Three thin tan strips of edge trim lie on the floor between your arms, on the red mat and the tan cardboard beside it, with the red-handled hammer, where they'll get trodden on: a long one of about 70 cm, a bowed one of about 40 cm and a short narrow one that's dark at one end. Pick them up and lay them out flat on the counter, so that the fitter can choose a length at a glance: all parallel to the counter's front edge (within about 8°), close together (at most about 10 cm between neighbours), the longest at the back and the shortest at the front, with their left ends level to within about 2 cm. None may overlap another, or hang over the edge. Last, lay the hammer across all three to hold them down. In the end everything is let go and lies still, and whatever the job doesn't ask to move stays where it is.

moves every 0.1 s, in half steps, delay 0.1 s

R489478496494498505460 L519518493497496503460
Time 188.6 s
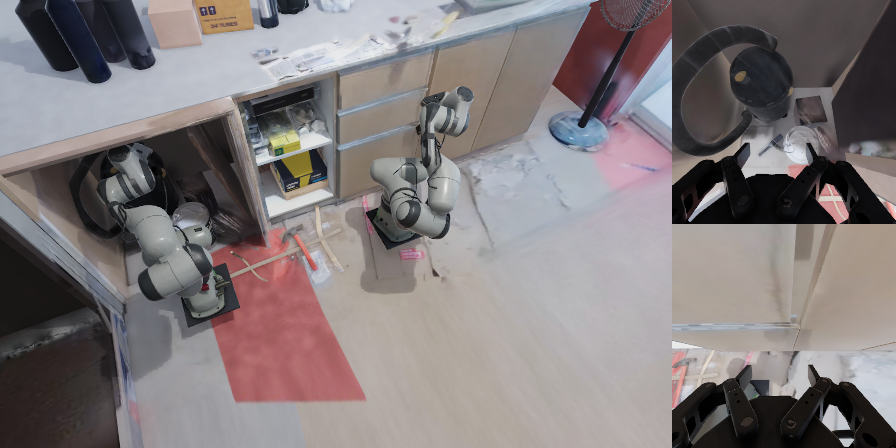C555 R600819602480588542591501541088e581805471 L303819526481588544592500540088e380774395

R475456494491496510460 L535534488492492506460
R465436491488494513460 L550548482491488510460
R465436491488494513470e507436523 L548546480491488508464
R464440487488494511480e497444522 L550546480491488508473
R478462489492496506489 L535528488494494505482
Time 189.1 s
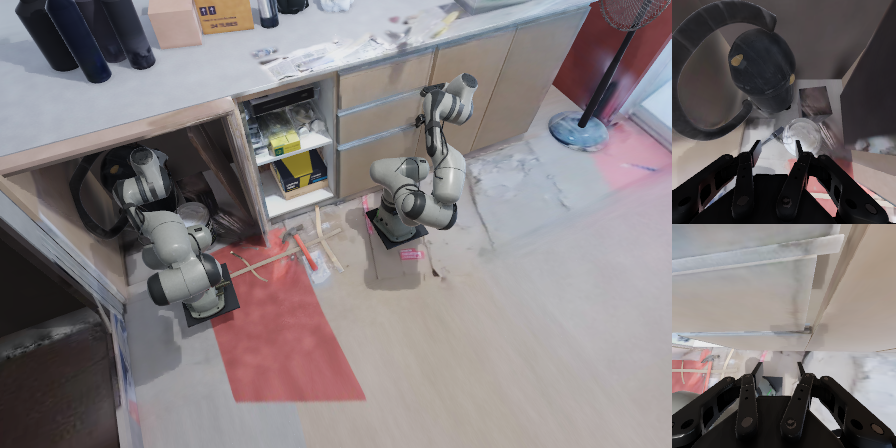C555 R592806600470589533589514544048e585797474 L314830522472589535587509548048e385780392

R476462488496496507500 L540524487492492504491
R467454483496496511500 L550528480489488503500
R460438479494496513500 L564534476486488506500
R475460488494496506500 L540522485492492504500
R474466490496496507500 L539520483493492502500
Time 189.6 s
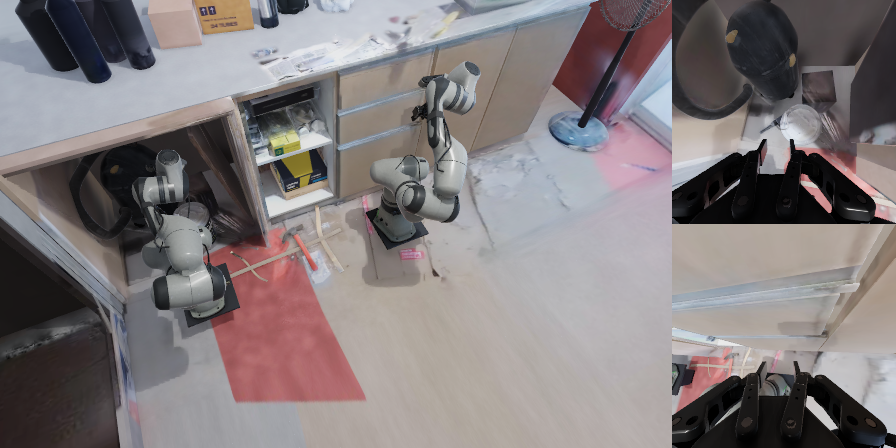C555 R585795596462588529586522546046e585791477 L325836518466591525583517553039e386786389

R466458483497496510500 L549526478491490503500
R460440475496496511500 L566530470490488505500
R476460484496496507500 L543516482494492505500
R473466487498496508500 L538516480495492503500
R464458482499496510500 L548524475493490502500
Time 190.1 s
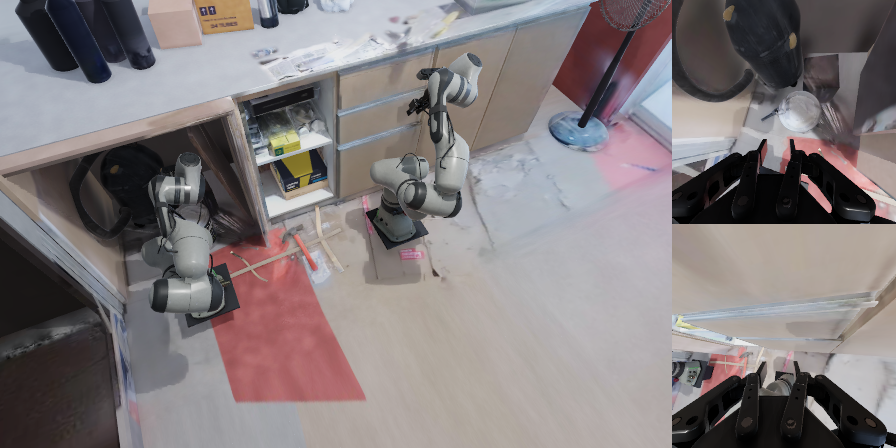C555 R578785592455585525582529548046e587788479 L336842512461591515578523558039e384790385

R457444472499496510500 L565530468491490503500
R474464481498496506500 L544518480495494503500
R473466485498496508500 L538518480497494503500
R464458482499496510500 L544526474497490503500
R457444472499494510500 L561534467496490505500
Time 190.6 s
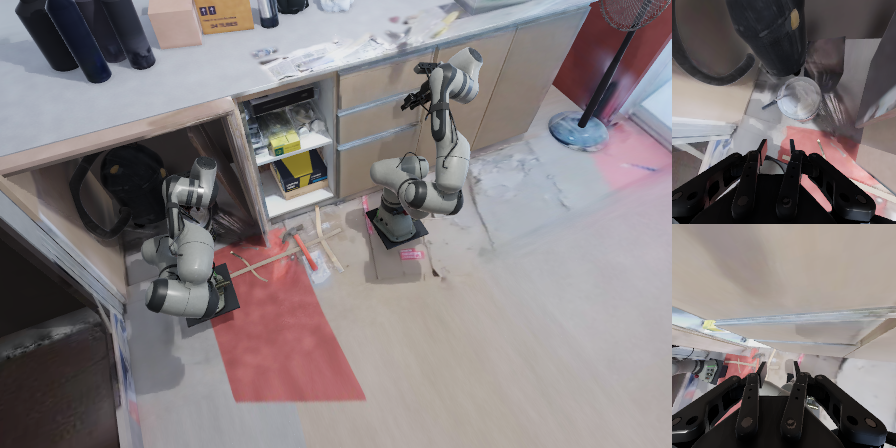C555 R568773587446581523577537552046e588786480 L349849505458590506572529563039e381793382

R472466481498496506500 L540520479e491516489
R473468485498496506500 L536522480499496502500e493518489
R464458482499496508500 L542530473499492502500
R455444471501496511500 L557538466499492504500
R472466481500498506500 L538524479
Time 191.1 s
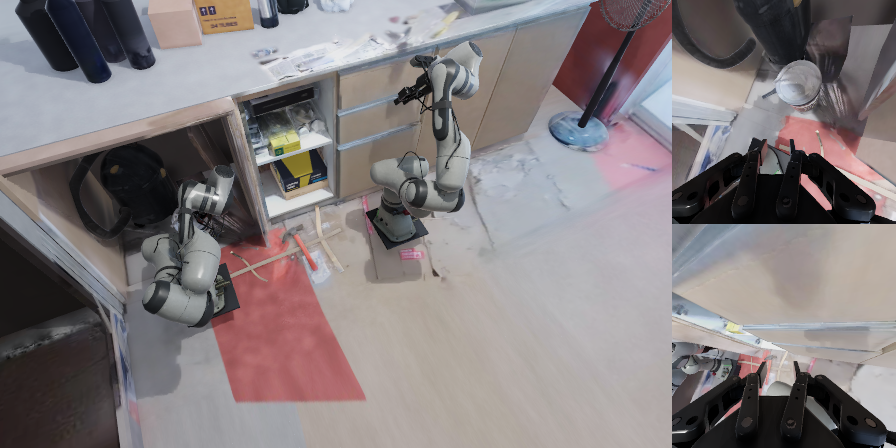C555 R559761581439577521572542555046e588785481 L361856498455589503567532567039e377796379

R474468483498496506500 L534528479500496500500
R465458478499494508500 L539538477
R455444471499494510500 L552546468501496503500
R472468481500498506500 L534528479e492516491
R474470483500496506500 L531532481502496501500e502514494
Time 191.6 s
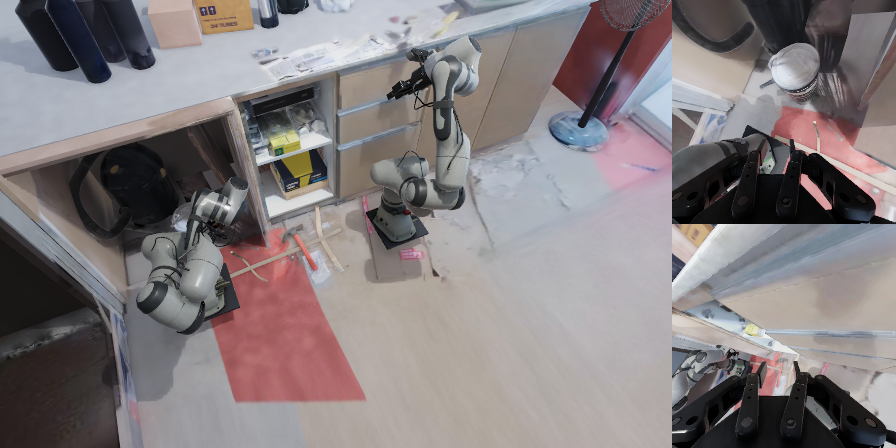C555 R551751575434572519567547557046e588783482 L371864492454589503565532569039e372797377

R465460478499496508500 L537540482
R455446471499496510500 L550550476501496503500
R471466480500496506500 L533532483
R472468483500496506500 L530536486502498501500
R465460477499496508500 L536546486503498499500e504508499
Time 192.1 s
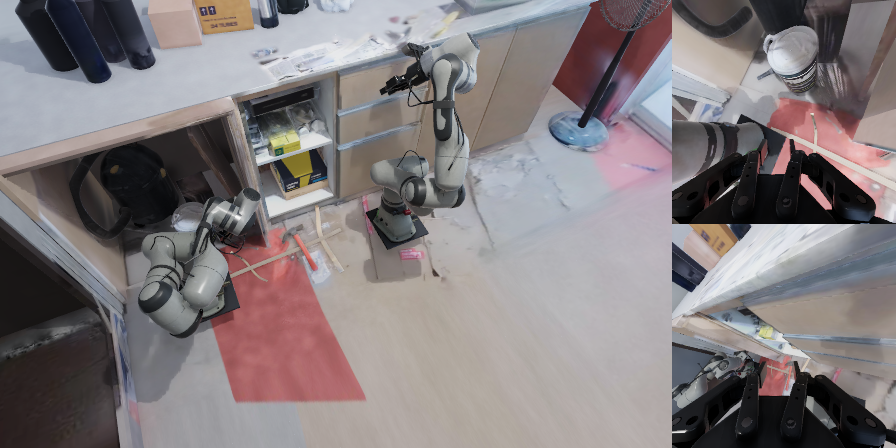C555 R543742570428567517562551560046e588782482 L380873488453588502562531572039e371798376

R455446471499494510500 L548560482503498499500e507510498
R472466483500496506500 L530536491
R473468485500496506500 L525536493503498499500
R465458477499496508500 L534548492
R456446467499496508500 L544564487503498499500
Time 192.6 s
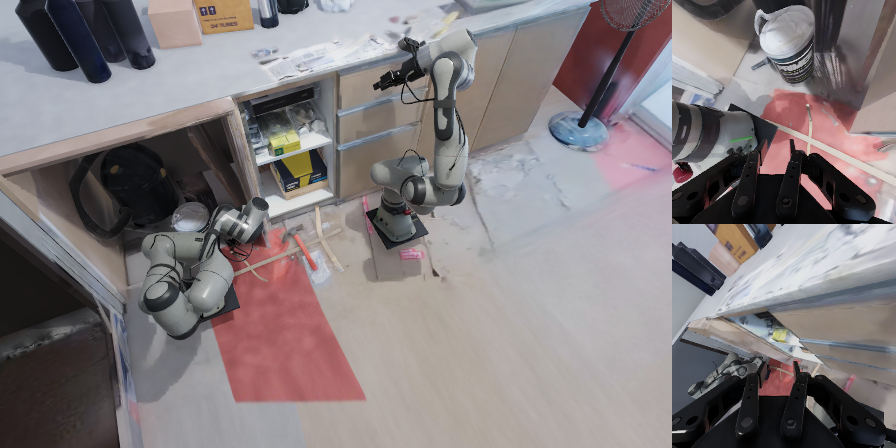C555 R533731563422561514555555562046e588781483 L389886484454589503562529573039e373799377

R472466483 L527540494
R472468483500496506500 L523540499501498496500
R464460476499494510500 L529554494502498494500
R455448469501494511500 L537570491504498495500e522516503
R472466483500498506500 L524544497e517520499
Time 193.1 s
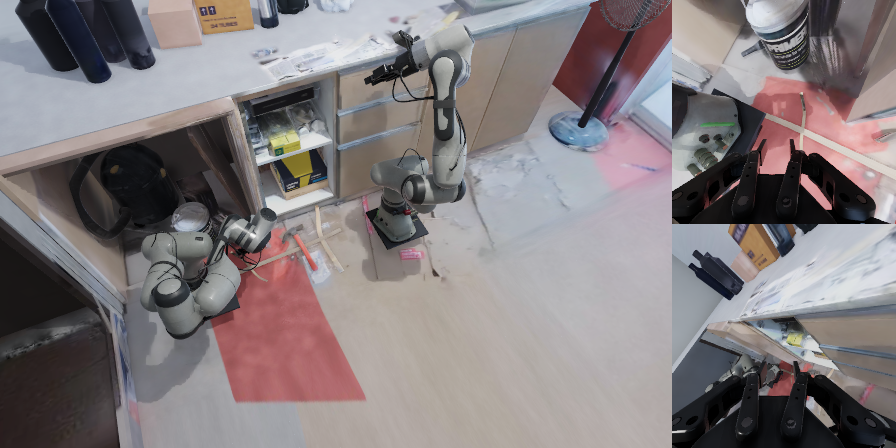C555 R524720557418556512549558565046e587779485 L397899482457590504561526575039e376800378

R472468483498498506500 L519542500502500494500
R466460475499494508500 L521554498501500490500
R453446468501494511500 L525574495504500489500
R472466483500498506500 L517548499502500492500
R491490495 L511546497504500489500
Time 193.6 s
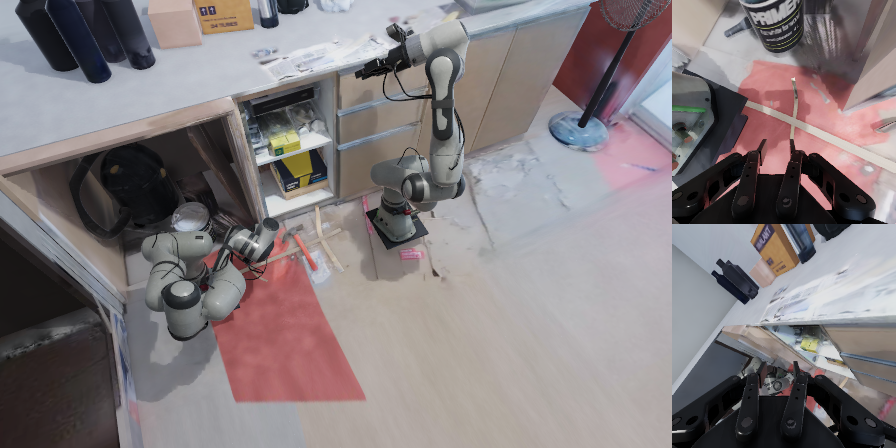C555 R516711551414550509543561567046e587777486 L402912481463593506563520575039e379804377

L508554496504500480500
L500566494506500481500
L497544497504500487500
L501532496502502488500
L497530501502502488500
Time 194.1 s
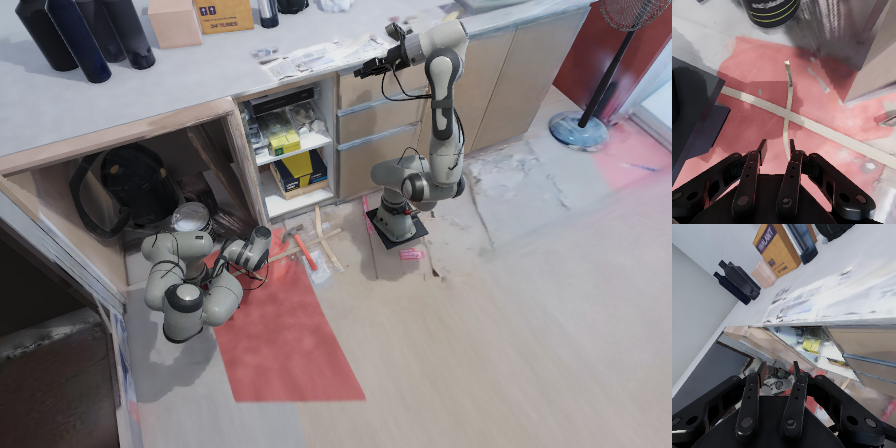C555 R516711551414550509543561566046e586777486 L404924480476597509565509576039e378806376

L494530500503500490500
L496524499502500492500
L498518499502502492500
L497516501502502492500
L498516499502500494500
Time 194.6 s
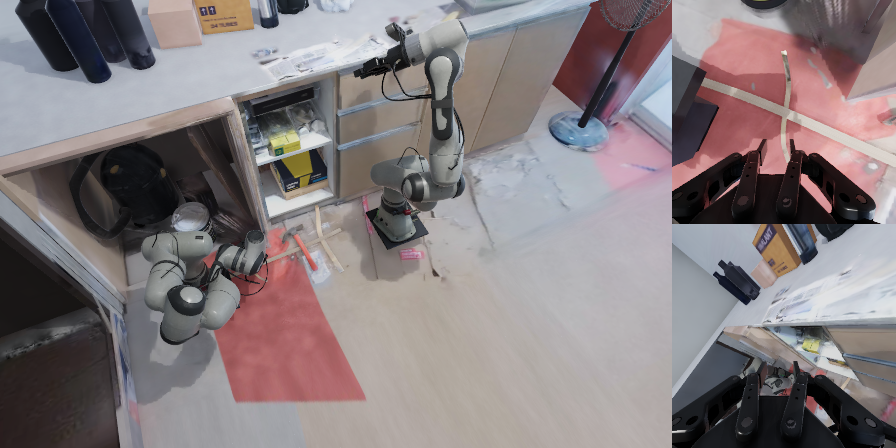C555 R516711551414550509543561566046e586777486 L403930480484598511566503575039e377808375

L498514499502500494500
L497514501
L497510501501502496500e504496501
L499506502e505494504
hold
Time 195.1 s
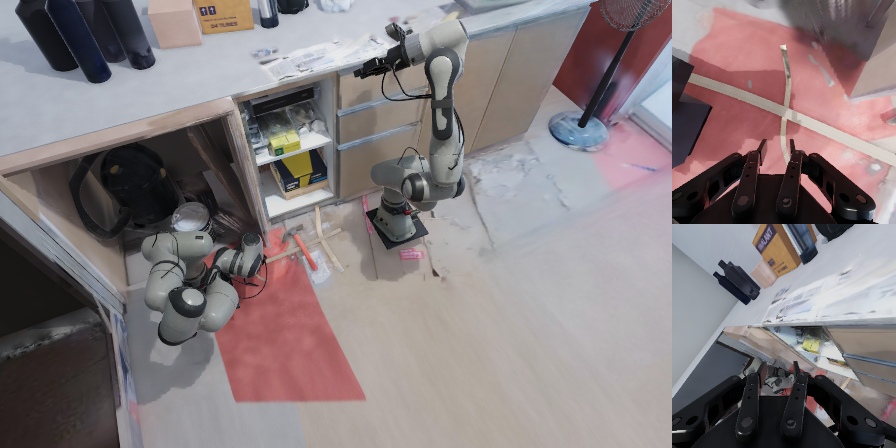C555 R516711551414550509543561566046e586777486 L402933479487598512566500575039e377809375

hold
hold
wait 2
L502506501500498500500
L501510503
L503512503
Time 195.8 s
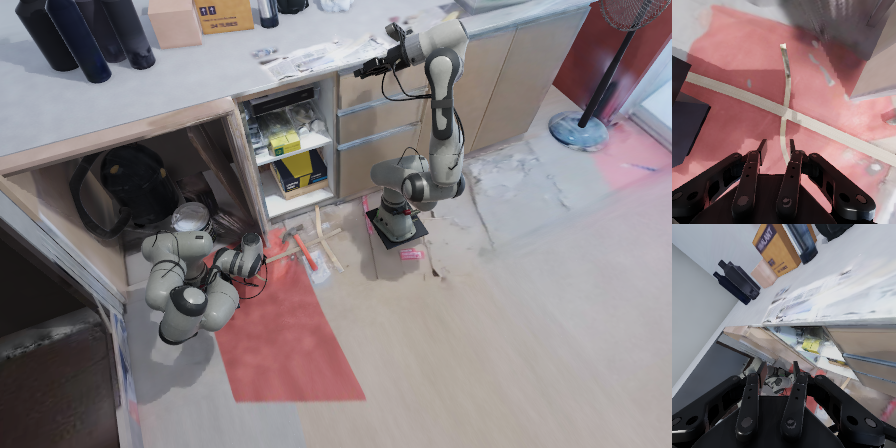C555 R516711551414550509543561566046e587777486 L402934479487599511566500575039e378809376

L503512505502498501500
L503514505502496501500
L503512505
L504512508e519504506
L503512505500498500500e520504509
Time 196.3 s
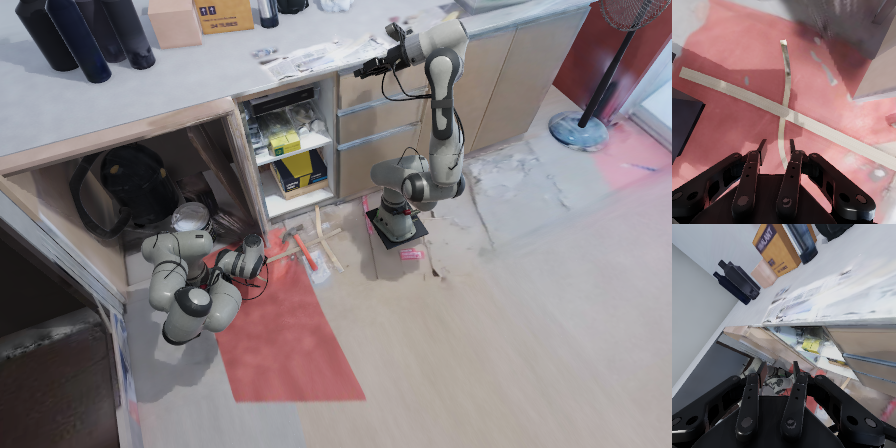C555 R516711551414550509543561566046e587777486 L403936480486598512564500577039e381811376

L503512505
L501512503
L499512502
L499514502
L501512503
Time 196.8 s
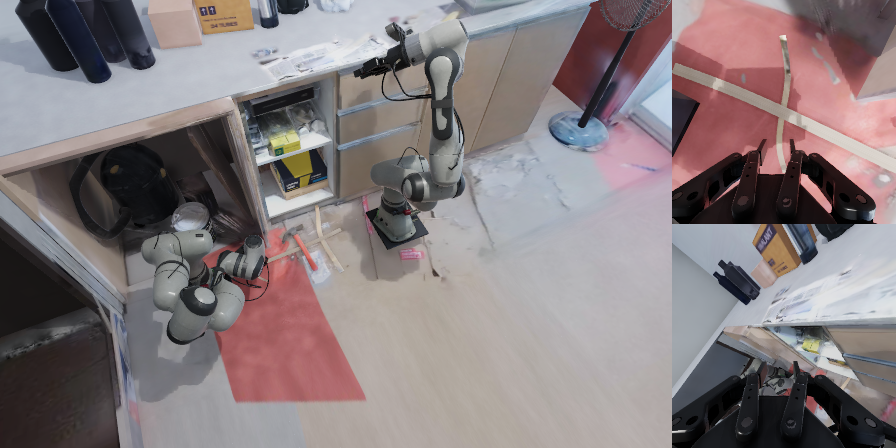C555 R516711551414550509543561566046e587777486 L403940480486598511564500577039e383812377

L501512503
L501514503
L499514504
L501514504e513506506
L501514503e513504506
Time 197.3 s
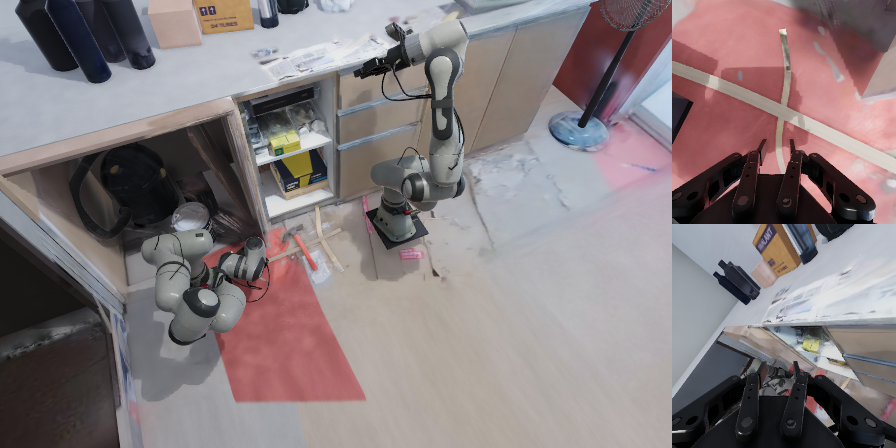C555 R516711551414550509543561566046e587777486 L403943481486598512564500577039e385814377

L502514501
L499512502
L499514502
L500500500
hold
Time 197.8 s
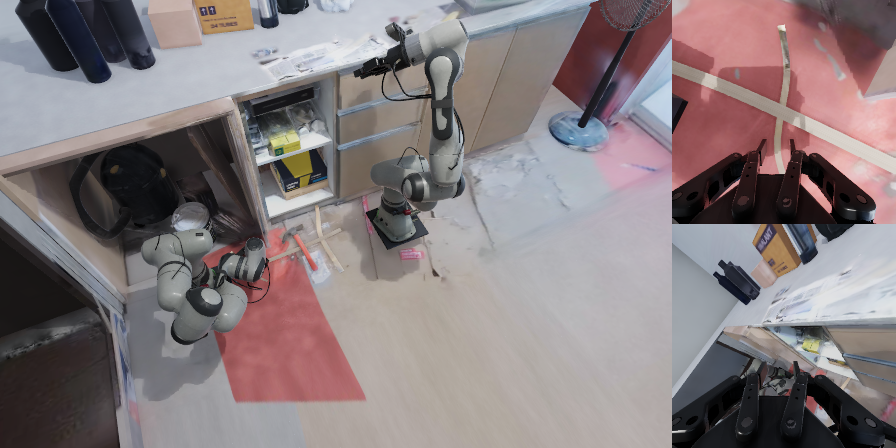C555 R516711551414550509543561566046e587777486 L404944481487598511564500577040e386815378

L500498500
hold
L500498500500500500460
L500498500500500500460
L501498498500500500463
L499496497500500500472
L498498499500500500481
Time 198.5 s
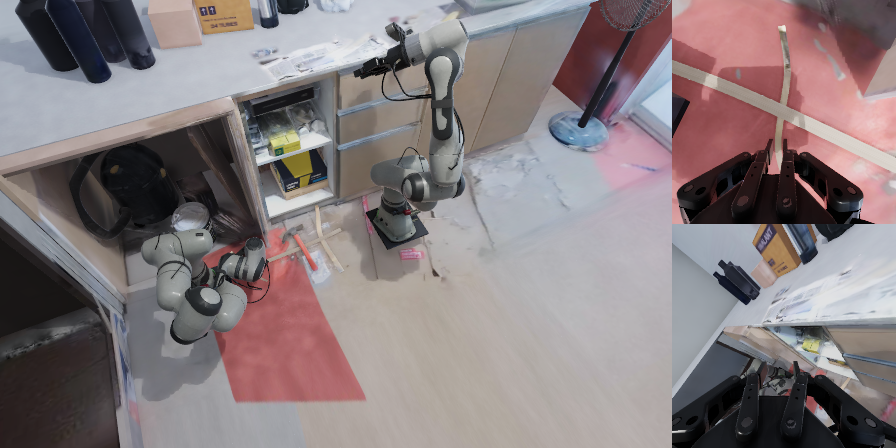C555 R516711551414550509543561566046e587777486 L404943480487598511564500577010e386814378

L498498499500500500490
L498498499500500500491
L498498499500500500491
L498498499500500500491
hold
hold
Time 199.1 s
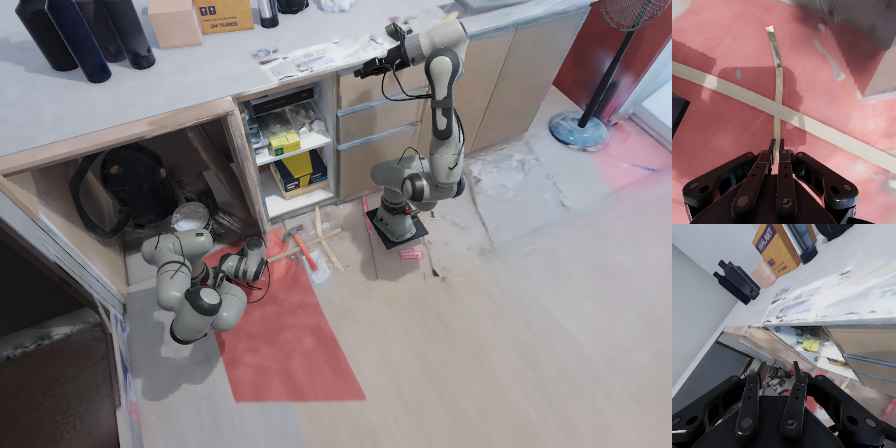C555 R516711551414550509543561566046e587777486 L403943480487598511564500577009e385813378

hold
hold
L502474501
L502448501501500503491
L511412506501496509491
L522396509502494513491
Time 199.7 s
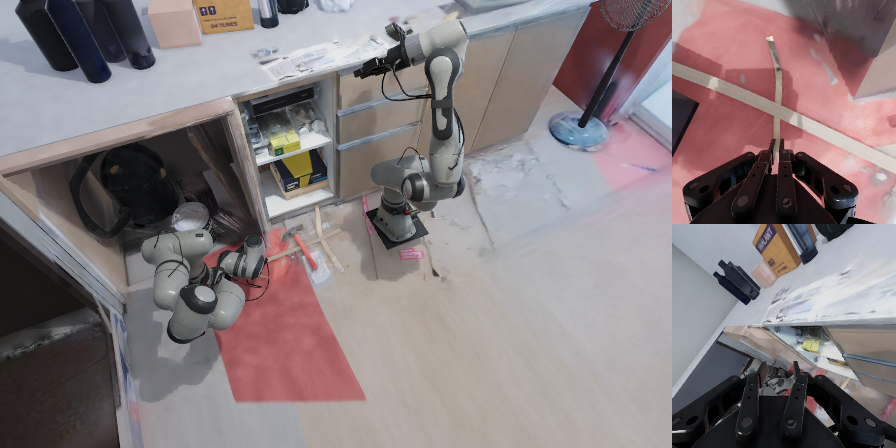C555 R516711551414550509543561566046e587777486 L404934481485598512563500578009e383808378

L537390516502490513491
L542394520504488514491
L540394519506488514491
L538390518508488513491e487480502
L517436507504492508500e491488501
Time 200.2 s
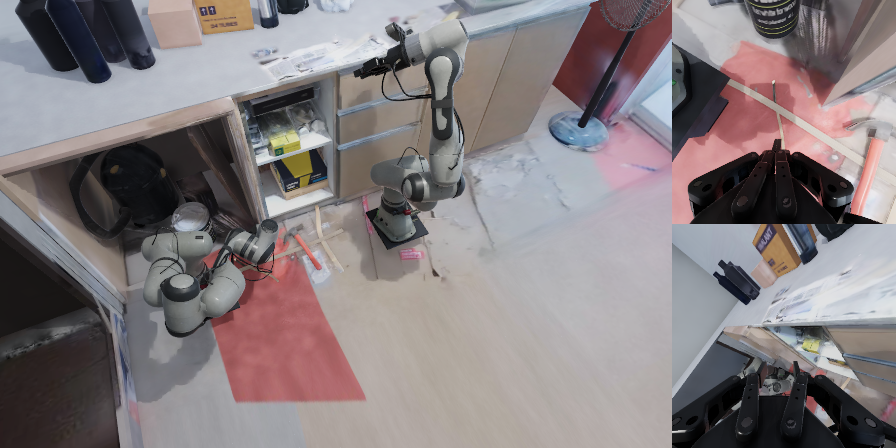C555 R516711551414550509543561566046e587777486 L414906485472595514554504584000e379797380

L506480502
L497508501
L500500500
L500500500
hold
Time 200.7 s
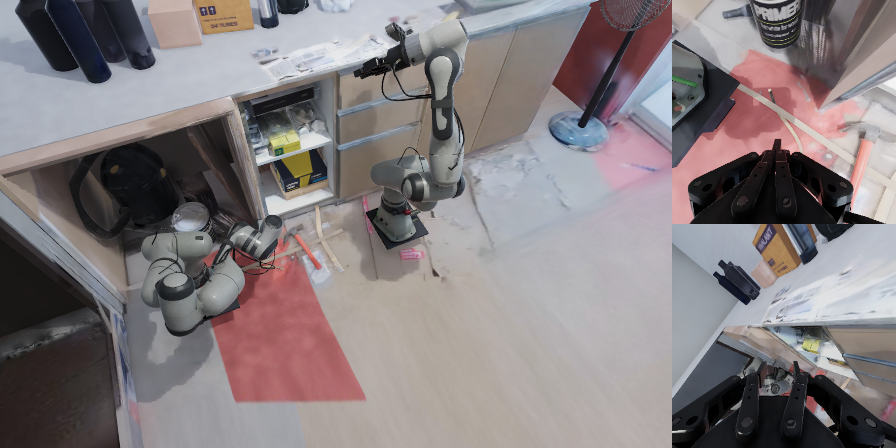C555 R516711551414550509543561566046e587777486 L414903485471595513553504585000e378796380

hold
L503500503
L503500503
L510528509499490496532
L515558517498478493532
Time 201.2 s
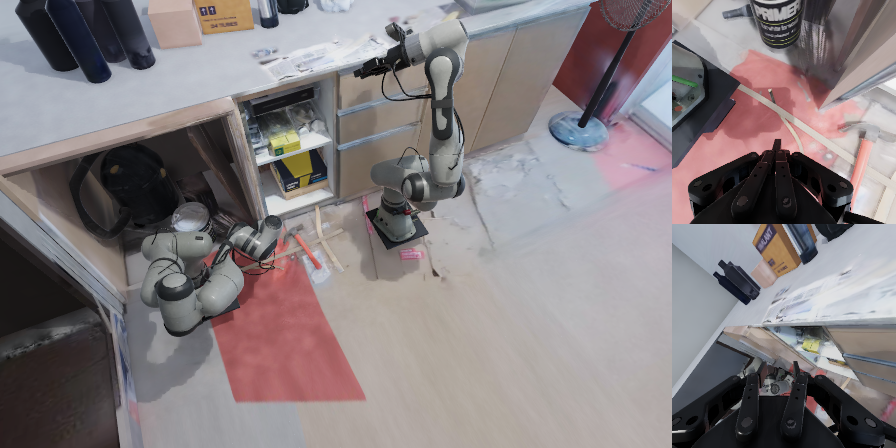C555 R516711551414550509543561566046e587777486 L414904485472595513550503586002e380796381

L515558519499482496530
L519554519500482494521
L519556512501480492512
L509552511500484494500
L515552519500482494500
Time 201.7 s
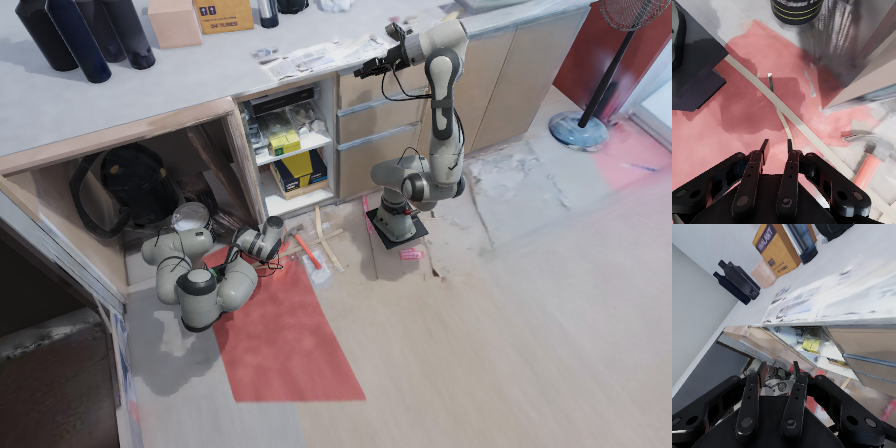C555 R516711551414550509543561566046e587777486 L417920489476597507534501594032e393801386

L519550514501482492500
L512554514500484494500
L508530509501492498500
L508520507501492498500
L509520505501492496500
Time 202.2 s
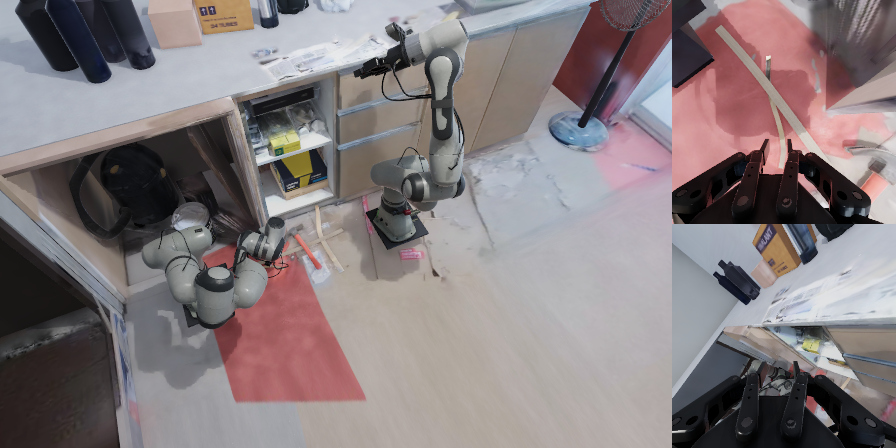C555 R516711551414550509543561566046e587777486 L421929492479598504521500598032e402806391

L506528508499492496500
L506524508499494497500
L506516506499494497500
L505514504
L503516503501496498500
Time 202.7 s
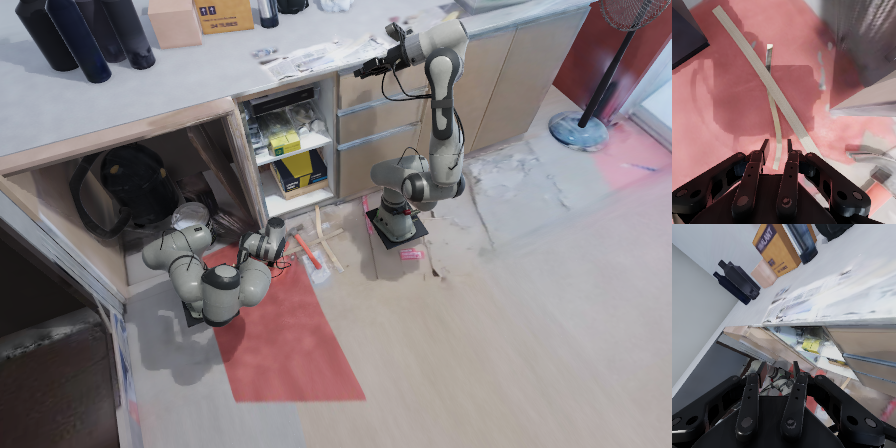C555 R516711551414550509543561566046e587777486 L422934493482598502515501599032e405808393

L505516504501496498500
L505514506501494498500
L505508504
L503504503
hold
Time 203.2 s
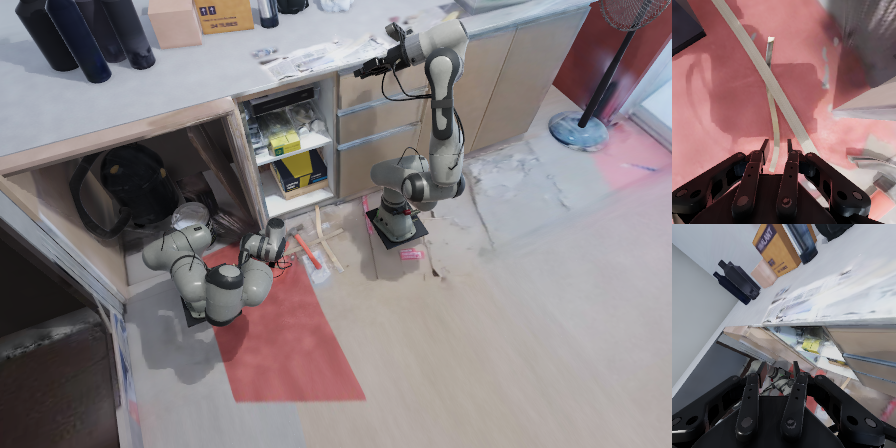C555 R516711551414550509543561566046e587777486 L422937494483599502512500599032e407810394

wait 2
L499506497
L499512497
L501510498
L500510500502502501500
L501512498
L499510497
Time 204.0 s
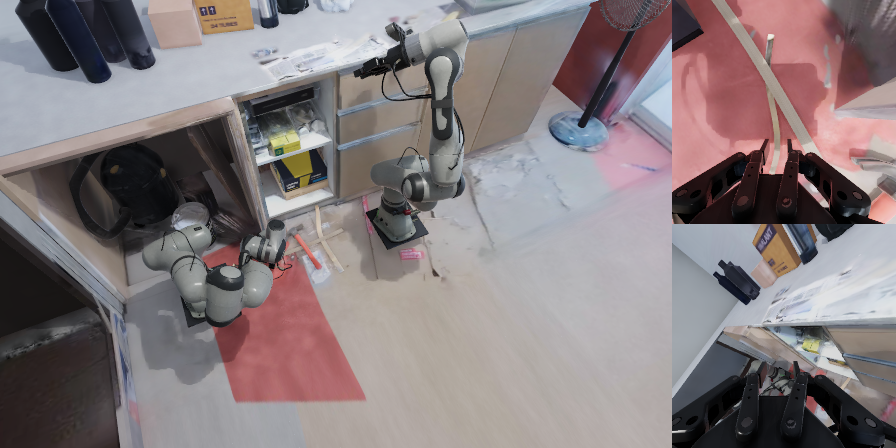C555 R516711551414550509543561566046e587777486 L422939493482598503512499599032e407811394

L501510498
L501510498
L501510498
L499510502
L501510503
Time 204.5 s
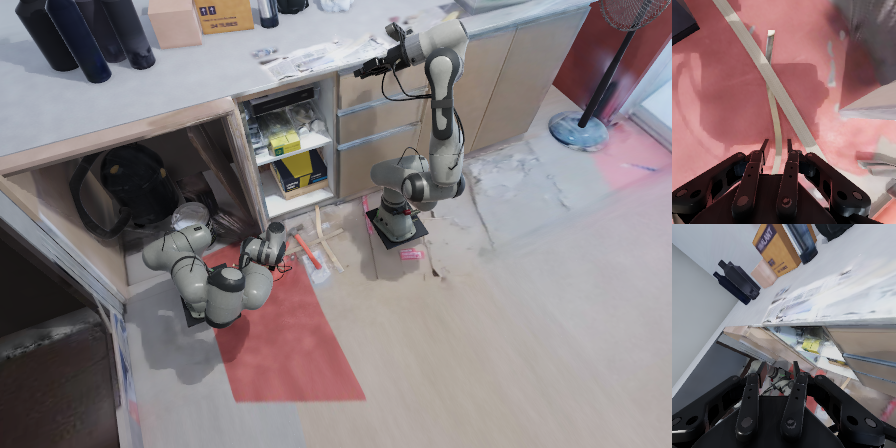C555 R516711551414550509543561566046e587777486 L422941492482598503512499599032e407813393

L502514501
L502516501
L502514501
L501512503
L500500500
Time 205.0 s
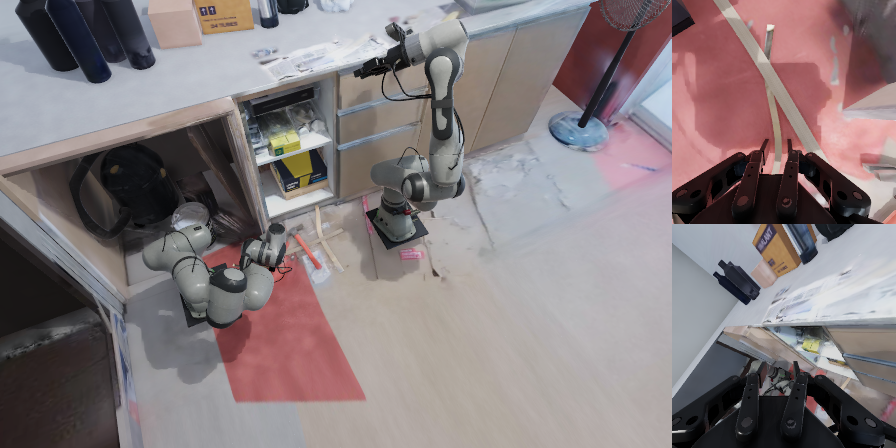C555 R516711551414550509543561566046e587777486 L422944492482598503512499599032e408814394

hold
L500498500
hold
L500498500500500500468
L501498498500500500468
L501498498500500500471
L499500497500500500480
L498500499500500500489
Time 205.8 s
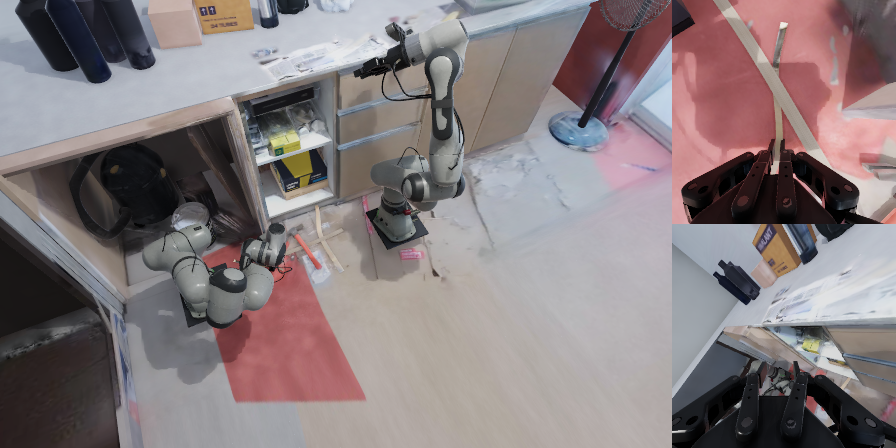C555 R516711551414550509543561566046e587777486 L422943492482598503512499599011e408814394

L500500500500500500489
L500500500500500500489
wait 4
L504498495
L509496492
L518496483
L524496478
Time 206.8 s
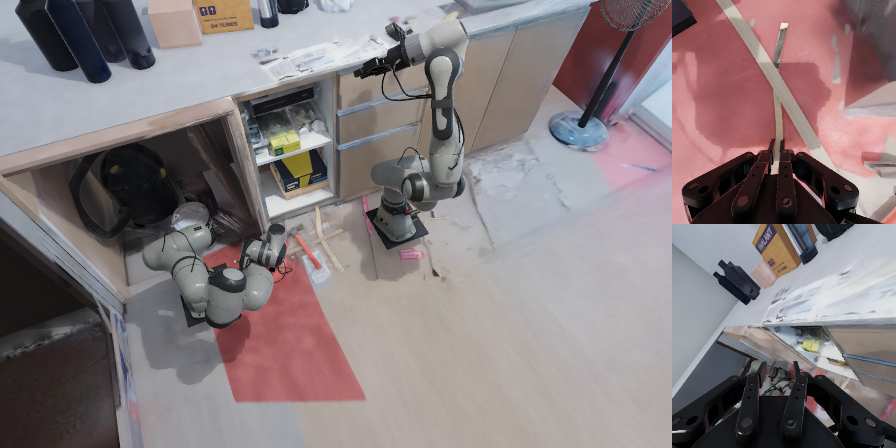C555 R516711551414550509543561566046e587777486 L423943491483598503512499599011e407813393

L530496472
L532496470
L533496468501500498490
L531496470
L516498484
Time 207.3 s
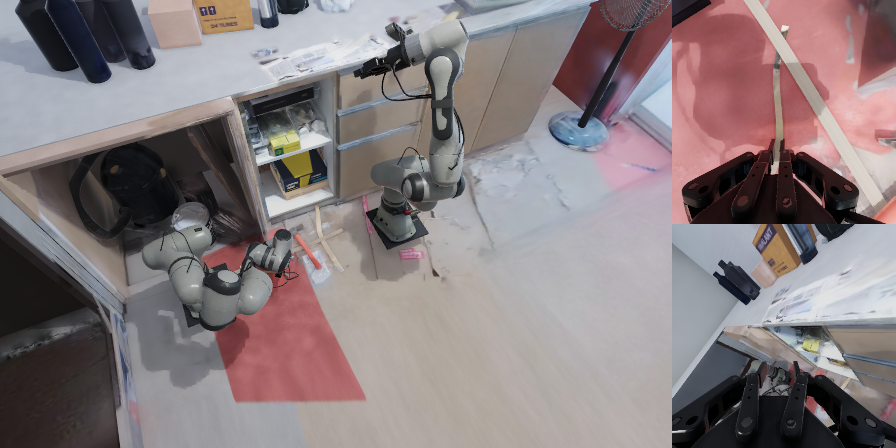C555 R516711551414550509543561566046e587777486 L432943482484599503513499599011e403811390

L517498486
L517498486
L521498481
L510498488
L509498492
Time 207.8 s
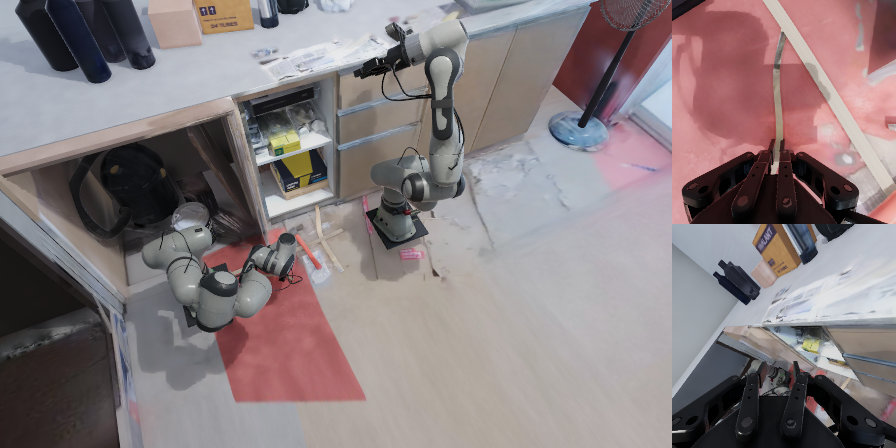C555 R516711551414550509543561566046e587777486 L436942479484599503513499599011e401810389

L511498493
L512498489498500499490
L509498490
L509498490
L509498492
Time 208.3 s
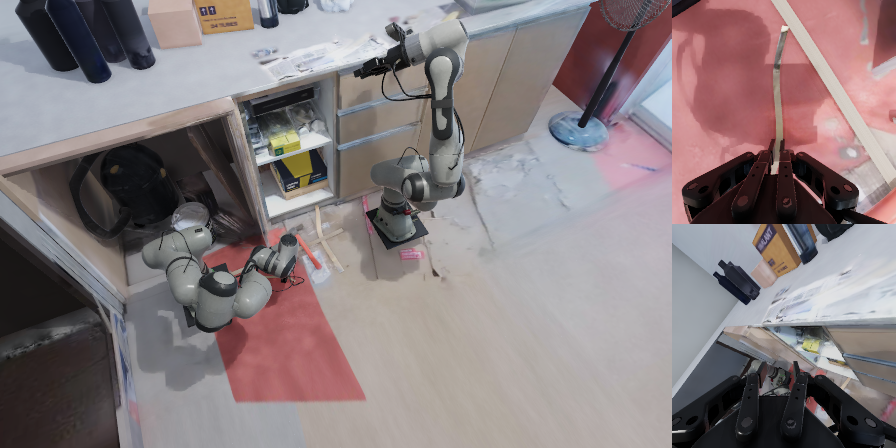C555 R516711551414550509543561566046e587777486 L438942477484599503513499599011e401810388

L504500495
hold
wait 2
L500472500
L499446502
L497408501501498503490
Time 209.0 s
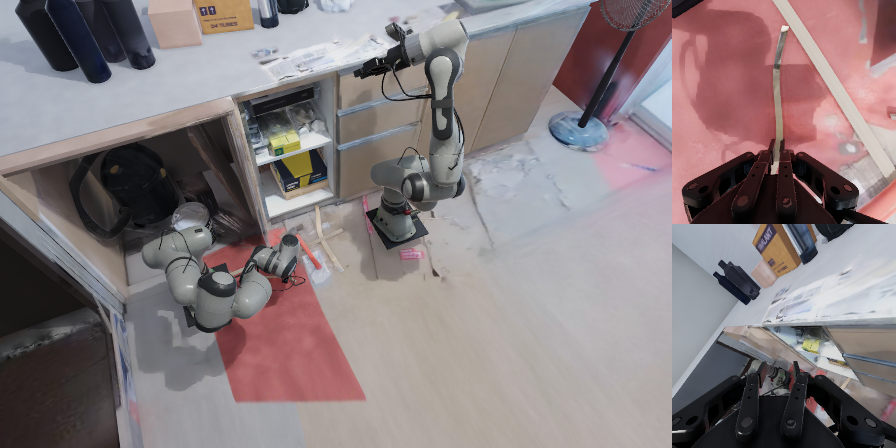C555 R516711551414550509543561566046e587777486 L439937477484599503513499599011e399807388

L497392503503498505490
L501384509504498508490
L503386511503496509490
L502388515503494509490
L503388516504494508490
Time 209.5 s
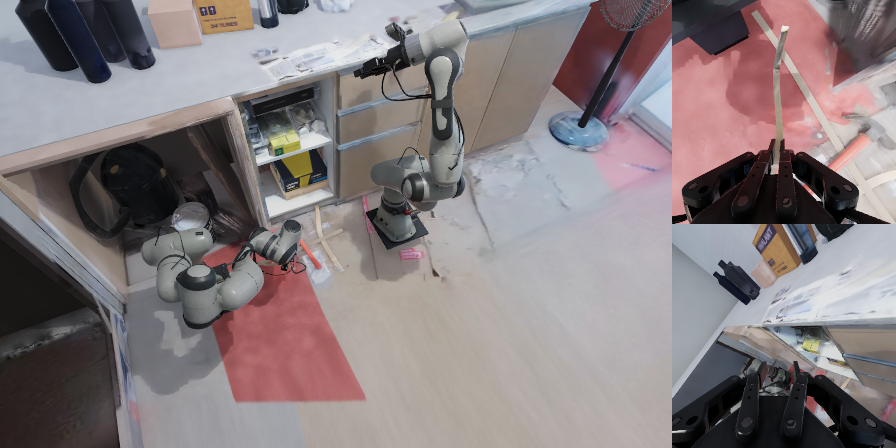C555 R516711551414550509543561566046e587777486 L440908480478597506509496599011e391796387

L502434507
L501482498
L499510497
L501504503
hold
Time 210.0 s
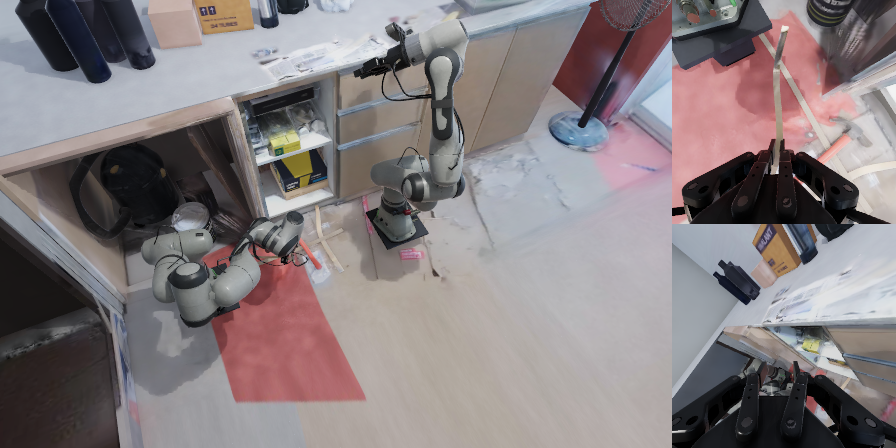C555 R516711551414550509543561566046e587777486 L440900481476597506508495600011e388792386

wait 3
L501474504504500501490
L501446509505498504490
L501408511506494506490
L500390513508494509490
L497382516510494509490
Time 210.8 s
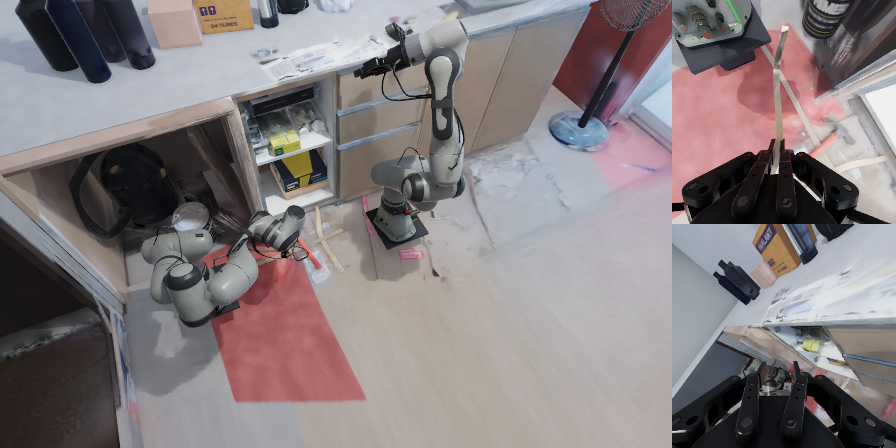C555 R516711551414550509543561566046e587777486 L441884484473596511506491599011e386791386

L496384511510494507490
L496384511510494507490
L494384511512492508490
L494384513512492508490
L494386513511494506490
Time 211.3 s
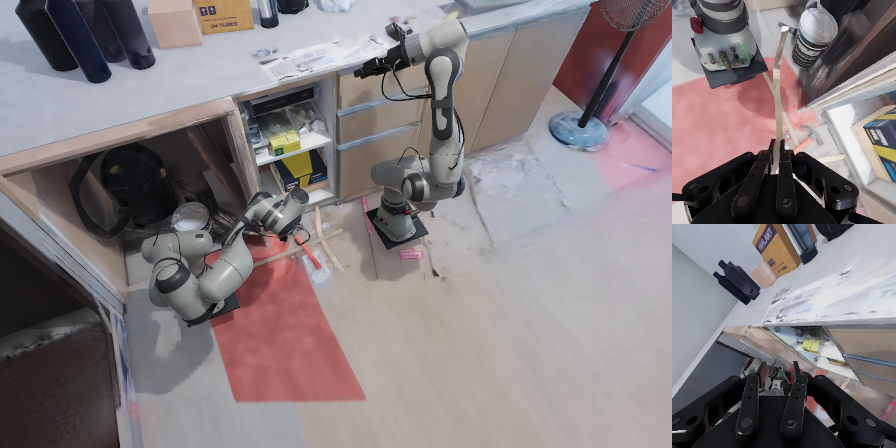C555 R516711551414550509543561566046e587777486 L440853488467592519501480598010e384789386

L492386512511494506490
L490384512513492506490
L491384510513492506490
L491384510513494506490
L488384511513494504490
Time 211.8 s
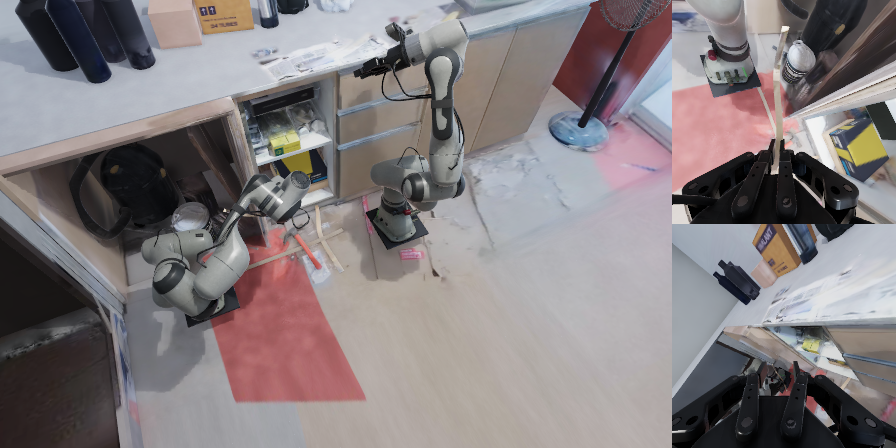C555 R516711551414550509543561566046e587777486 L438823491462588528497469595010e385787388

L487384508513492504490
L485386508511492504490
L487386508513492504490
L486384510513494504490
L484384510513494504490
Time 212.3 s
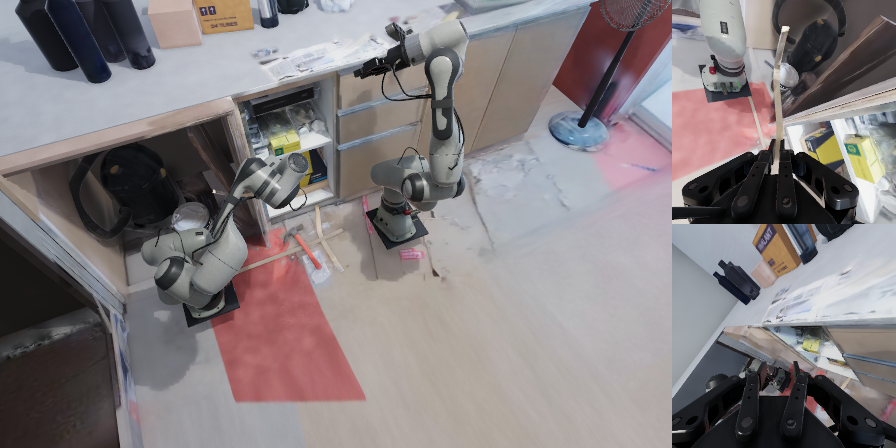C555 R516711551414550509543561566046e587777486 L435793494458583537492456589010e388783393

L482384511513494504490e526482531
L481386513514494502490e526482536
L479386512514492502490
L477386512514492502490
L474384515514494502490
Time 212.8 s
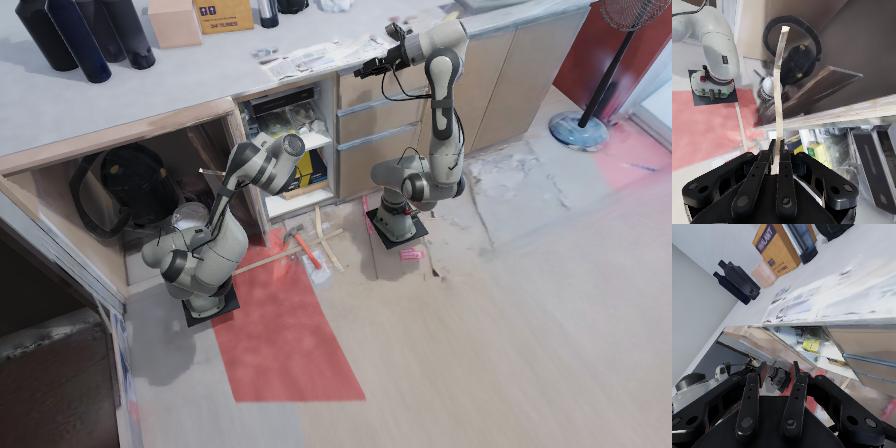C555 R516711551414550509543561566046e587777486 L430763497454576546488444582010e393778401

L476386517515494500490
L473388519515494500490
L470388522515494500490
L466392529515492500490e517470564
L464396533513492498490e516470568
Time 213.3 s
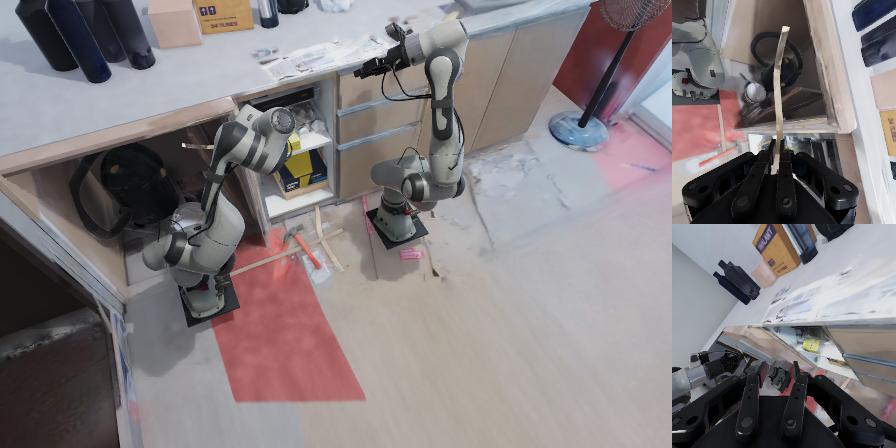C555 R516711551414550509543561566046e587777486 L423734503452569554484433572010e395768414

L458402547514494496490
L455406555513494493490
L447422567511494493490
L449434576509492492490
L458462575505494491490
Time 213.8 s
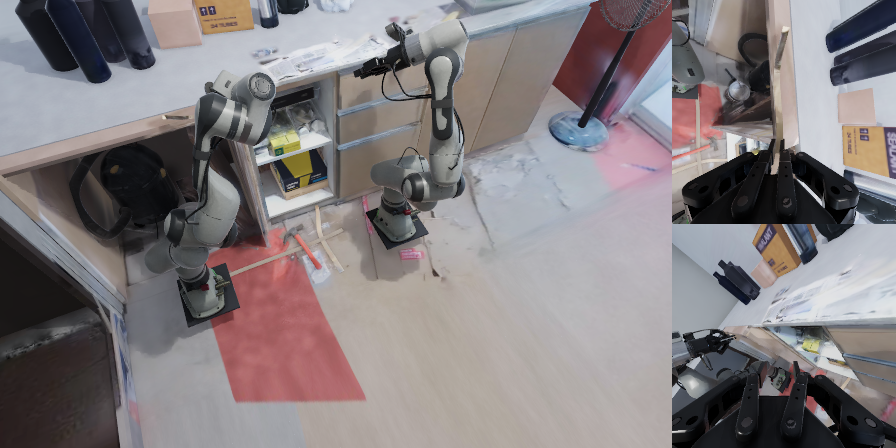C555 R516711551414550509543561566046e587777486 L412713516452566558477427564010e395761429

L465478564503494490490
L472488554501494490490
L481490540502496494490
L482496536499496496490
L484504531500496494490
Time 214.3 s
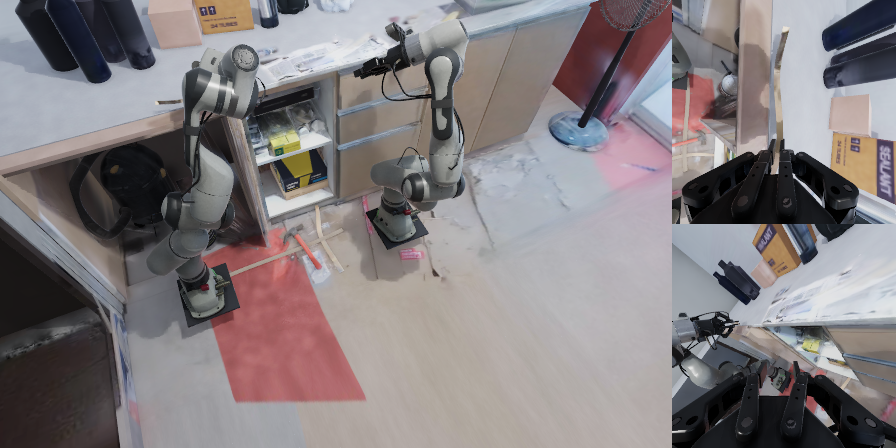C555 R516711551414550509543561566046e587777486 L403709532454568557469428562010e392756442

L483504533500496494490
L485502529500498494490
L490502520
L493502517501498498490
L493502517501498498490
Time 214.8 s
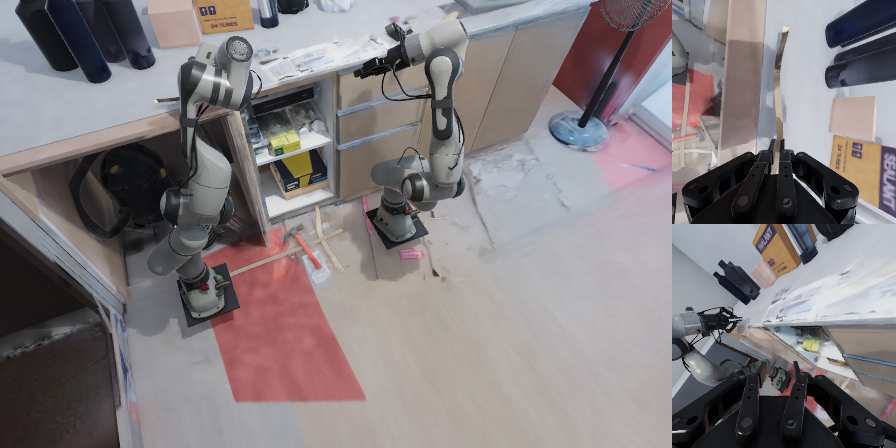C555 R516711551414550509543561566046e587777486 L400710538456570556465429561010e390755445

L493502517499498496490
L493500517
L491500514499498496490
L493500508
L499500504
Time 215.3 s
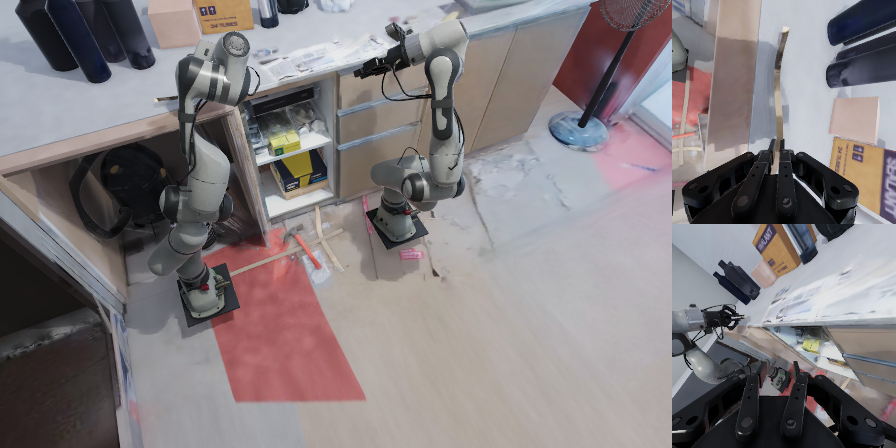C555 R516711551414550509543561566046e587777486 L398711541457572555463431561010e390754447

hold
hold
hold
hold
hold
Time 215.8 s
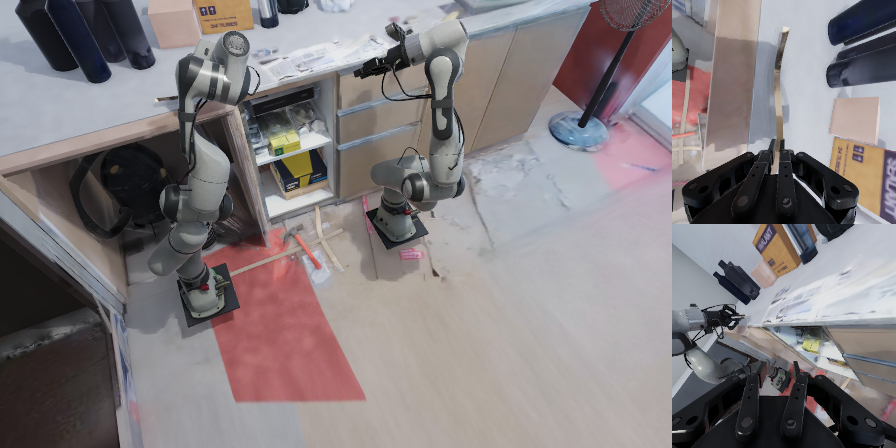C555 R516711551414550509543561566046e587777486 L398711541457572555462431561010e389754448

hold
hold
L497504503496498499490
L496508507492498498490
L493510508493498496490
L496510507493500496490e489496528
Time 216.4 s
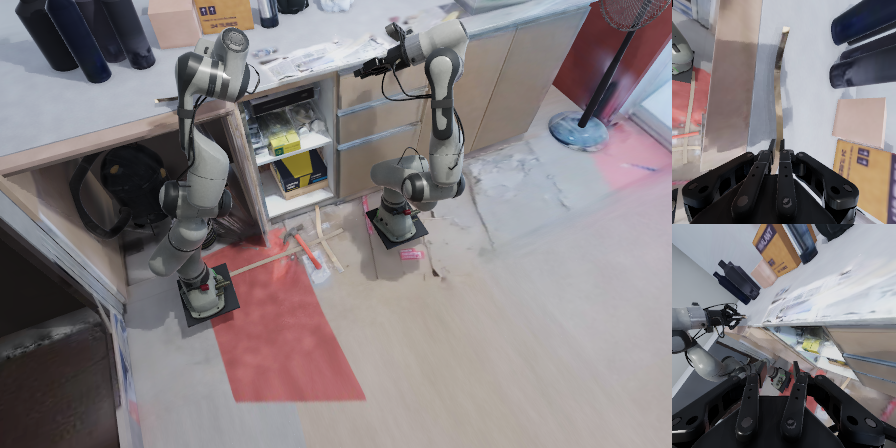C555 R516711551414550509543561566046e587777486 L397712543457575551460434563010e388753452

L501512504491500495490
L498510508490500497490
L496508507
L502508501
L505512497
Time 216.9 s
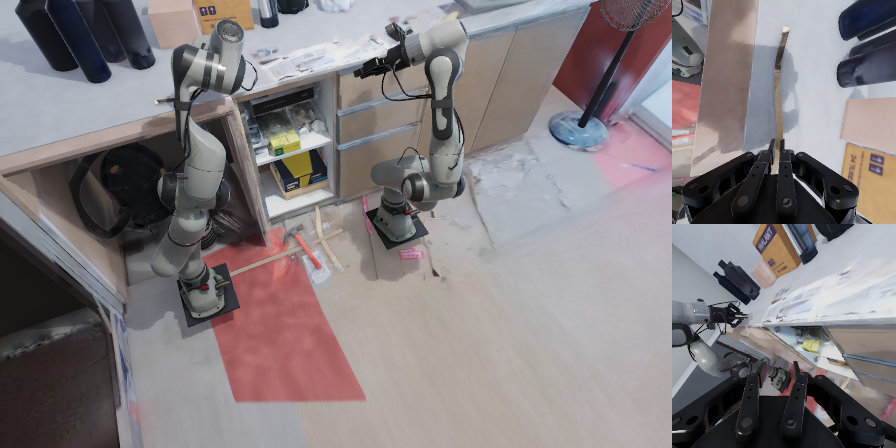C555 R516711551414550509543561566046e587777486 L397715544460579547459439567010e386753457

L500512500
L499514504
L500512500
L501514498
L501516498
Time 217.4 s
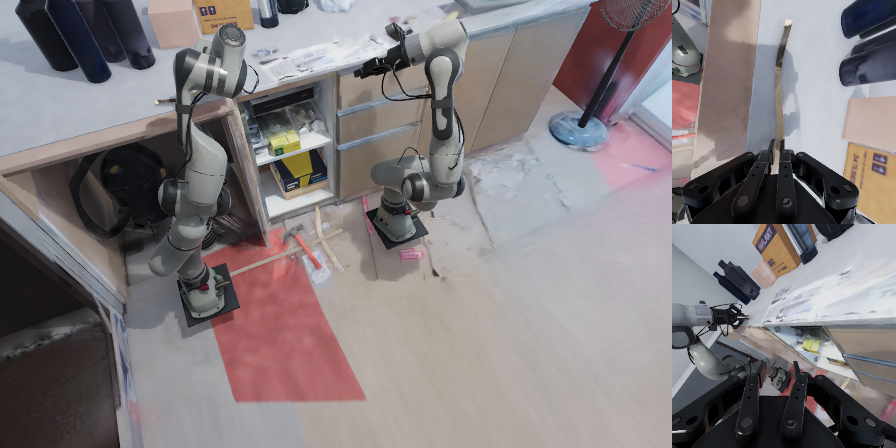C555 R516711551414550509543561566046e587777486 L397716544459578548459438567010e388753451

L500500500500500500490
hold
hold
hold
hold
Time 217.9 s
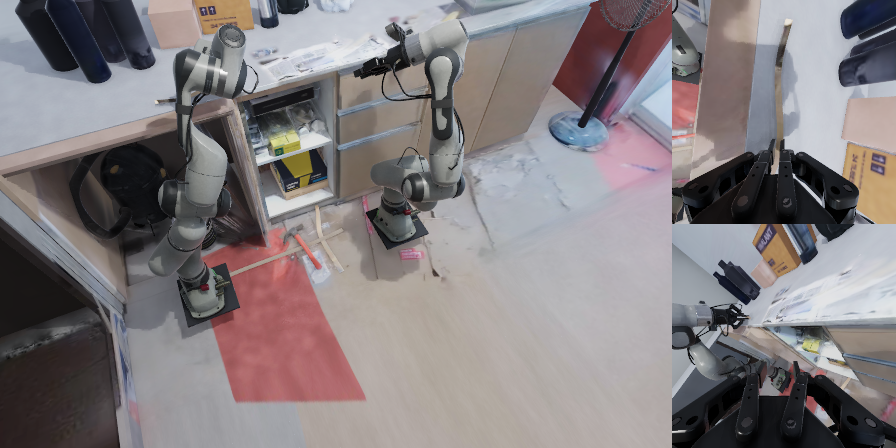C555 R516711551414550509543561566046e587777486 L397716544459578548459438567010e388753451

hold
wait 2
L500498500502500501520
L500494500502500501520
L500490500502500501520
L498490499504500501511
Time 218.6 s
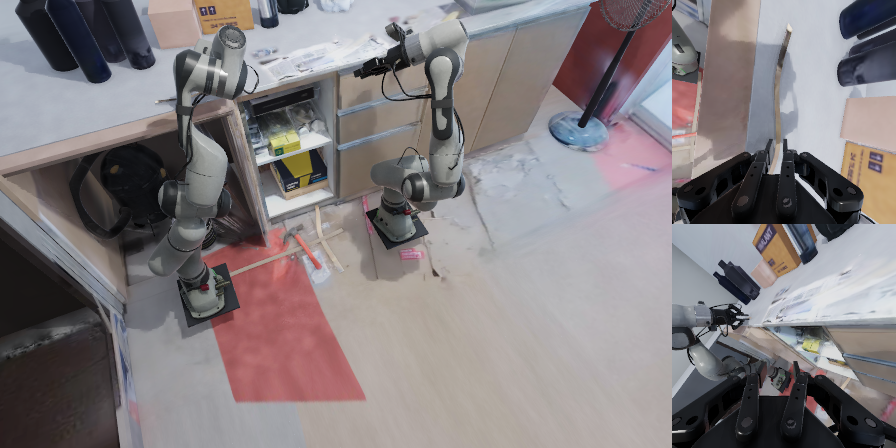C555 R516711551414550509543561566046e587777486 L397715544459577549459436566027e388753450

L501484498505500504500
L503478497507500504500
L506470487515500507500
L510462480520500509500
L516460469522500511500
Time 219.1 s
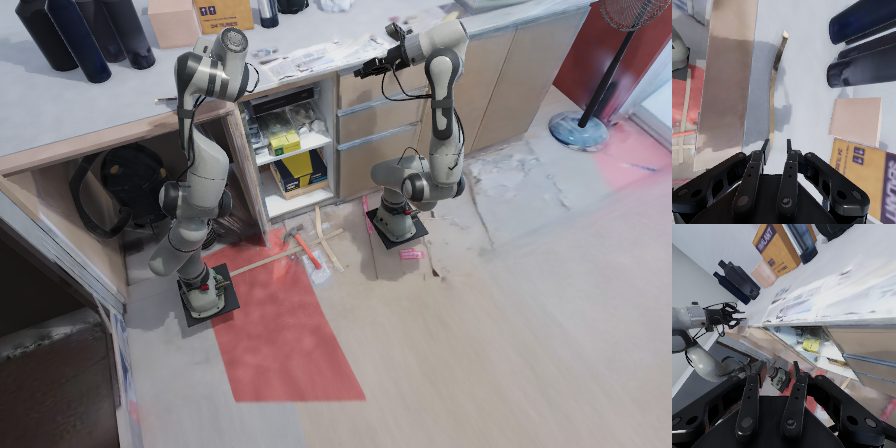C555 R516711551414550509543561566046e587777486 L399708542456569558463428558030e389754448

L513464473520498510500
L502480492511500506500
L498496499
L494502505
L499498504
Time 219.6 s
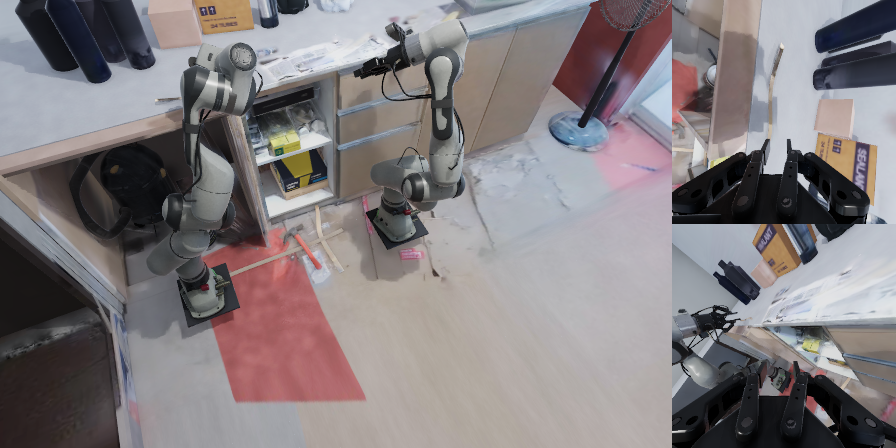C555 R516711551414550509543561566046e587777486 L400704538453562563466422552030e392756441

hold
hold
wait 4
L518500497502502507500e512508495
L571502487508506528500e539528483
L642512476515510553500e577562468
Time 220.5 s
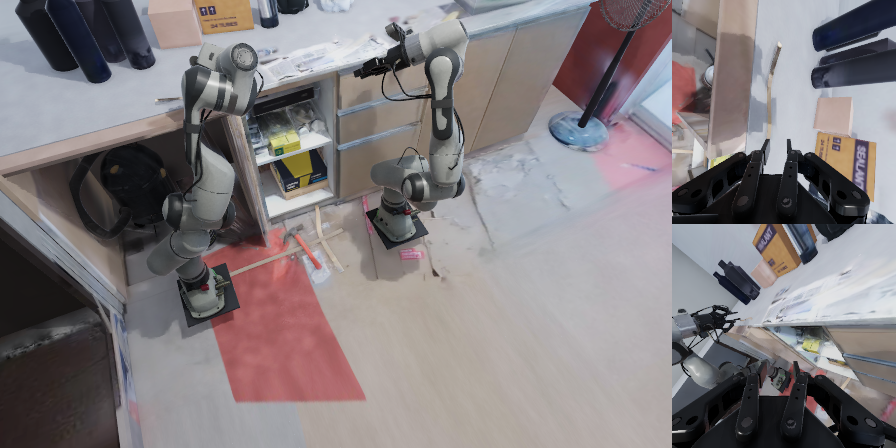C555 R516711551414550509543561566046e587777486 L406703538451557566474418551030e397761439

L699538466518510575500e604594457
L720564473519510586500e606616462
L715588484515510586500e592624466
L690602489510510581500e572618472
L645596498507506565500e550598482
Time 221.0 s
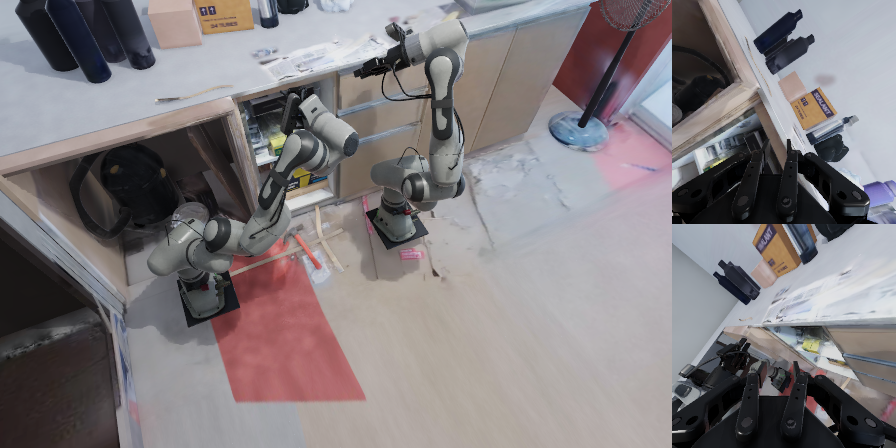C555 R516711551414550509543561566046e587777486 L463722531436501576545420539030e418784433

L582562501504502539500e526560489
L523518501501500511500e508518496
L497490503
L496492501
hold
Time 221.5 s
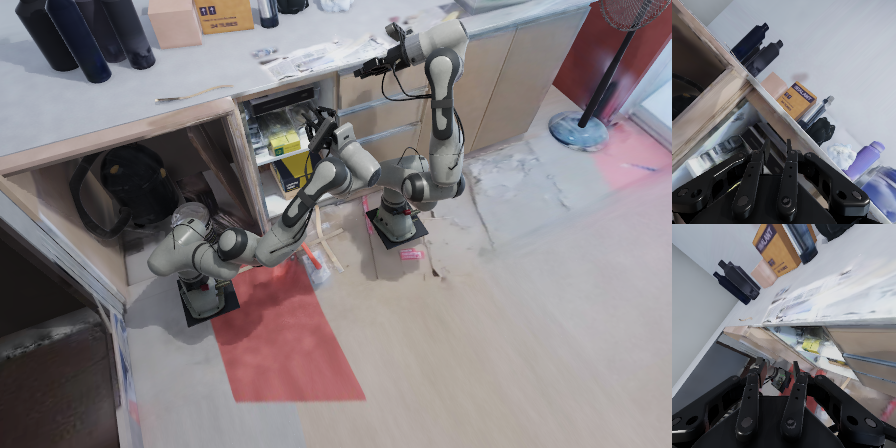C555 R516711551414550509543561566046e587777486 L473730531437489577558428537030e423795431

L503502497
hold
hold
hold
hold
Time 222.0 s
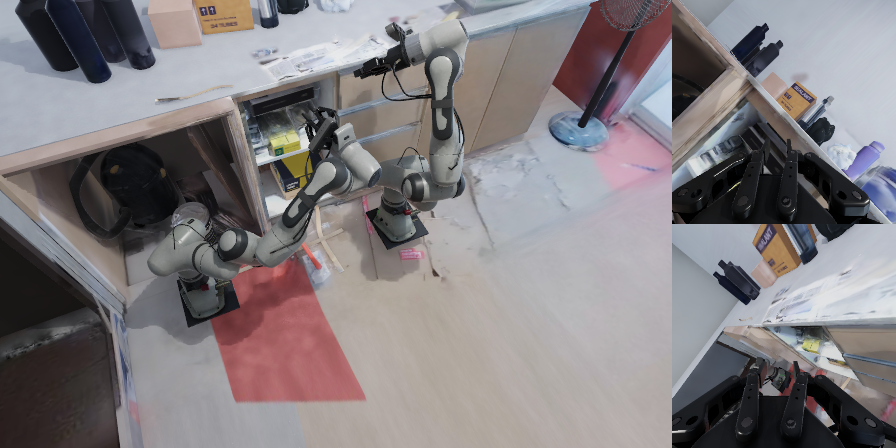C555 R516711551414550509543561566046e587777486 L473730531437489577558428537030e424796431

L505516510497502503500e500504494
L522564536484508503500e502510488
L541634570469516505500e502518482
L555702585458520508500e502526473
L560764584449524509500e503532465
L556818562443526509500e500536460
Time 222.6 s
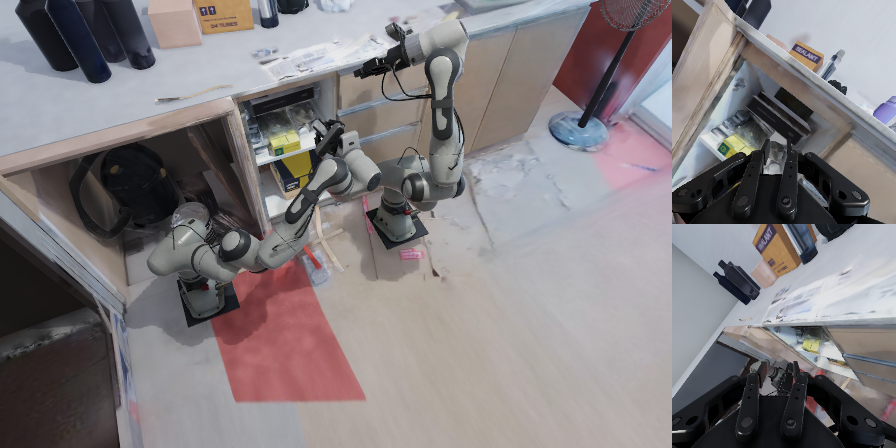C555 R516711551414550509543561566046e587777486 L485772548449512585568445549030e424800427

L538854533439526508500e496540453
L512710508467514504500e495522469
L495716488467512504500e493524468
L480794456450514505500e489522461
L474736469468508502500e492526466
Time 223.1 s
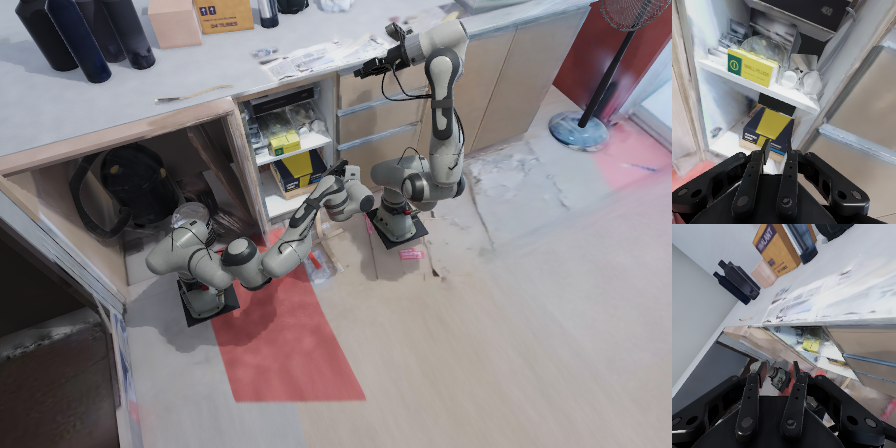C555 R516711551414550509543561566046e587777486 L489849547460549577579475556030e423808419

L453708462478508504500e491536463
L430732421459508504500e483514461
L431686445473504504500e486516466
L423658457488504505500e487534467
L415654431477500505500e486512472
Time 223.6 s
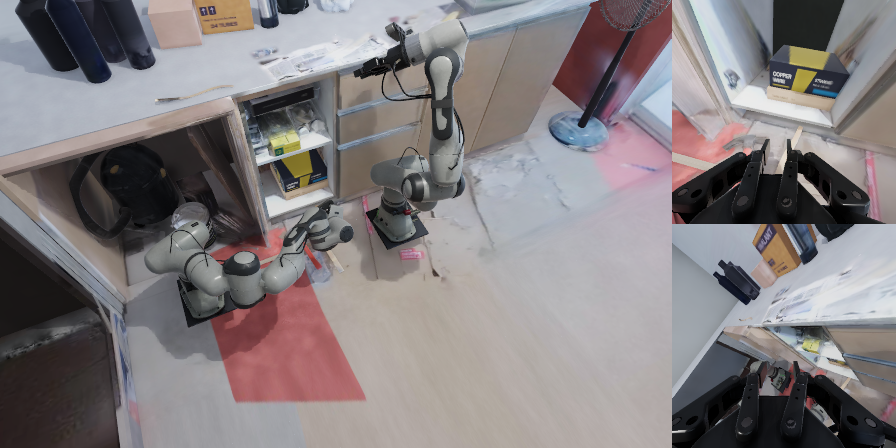C555 R516711551414550509543561566046e587777486 L474899535461562568582490556030e420816410

L381676425477500507500e480516464
L403620455490504505500e482528465
L448554471493502502500e488508479
L485512489e495494494
hold
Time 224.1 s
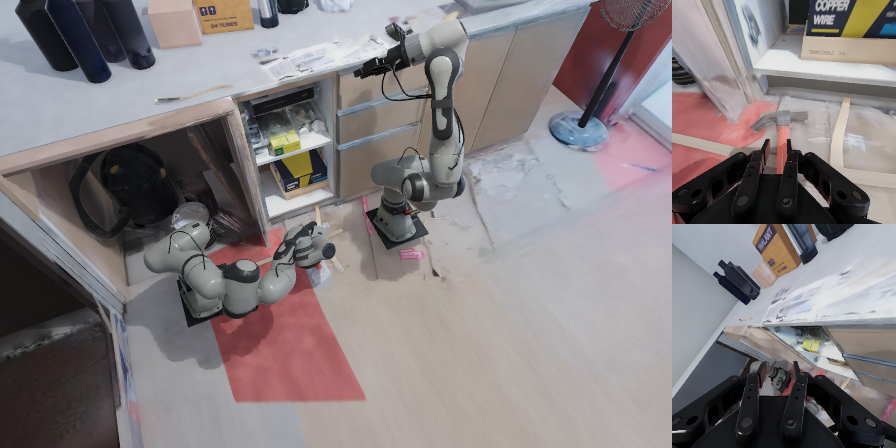C555 R516711551414550509543561566046e587777486 L453927523458568560582500557030e417820405

hold
hold
hold
L499516508500502500522
L501528517500502500522
L501534523500500500519
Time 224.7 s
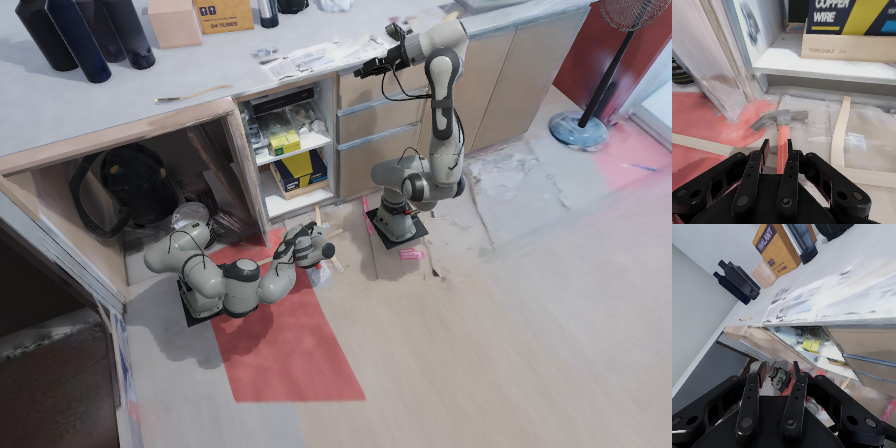C555 R516711551414550509543561566046e587777486 L453929525459568560583500556041e418820406

L503522516500500500511
L500514506
L497512501
L494516505
L496516507
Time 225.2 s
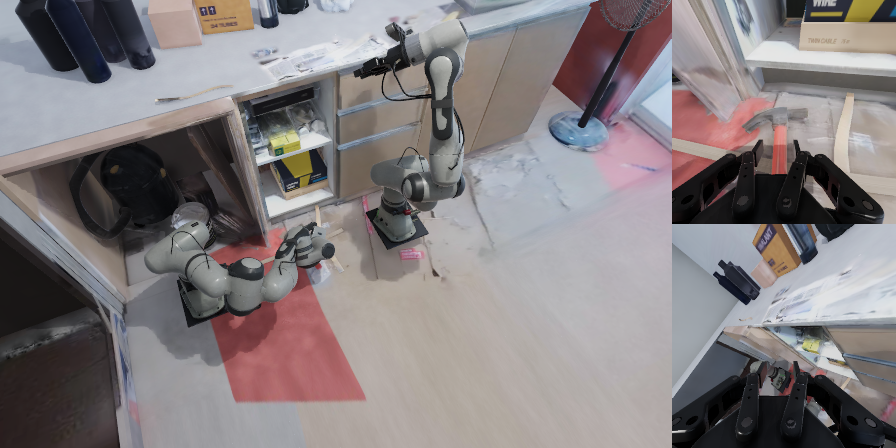C555 R516711551414550509543561566046e587777486 L453934527459568560583501556052e420823408

L498516508
L498514508
L498514506e507498513
L499508504e505496510
hold
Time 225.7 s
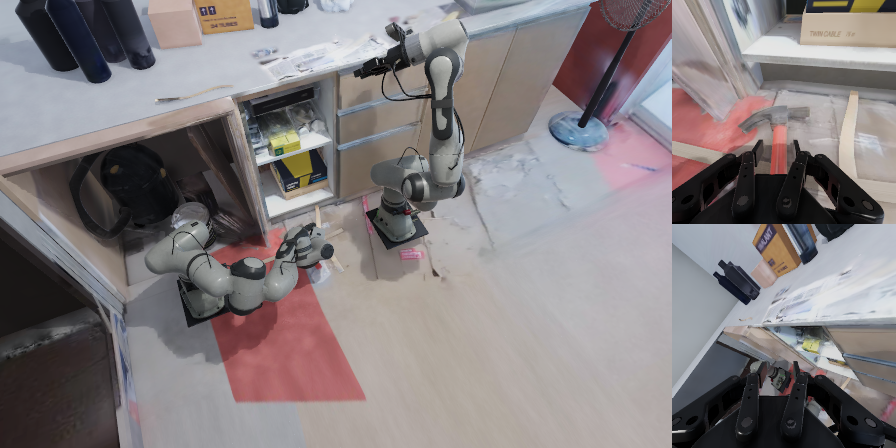C555 R516711551414550509543561566046e587777486 L452937529459568561583500556052e421825410

hold
hold
hold
L499500497500500500460
L498500499500500500460
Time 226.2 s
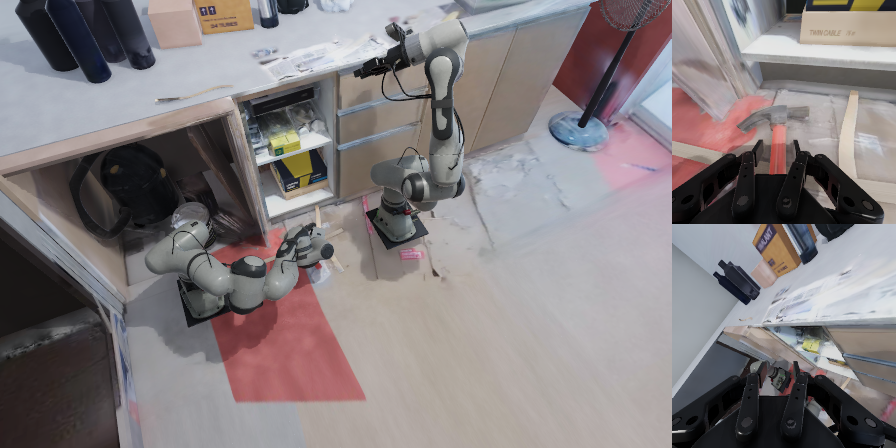C555 R516711551414550509543561566046e587777486 L452937529459568560583500556049e421824411

L498500499500500500460
L500500500500500500460
L500500500500500500469
L500500500500500500475
L500500500500500500475
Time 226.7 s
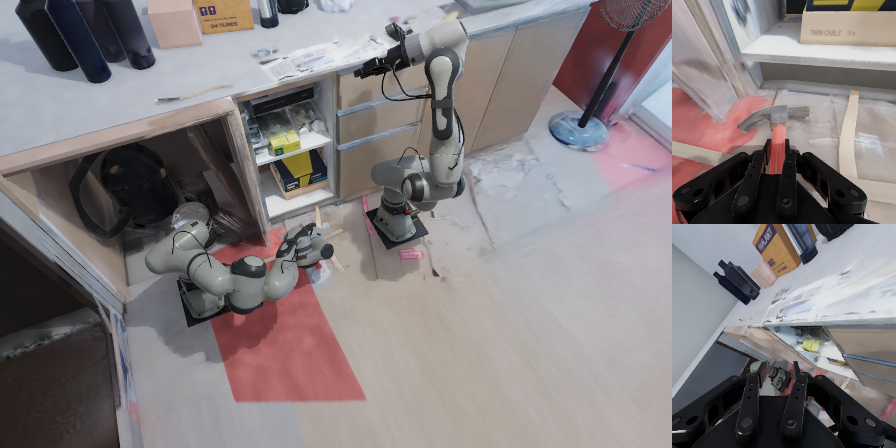C555 R516711551414550509543561566046e587777486 L452937529459568560583500556025e421822410

L500500500500500500475
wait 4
L500474500
L498448499
L497404491
L493382481503500503490
L490380472
L486386470503502505490
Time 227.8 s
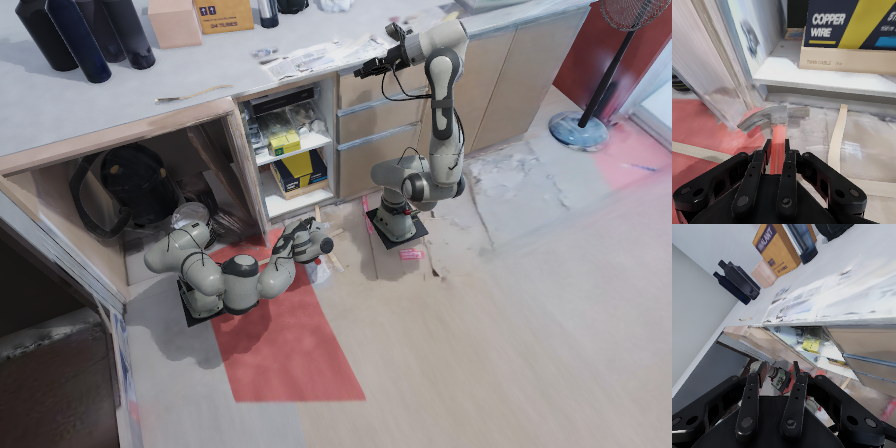C555 R516711551414550509543561566046e587777486 L452916525458568561583500556025e415812404

L483388474
L483384476501502503490
L490428484
L495474496
L499504508
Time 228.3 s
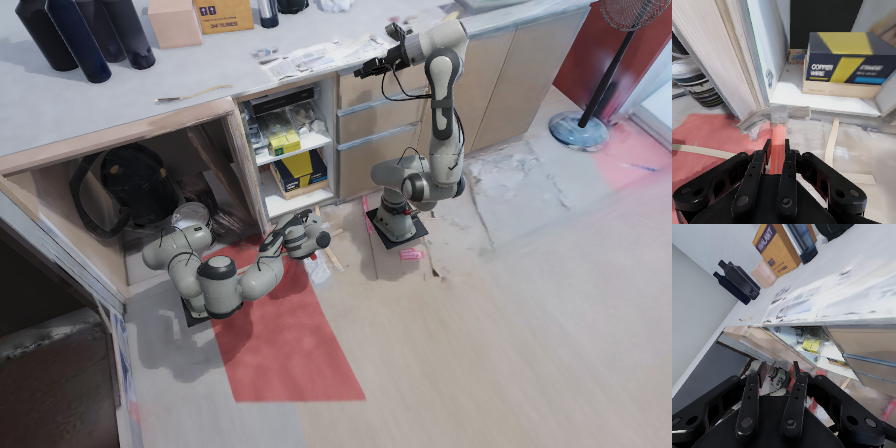C555 R516711551414550509543561566046e587777486 L449896518458567561584502555025e406800397

L503498511
L505492506
L502496501
L497498501
hold
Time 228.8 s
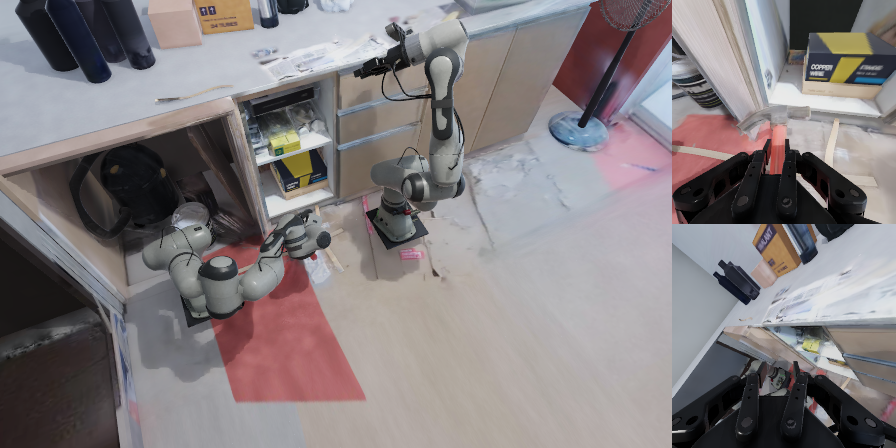C555 R516711551414550509543561566046e587777486 L449896520458567562584502555025e406800396

hold
L496474492
L492450485499500502490
L484412470499500504490
L480394464499500504490
L477388466499500504490
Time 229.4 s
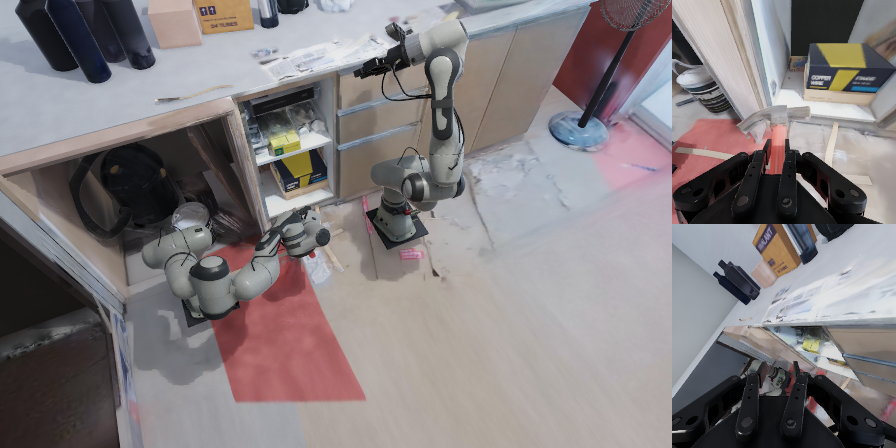C555 R516711551414550509543561566046e587777486 L447880515457566562583503555025e399795393

L475392465
L476394469499500504490
L477392467
L477390467497502503490
L474390469
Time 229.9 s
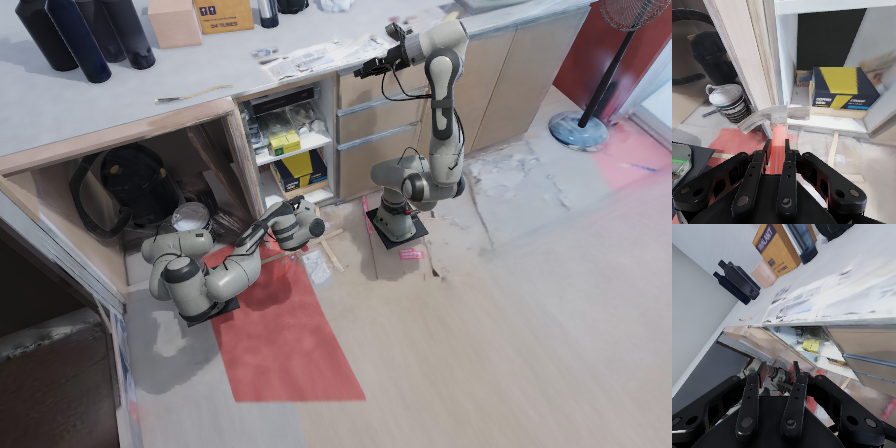C555 R516711551414550509543561566046e587777486 L441855507455566561583506555025e385786388

L472392468
L472394468497502501490
L472392468
L472390470499504502490
L472392470
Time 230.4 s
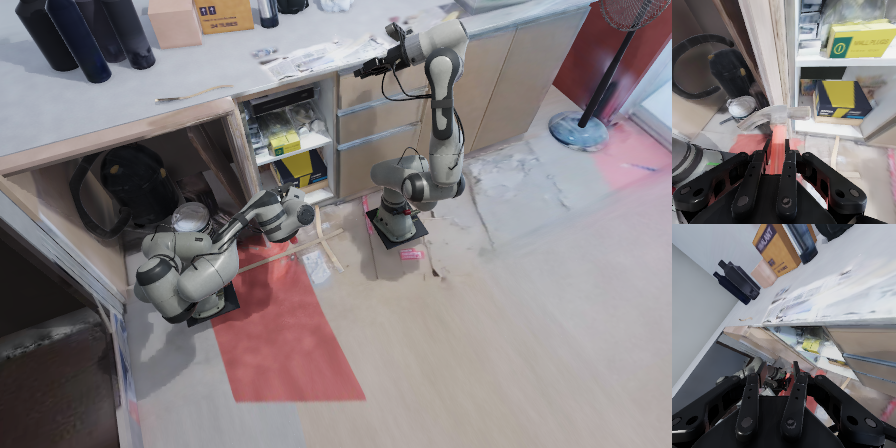C555 R516711551414550509543561566046e587777486 L433824499456567560584508553025e369782385

L471394466499504502490
L468392467
L468392469498504499490
L466392468
L467394466498506499490
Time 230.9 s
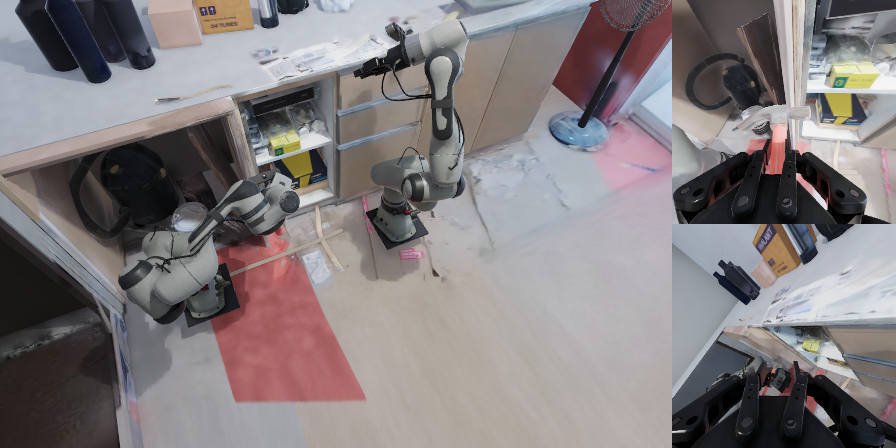C555 R516711551414550509543561566046e587777486 L424796490458568560586508551025e361780383

L467394466499506502490
L466394468500506500490
L464394468500504500490
L465394466501506498490
L463394465500506500490
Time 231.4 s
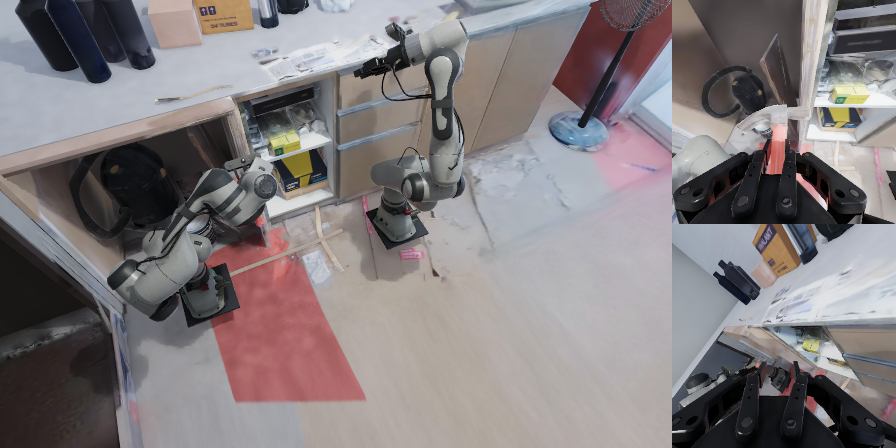C555 R516711551414550509543561566046e587777486 L414772483460569561587508548025e356778384

L463396465500508500490
L462396467501506498490
L462396467501508498490
L460396466501508498490
L460396466501508498490
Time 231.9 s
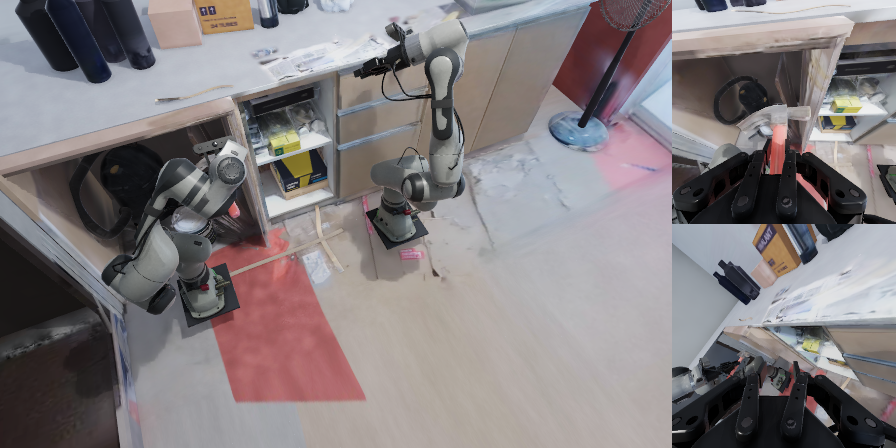C555 R516711551414550509543561566046e587777486 L401743473466570562590506543025e353773388

L460396466503508499490
L458398466503508499490
L456398465504508499490
L454398467505508497490
L454398467507510498490
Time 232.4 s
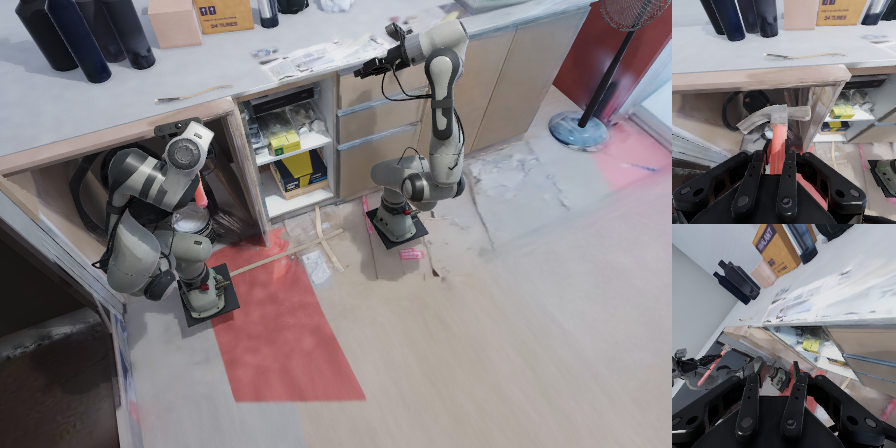C555 R516711551414550509543561566046e587777486 L387718465472570566593502537025e354766395

L454400467507512498490
L477438480504508499490
L500478494
L515500505
L512496502
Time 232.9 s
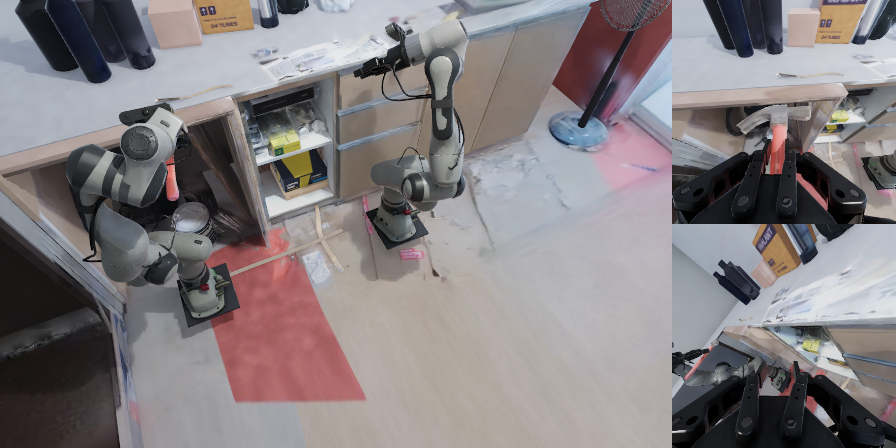C555 R516711551414550509543561566046e587777486 L380706461475569568594501534025e356760402

L509494499
L509494499
L506496500
L504498501
hold
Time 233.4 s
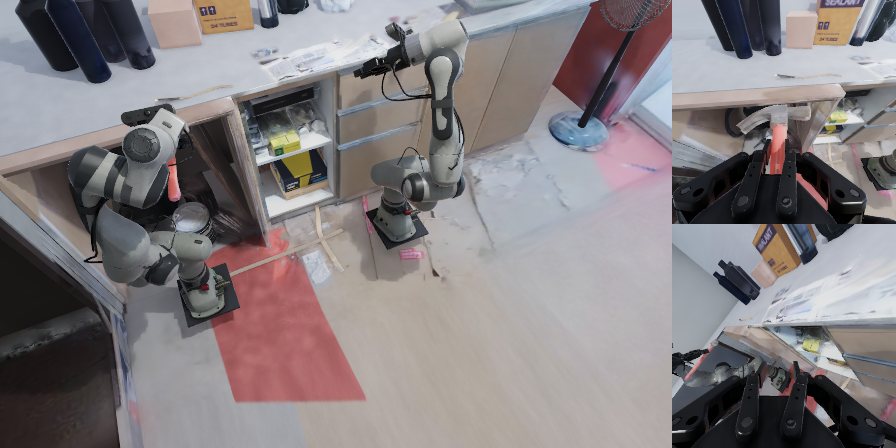C555 R516711551414550509543561566046e587777486 L381705460476568569595500533025e356760402

hold
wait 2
R488502498500496500500e503498503
R459514491505488497500e510500503
R416532482512476495500e518502504
R376552467518466495500e526508504
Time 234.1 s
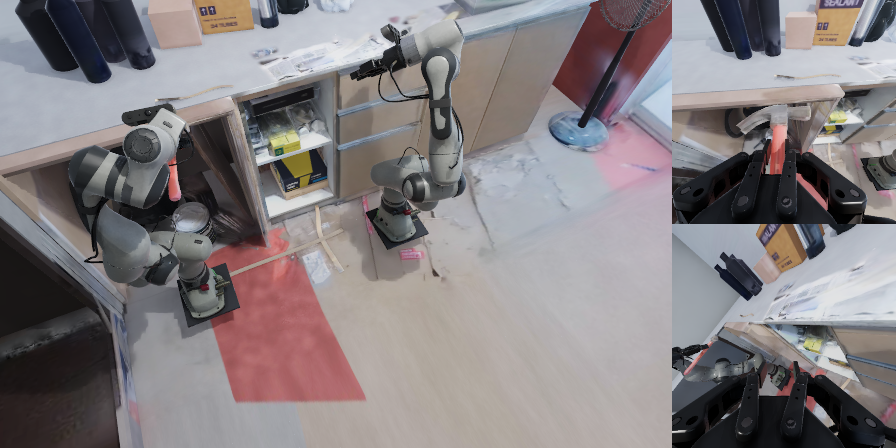C555 R508714549415552503538557573046e589777486 L381705461476568569595500532025e356760402

R353578447520458496500e533512502
R343610425522456496500e541520503
R345642407527454496500e547524502
R358674390531454495500e553528504
R381698385535456496500e558530508
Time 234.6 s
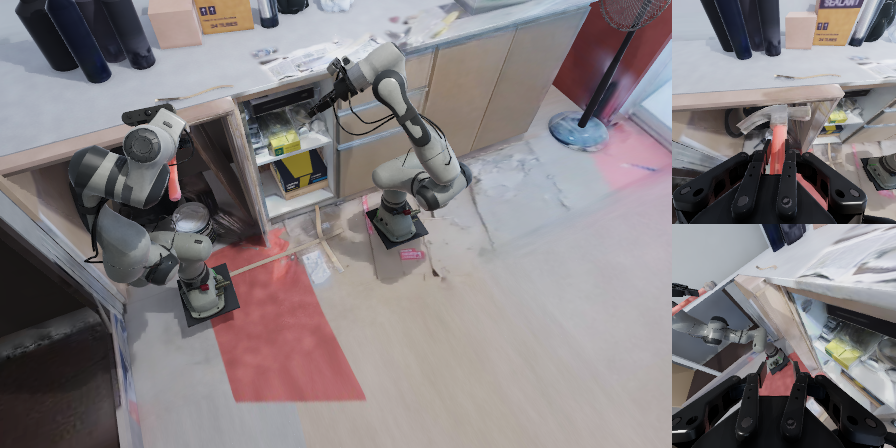C555 R469747527422560481504535594046e599781488 L381705460476568569595500532025e356760402

R413716391539460497500e562534511
R446726405540464498500e564538516
R477722428544468499500e565538520
R499706458546470502500e560536523
R516678484543474503500e557534526
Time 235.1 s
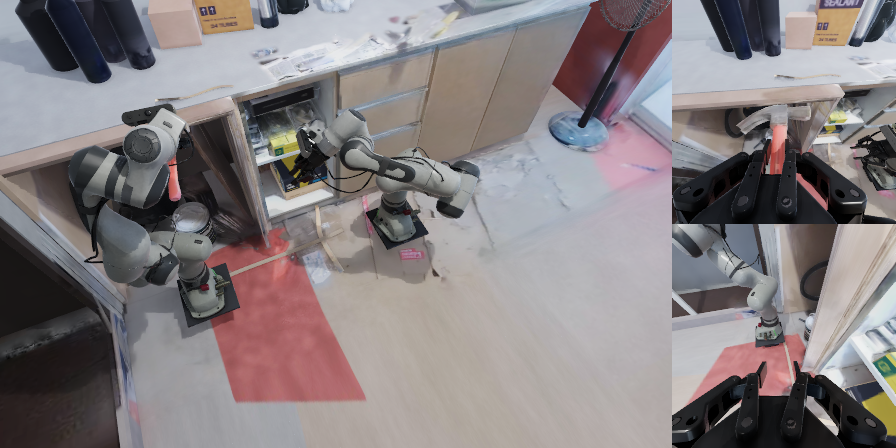C555 R457805505432571482471496595046e613789492 L381705460476568569595500532025e356760402

R523646505541480504500e548532526
R524612516536484505500e541528523
R520576517526488504500e530522518
R511540512514494502500e516514509
R503510505e504504501
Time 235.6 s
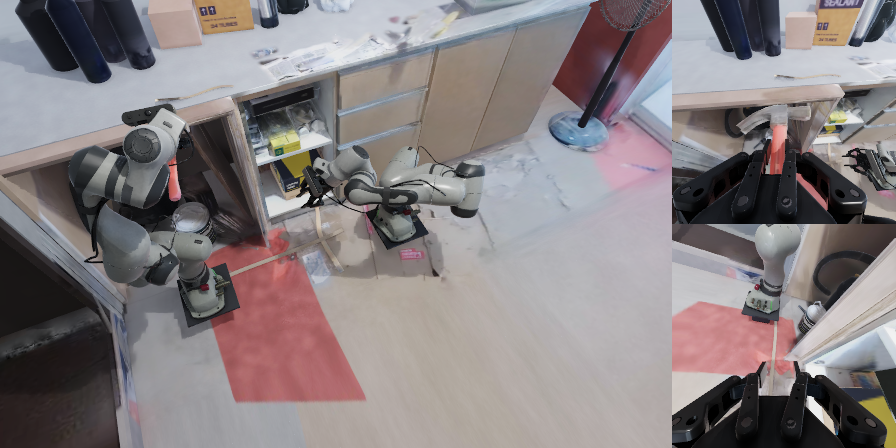C555 R462832508432573493458469586046e623795497 L381705460476568569595500532025e356760402

hold
hold
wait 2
R494502498e495502494
R483510495502500501500e482504478
R464526493506498500500e461510456
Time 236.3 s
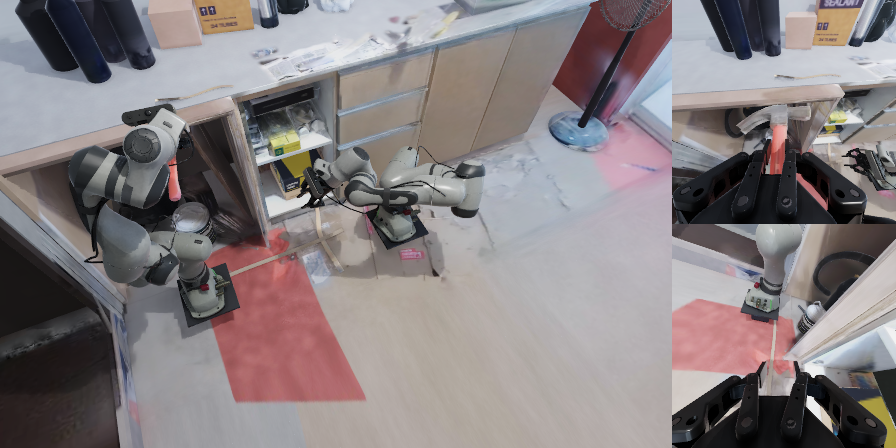C555 R461833508432573494458468585046e620796494 L381705460476568569595500532025e356760402

R444544491509498499500e435514433
R428566490507498498500e413516422
R418590489506498495500e396518419
R413618496504498493500e381522425
R413644502501498490500e369526431
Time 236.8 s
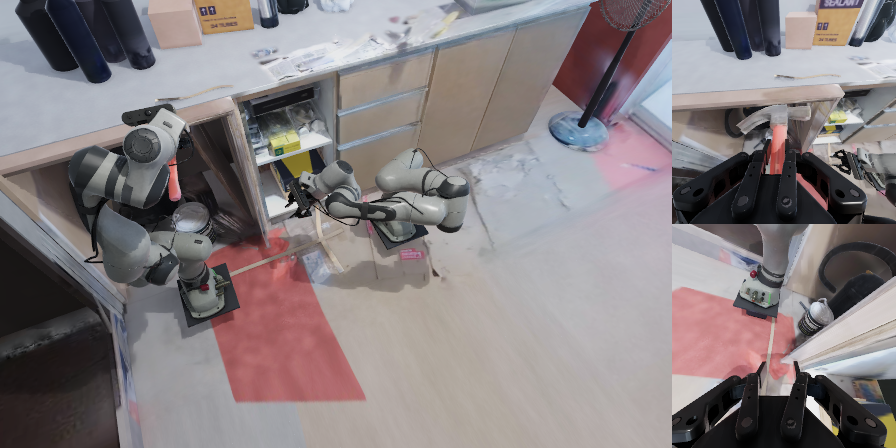C555 R444853506435576497455464582046e600801479 L381705460476568569595500532025e356760402

R419668510495498488500e359526443
R431684514490498486500e354526458
R445692516483500486500e355524473
R462688515478504489500e361522488
R477678514478506491500e372518501
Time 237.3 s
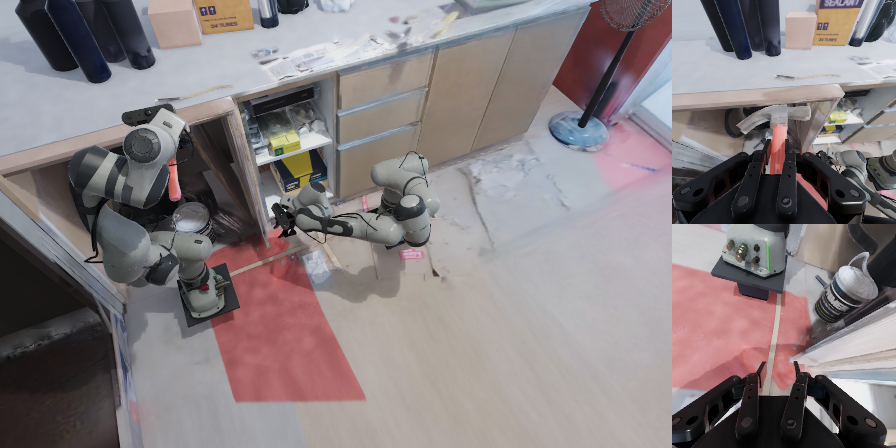C555 R429901510445583489452480586046e566808469 L381705460476568569595500532025e356760402

R490660505477506493500e388516511
R496634499477508495500e405512516
R502604494480510498500e423508518
R502572492485508500500e447502515
R503538490491504501500e472498510
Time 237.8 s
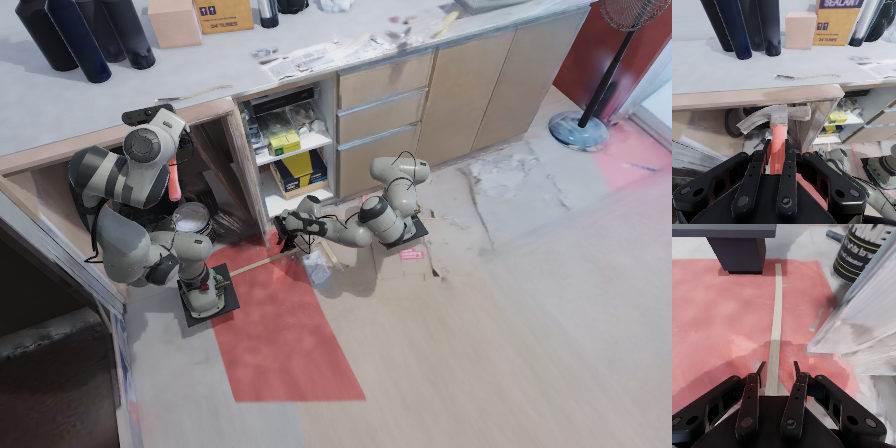C555 R429934511448582477459499591046e543813471 L381705460476568569595500532025e356760402

R500512494e490496505
R499498496
R499496496
hold
hold
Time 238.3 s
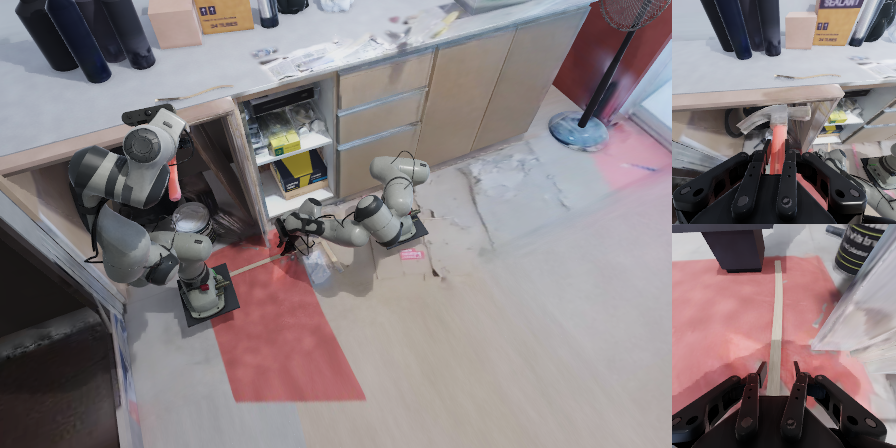C555 R429936511448582476459500591046e540813472 L381705460476568569595500532025e356760402

hold
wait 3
R503506497500502500500
R504510493
R502510492500504500500
R501508492500504500500
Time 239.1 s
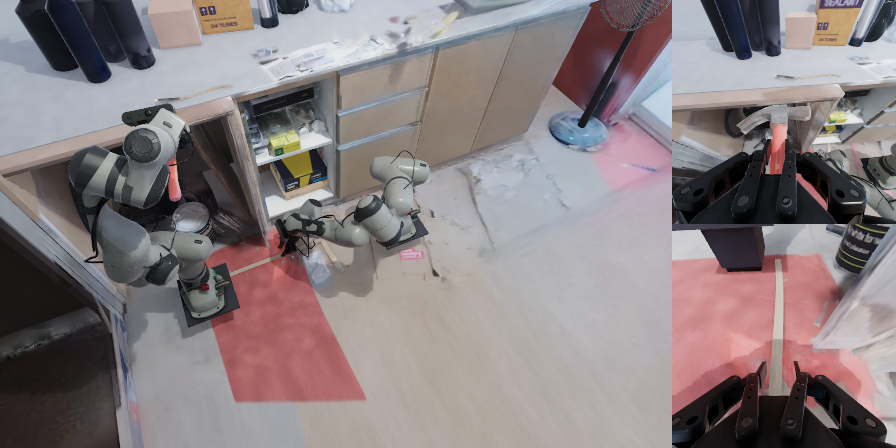C555 R430937510448582477460501592046e540813472 L381705460476568569595500532025e356760402

R501510492500506500500
R501512492
R501512492502504501500
R501512492
R502510492500504500500
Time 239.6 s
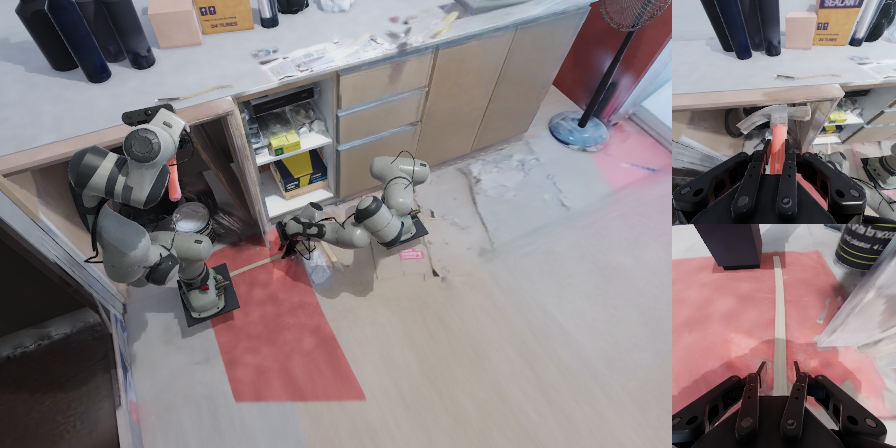C555 R431939508447582479463500593046e541814472 L381705460476568569595500532025e356760402

R501510498
R497512501
R497516501
R498516499
R498514499
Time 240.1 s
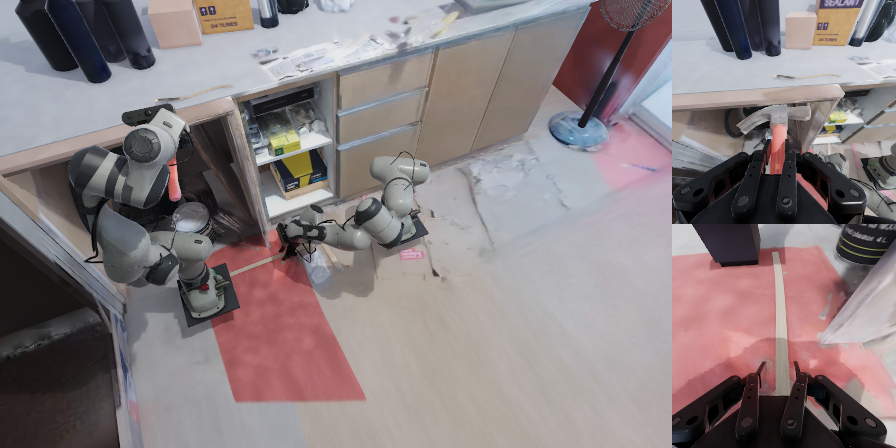C555 R431942507447582479465501594046e541815471 L381705460476568569595500532025e356760402

R498514499
R497516501
R500500500
R500500500
hold
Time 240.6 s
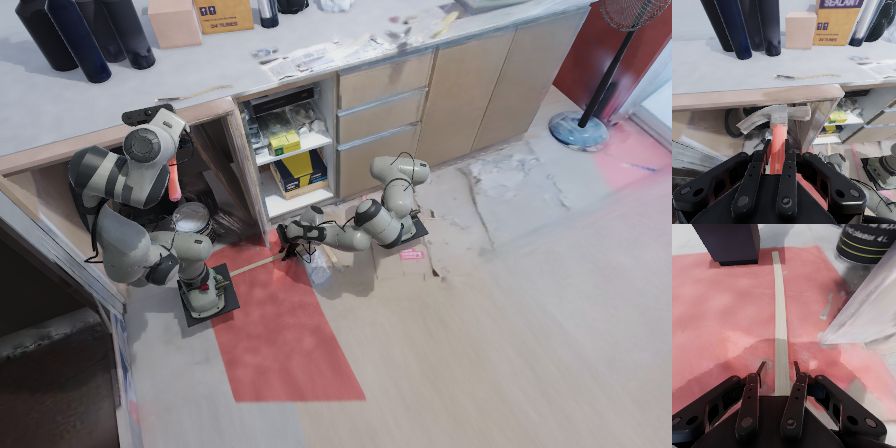C555 R431943507447582479464500593046e541816471 L381705460476568569595500532025e356760402

hold
hold
R500500500500500500460
R500500500500500500460
R500500500500500500460
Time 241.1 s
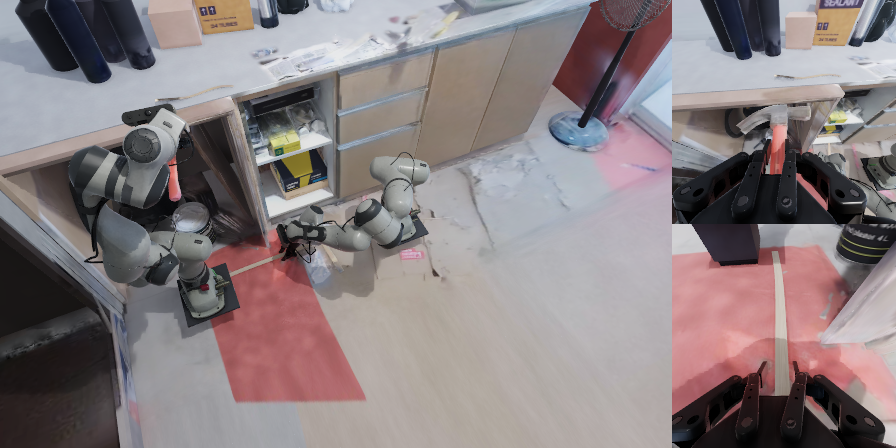C555 R430943507447582479465500594034e541816471 L381705460476568569595500532025e356760402

R503502499500500500467
R503504499500500500476
R503504499500500500479
R503504499500500500479
R503504499500500500479
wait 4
R501476503499504502490
R500450506499506502490
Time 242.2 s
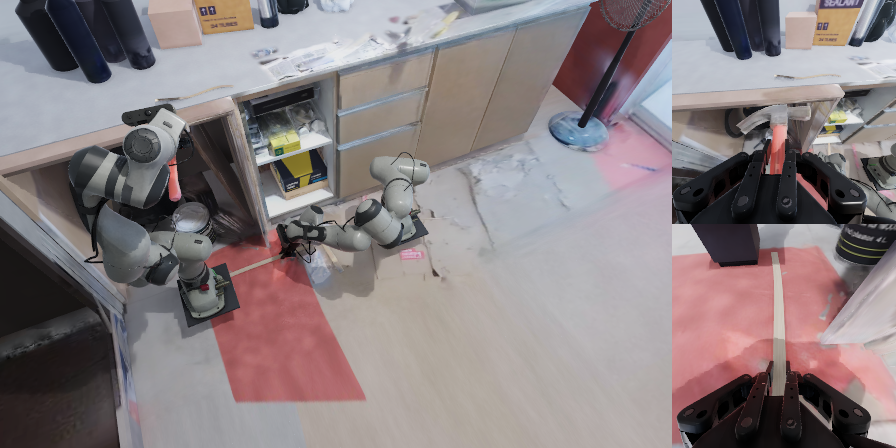C555 R431942507446582480466501594022e542813472 L381705460476568569595500532025e356760402

R496406518497514503490
R494384525495518503490
R495382534496518501490
R499388535494516498490
R504386527494510498490
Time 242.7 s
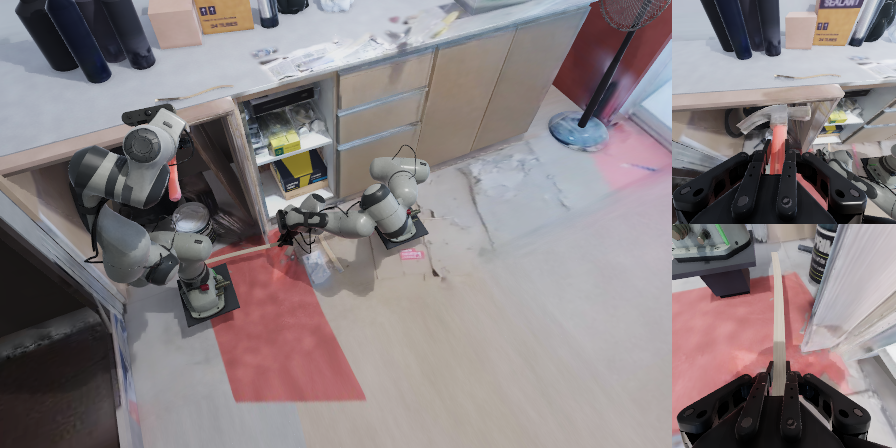C555 R429916514443580485480504598022e546796476 L381705460476568569595500532025e356760402

R507382517496504499490
R506428506
R504478501
R501510504
R496502505
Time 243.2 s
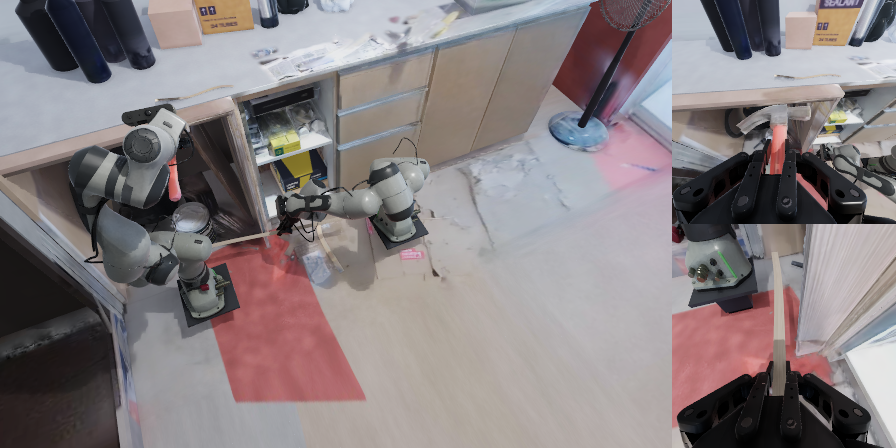C555 R431902516443581485481505598022e549781482 L381705460476568569595500532025e356760402

R495494503
R499498504
hold
hold
hold
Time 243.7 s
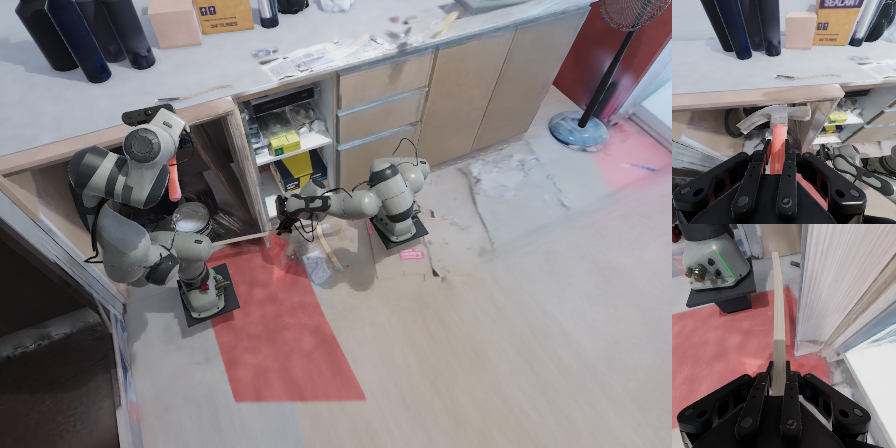C555 R430901516443580485481506598022e551780483 L381705460476568569595500532025e356760402

R503474499500498500490
R503448499502496501490
R507408498503494499490
R511392499504492499490
R513384500504492501490
R512386502504494501490
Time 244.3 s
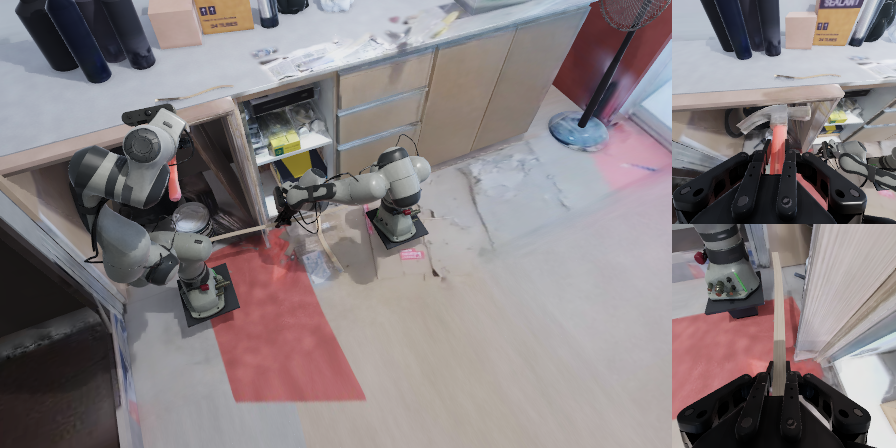C555 R431879516442580483475503597022e559768491 L381705460476568569595500532025e356760402

R514388502506496502490
R513386500506496502490
R518388502505498504490
R520388504506498502490
R524388503508498502490
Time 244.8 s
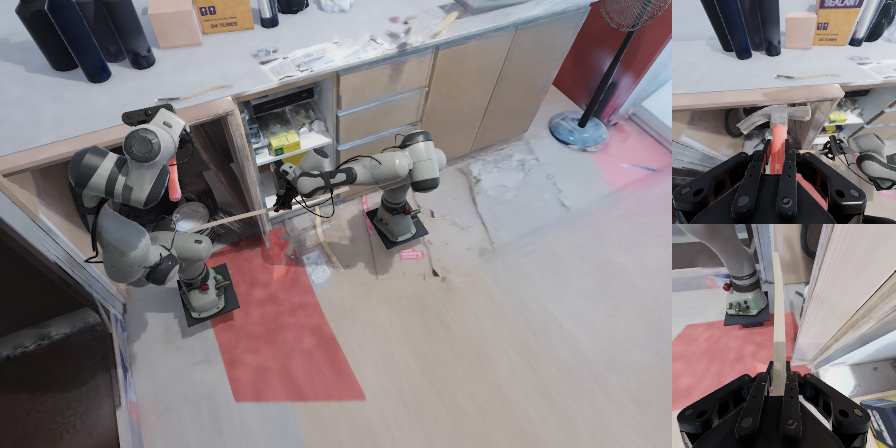C555 R433849517440579485472497596022e577762498 L381705460476568569595500532025e356760402

R524388503506498502490
R528388505505498504490
R529390503506498502490
R531388501508498502490
R532390500508500502490
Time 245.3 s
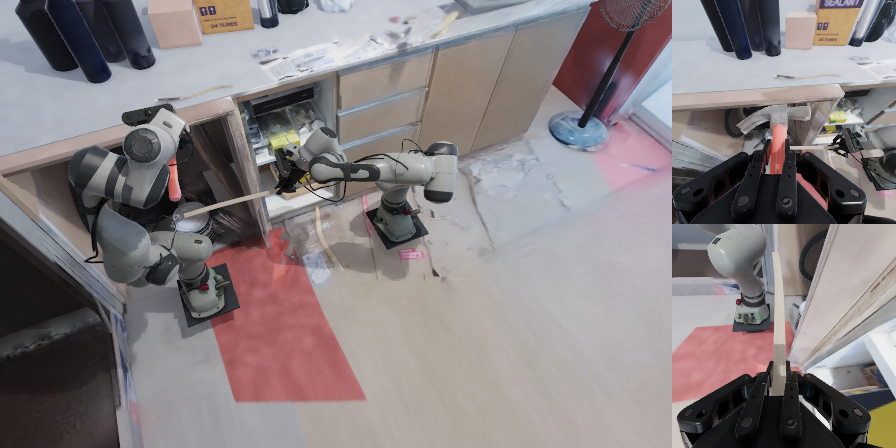C555 R439820518438578488469490595022e593770494 L381705460476568569595500532025e356760402

R533390502508500502490
R534390500508498501490
R535390503508498501490
R534390505508498501490
R534392505508498502490
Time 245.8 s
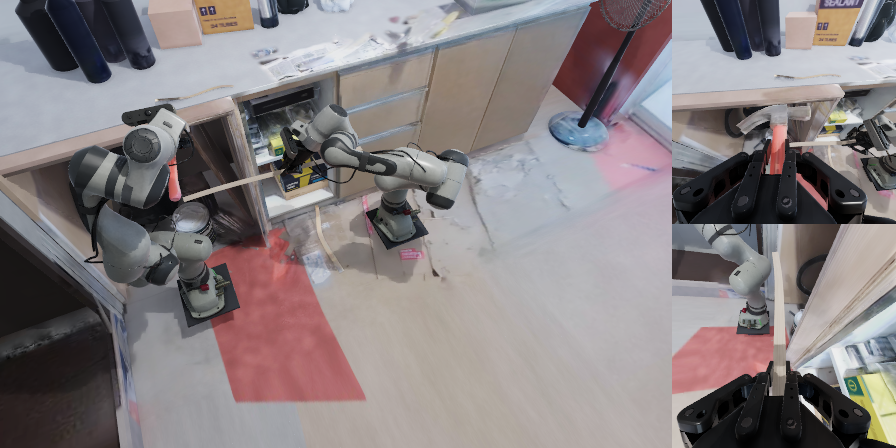C555 R447792519437577492467483593022e598775492 L381705460476568569595500532025e356760402

R534390505510500503490
R535390509510500501490
R536390507510500501490
R532390510510498503490
R530392512510498503490
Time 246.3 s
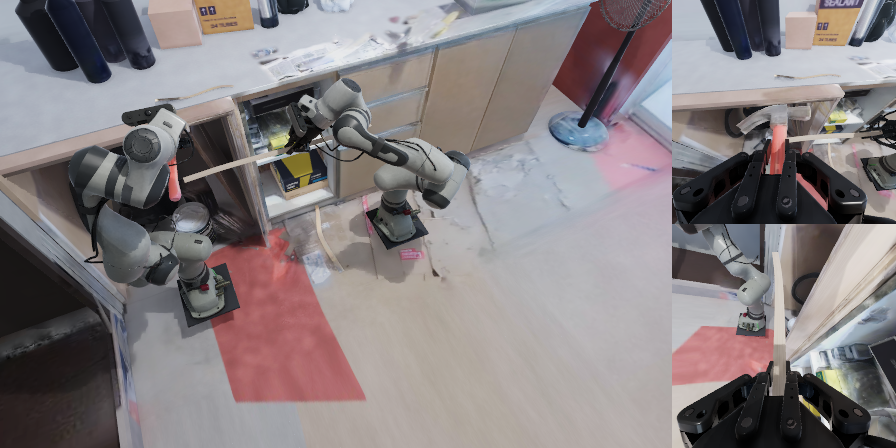C555 R455763521434575497466474590022e596774492 L381705460476568569595500532025e356760402

R529392515510498503490
R526388519510500503490
R522390524511500504490
R517390526511500504490
R510392535509502505490
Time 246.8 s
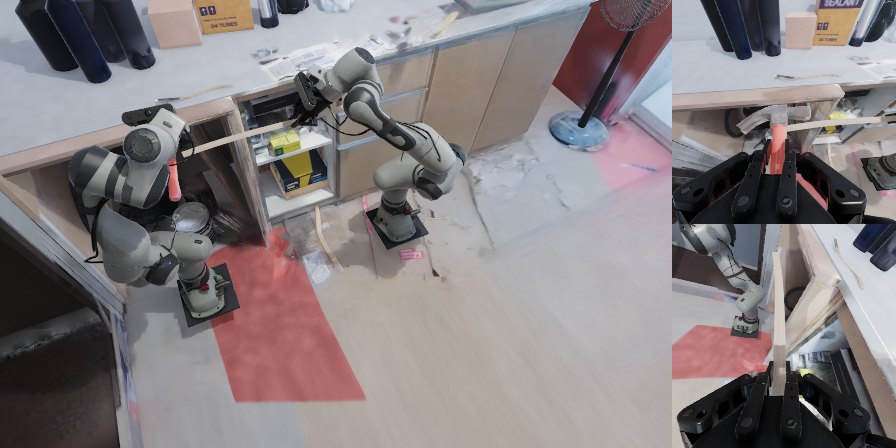C555 R461735526431572503466464587022e589766497 L381705460476568569595500532025e356760402

R506394542508502507490
R494400551508502507490
R489406555508502507490
R474418567508504502490
R468430576506504500490
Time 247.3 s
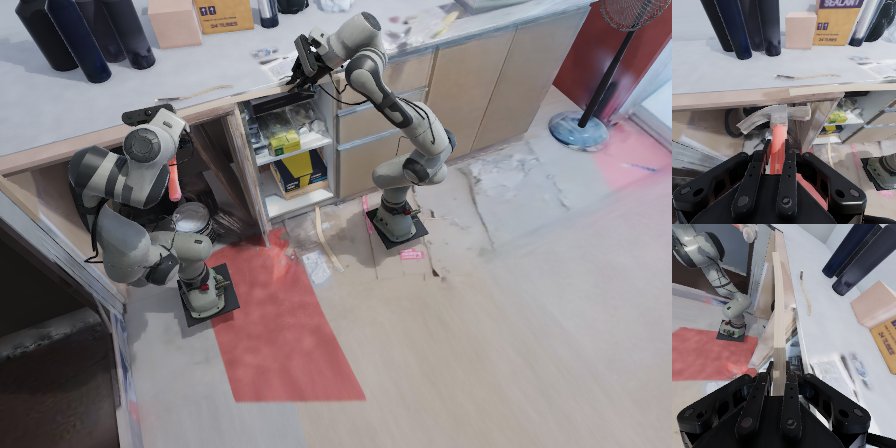C555 R458710542427567509470456585022e578756508 L381705460476568569595500532025e356760402

R464452568507502498490
R467468557
R470478549504504499490
R482482530
R479488533
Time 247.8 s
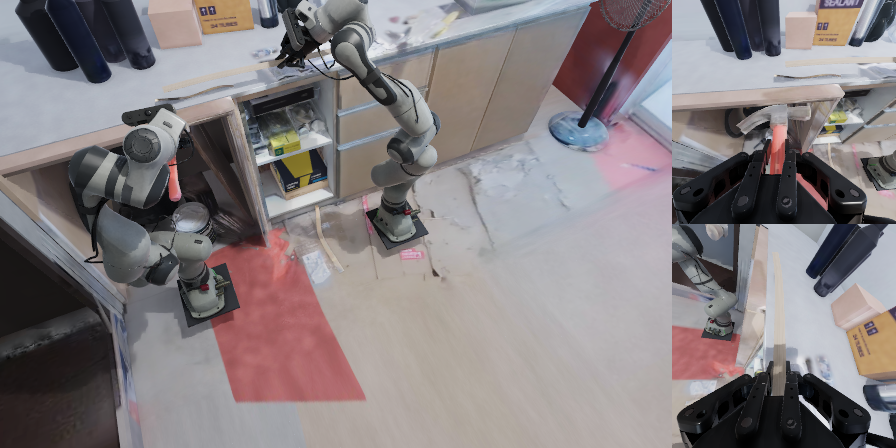C555 R449702558427568512471454583022e566749521 L381705460476568569595500532025e356760402

R474492542503500499490
R462492559
R473492540
R478496531
R472502535
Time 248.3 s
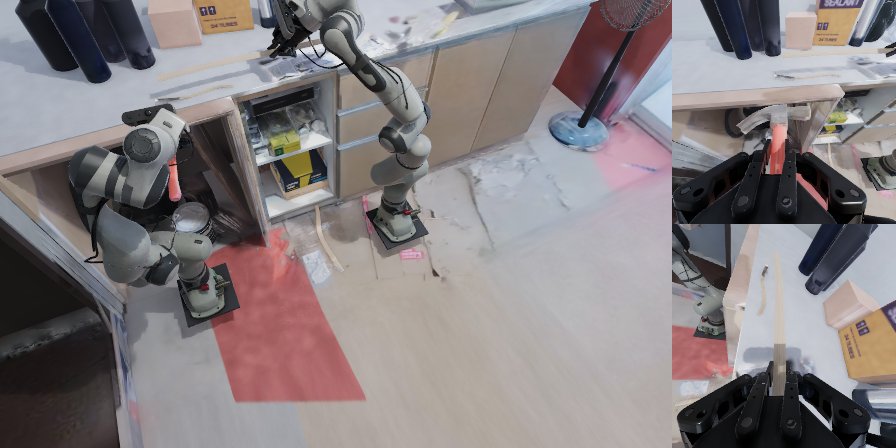C555 R442702569428568512470453583022e559746531 L381705460476568569595500532025e356760402

R459508556503502499490
R472502542
R476502530
R471508533
R461518551
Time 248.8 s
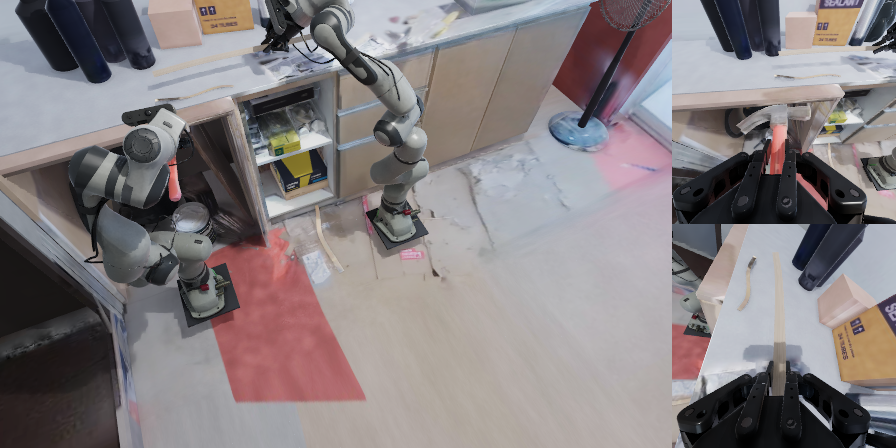C555 R433705581429569513470452583022e554746538 L381705460476568569595500532025e356760402

R473510540
R483506522501500498490
R483506514
R481510521
R485506520497502501490
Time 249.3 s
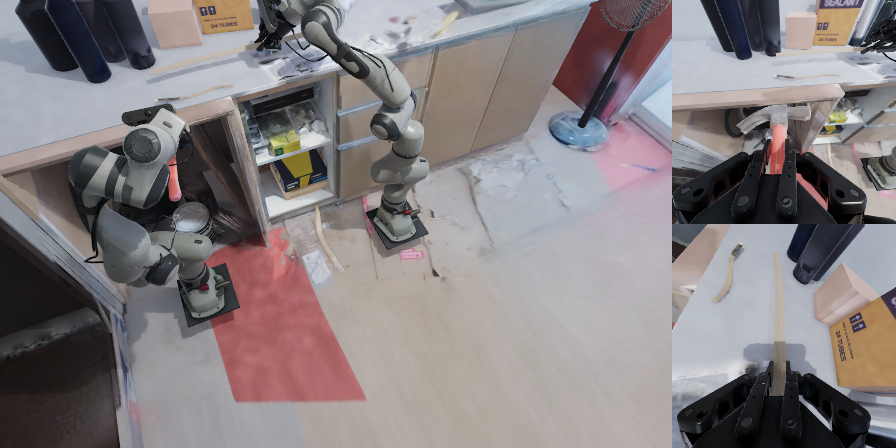C555 R427709591429569512469454583022e551746546 L381705460476568569595500532025e356760402

R489504509
R492502506
R491502508
R493502508
R492502506
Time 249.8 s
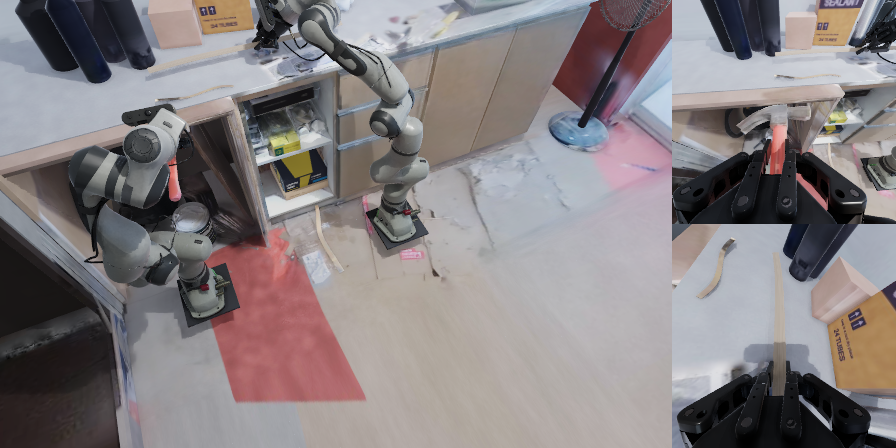C555 R424710594429569512469454583022e550746549 L381705460476568569595500532025e356760402

R492502506
R495500503
hold
R501494496
R502496494
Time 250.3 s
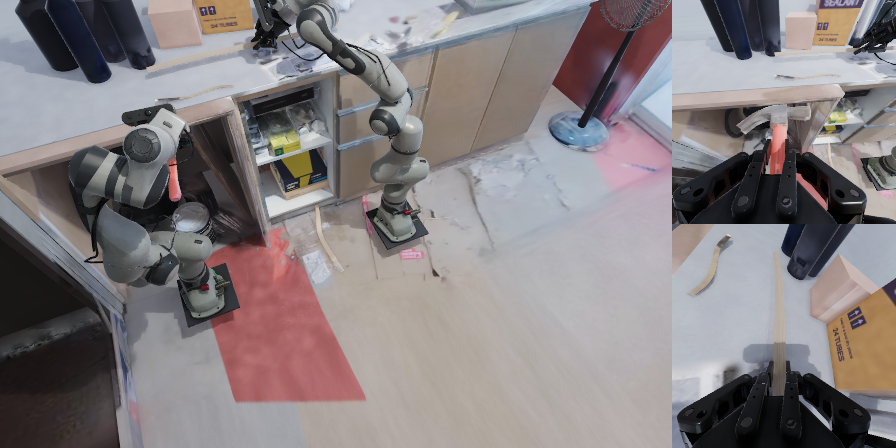C555 R423711595429569512469454583022e550746550 L381705460476568569595500532025e356760402

R501498496
Re498500506
Re498500508
hold
hold
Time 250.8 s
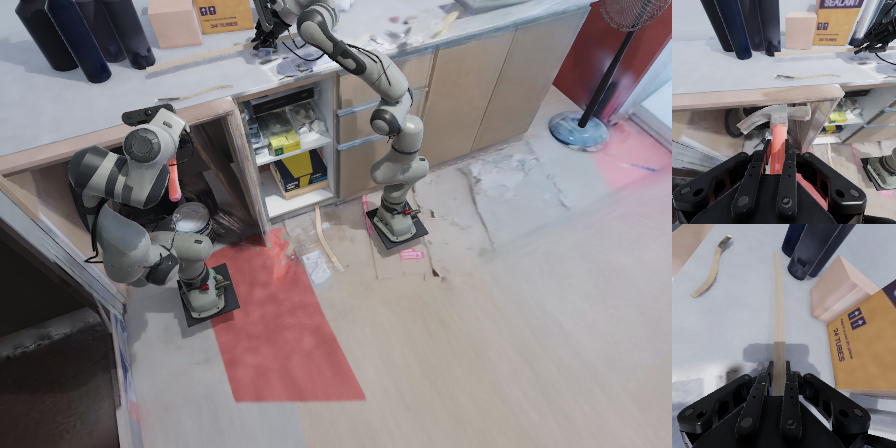C555 R423711595429569512470454583022e550746550 L381705460476568569595500532025e356760402

hold
hold
hold
hold
hold
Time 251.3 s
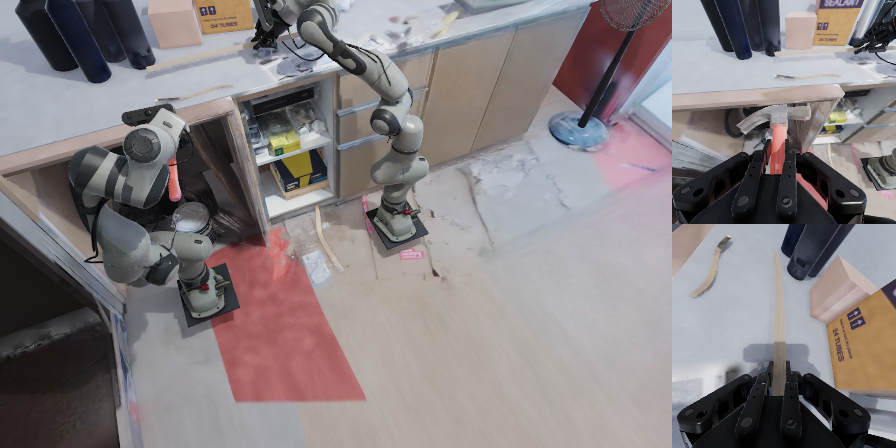C555 R423711595429569512470454583022e550746551 L381705460476568569595500532025e356760402

hold
hold
R497504497497500497490
R494508494493500496490
R494508494489498494490
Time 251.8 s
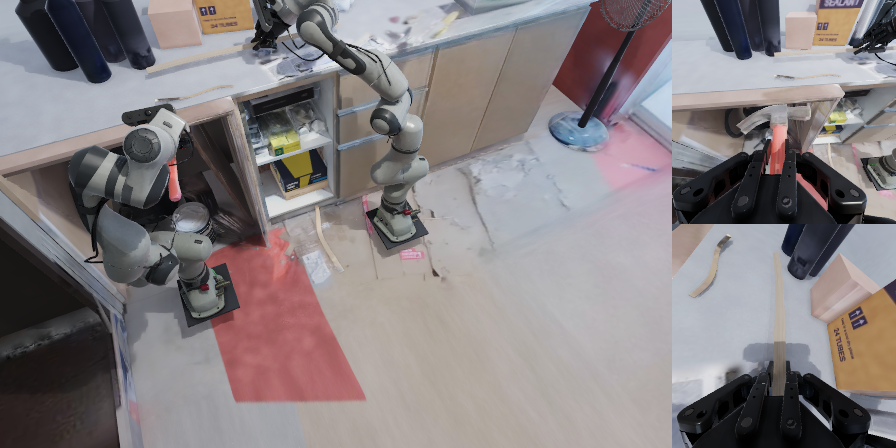C555 R422712594430571511469457584022e549746553 L381705460476568569595500532025e356760402

R495508496491500495490
R496508492491500495490
R495508490491500495490
R499508496
R500508500
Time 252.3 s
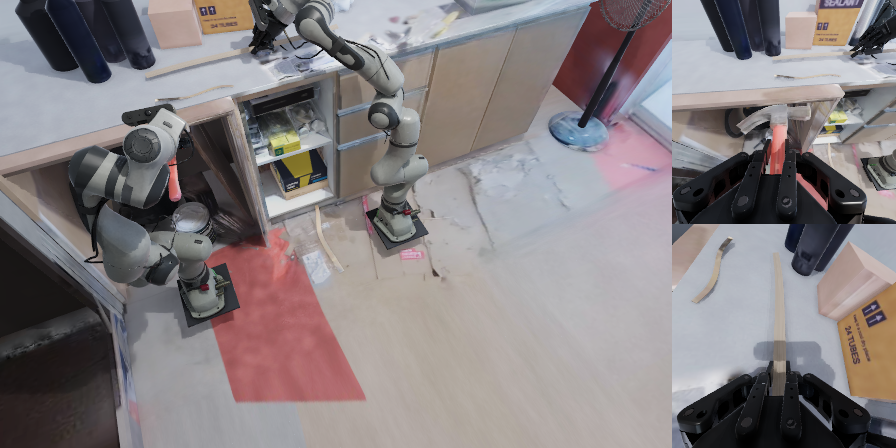C555 R421715593433574505467465587022e546747559 L381705460476568569595500532025e356760402

R503508499
R503510497
R502510501
R502512501
R500500500
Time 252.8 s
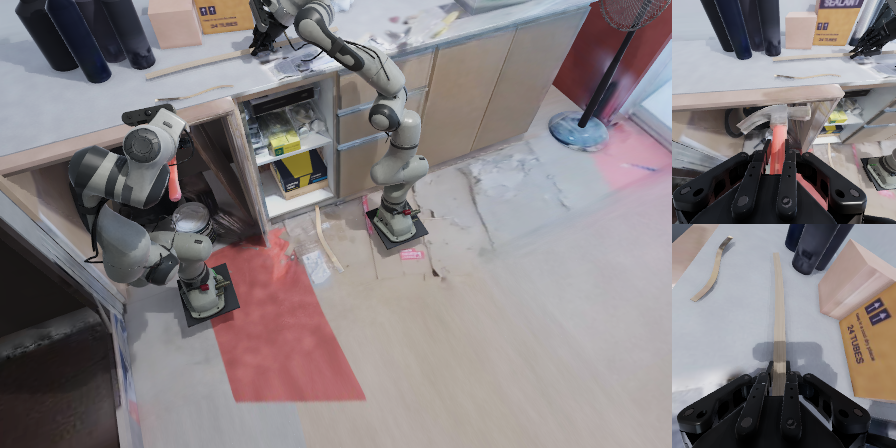C555 R421716593432573505467464587022e547747557 L381705460476568569595500532025e356760402

R500500500500500500490
hold
hold
R503500497
hold
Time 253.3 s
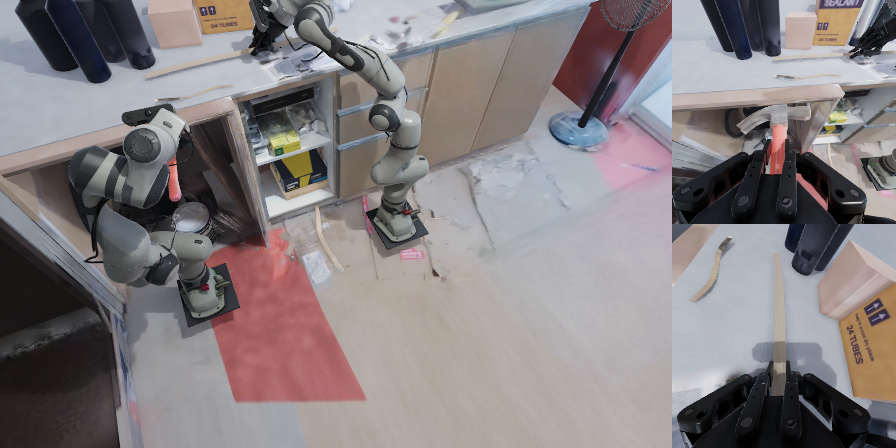C555 R421716593432573505467464587022e547747556 L381705460476568569595500532025e356760402

hold
hold
hold
hold
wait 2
R500498500500500500520
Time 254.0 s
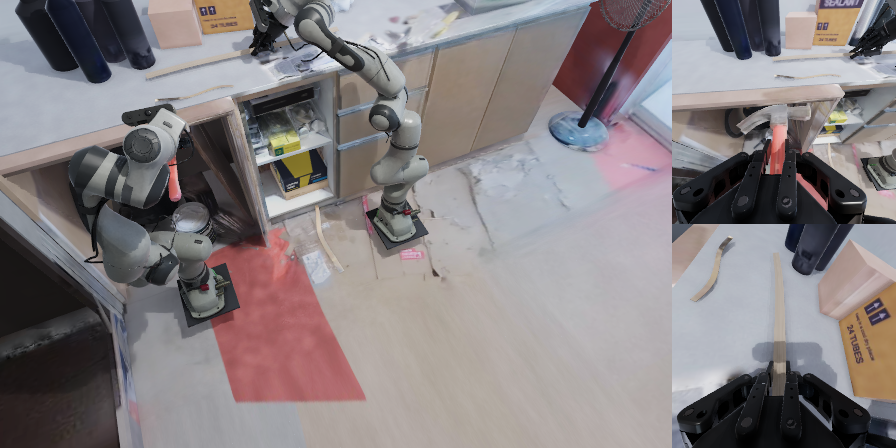C555 R421716593432573505467464587022e547747557 L381705460476568569595500532025e356760402

R500494500500500500520
R500490500500500500520
R498488499500500500512
R500484500
R504478499
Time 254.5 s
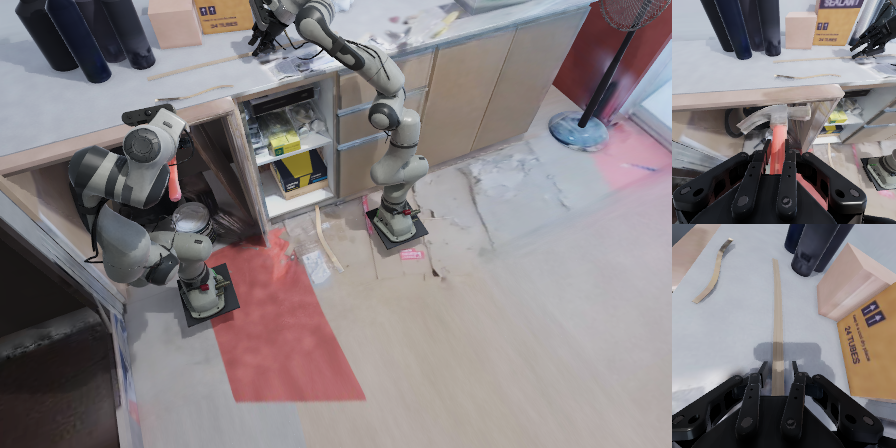C555 R421713593432573505467463587042e546747558 L381705460476568569595500532025e356760402

R513468493505500504500
R517462486511500506500
R521460479515500507500
R519462481515500507500
R509482499507500504500
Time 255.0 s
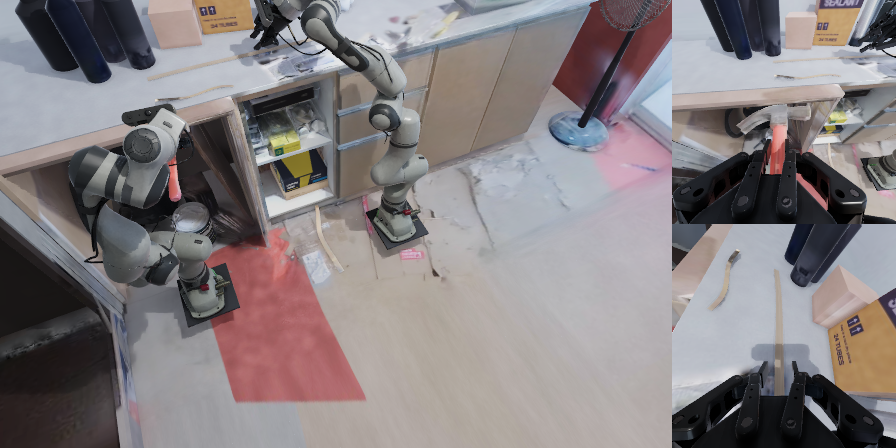C555 R426703589429569512469453583042e546747557 L381705460476568569595500532025e356760402

hold
R496504505
hold
hold
hold
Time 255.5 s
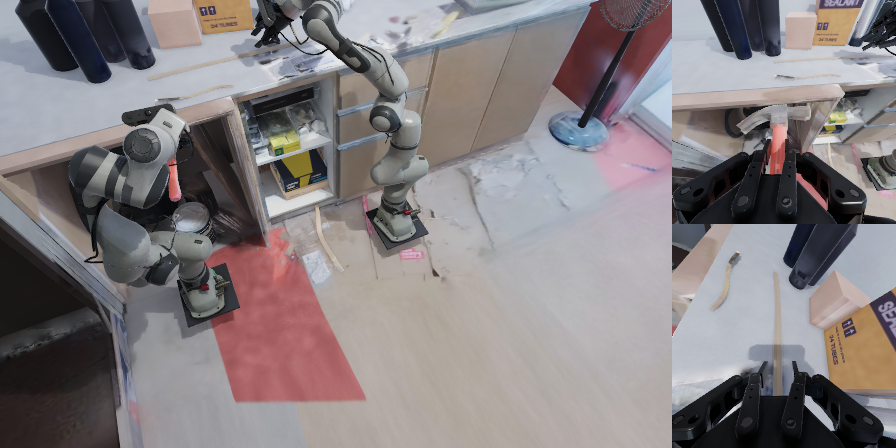C555 R426703589428568512469453583042e547747555 L381705460476568569595500532025e356760402

hold
hold
hold
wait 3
R501498490500502500500e499500496
R503494465502504501500e504498480
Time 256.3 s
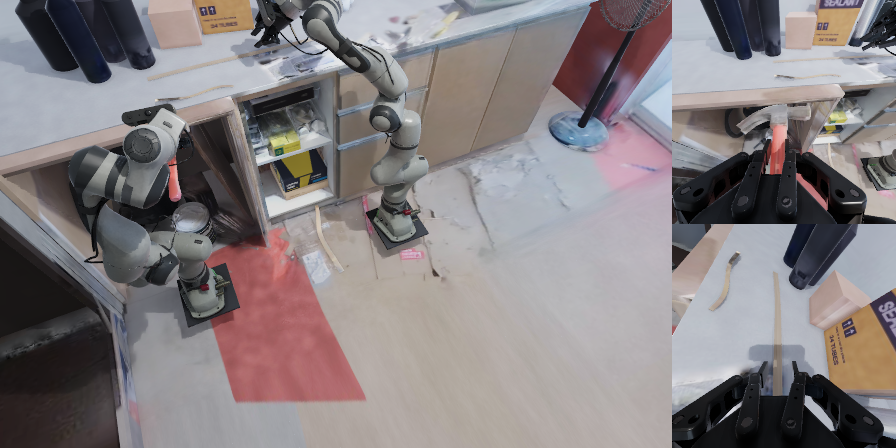C555 R426703589428569512469453583042e547747553 L381705460476568569595500532025e356760402

R503490430502510501500e511494457
R507488393504514501500e516494436
R506494368506518502500e520498418
R506506349505522504500e523502400
R502522333505526504500e525512388
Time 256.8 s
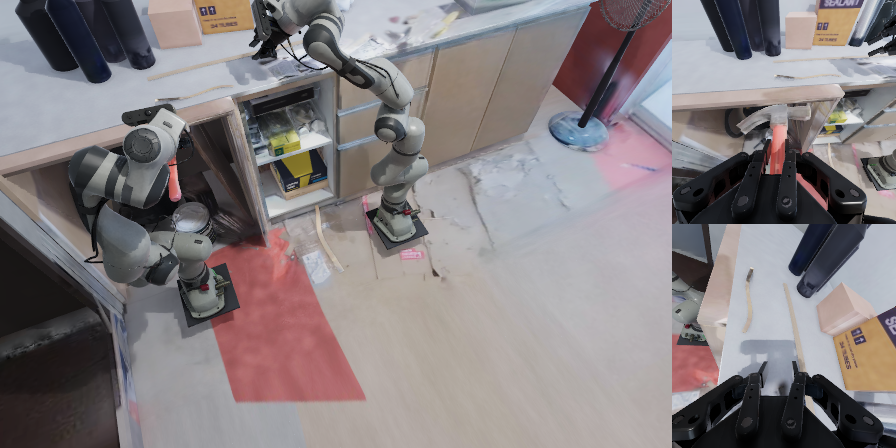C555 R428701559429567523481451585042e551747537 L381705460476568569595500532025e356760402

R501542324506528506500e524524378
R499564324508530507500e524536371
R498586327510534509500e525550369
R492608340509536511500e518566371
R489624362510536516500e516578377
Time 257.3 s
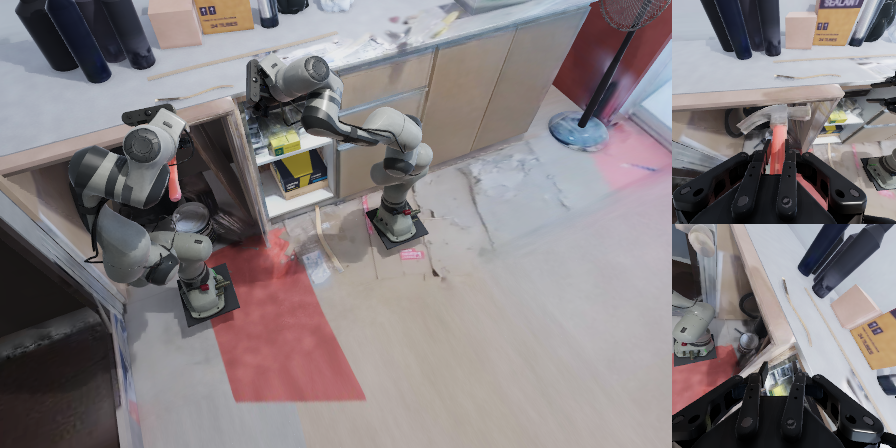C555 R428719511435559548509444582042e558758506 L381705460476568569595500532025e356760402

R487638383511536518500e515590385
R488646406513536519500e512598397
R486648433512534521500e506604409
R485640460512532523500e503604423
R488630479512528523500e503602438
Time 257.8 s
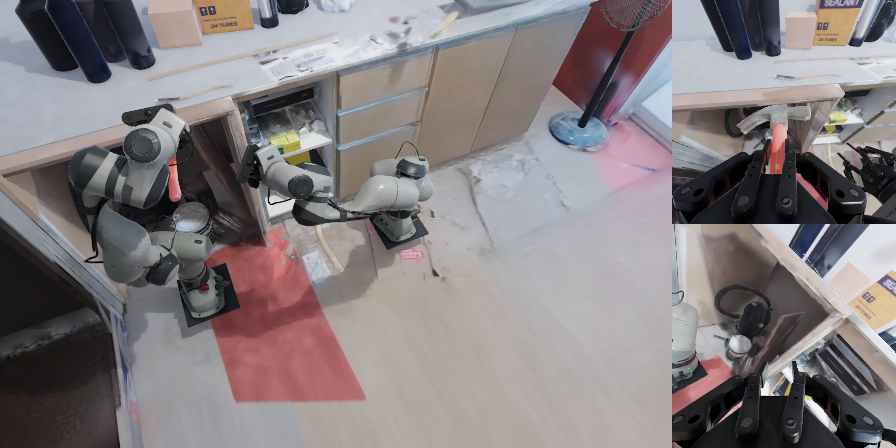C555 R426757486445541573544440567042e560782480 L381705460476568569595500532025e356760402

R489616494512526523500e499594451
R489598507510520520500e497584463
R491578514507516517500e498568474
R493554515505512512500e497550484
R496530511502506507500e496530492
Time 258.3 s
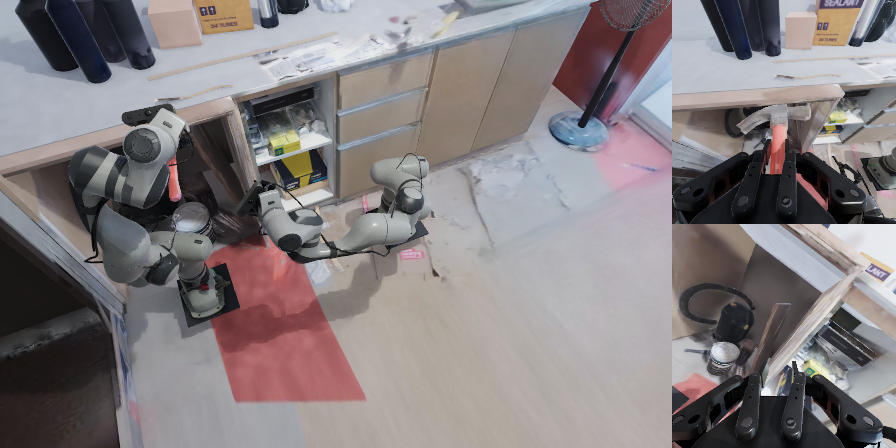C555 R424782486454525585565444552042e561801470 L381705460476568569595500532025e356760402

R497510510e497512497
R499500508
R498500506
R496502507
R496502507
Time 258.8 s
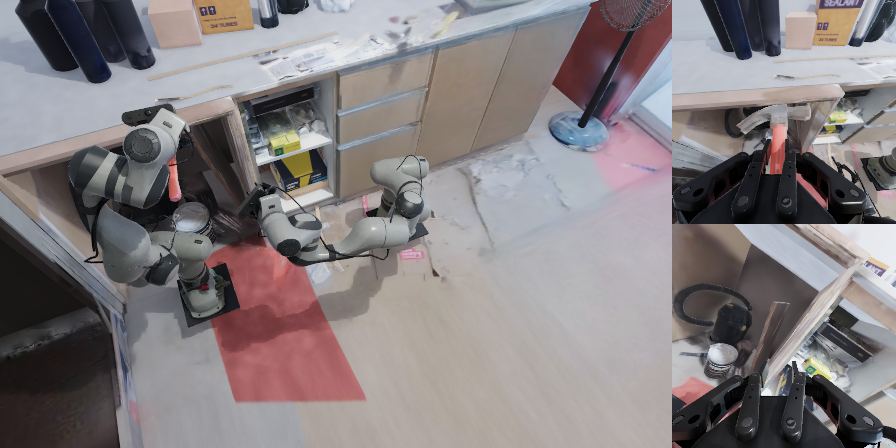C555 R424783486454525585566445551042e561804470 L381705460476568569595500532025e356760402

R496502505
hold
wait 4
R497522495498500499500e503504499
R493584481489496496500e516510497
R494672465475492494500e536518492
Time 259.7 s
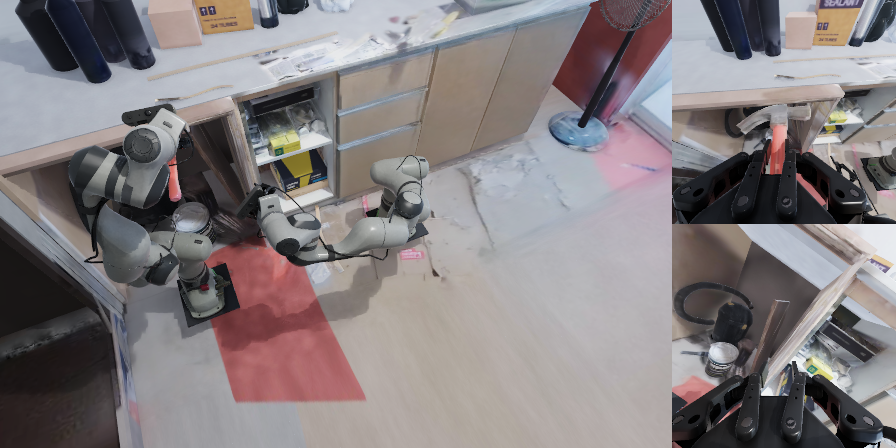C555 R423790485454529584565446554042e563806469 L381705460476568569595500532025e356760402

R511750451462490494500e561526492
R543800449454496492500e578532493
R583830455452504493500e589536499
R559692479471504497500e554522500
R581692496475508498500e563524505
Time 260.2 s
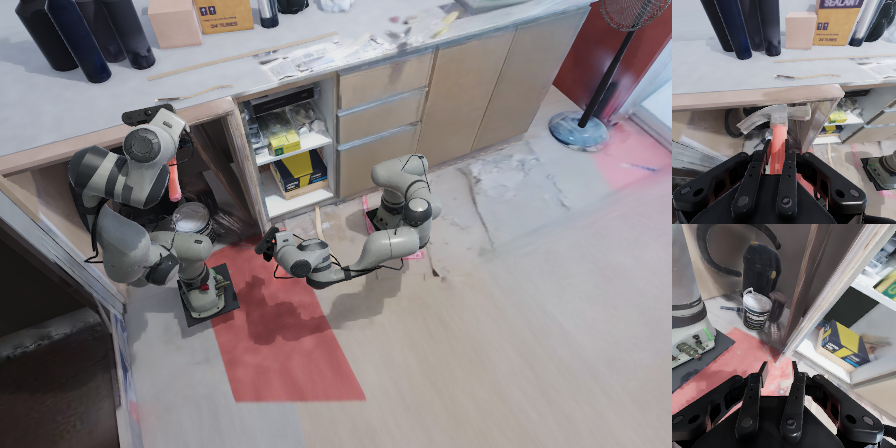C555 R433856474455557569561463570042e576812468 L381705460476568569595500532025e356760402

R630750514461520496500e577520514
R606698517477514499500e565522512
R609660547486514510500e580536519
R640672569475530507500e574516525
R663694623481534513500e591524537
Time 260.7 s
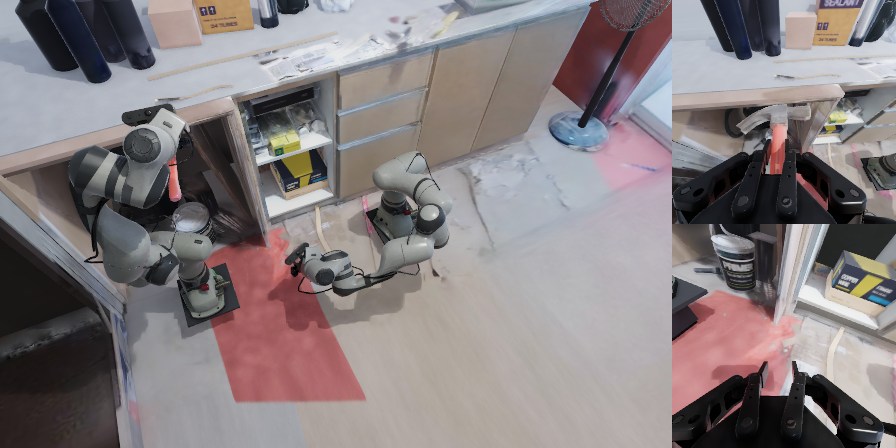C555 R466912483469574559576482563042e596821473 L381705460476568569595500532025e356760402

R632634640493526527500e601542545
R600576615493522523500e579524542
R562540589493516517500e547506530
R533520555497510510500e522500515
R516510516e507496504
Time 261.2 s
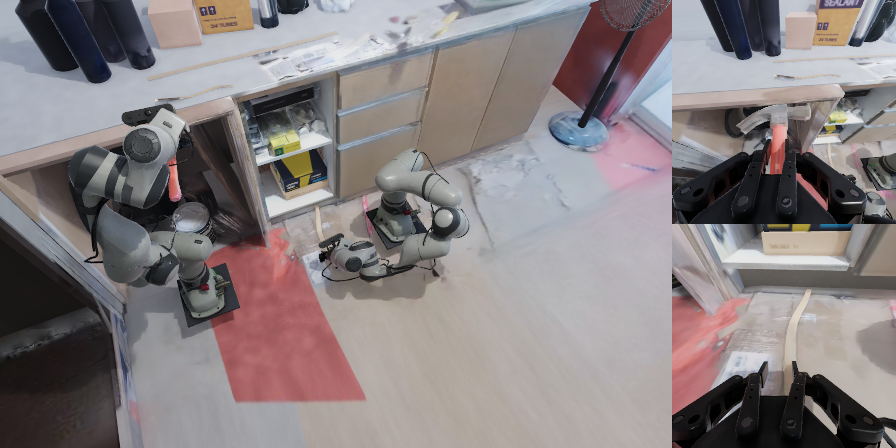C555 R488932513465570562588501548042e613826481 L381705460476568569595500532025e356760402

R508506494
R506502495
R507502498
R507504498
R509504499
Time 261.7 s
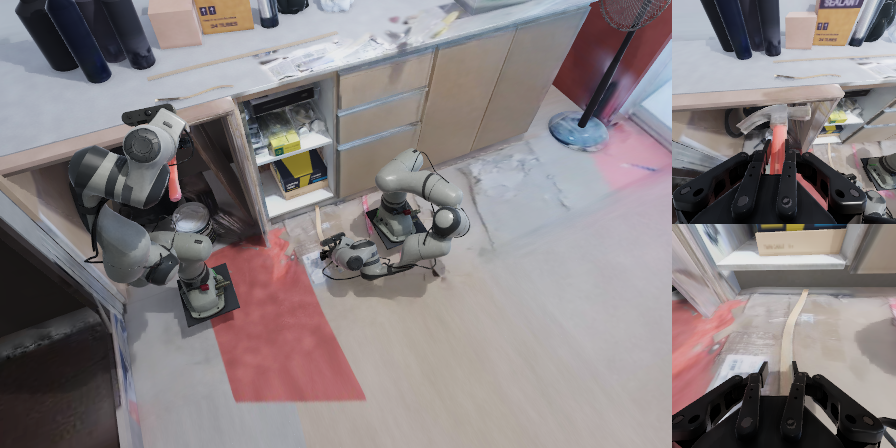C555 R488932512465570562588501548042e613826481 L381705460476568569595500532025e356760402

R505502497
hold
hold
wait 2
R504506501500500500505
R505512504499500497505
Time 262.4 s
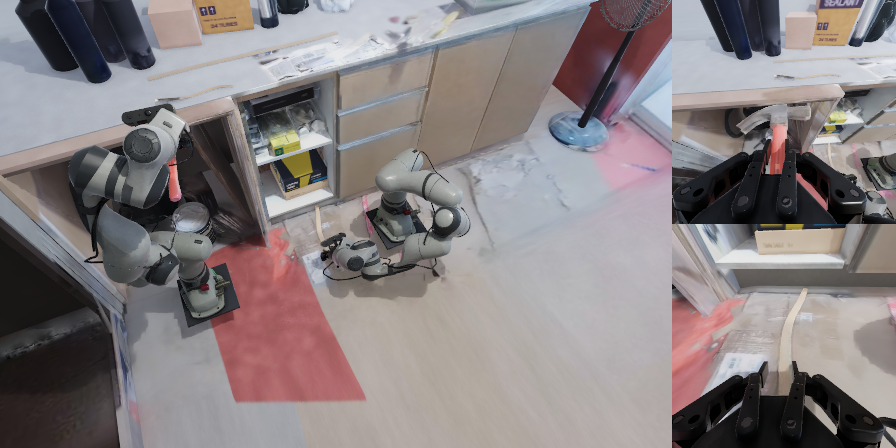C555 R489933512466570562588500548043e613826481 L381705460476568569595500532025e356760402

R503512503
R502512501
R502512501
R504512501e491492495
R501510503e490492493
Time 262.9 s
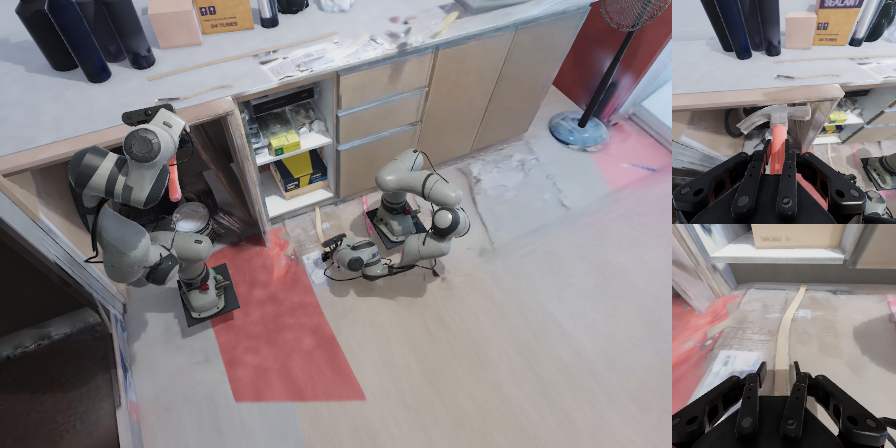C555 R490935512466571562588500548047e612826480 L381705460476568569595500532025e356760402

R503512503
R503510503
R502512501
R498512499
R496514501
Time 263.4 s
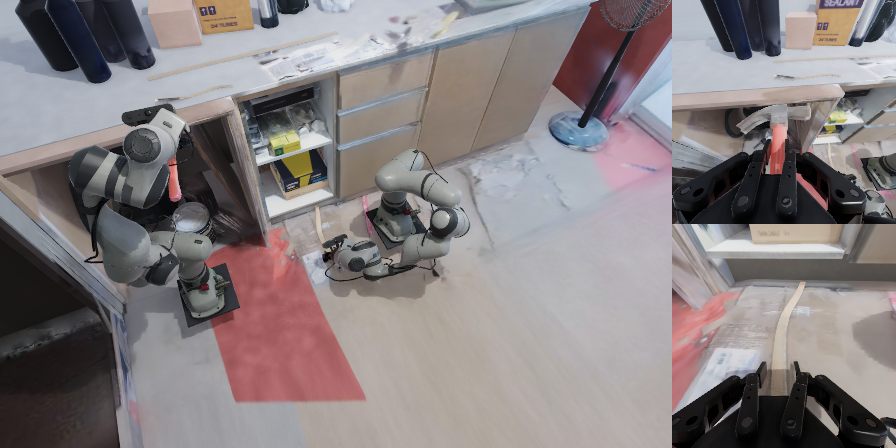C555 R491938513467571562588500548047e611825479 L381705460476568569595500532025e356760402

R495516503e486504491
R497516501e486500491
R498514499
R503518499
R500500500
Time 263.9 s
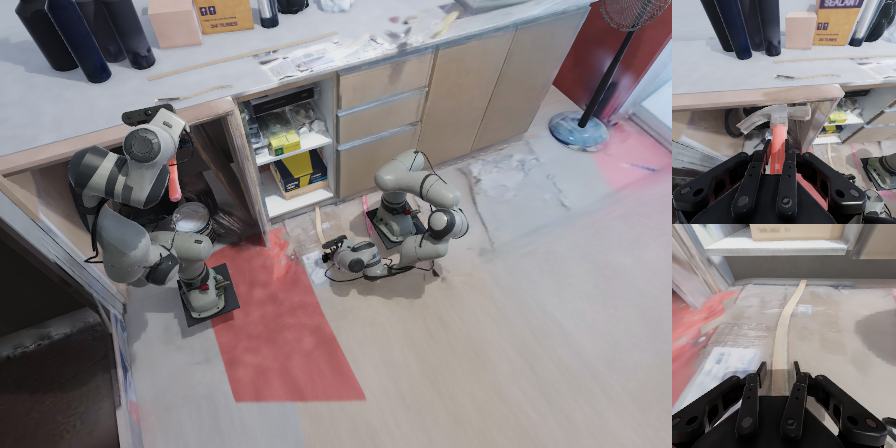C555 R490939513466571562588500548047e609825479 L381705460476568569595500532025e356760402

hold
hold
hold
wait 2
R500500500500500500460
R500500500500500500460
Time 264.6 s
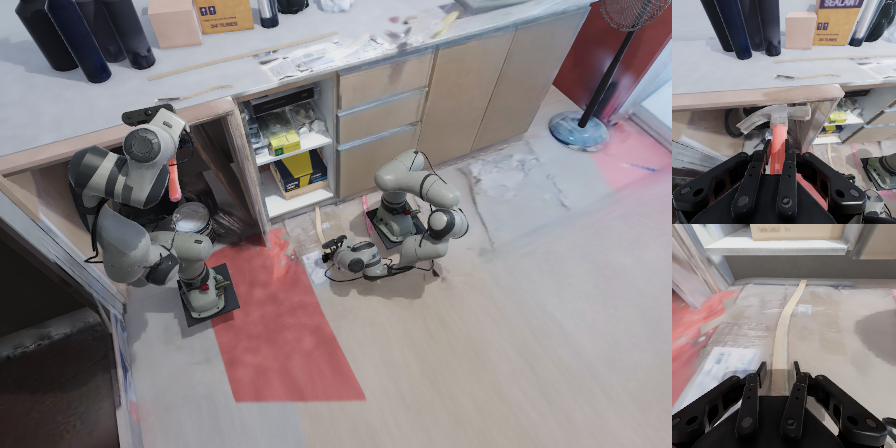C555 R490939513466571562588500548044e609825478 L381705460476568569595500532025e356760402

R500500500500500500460
R502502501500500500466
R502504501500500500476
R502504501500500500476
R502504501500500500476
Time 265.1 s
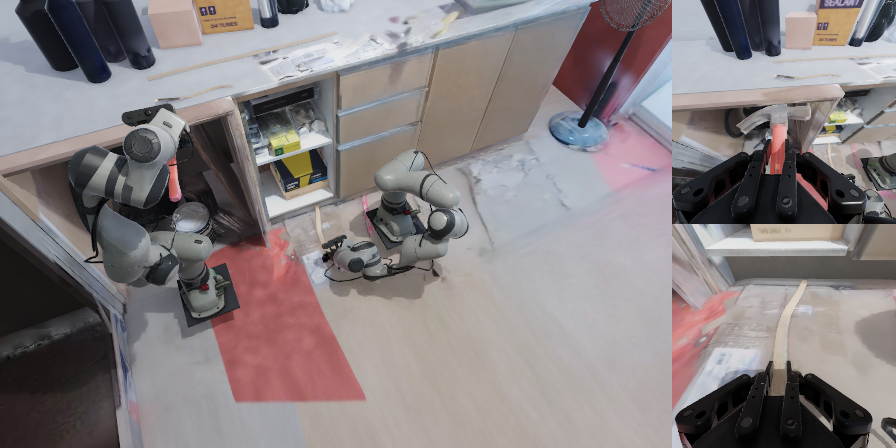C555 R490939513466571562588500548024e610823479 L381705460476568569595500532025e356760402

R502504501
R502504501
R502504501
R502504501
R506478494
R508452488500502500490
R519430454492500498490
R530430426487498494490
R531432409484492491490
R525430414485490493490
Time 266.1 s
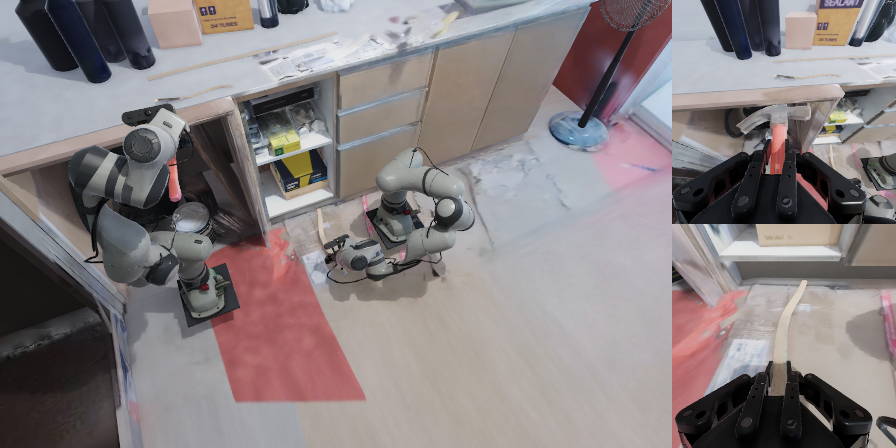C555 R496925499468577554587501550024e615811484 L381705460476568569595500532025e356760402

R516424421487484494490
R512416428490478493490
R505446464495488496490
R502480494
R493504508
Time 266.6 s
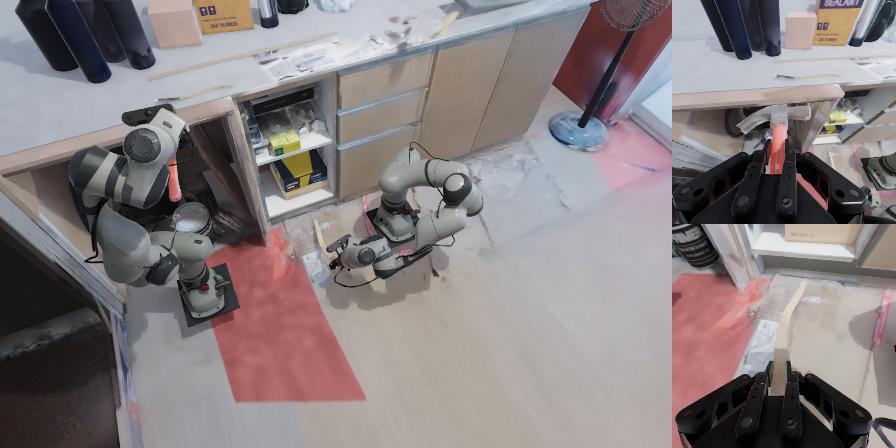C555 R499911485467583544581501559024e619798492 L381705460476568569595500532025e356760402

R494500500
R499498497
R498496499
hold
hold
hold
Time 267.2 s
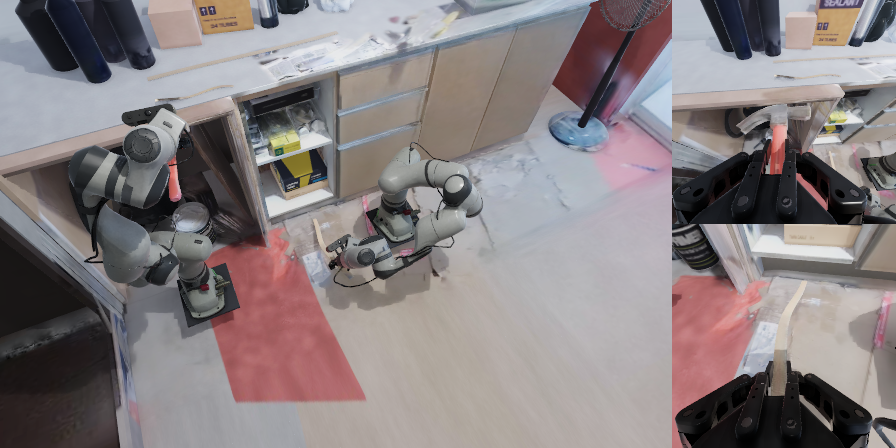C555 R498911485466583545580501559024e620798493 L381705460476568569595500532025e356760402

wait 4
R498476493503494499490
R495450488503488499490
R494414479503480497490
R496398480504476495490
R494390479505476497490
R493392483505474497490
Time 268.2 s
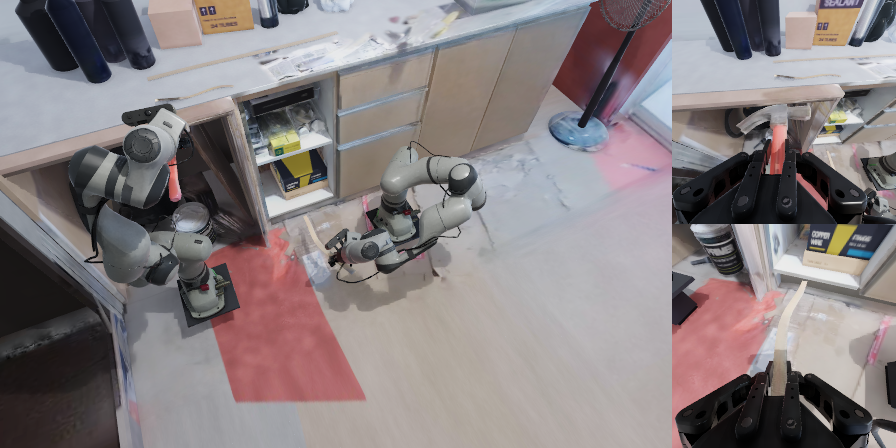C555 R496892480460582541570498572024e623793499 L381705460476568569595500532025e356760402

R490394484505474497490
R490392486505476497490
R489392488507476498490
R487392489506474500490
R485390493506474500490
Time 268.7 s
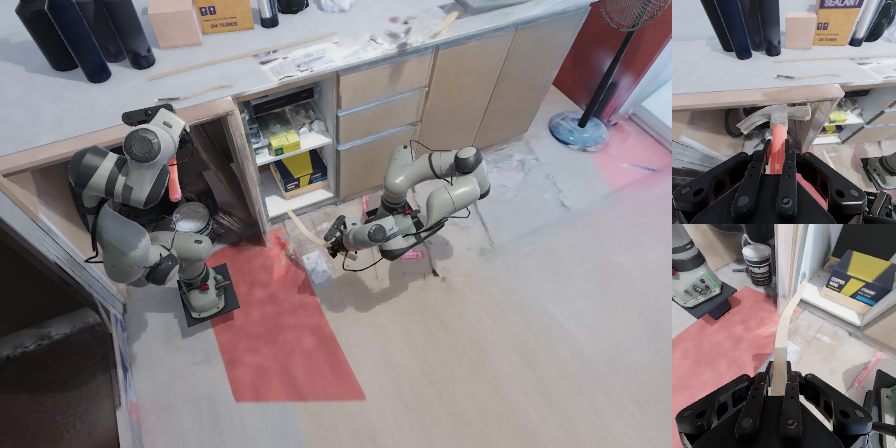C555 R492860475450580534549493587024e628786511 L381705460476568569595500532025e356760402

R485390495506476500490
R484392499506476500490
R481392500506476502490
R482394505506478502490
R481392507508478502490
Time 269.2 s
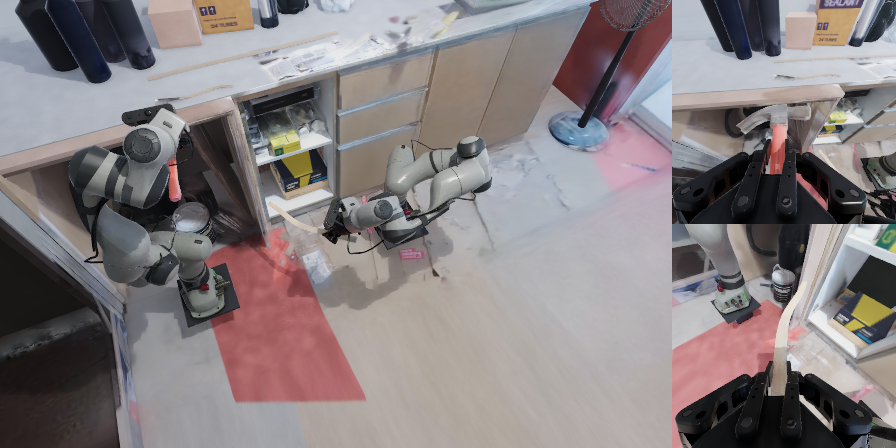C555 R488831475442577526528489595024e630783518 L381705460476568569595500532025e356760402

R478392510508478502490
R475394513508478502490
R476396516508478502490
R474396515508480502490
R474396517507480504490
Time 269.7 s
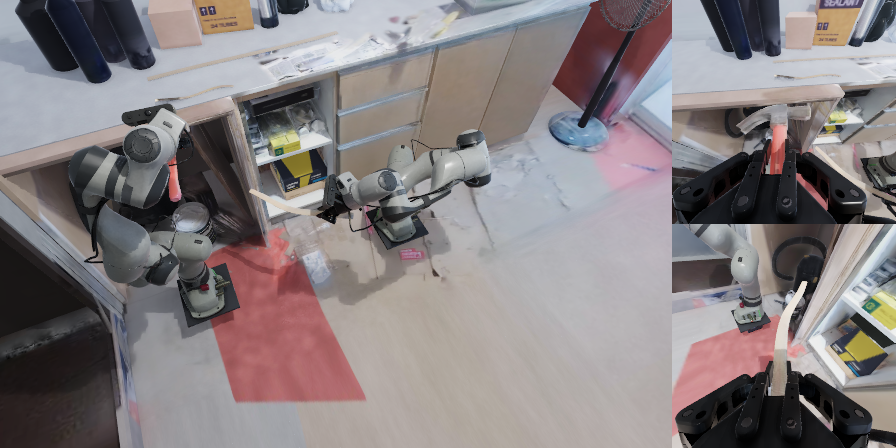C555 R482802478434573519509483598024e628778522 L381705460476568569595500532025e356760402

R471398518507480504490
R470398522507480504490
R467398523507480504490
R467398525507480504490
R466400527507482504490
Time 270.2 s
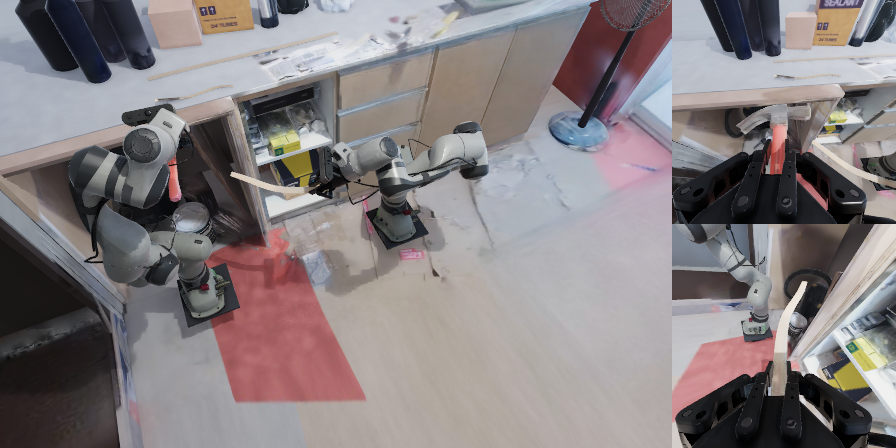C555 R475774484428569510492476597024e623771526 L381705460476568569595500532025e356760402

R465400531507482504490
R463402532507482504490
R461402536507482504490
R461404538507482504490
R461406542505482504490
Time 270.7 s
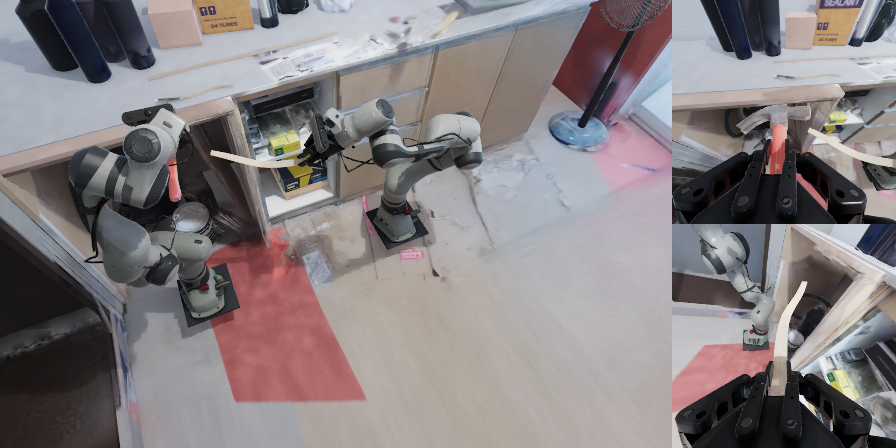C555 R466748494423564502477470593024e615762531 L381705460476568569595500532025e356760402

R459410544505484504490
R457414549505484504490
R454416553505486504490
R452422560505486504490
R448426563505488504490
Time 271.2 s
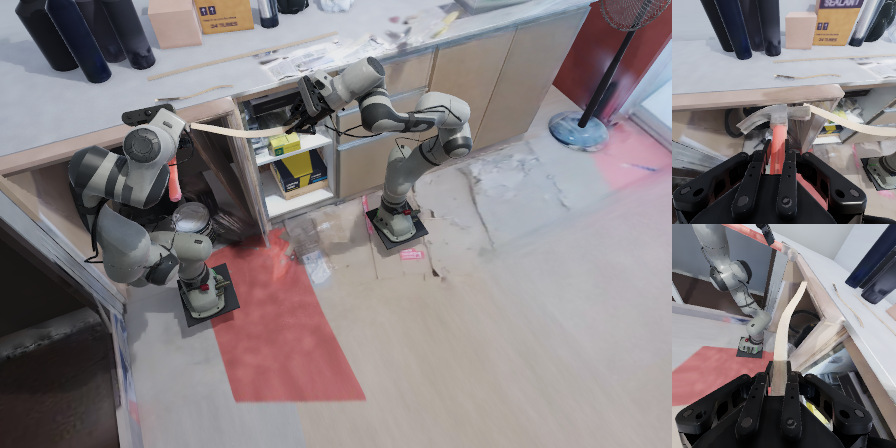C555 R455725508421561495467464587024e602754536 L381705460476568569595500532025e356760402

R445434569504490501490
R444440570504490499490
R451454562503492499490
R458466554503494499490
R462472547504494499490
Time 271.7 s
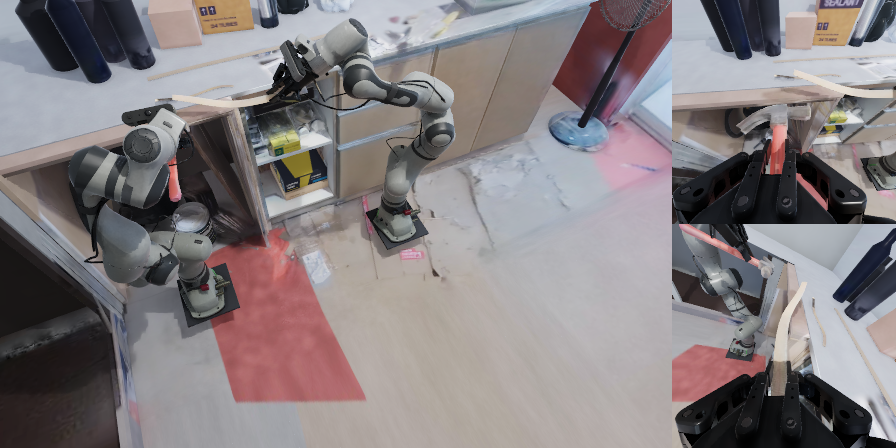C555 R443711526421560492461461584024e588747541 L381705460476568569595500532025e356760402

R474480530
R470484535500496500490
R467484544503496499490
R455480561503494499490
R466488535
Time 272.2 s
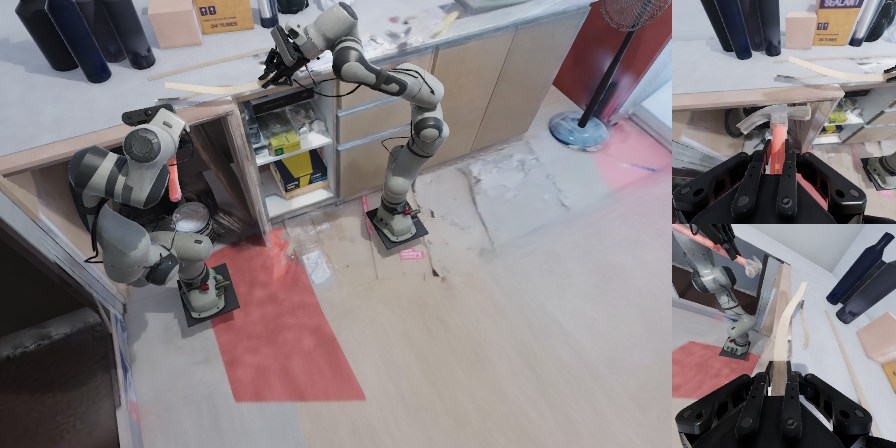C555 R435706538422561491458459581024e578745544 L381705460476568569595500532025e356760402

R471492533503496499490
R470494543505496497490
R455492563503496497490
R463496539
R470498535503496499490
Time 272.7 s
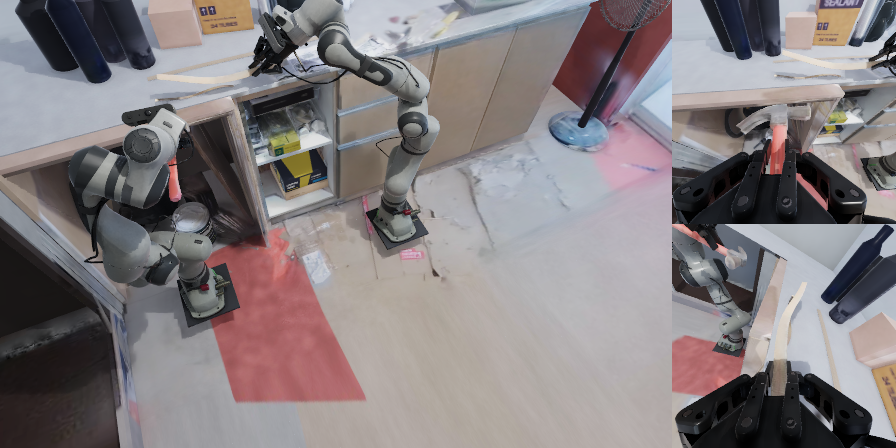C555 R427705550423563490455458579024e566744547 L381705460476568569595500532025e356760402

R470504543505496497490
R458508560505496497490
R465506539
R477504526503496499490
R484508524503496497490
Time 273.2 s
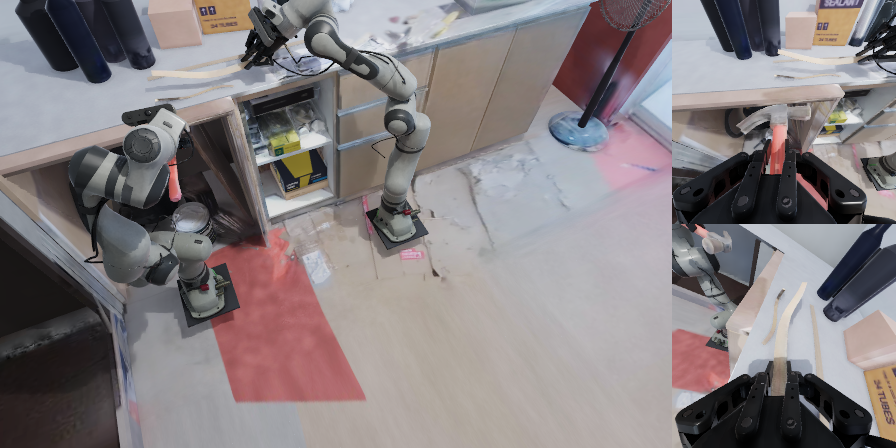C555 R421706559424565490453456576024e556745550 L381705460476568569595500532025e356760402

R475512532503498497490
R476508524503498499490
R485504514503498499490
R489504513
R487506515501498498490
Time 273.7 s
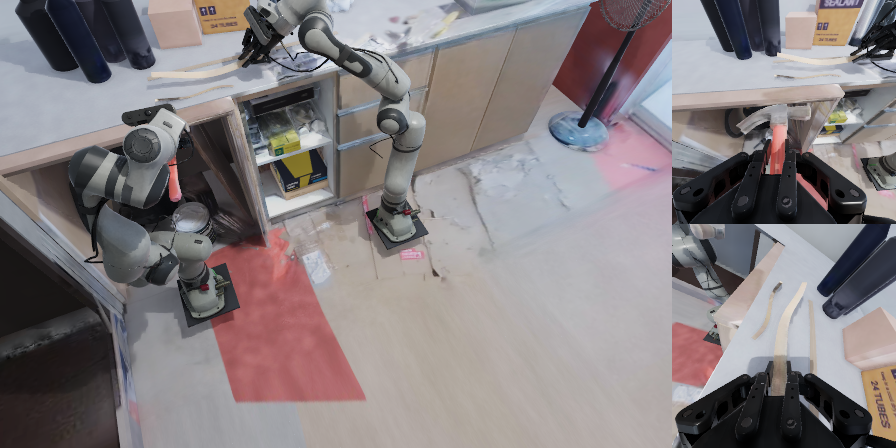C555 R417709565426567491451455575024e551746552 L381705460476568569595500532025e356760402

R487506515
R488504513
R488504513502498501490
R491502508
R492502504
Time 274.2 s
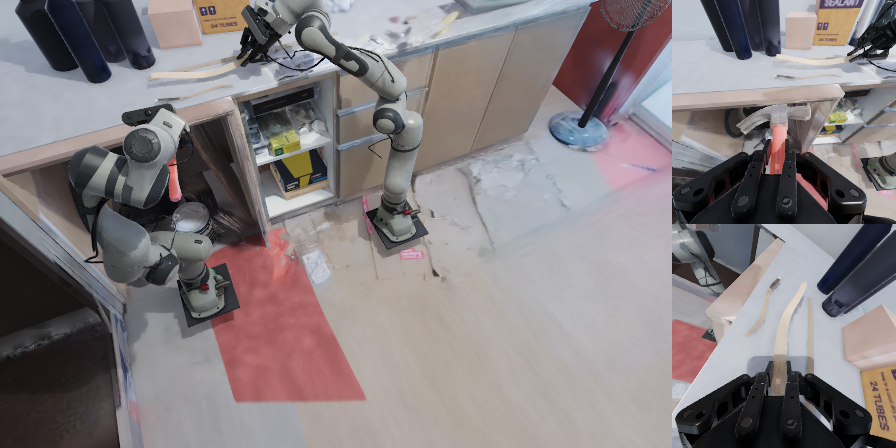C555 R415710568427567491450455574024e548746553 L381705460476568569595500532025e356760402

R496500501
R496500501
R496500501
R495502503
R496500501
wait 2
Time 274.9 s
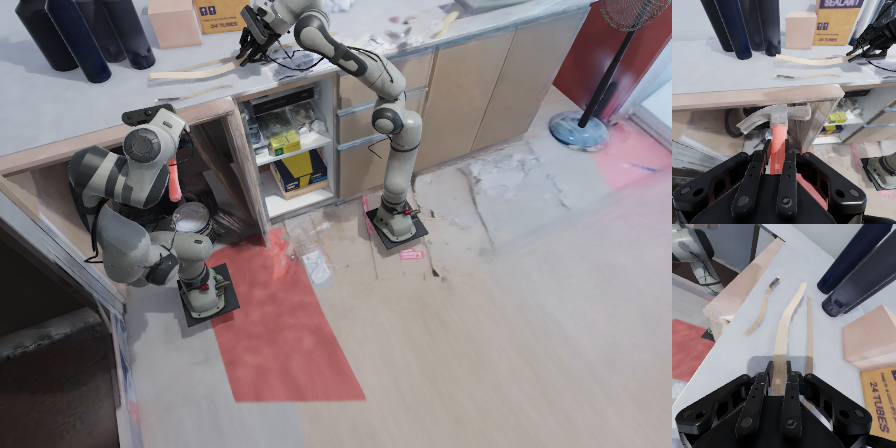C555 R414710568427567491450455574024e547747553 L381705460476568569595500532025e356760402

hold
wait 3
R497506501497500497490
R494510500495498494490
R492510499495498496490
R492506499495500496490
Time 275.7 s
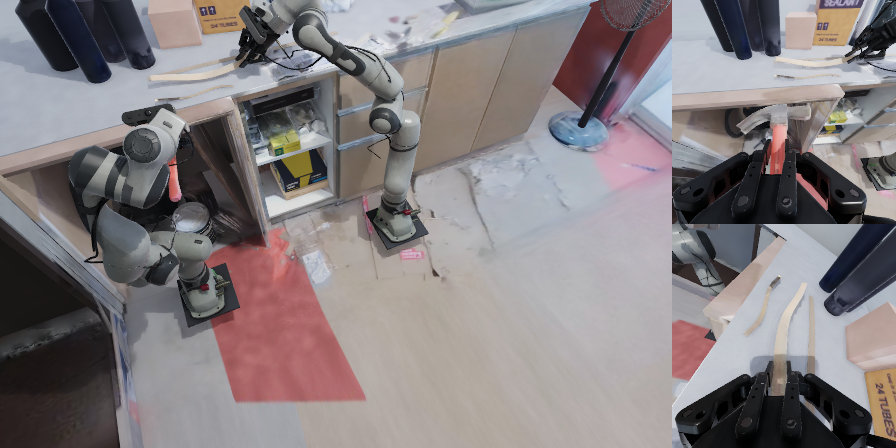C555 R413712568428569488448458574024e545747554 L381705460476568569595500532025e356760402

R494508498495500496490
R494508498495498496490
R492510499495498496490
R494508498495500496490
R492506498495500496490
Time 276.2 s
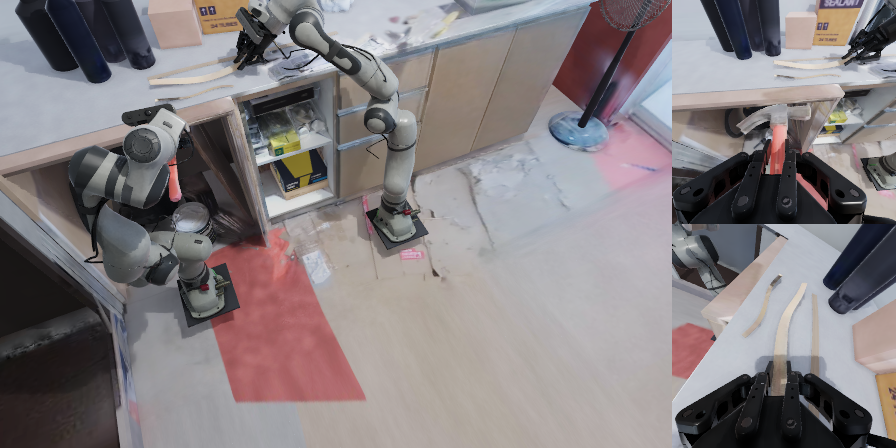C555 R411714567431571485446464576024e541749555 L381705460476568569595500532025e356760402

R496508499
R500510500
R500500500
R500500500
hold
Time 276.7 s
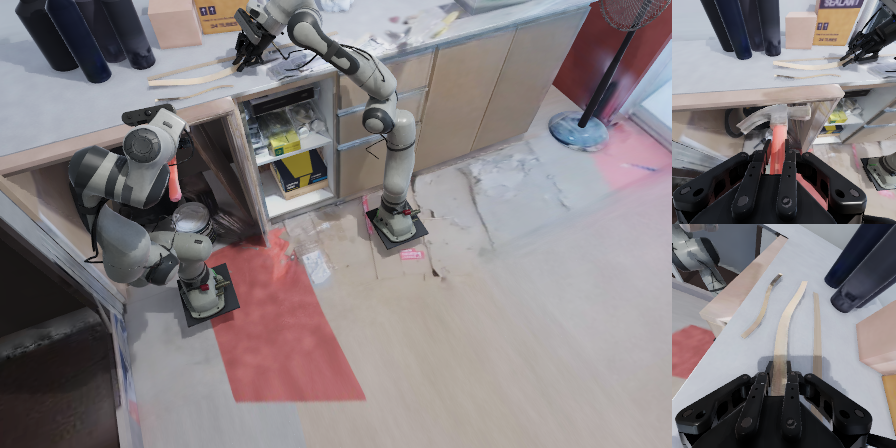C555 R411714567431571483445465576024e540749556 L381705460476568569595500532025e356760402

hold
hold
hold
hold
R500498500500500500520 L498496525
R500494500500500500520 L498492552
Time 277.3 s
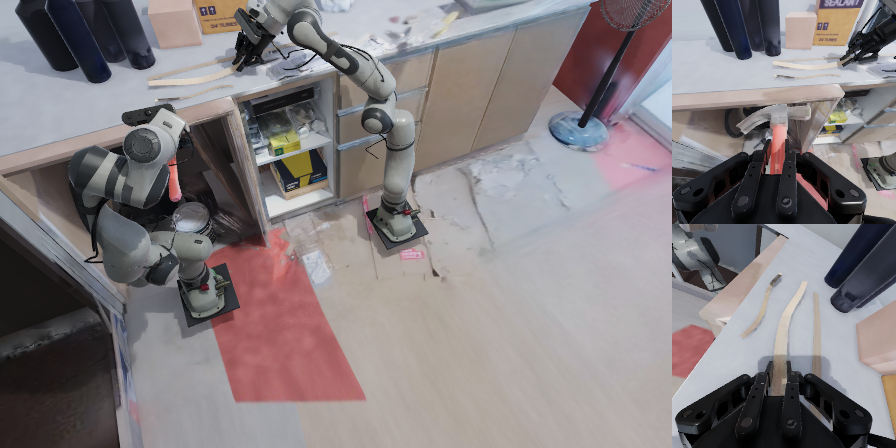C555 R411715567431571483445465576024e538749556 L381705461476568569595500533025e356760403

R500492500500500500520 L497490575
R500494500500500500512 L497492577498502499490
R497494501 L497492570
R500496500 L499494544
R501492503504500501500 L498494547
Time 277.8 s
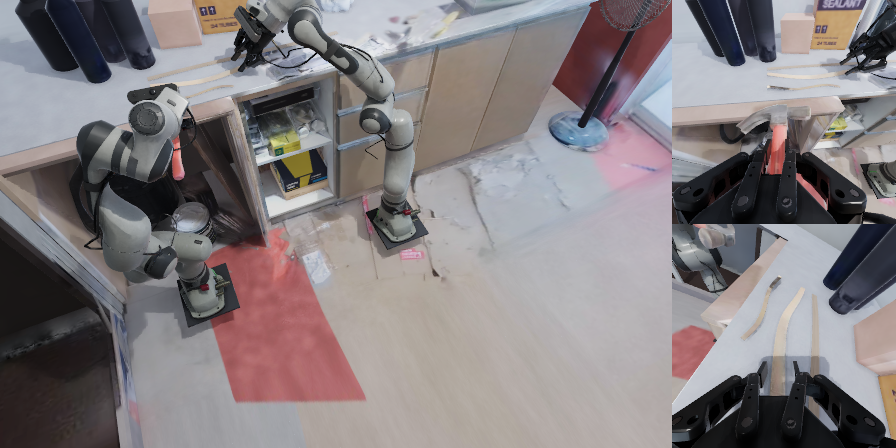C555 R411713567431571483446465576044e537750556 L380703479477569568595500532025e355757407

R503490503510500503500 L495494555500502500490
R504486501511500504500 L495494576
R503492499508500502500 L500496554
R503490503507500504500 L500496546
R507486504511500506500 L495494549500500500490
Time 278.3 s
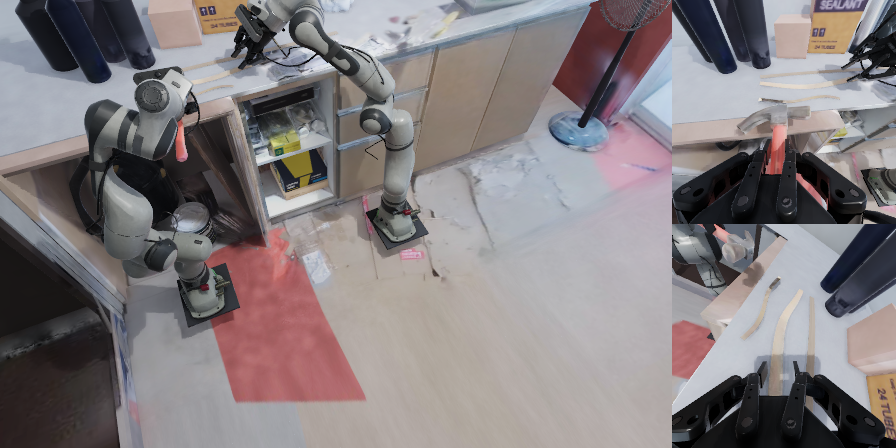C555 R411710568429569489447458573044e538750556 L380702493477569568595501531025e355754411

R510484501513500504500 L494494573
R506492500508500502500 L496496558
R519484500508500502500 L498496547502502501490
R541472496509500505500 L496496547
R558462489511500506500 L492496571500502500490
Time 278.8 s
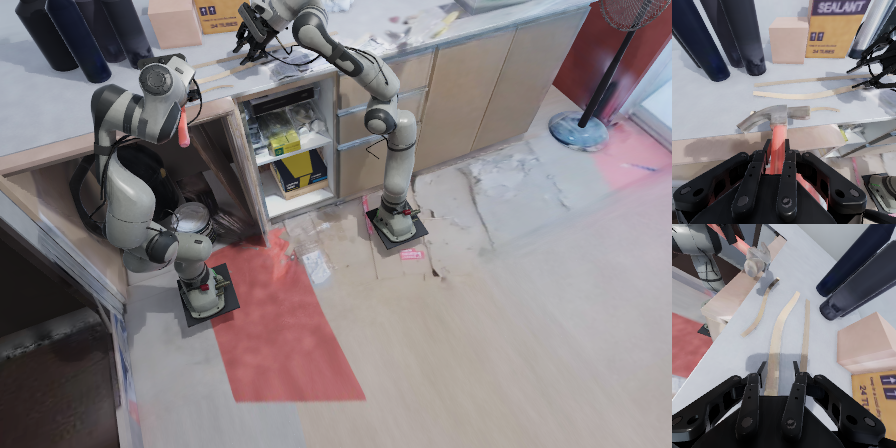C555 R416704568426567495449449569044e543748554 L379701508478569569595501530025e355752416

R538482493508500502500 L495498555
R528488496 L495496549
R537482495504500501500 L495496549502502501490
R560468490 L494498572
R545480489 L497500556
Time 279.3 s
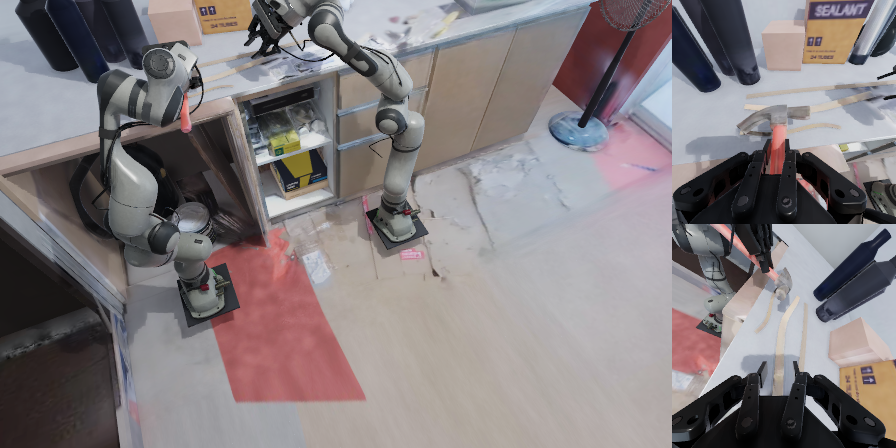C555 R429697565424565498450444567044e552745551 L378702525479570568596501528025e356749422

R533486494503500499500 L496498547503502499490
R536482492 L493494548
R561470488504500501500 L492500571
R547480492 L497504556
R535486494502500501500 L498498547502504501490
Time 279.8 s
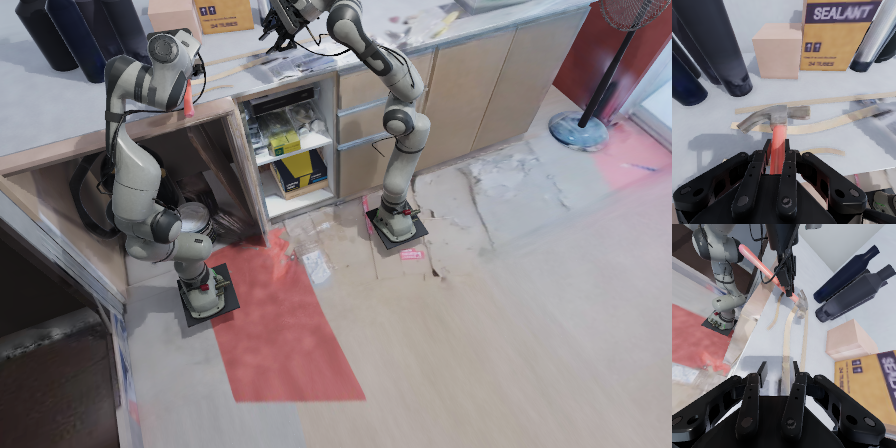C555 R441691562424565500451442565044e558744549 L377703540480570569596501528025e356747429

R537484495502500501500 L496496547
R559472487504500501500 L492502571
R545480489 L495506557
R511496499 L496500547503502499490
R490504505 L496500545
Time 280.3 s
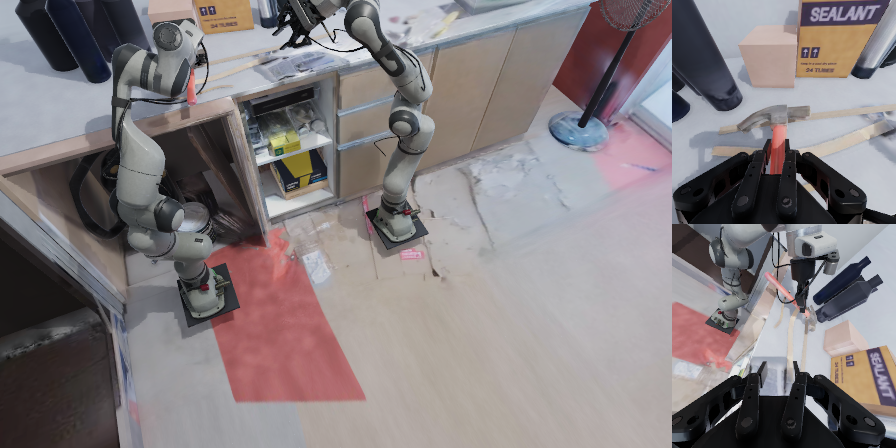C555 R450687560423564501451441564044e562744548 L376703553481569570597501526025e357745437

R495500503 L494506565501502498490
L495508555
L497500537
L497498522503502499490
L497502530
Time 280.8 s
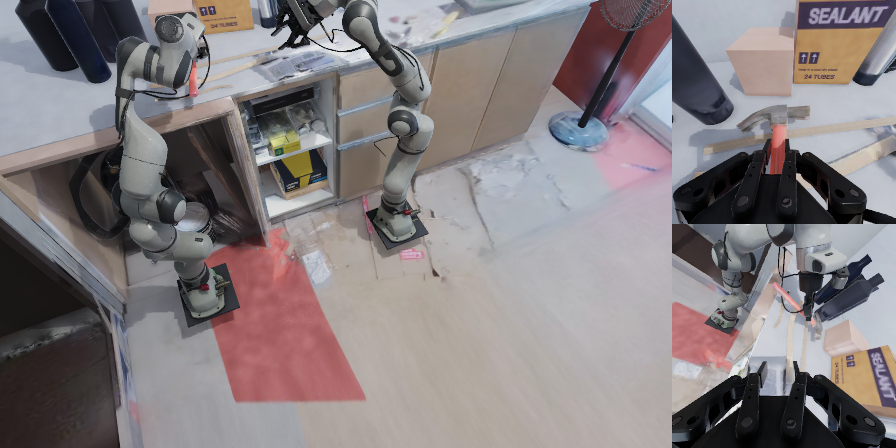C555 R449687560423564501451441564044e561744548 L375705565482569570597500524025e357745443

L495504534
L497502522
L500498513
L498498512
L495498515
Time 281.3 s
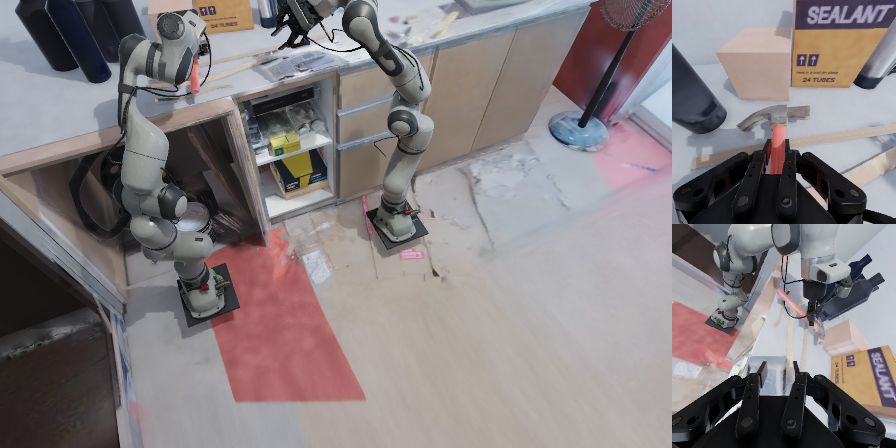C555 R449687561423564501451441564044e561744548 L375706571483569571597500524025e357744446

L497498516
L498498512502502501490
L498498508
L497498503
hold
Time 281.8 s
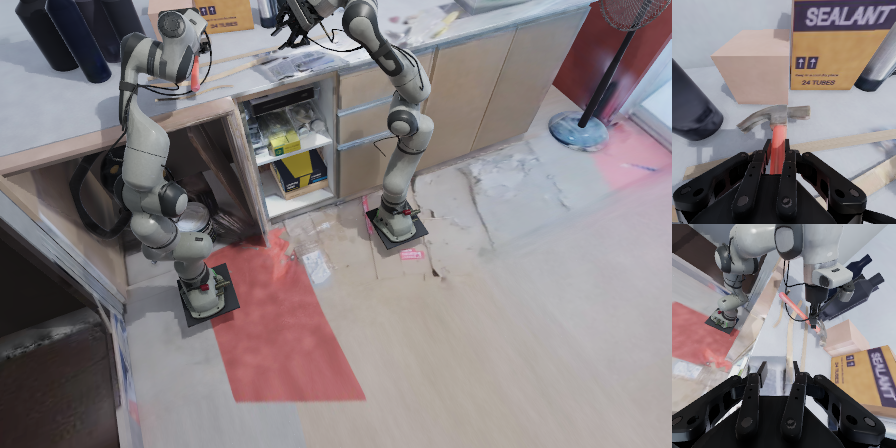C555 R449687561423564501451441564044e561744548 L375707575483568571597500523025e357744448

L499496497
L499498497
L499498497
hold
hold
hold
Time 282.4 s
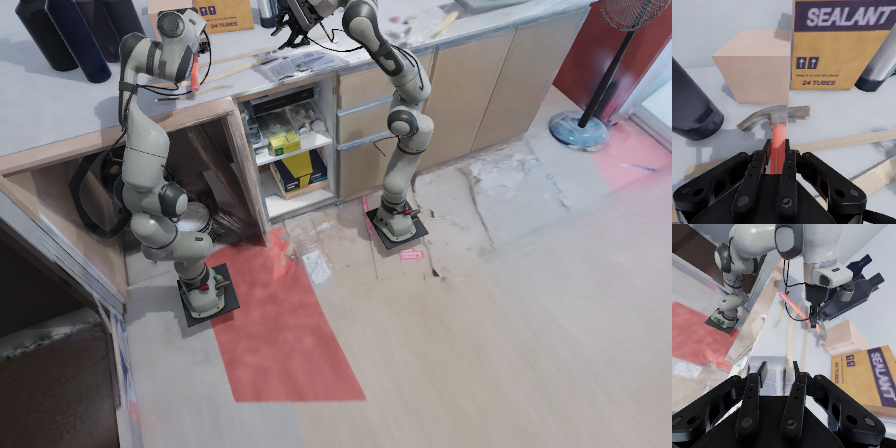C555 R449687561423564501451441564044e561744548 L375706574483568571597500523025e357744447

hold
L501506498
L503512499
L502510501
L500508500
L500510500
L500510500
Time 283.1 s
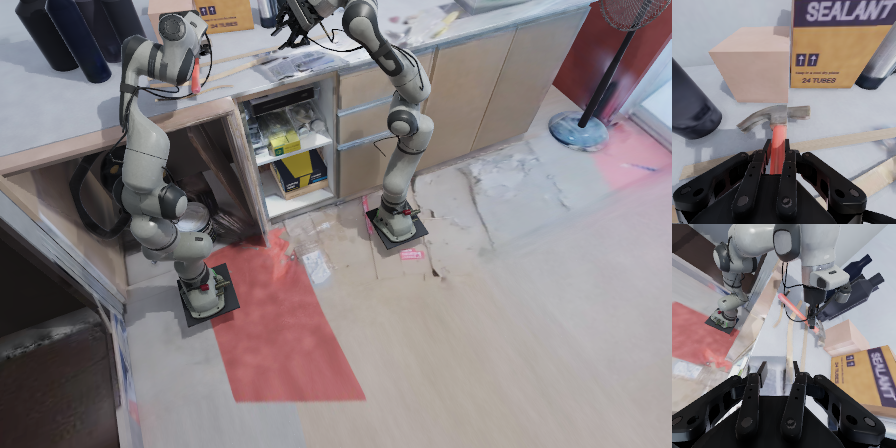C555 R449687561423564501451441564044e561744548 L375709574483568571597500523025e357744445

L502510501
L500512500
L500510500
L501508498
L502510501
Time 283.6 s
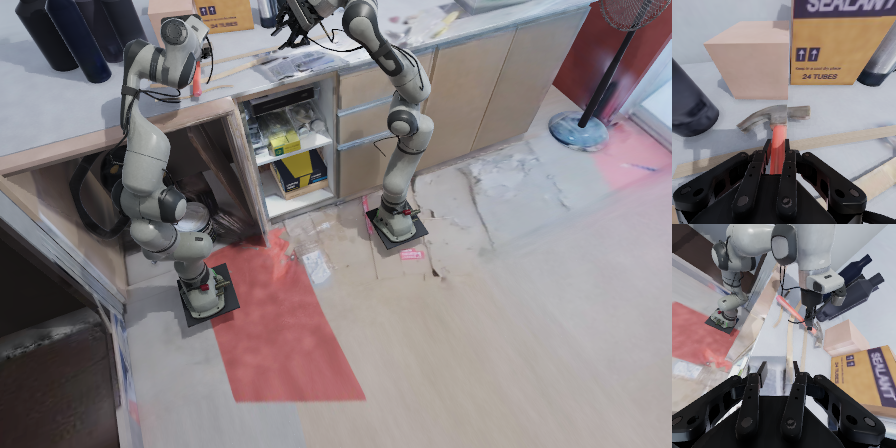C555 R449687561423564501451441564044e561744548 L375711574483568571597500523025e357745442

L502510501
L500508500
L498506499
L498510499
L500512500
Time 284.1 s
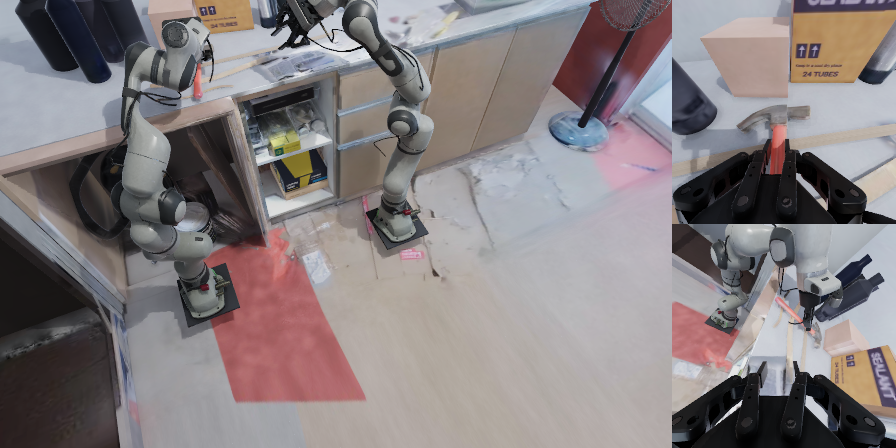C555 R449687561423564501451441564044e561744548 L375714574483568571597500523025e357745440

L500512500
L500514500
L500518500
L500522500
L500526500
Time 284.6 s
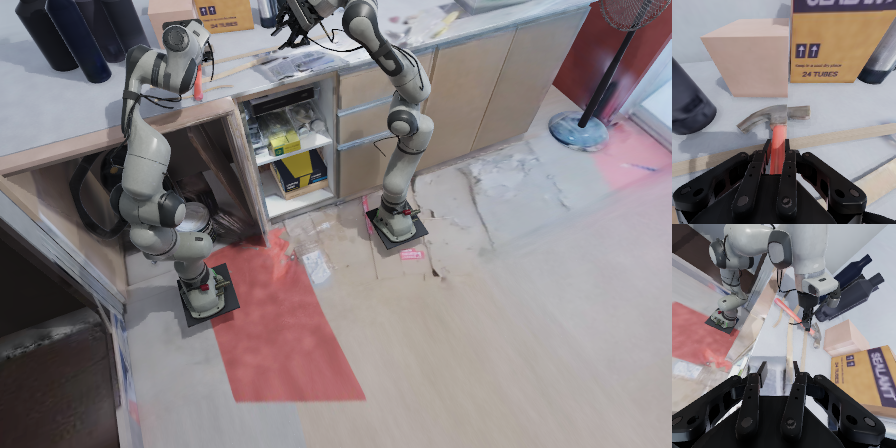C555 R449687561423564501451441564044e561744548 L375714574483566573597500522025e357745438

L500500500500500500490
L500500500
hold
hold
hold
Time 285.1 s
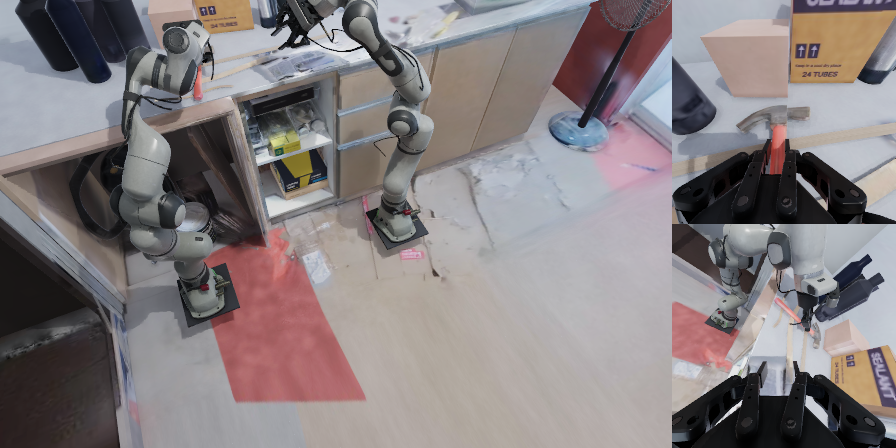C555 R449687561423564501451441564044e561744548 L375714574483566573597500522025e357745438

L500498500500500500535
L500496500500500500535
L500496500500500500535
L500504500497500501527
L505484491498500499519
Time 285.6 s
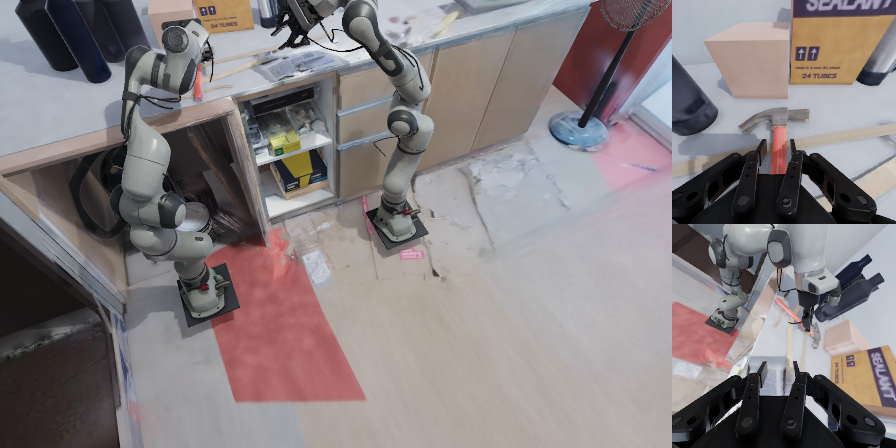C555 R449687561423564501451441564044e561744548 L375713574483566573598500522050e357745438

L505462478500500500510
L508446454
L512444441
L514454435
L513466439
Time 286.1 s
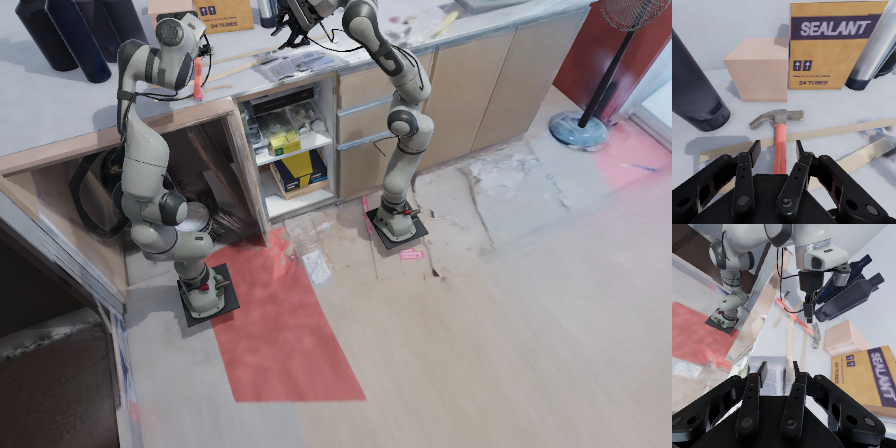C555 R449687561423564501451441564044e561744548 L378700562484565574598500522060e358745440

L510480455
L509480451
L511480447
L511480447
L505490470
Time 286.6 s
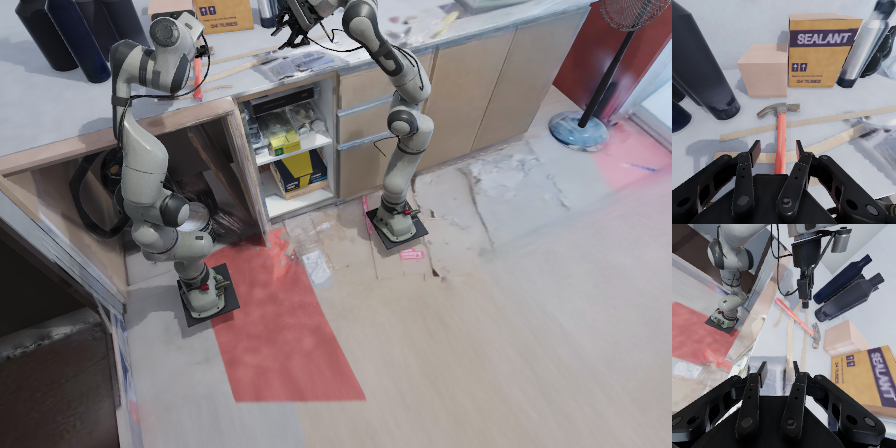C555 R449687561423564501451441564044e561744548 L381693548484565574598500522060e360745440

L502494480
L504494480
L505492472
L503494478
L502498486
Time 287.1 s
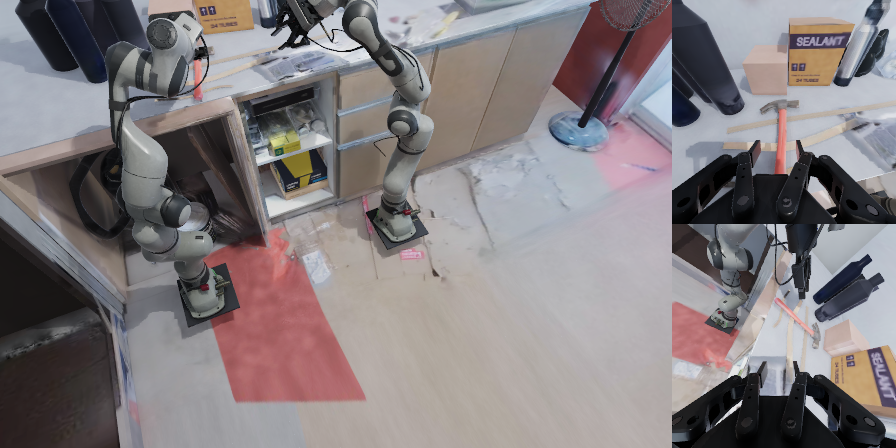C555 R449687561423564501451441564044e561744548 L382691543484565574598500522060e361745441

L504498489
L502498486
L502496486
L502496486
L502500492
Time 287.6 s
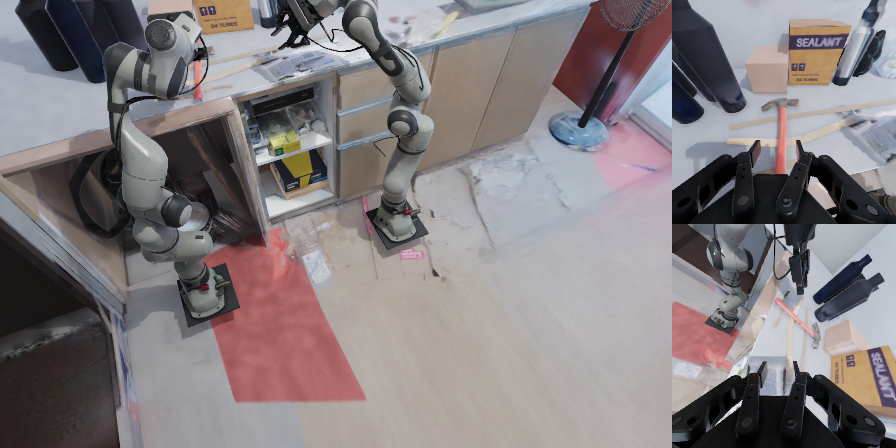C555 R449687561423564501451441564044e561744548 L383689539484565574598500522060e362745441

hold
hold
hold
hold
hold
hold
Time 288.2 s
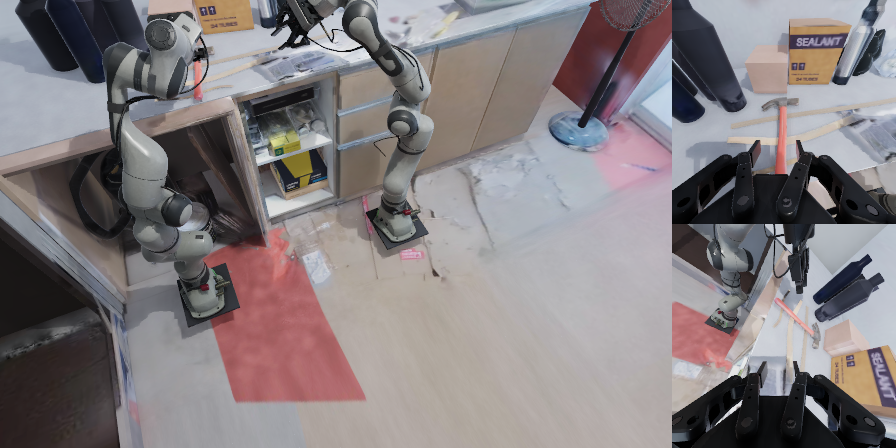C555 R449687561423564501451441564044e561744548 L383689539483566573598500522060e362745442

hold
hold
hold
hold
hold
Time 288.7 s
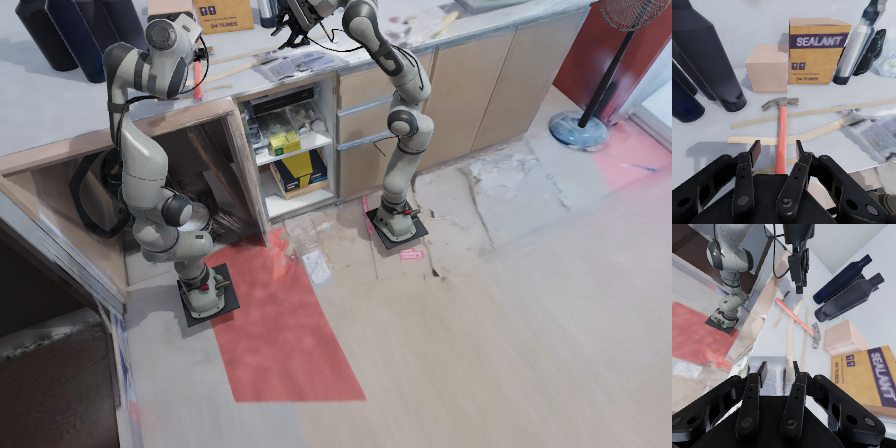C555 R449687561423564501451441564044e561744548 L383689539483566573598500522060e362745442

hold
hold
hold
hold
hold
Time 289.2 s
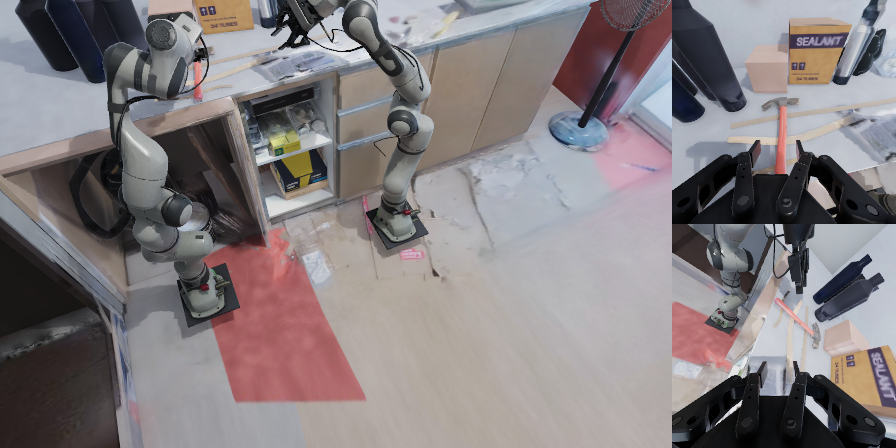C555 R449687561423564501451441564044e561744548 L383689539483566573598500522060e362745442

done
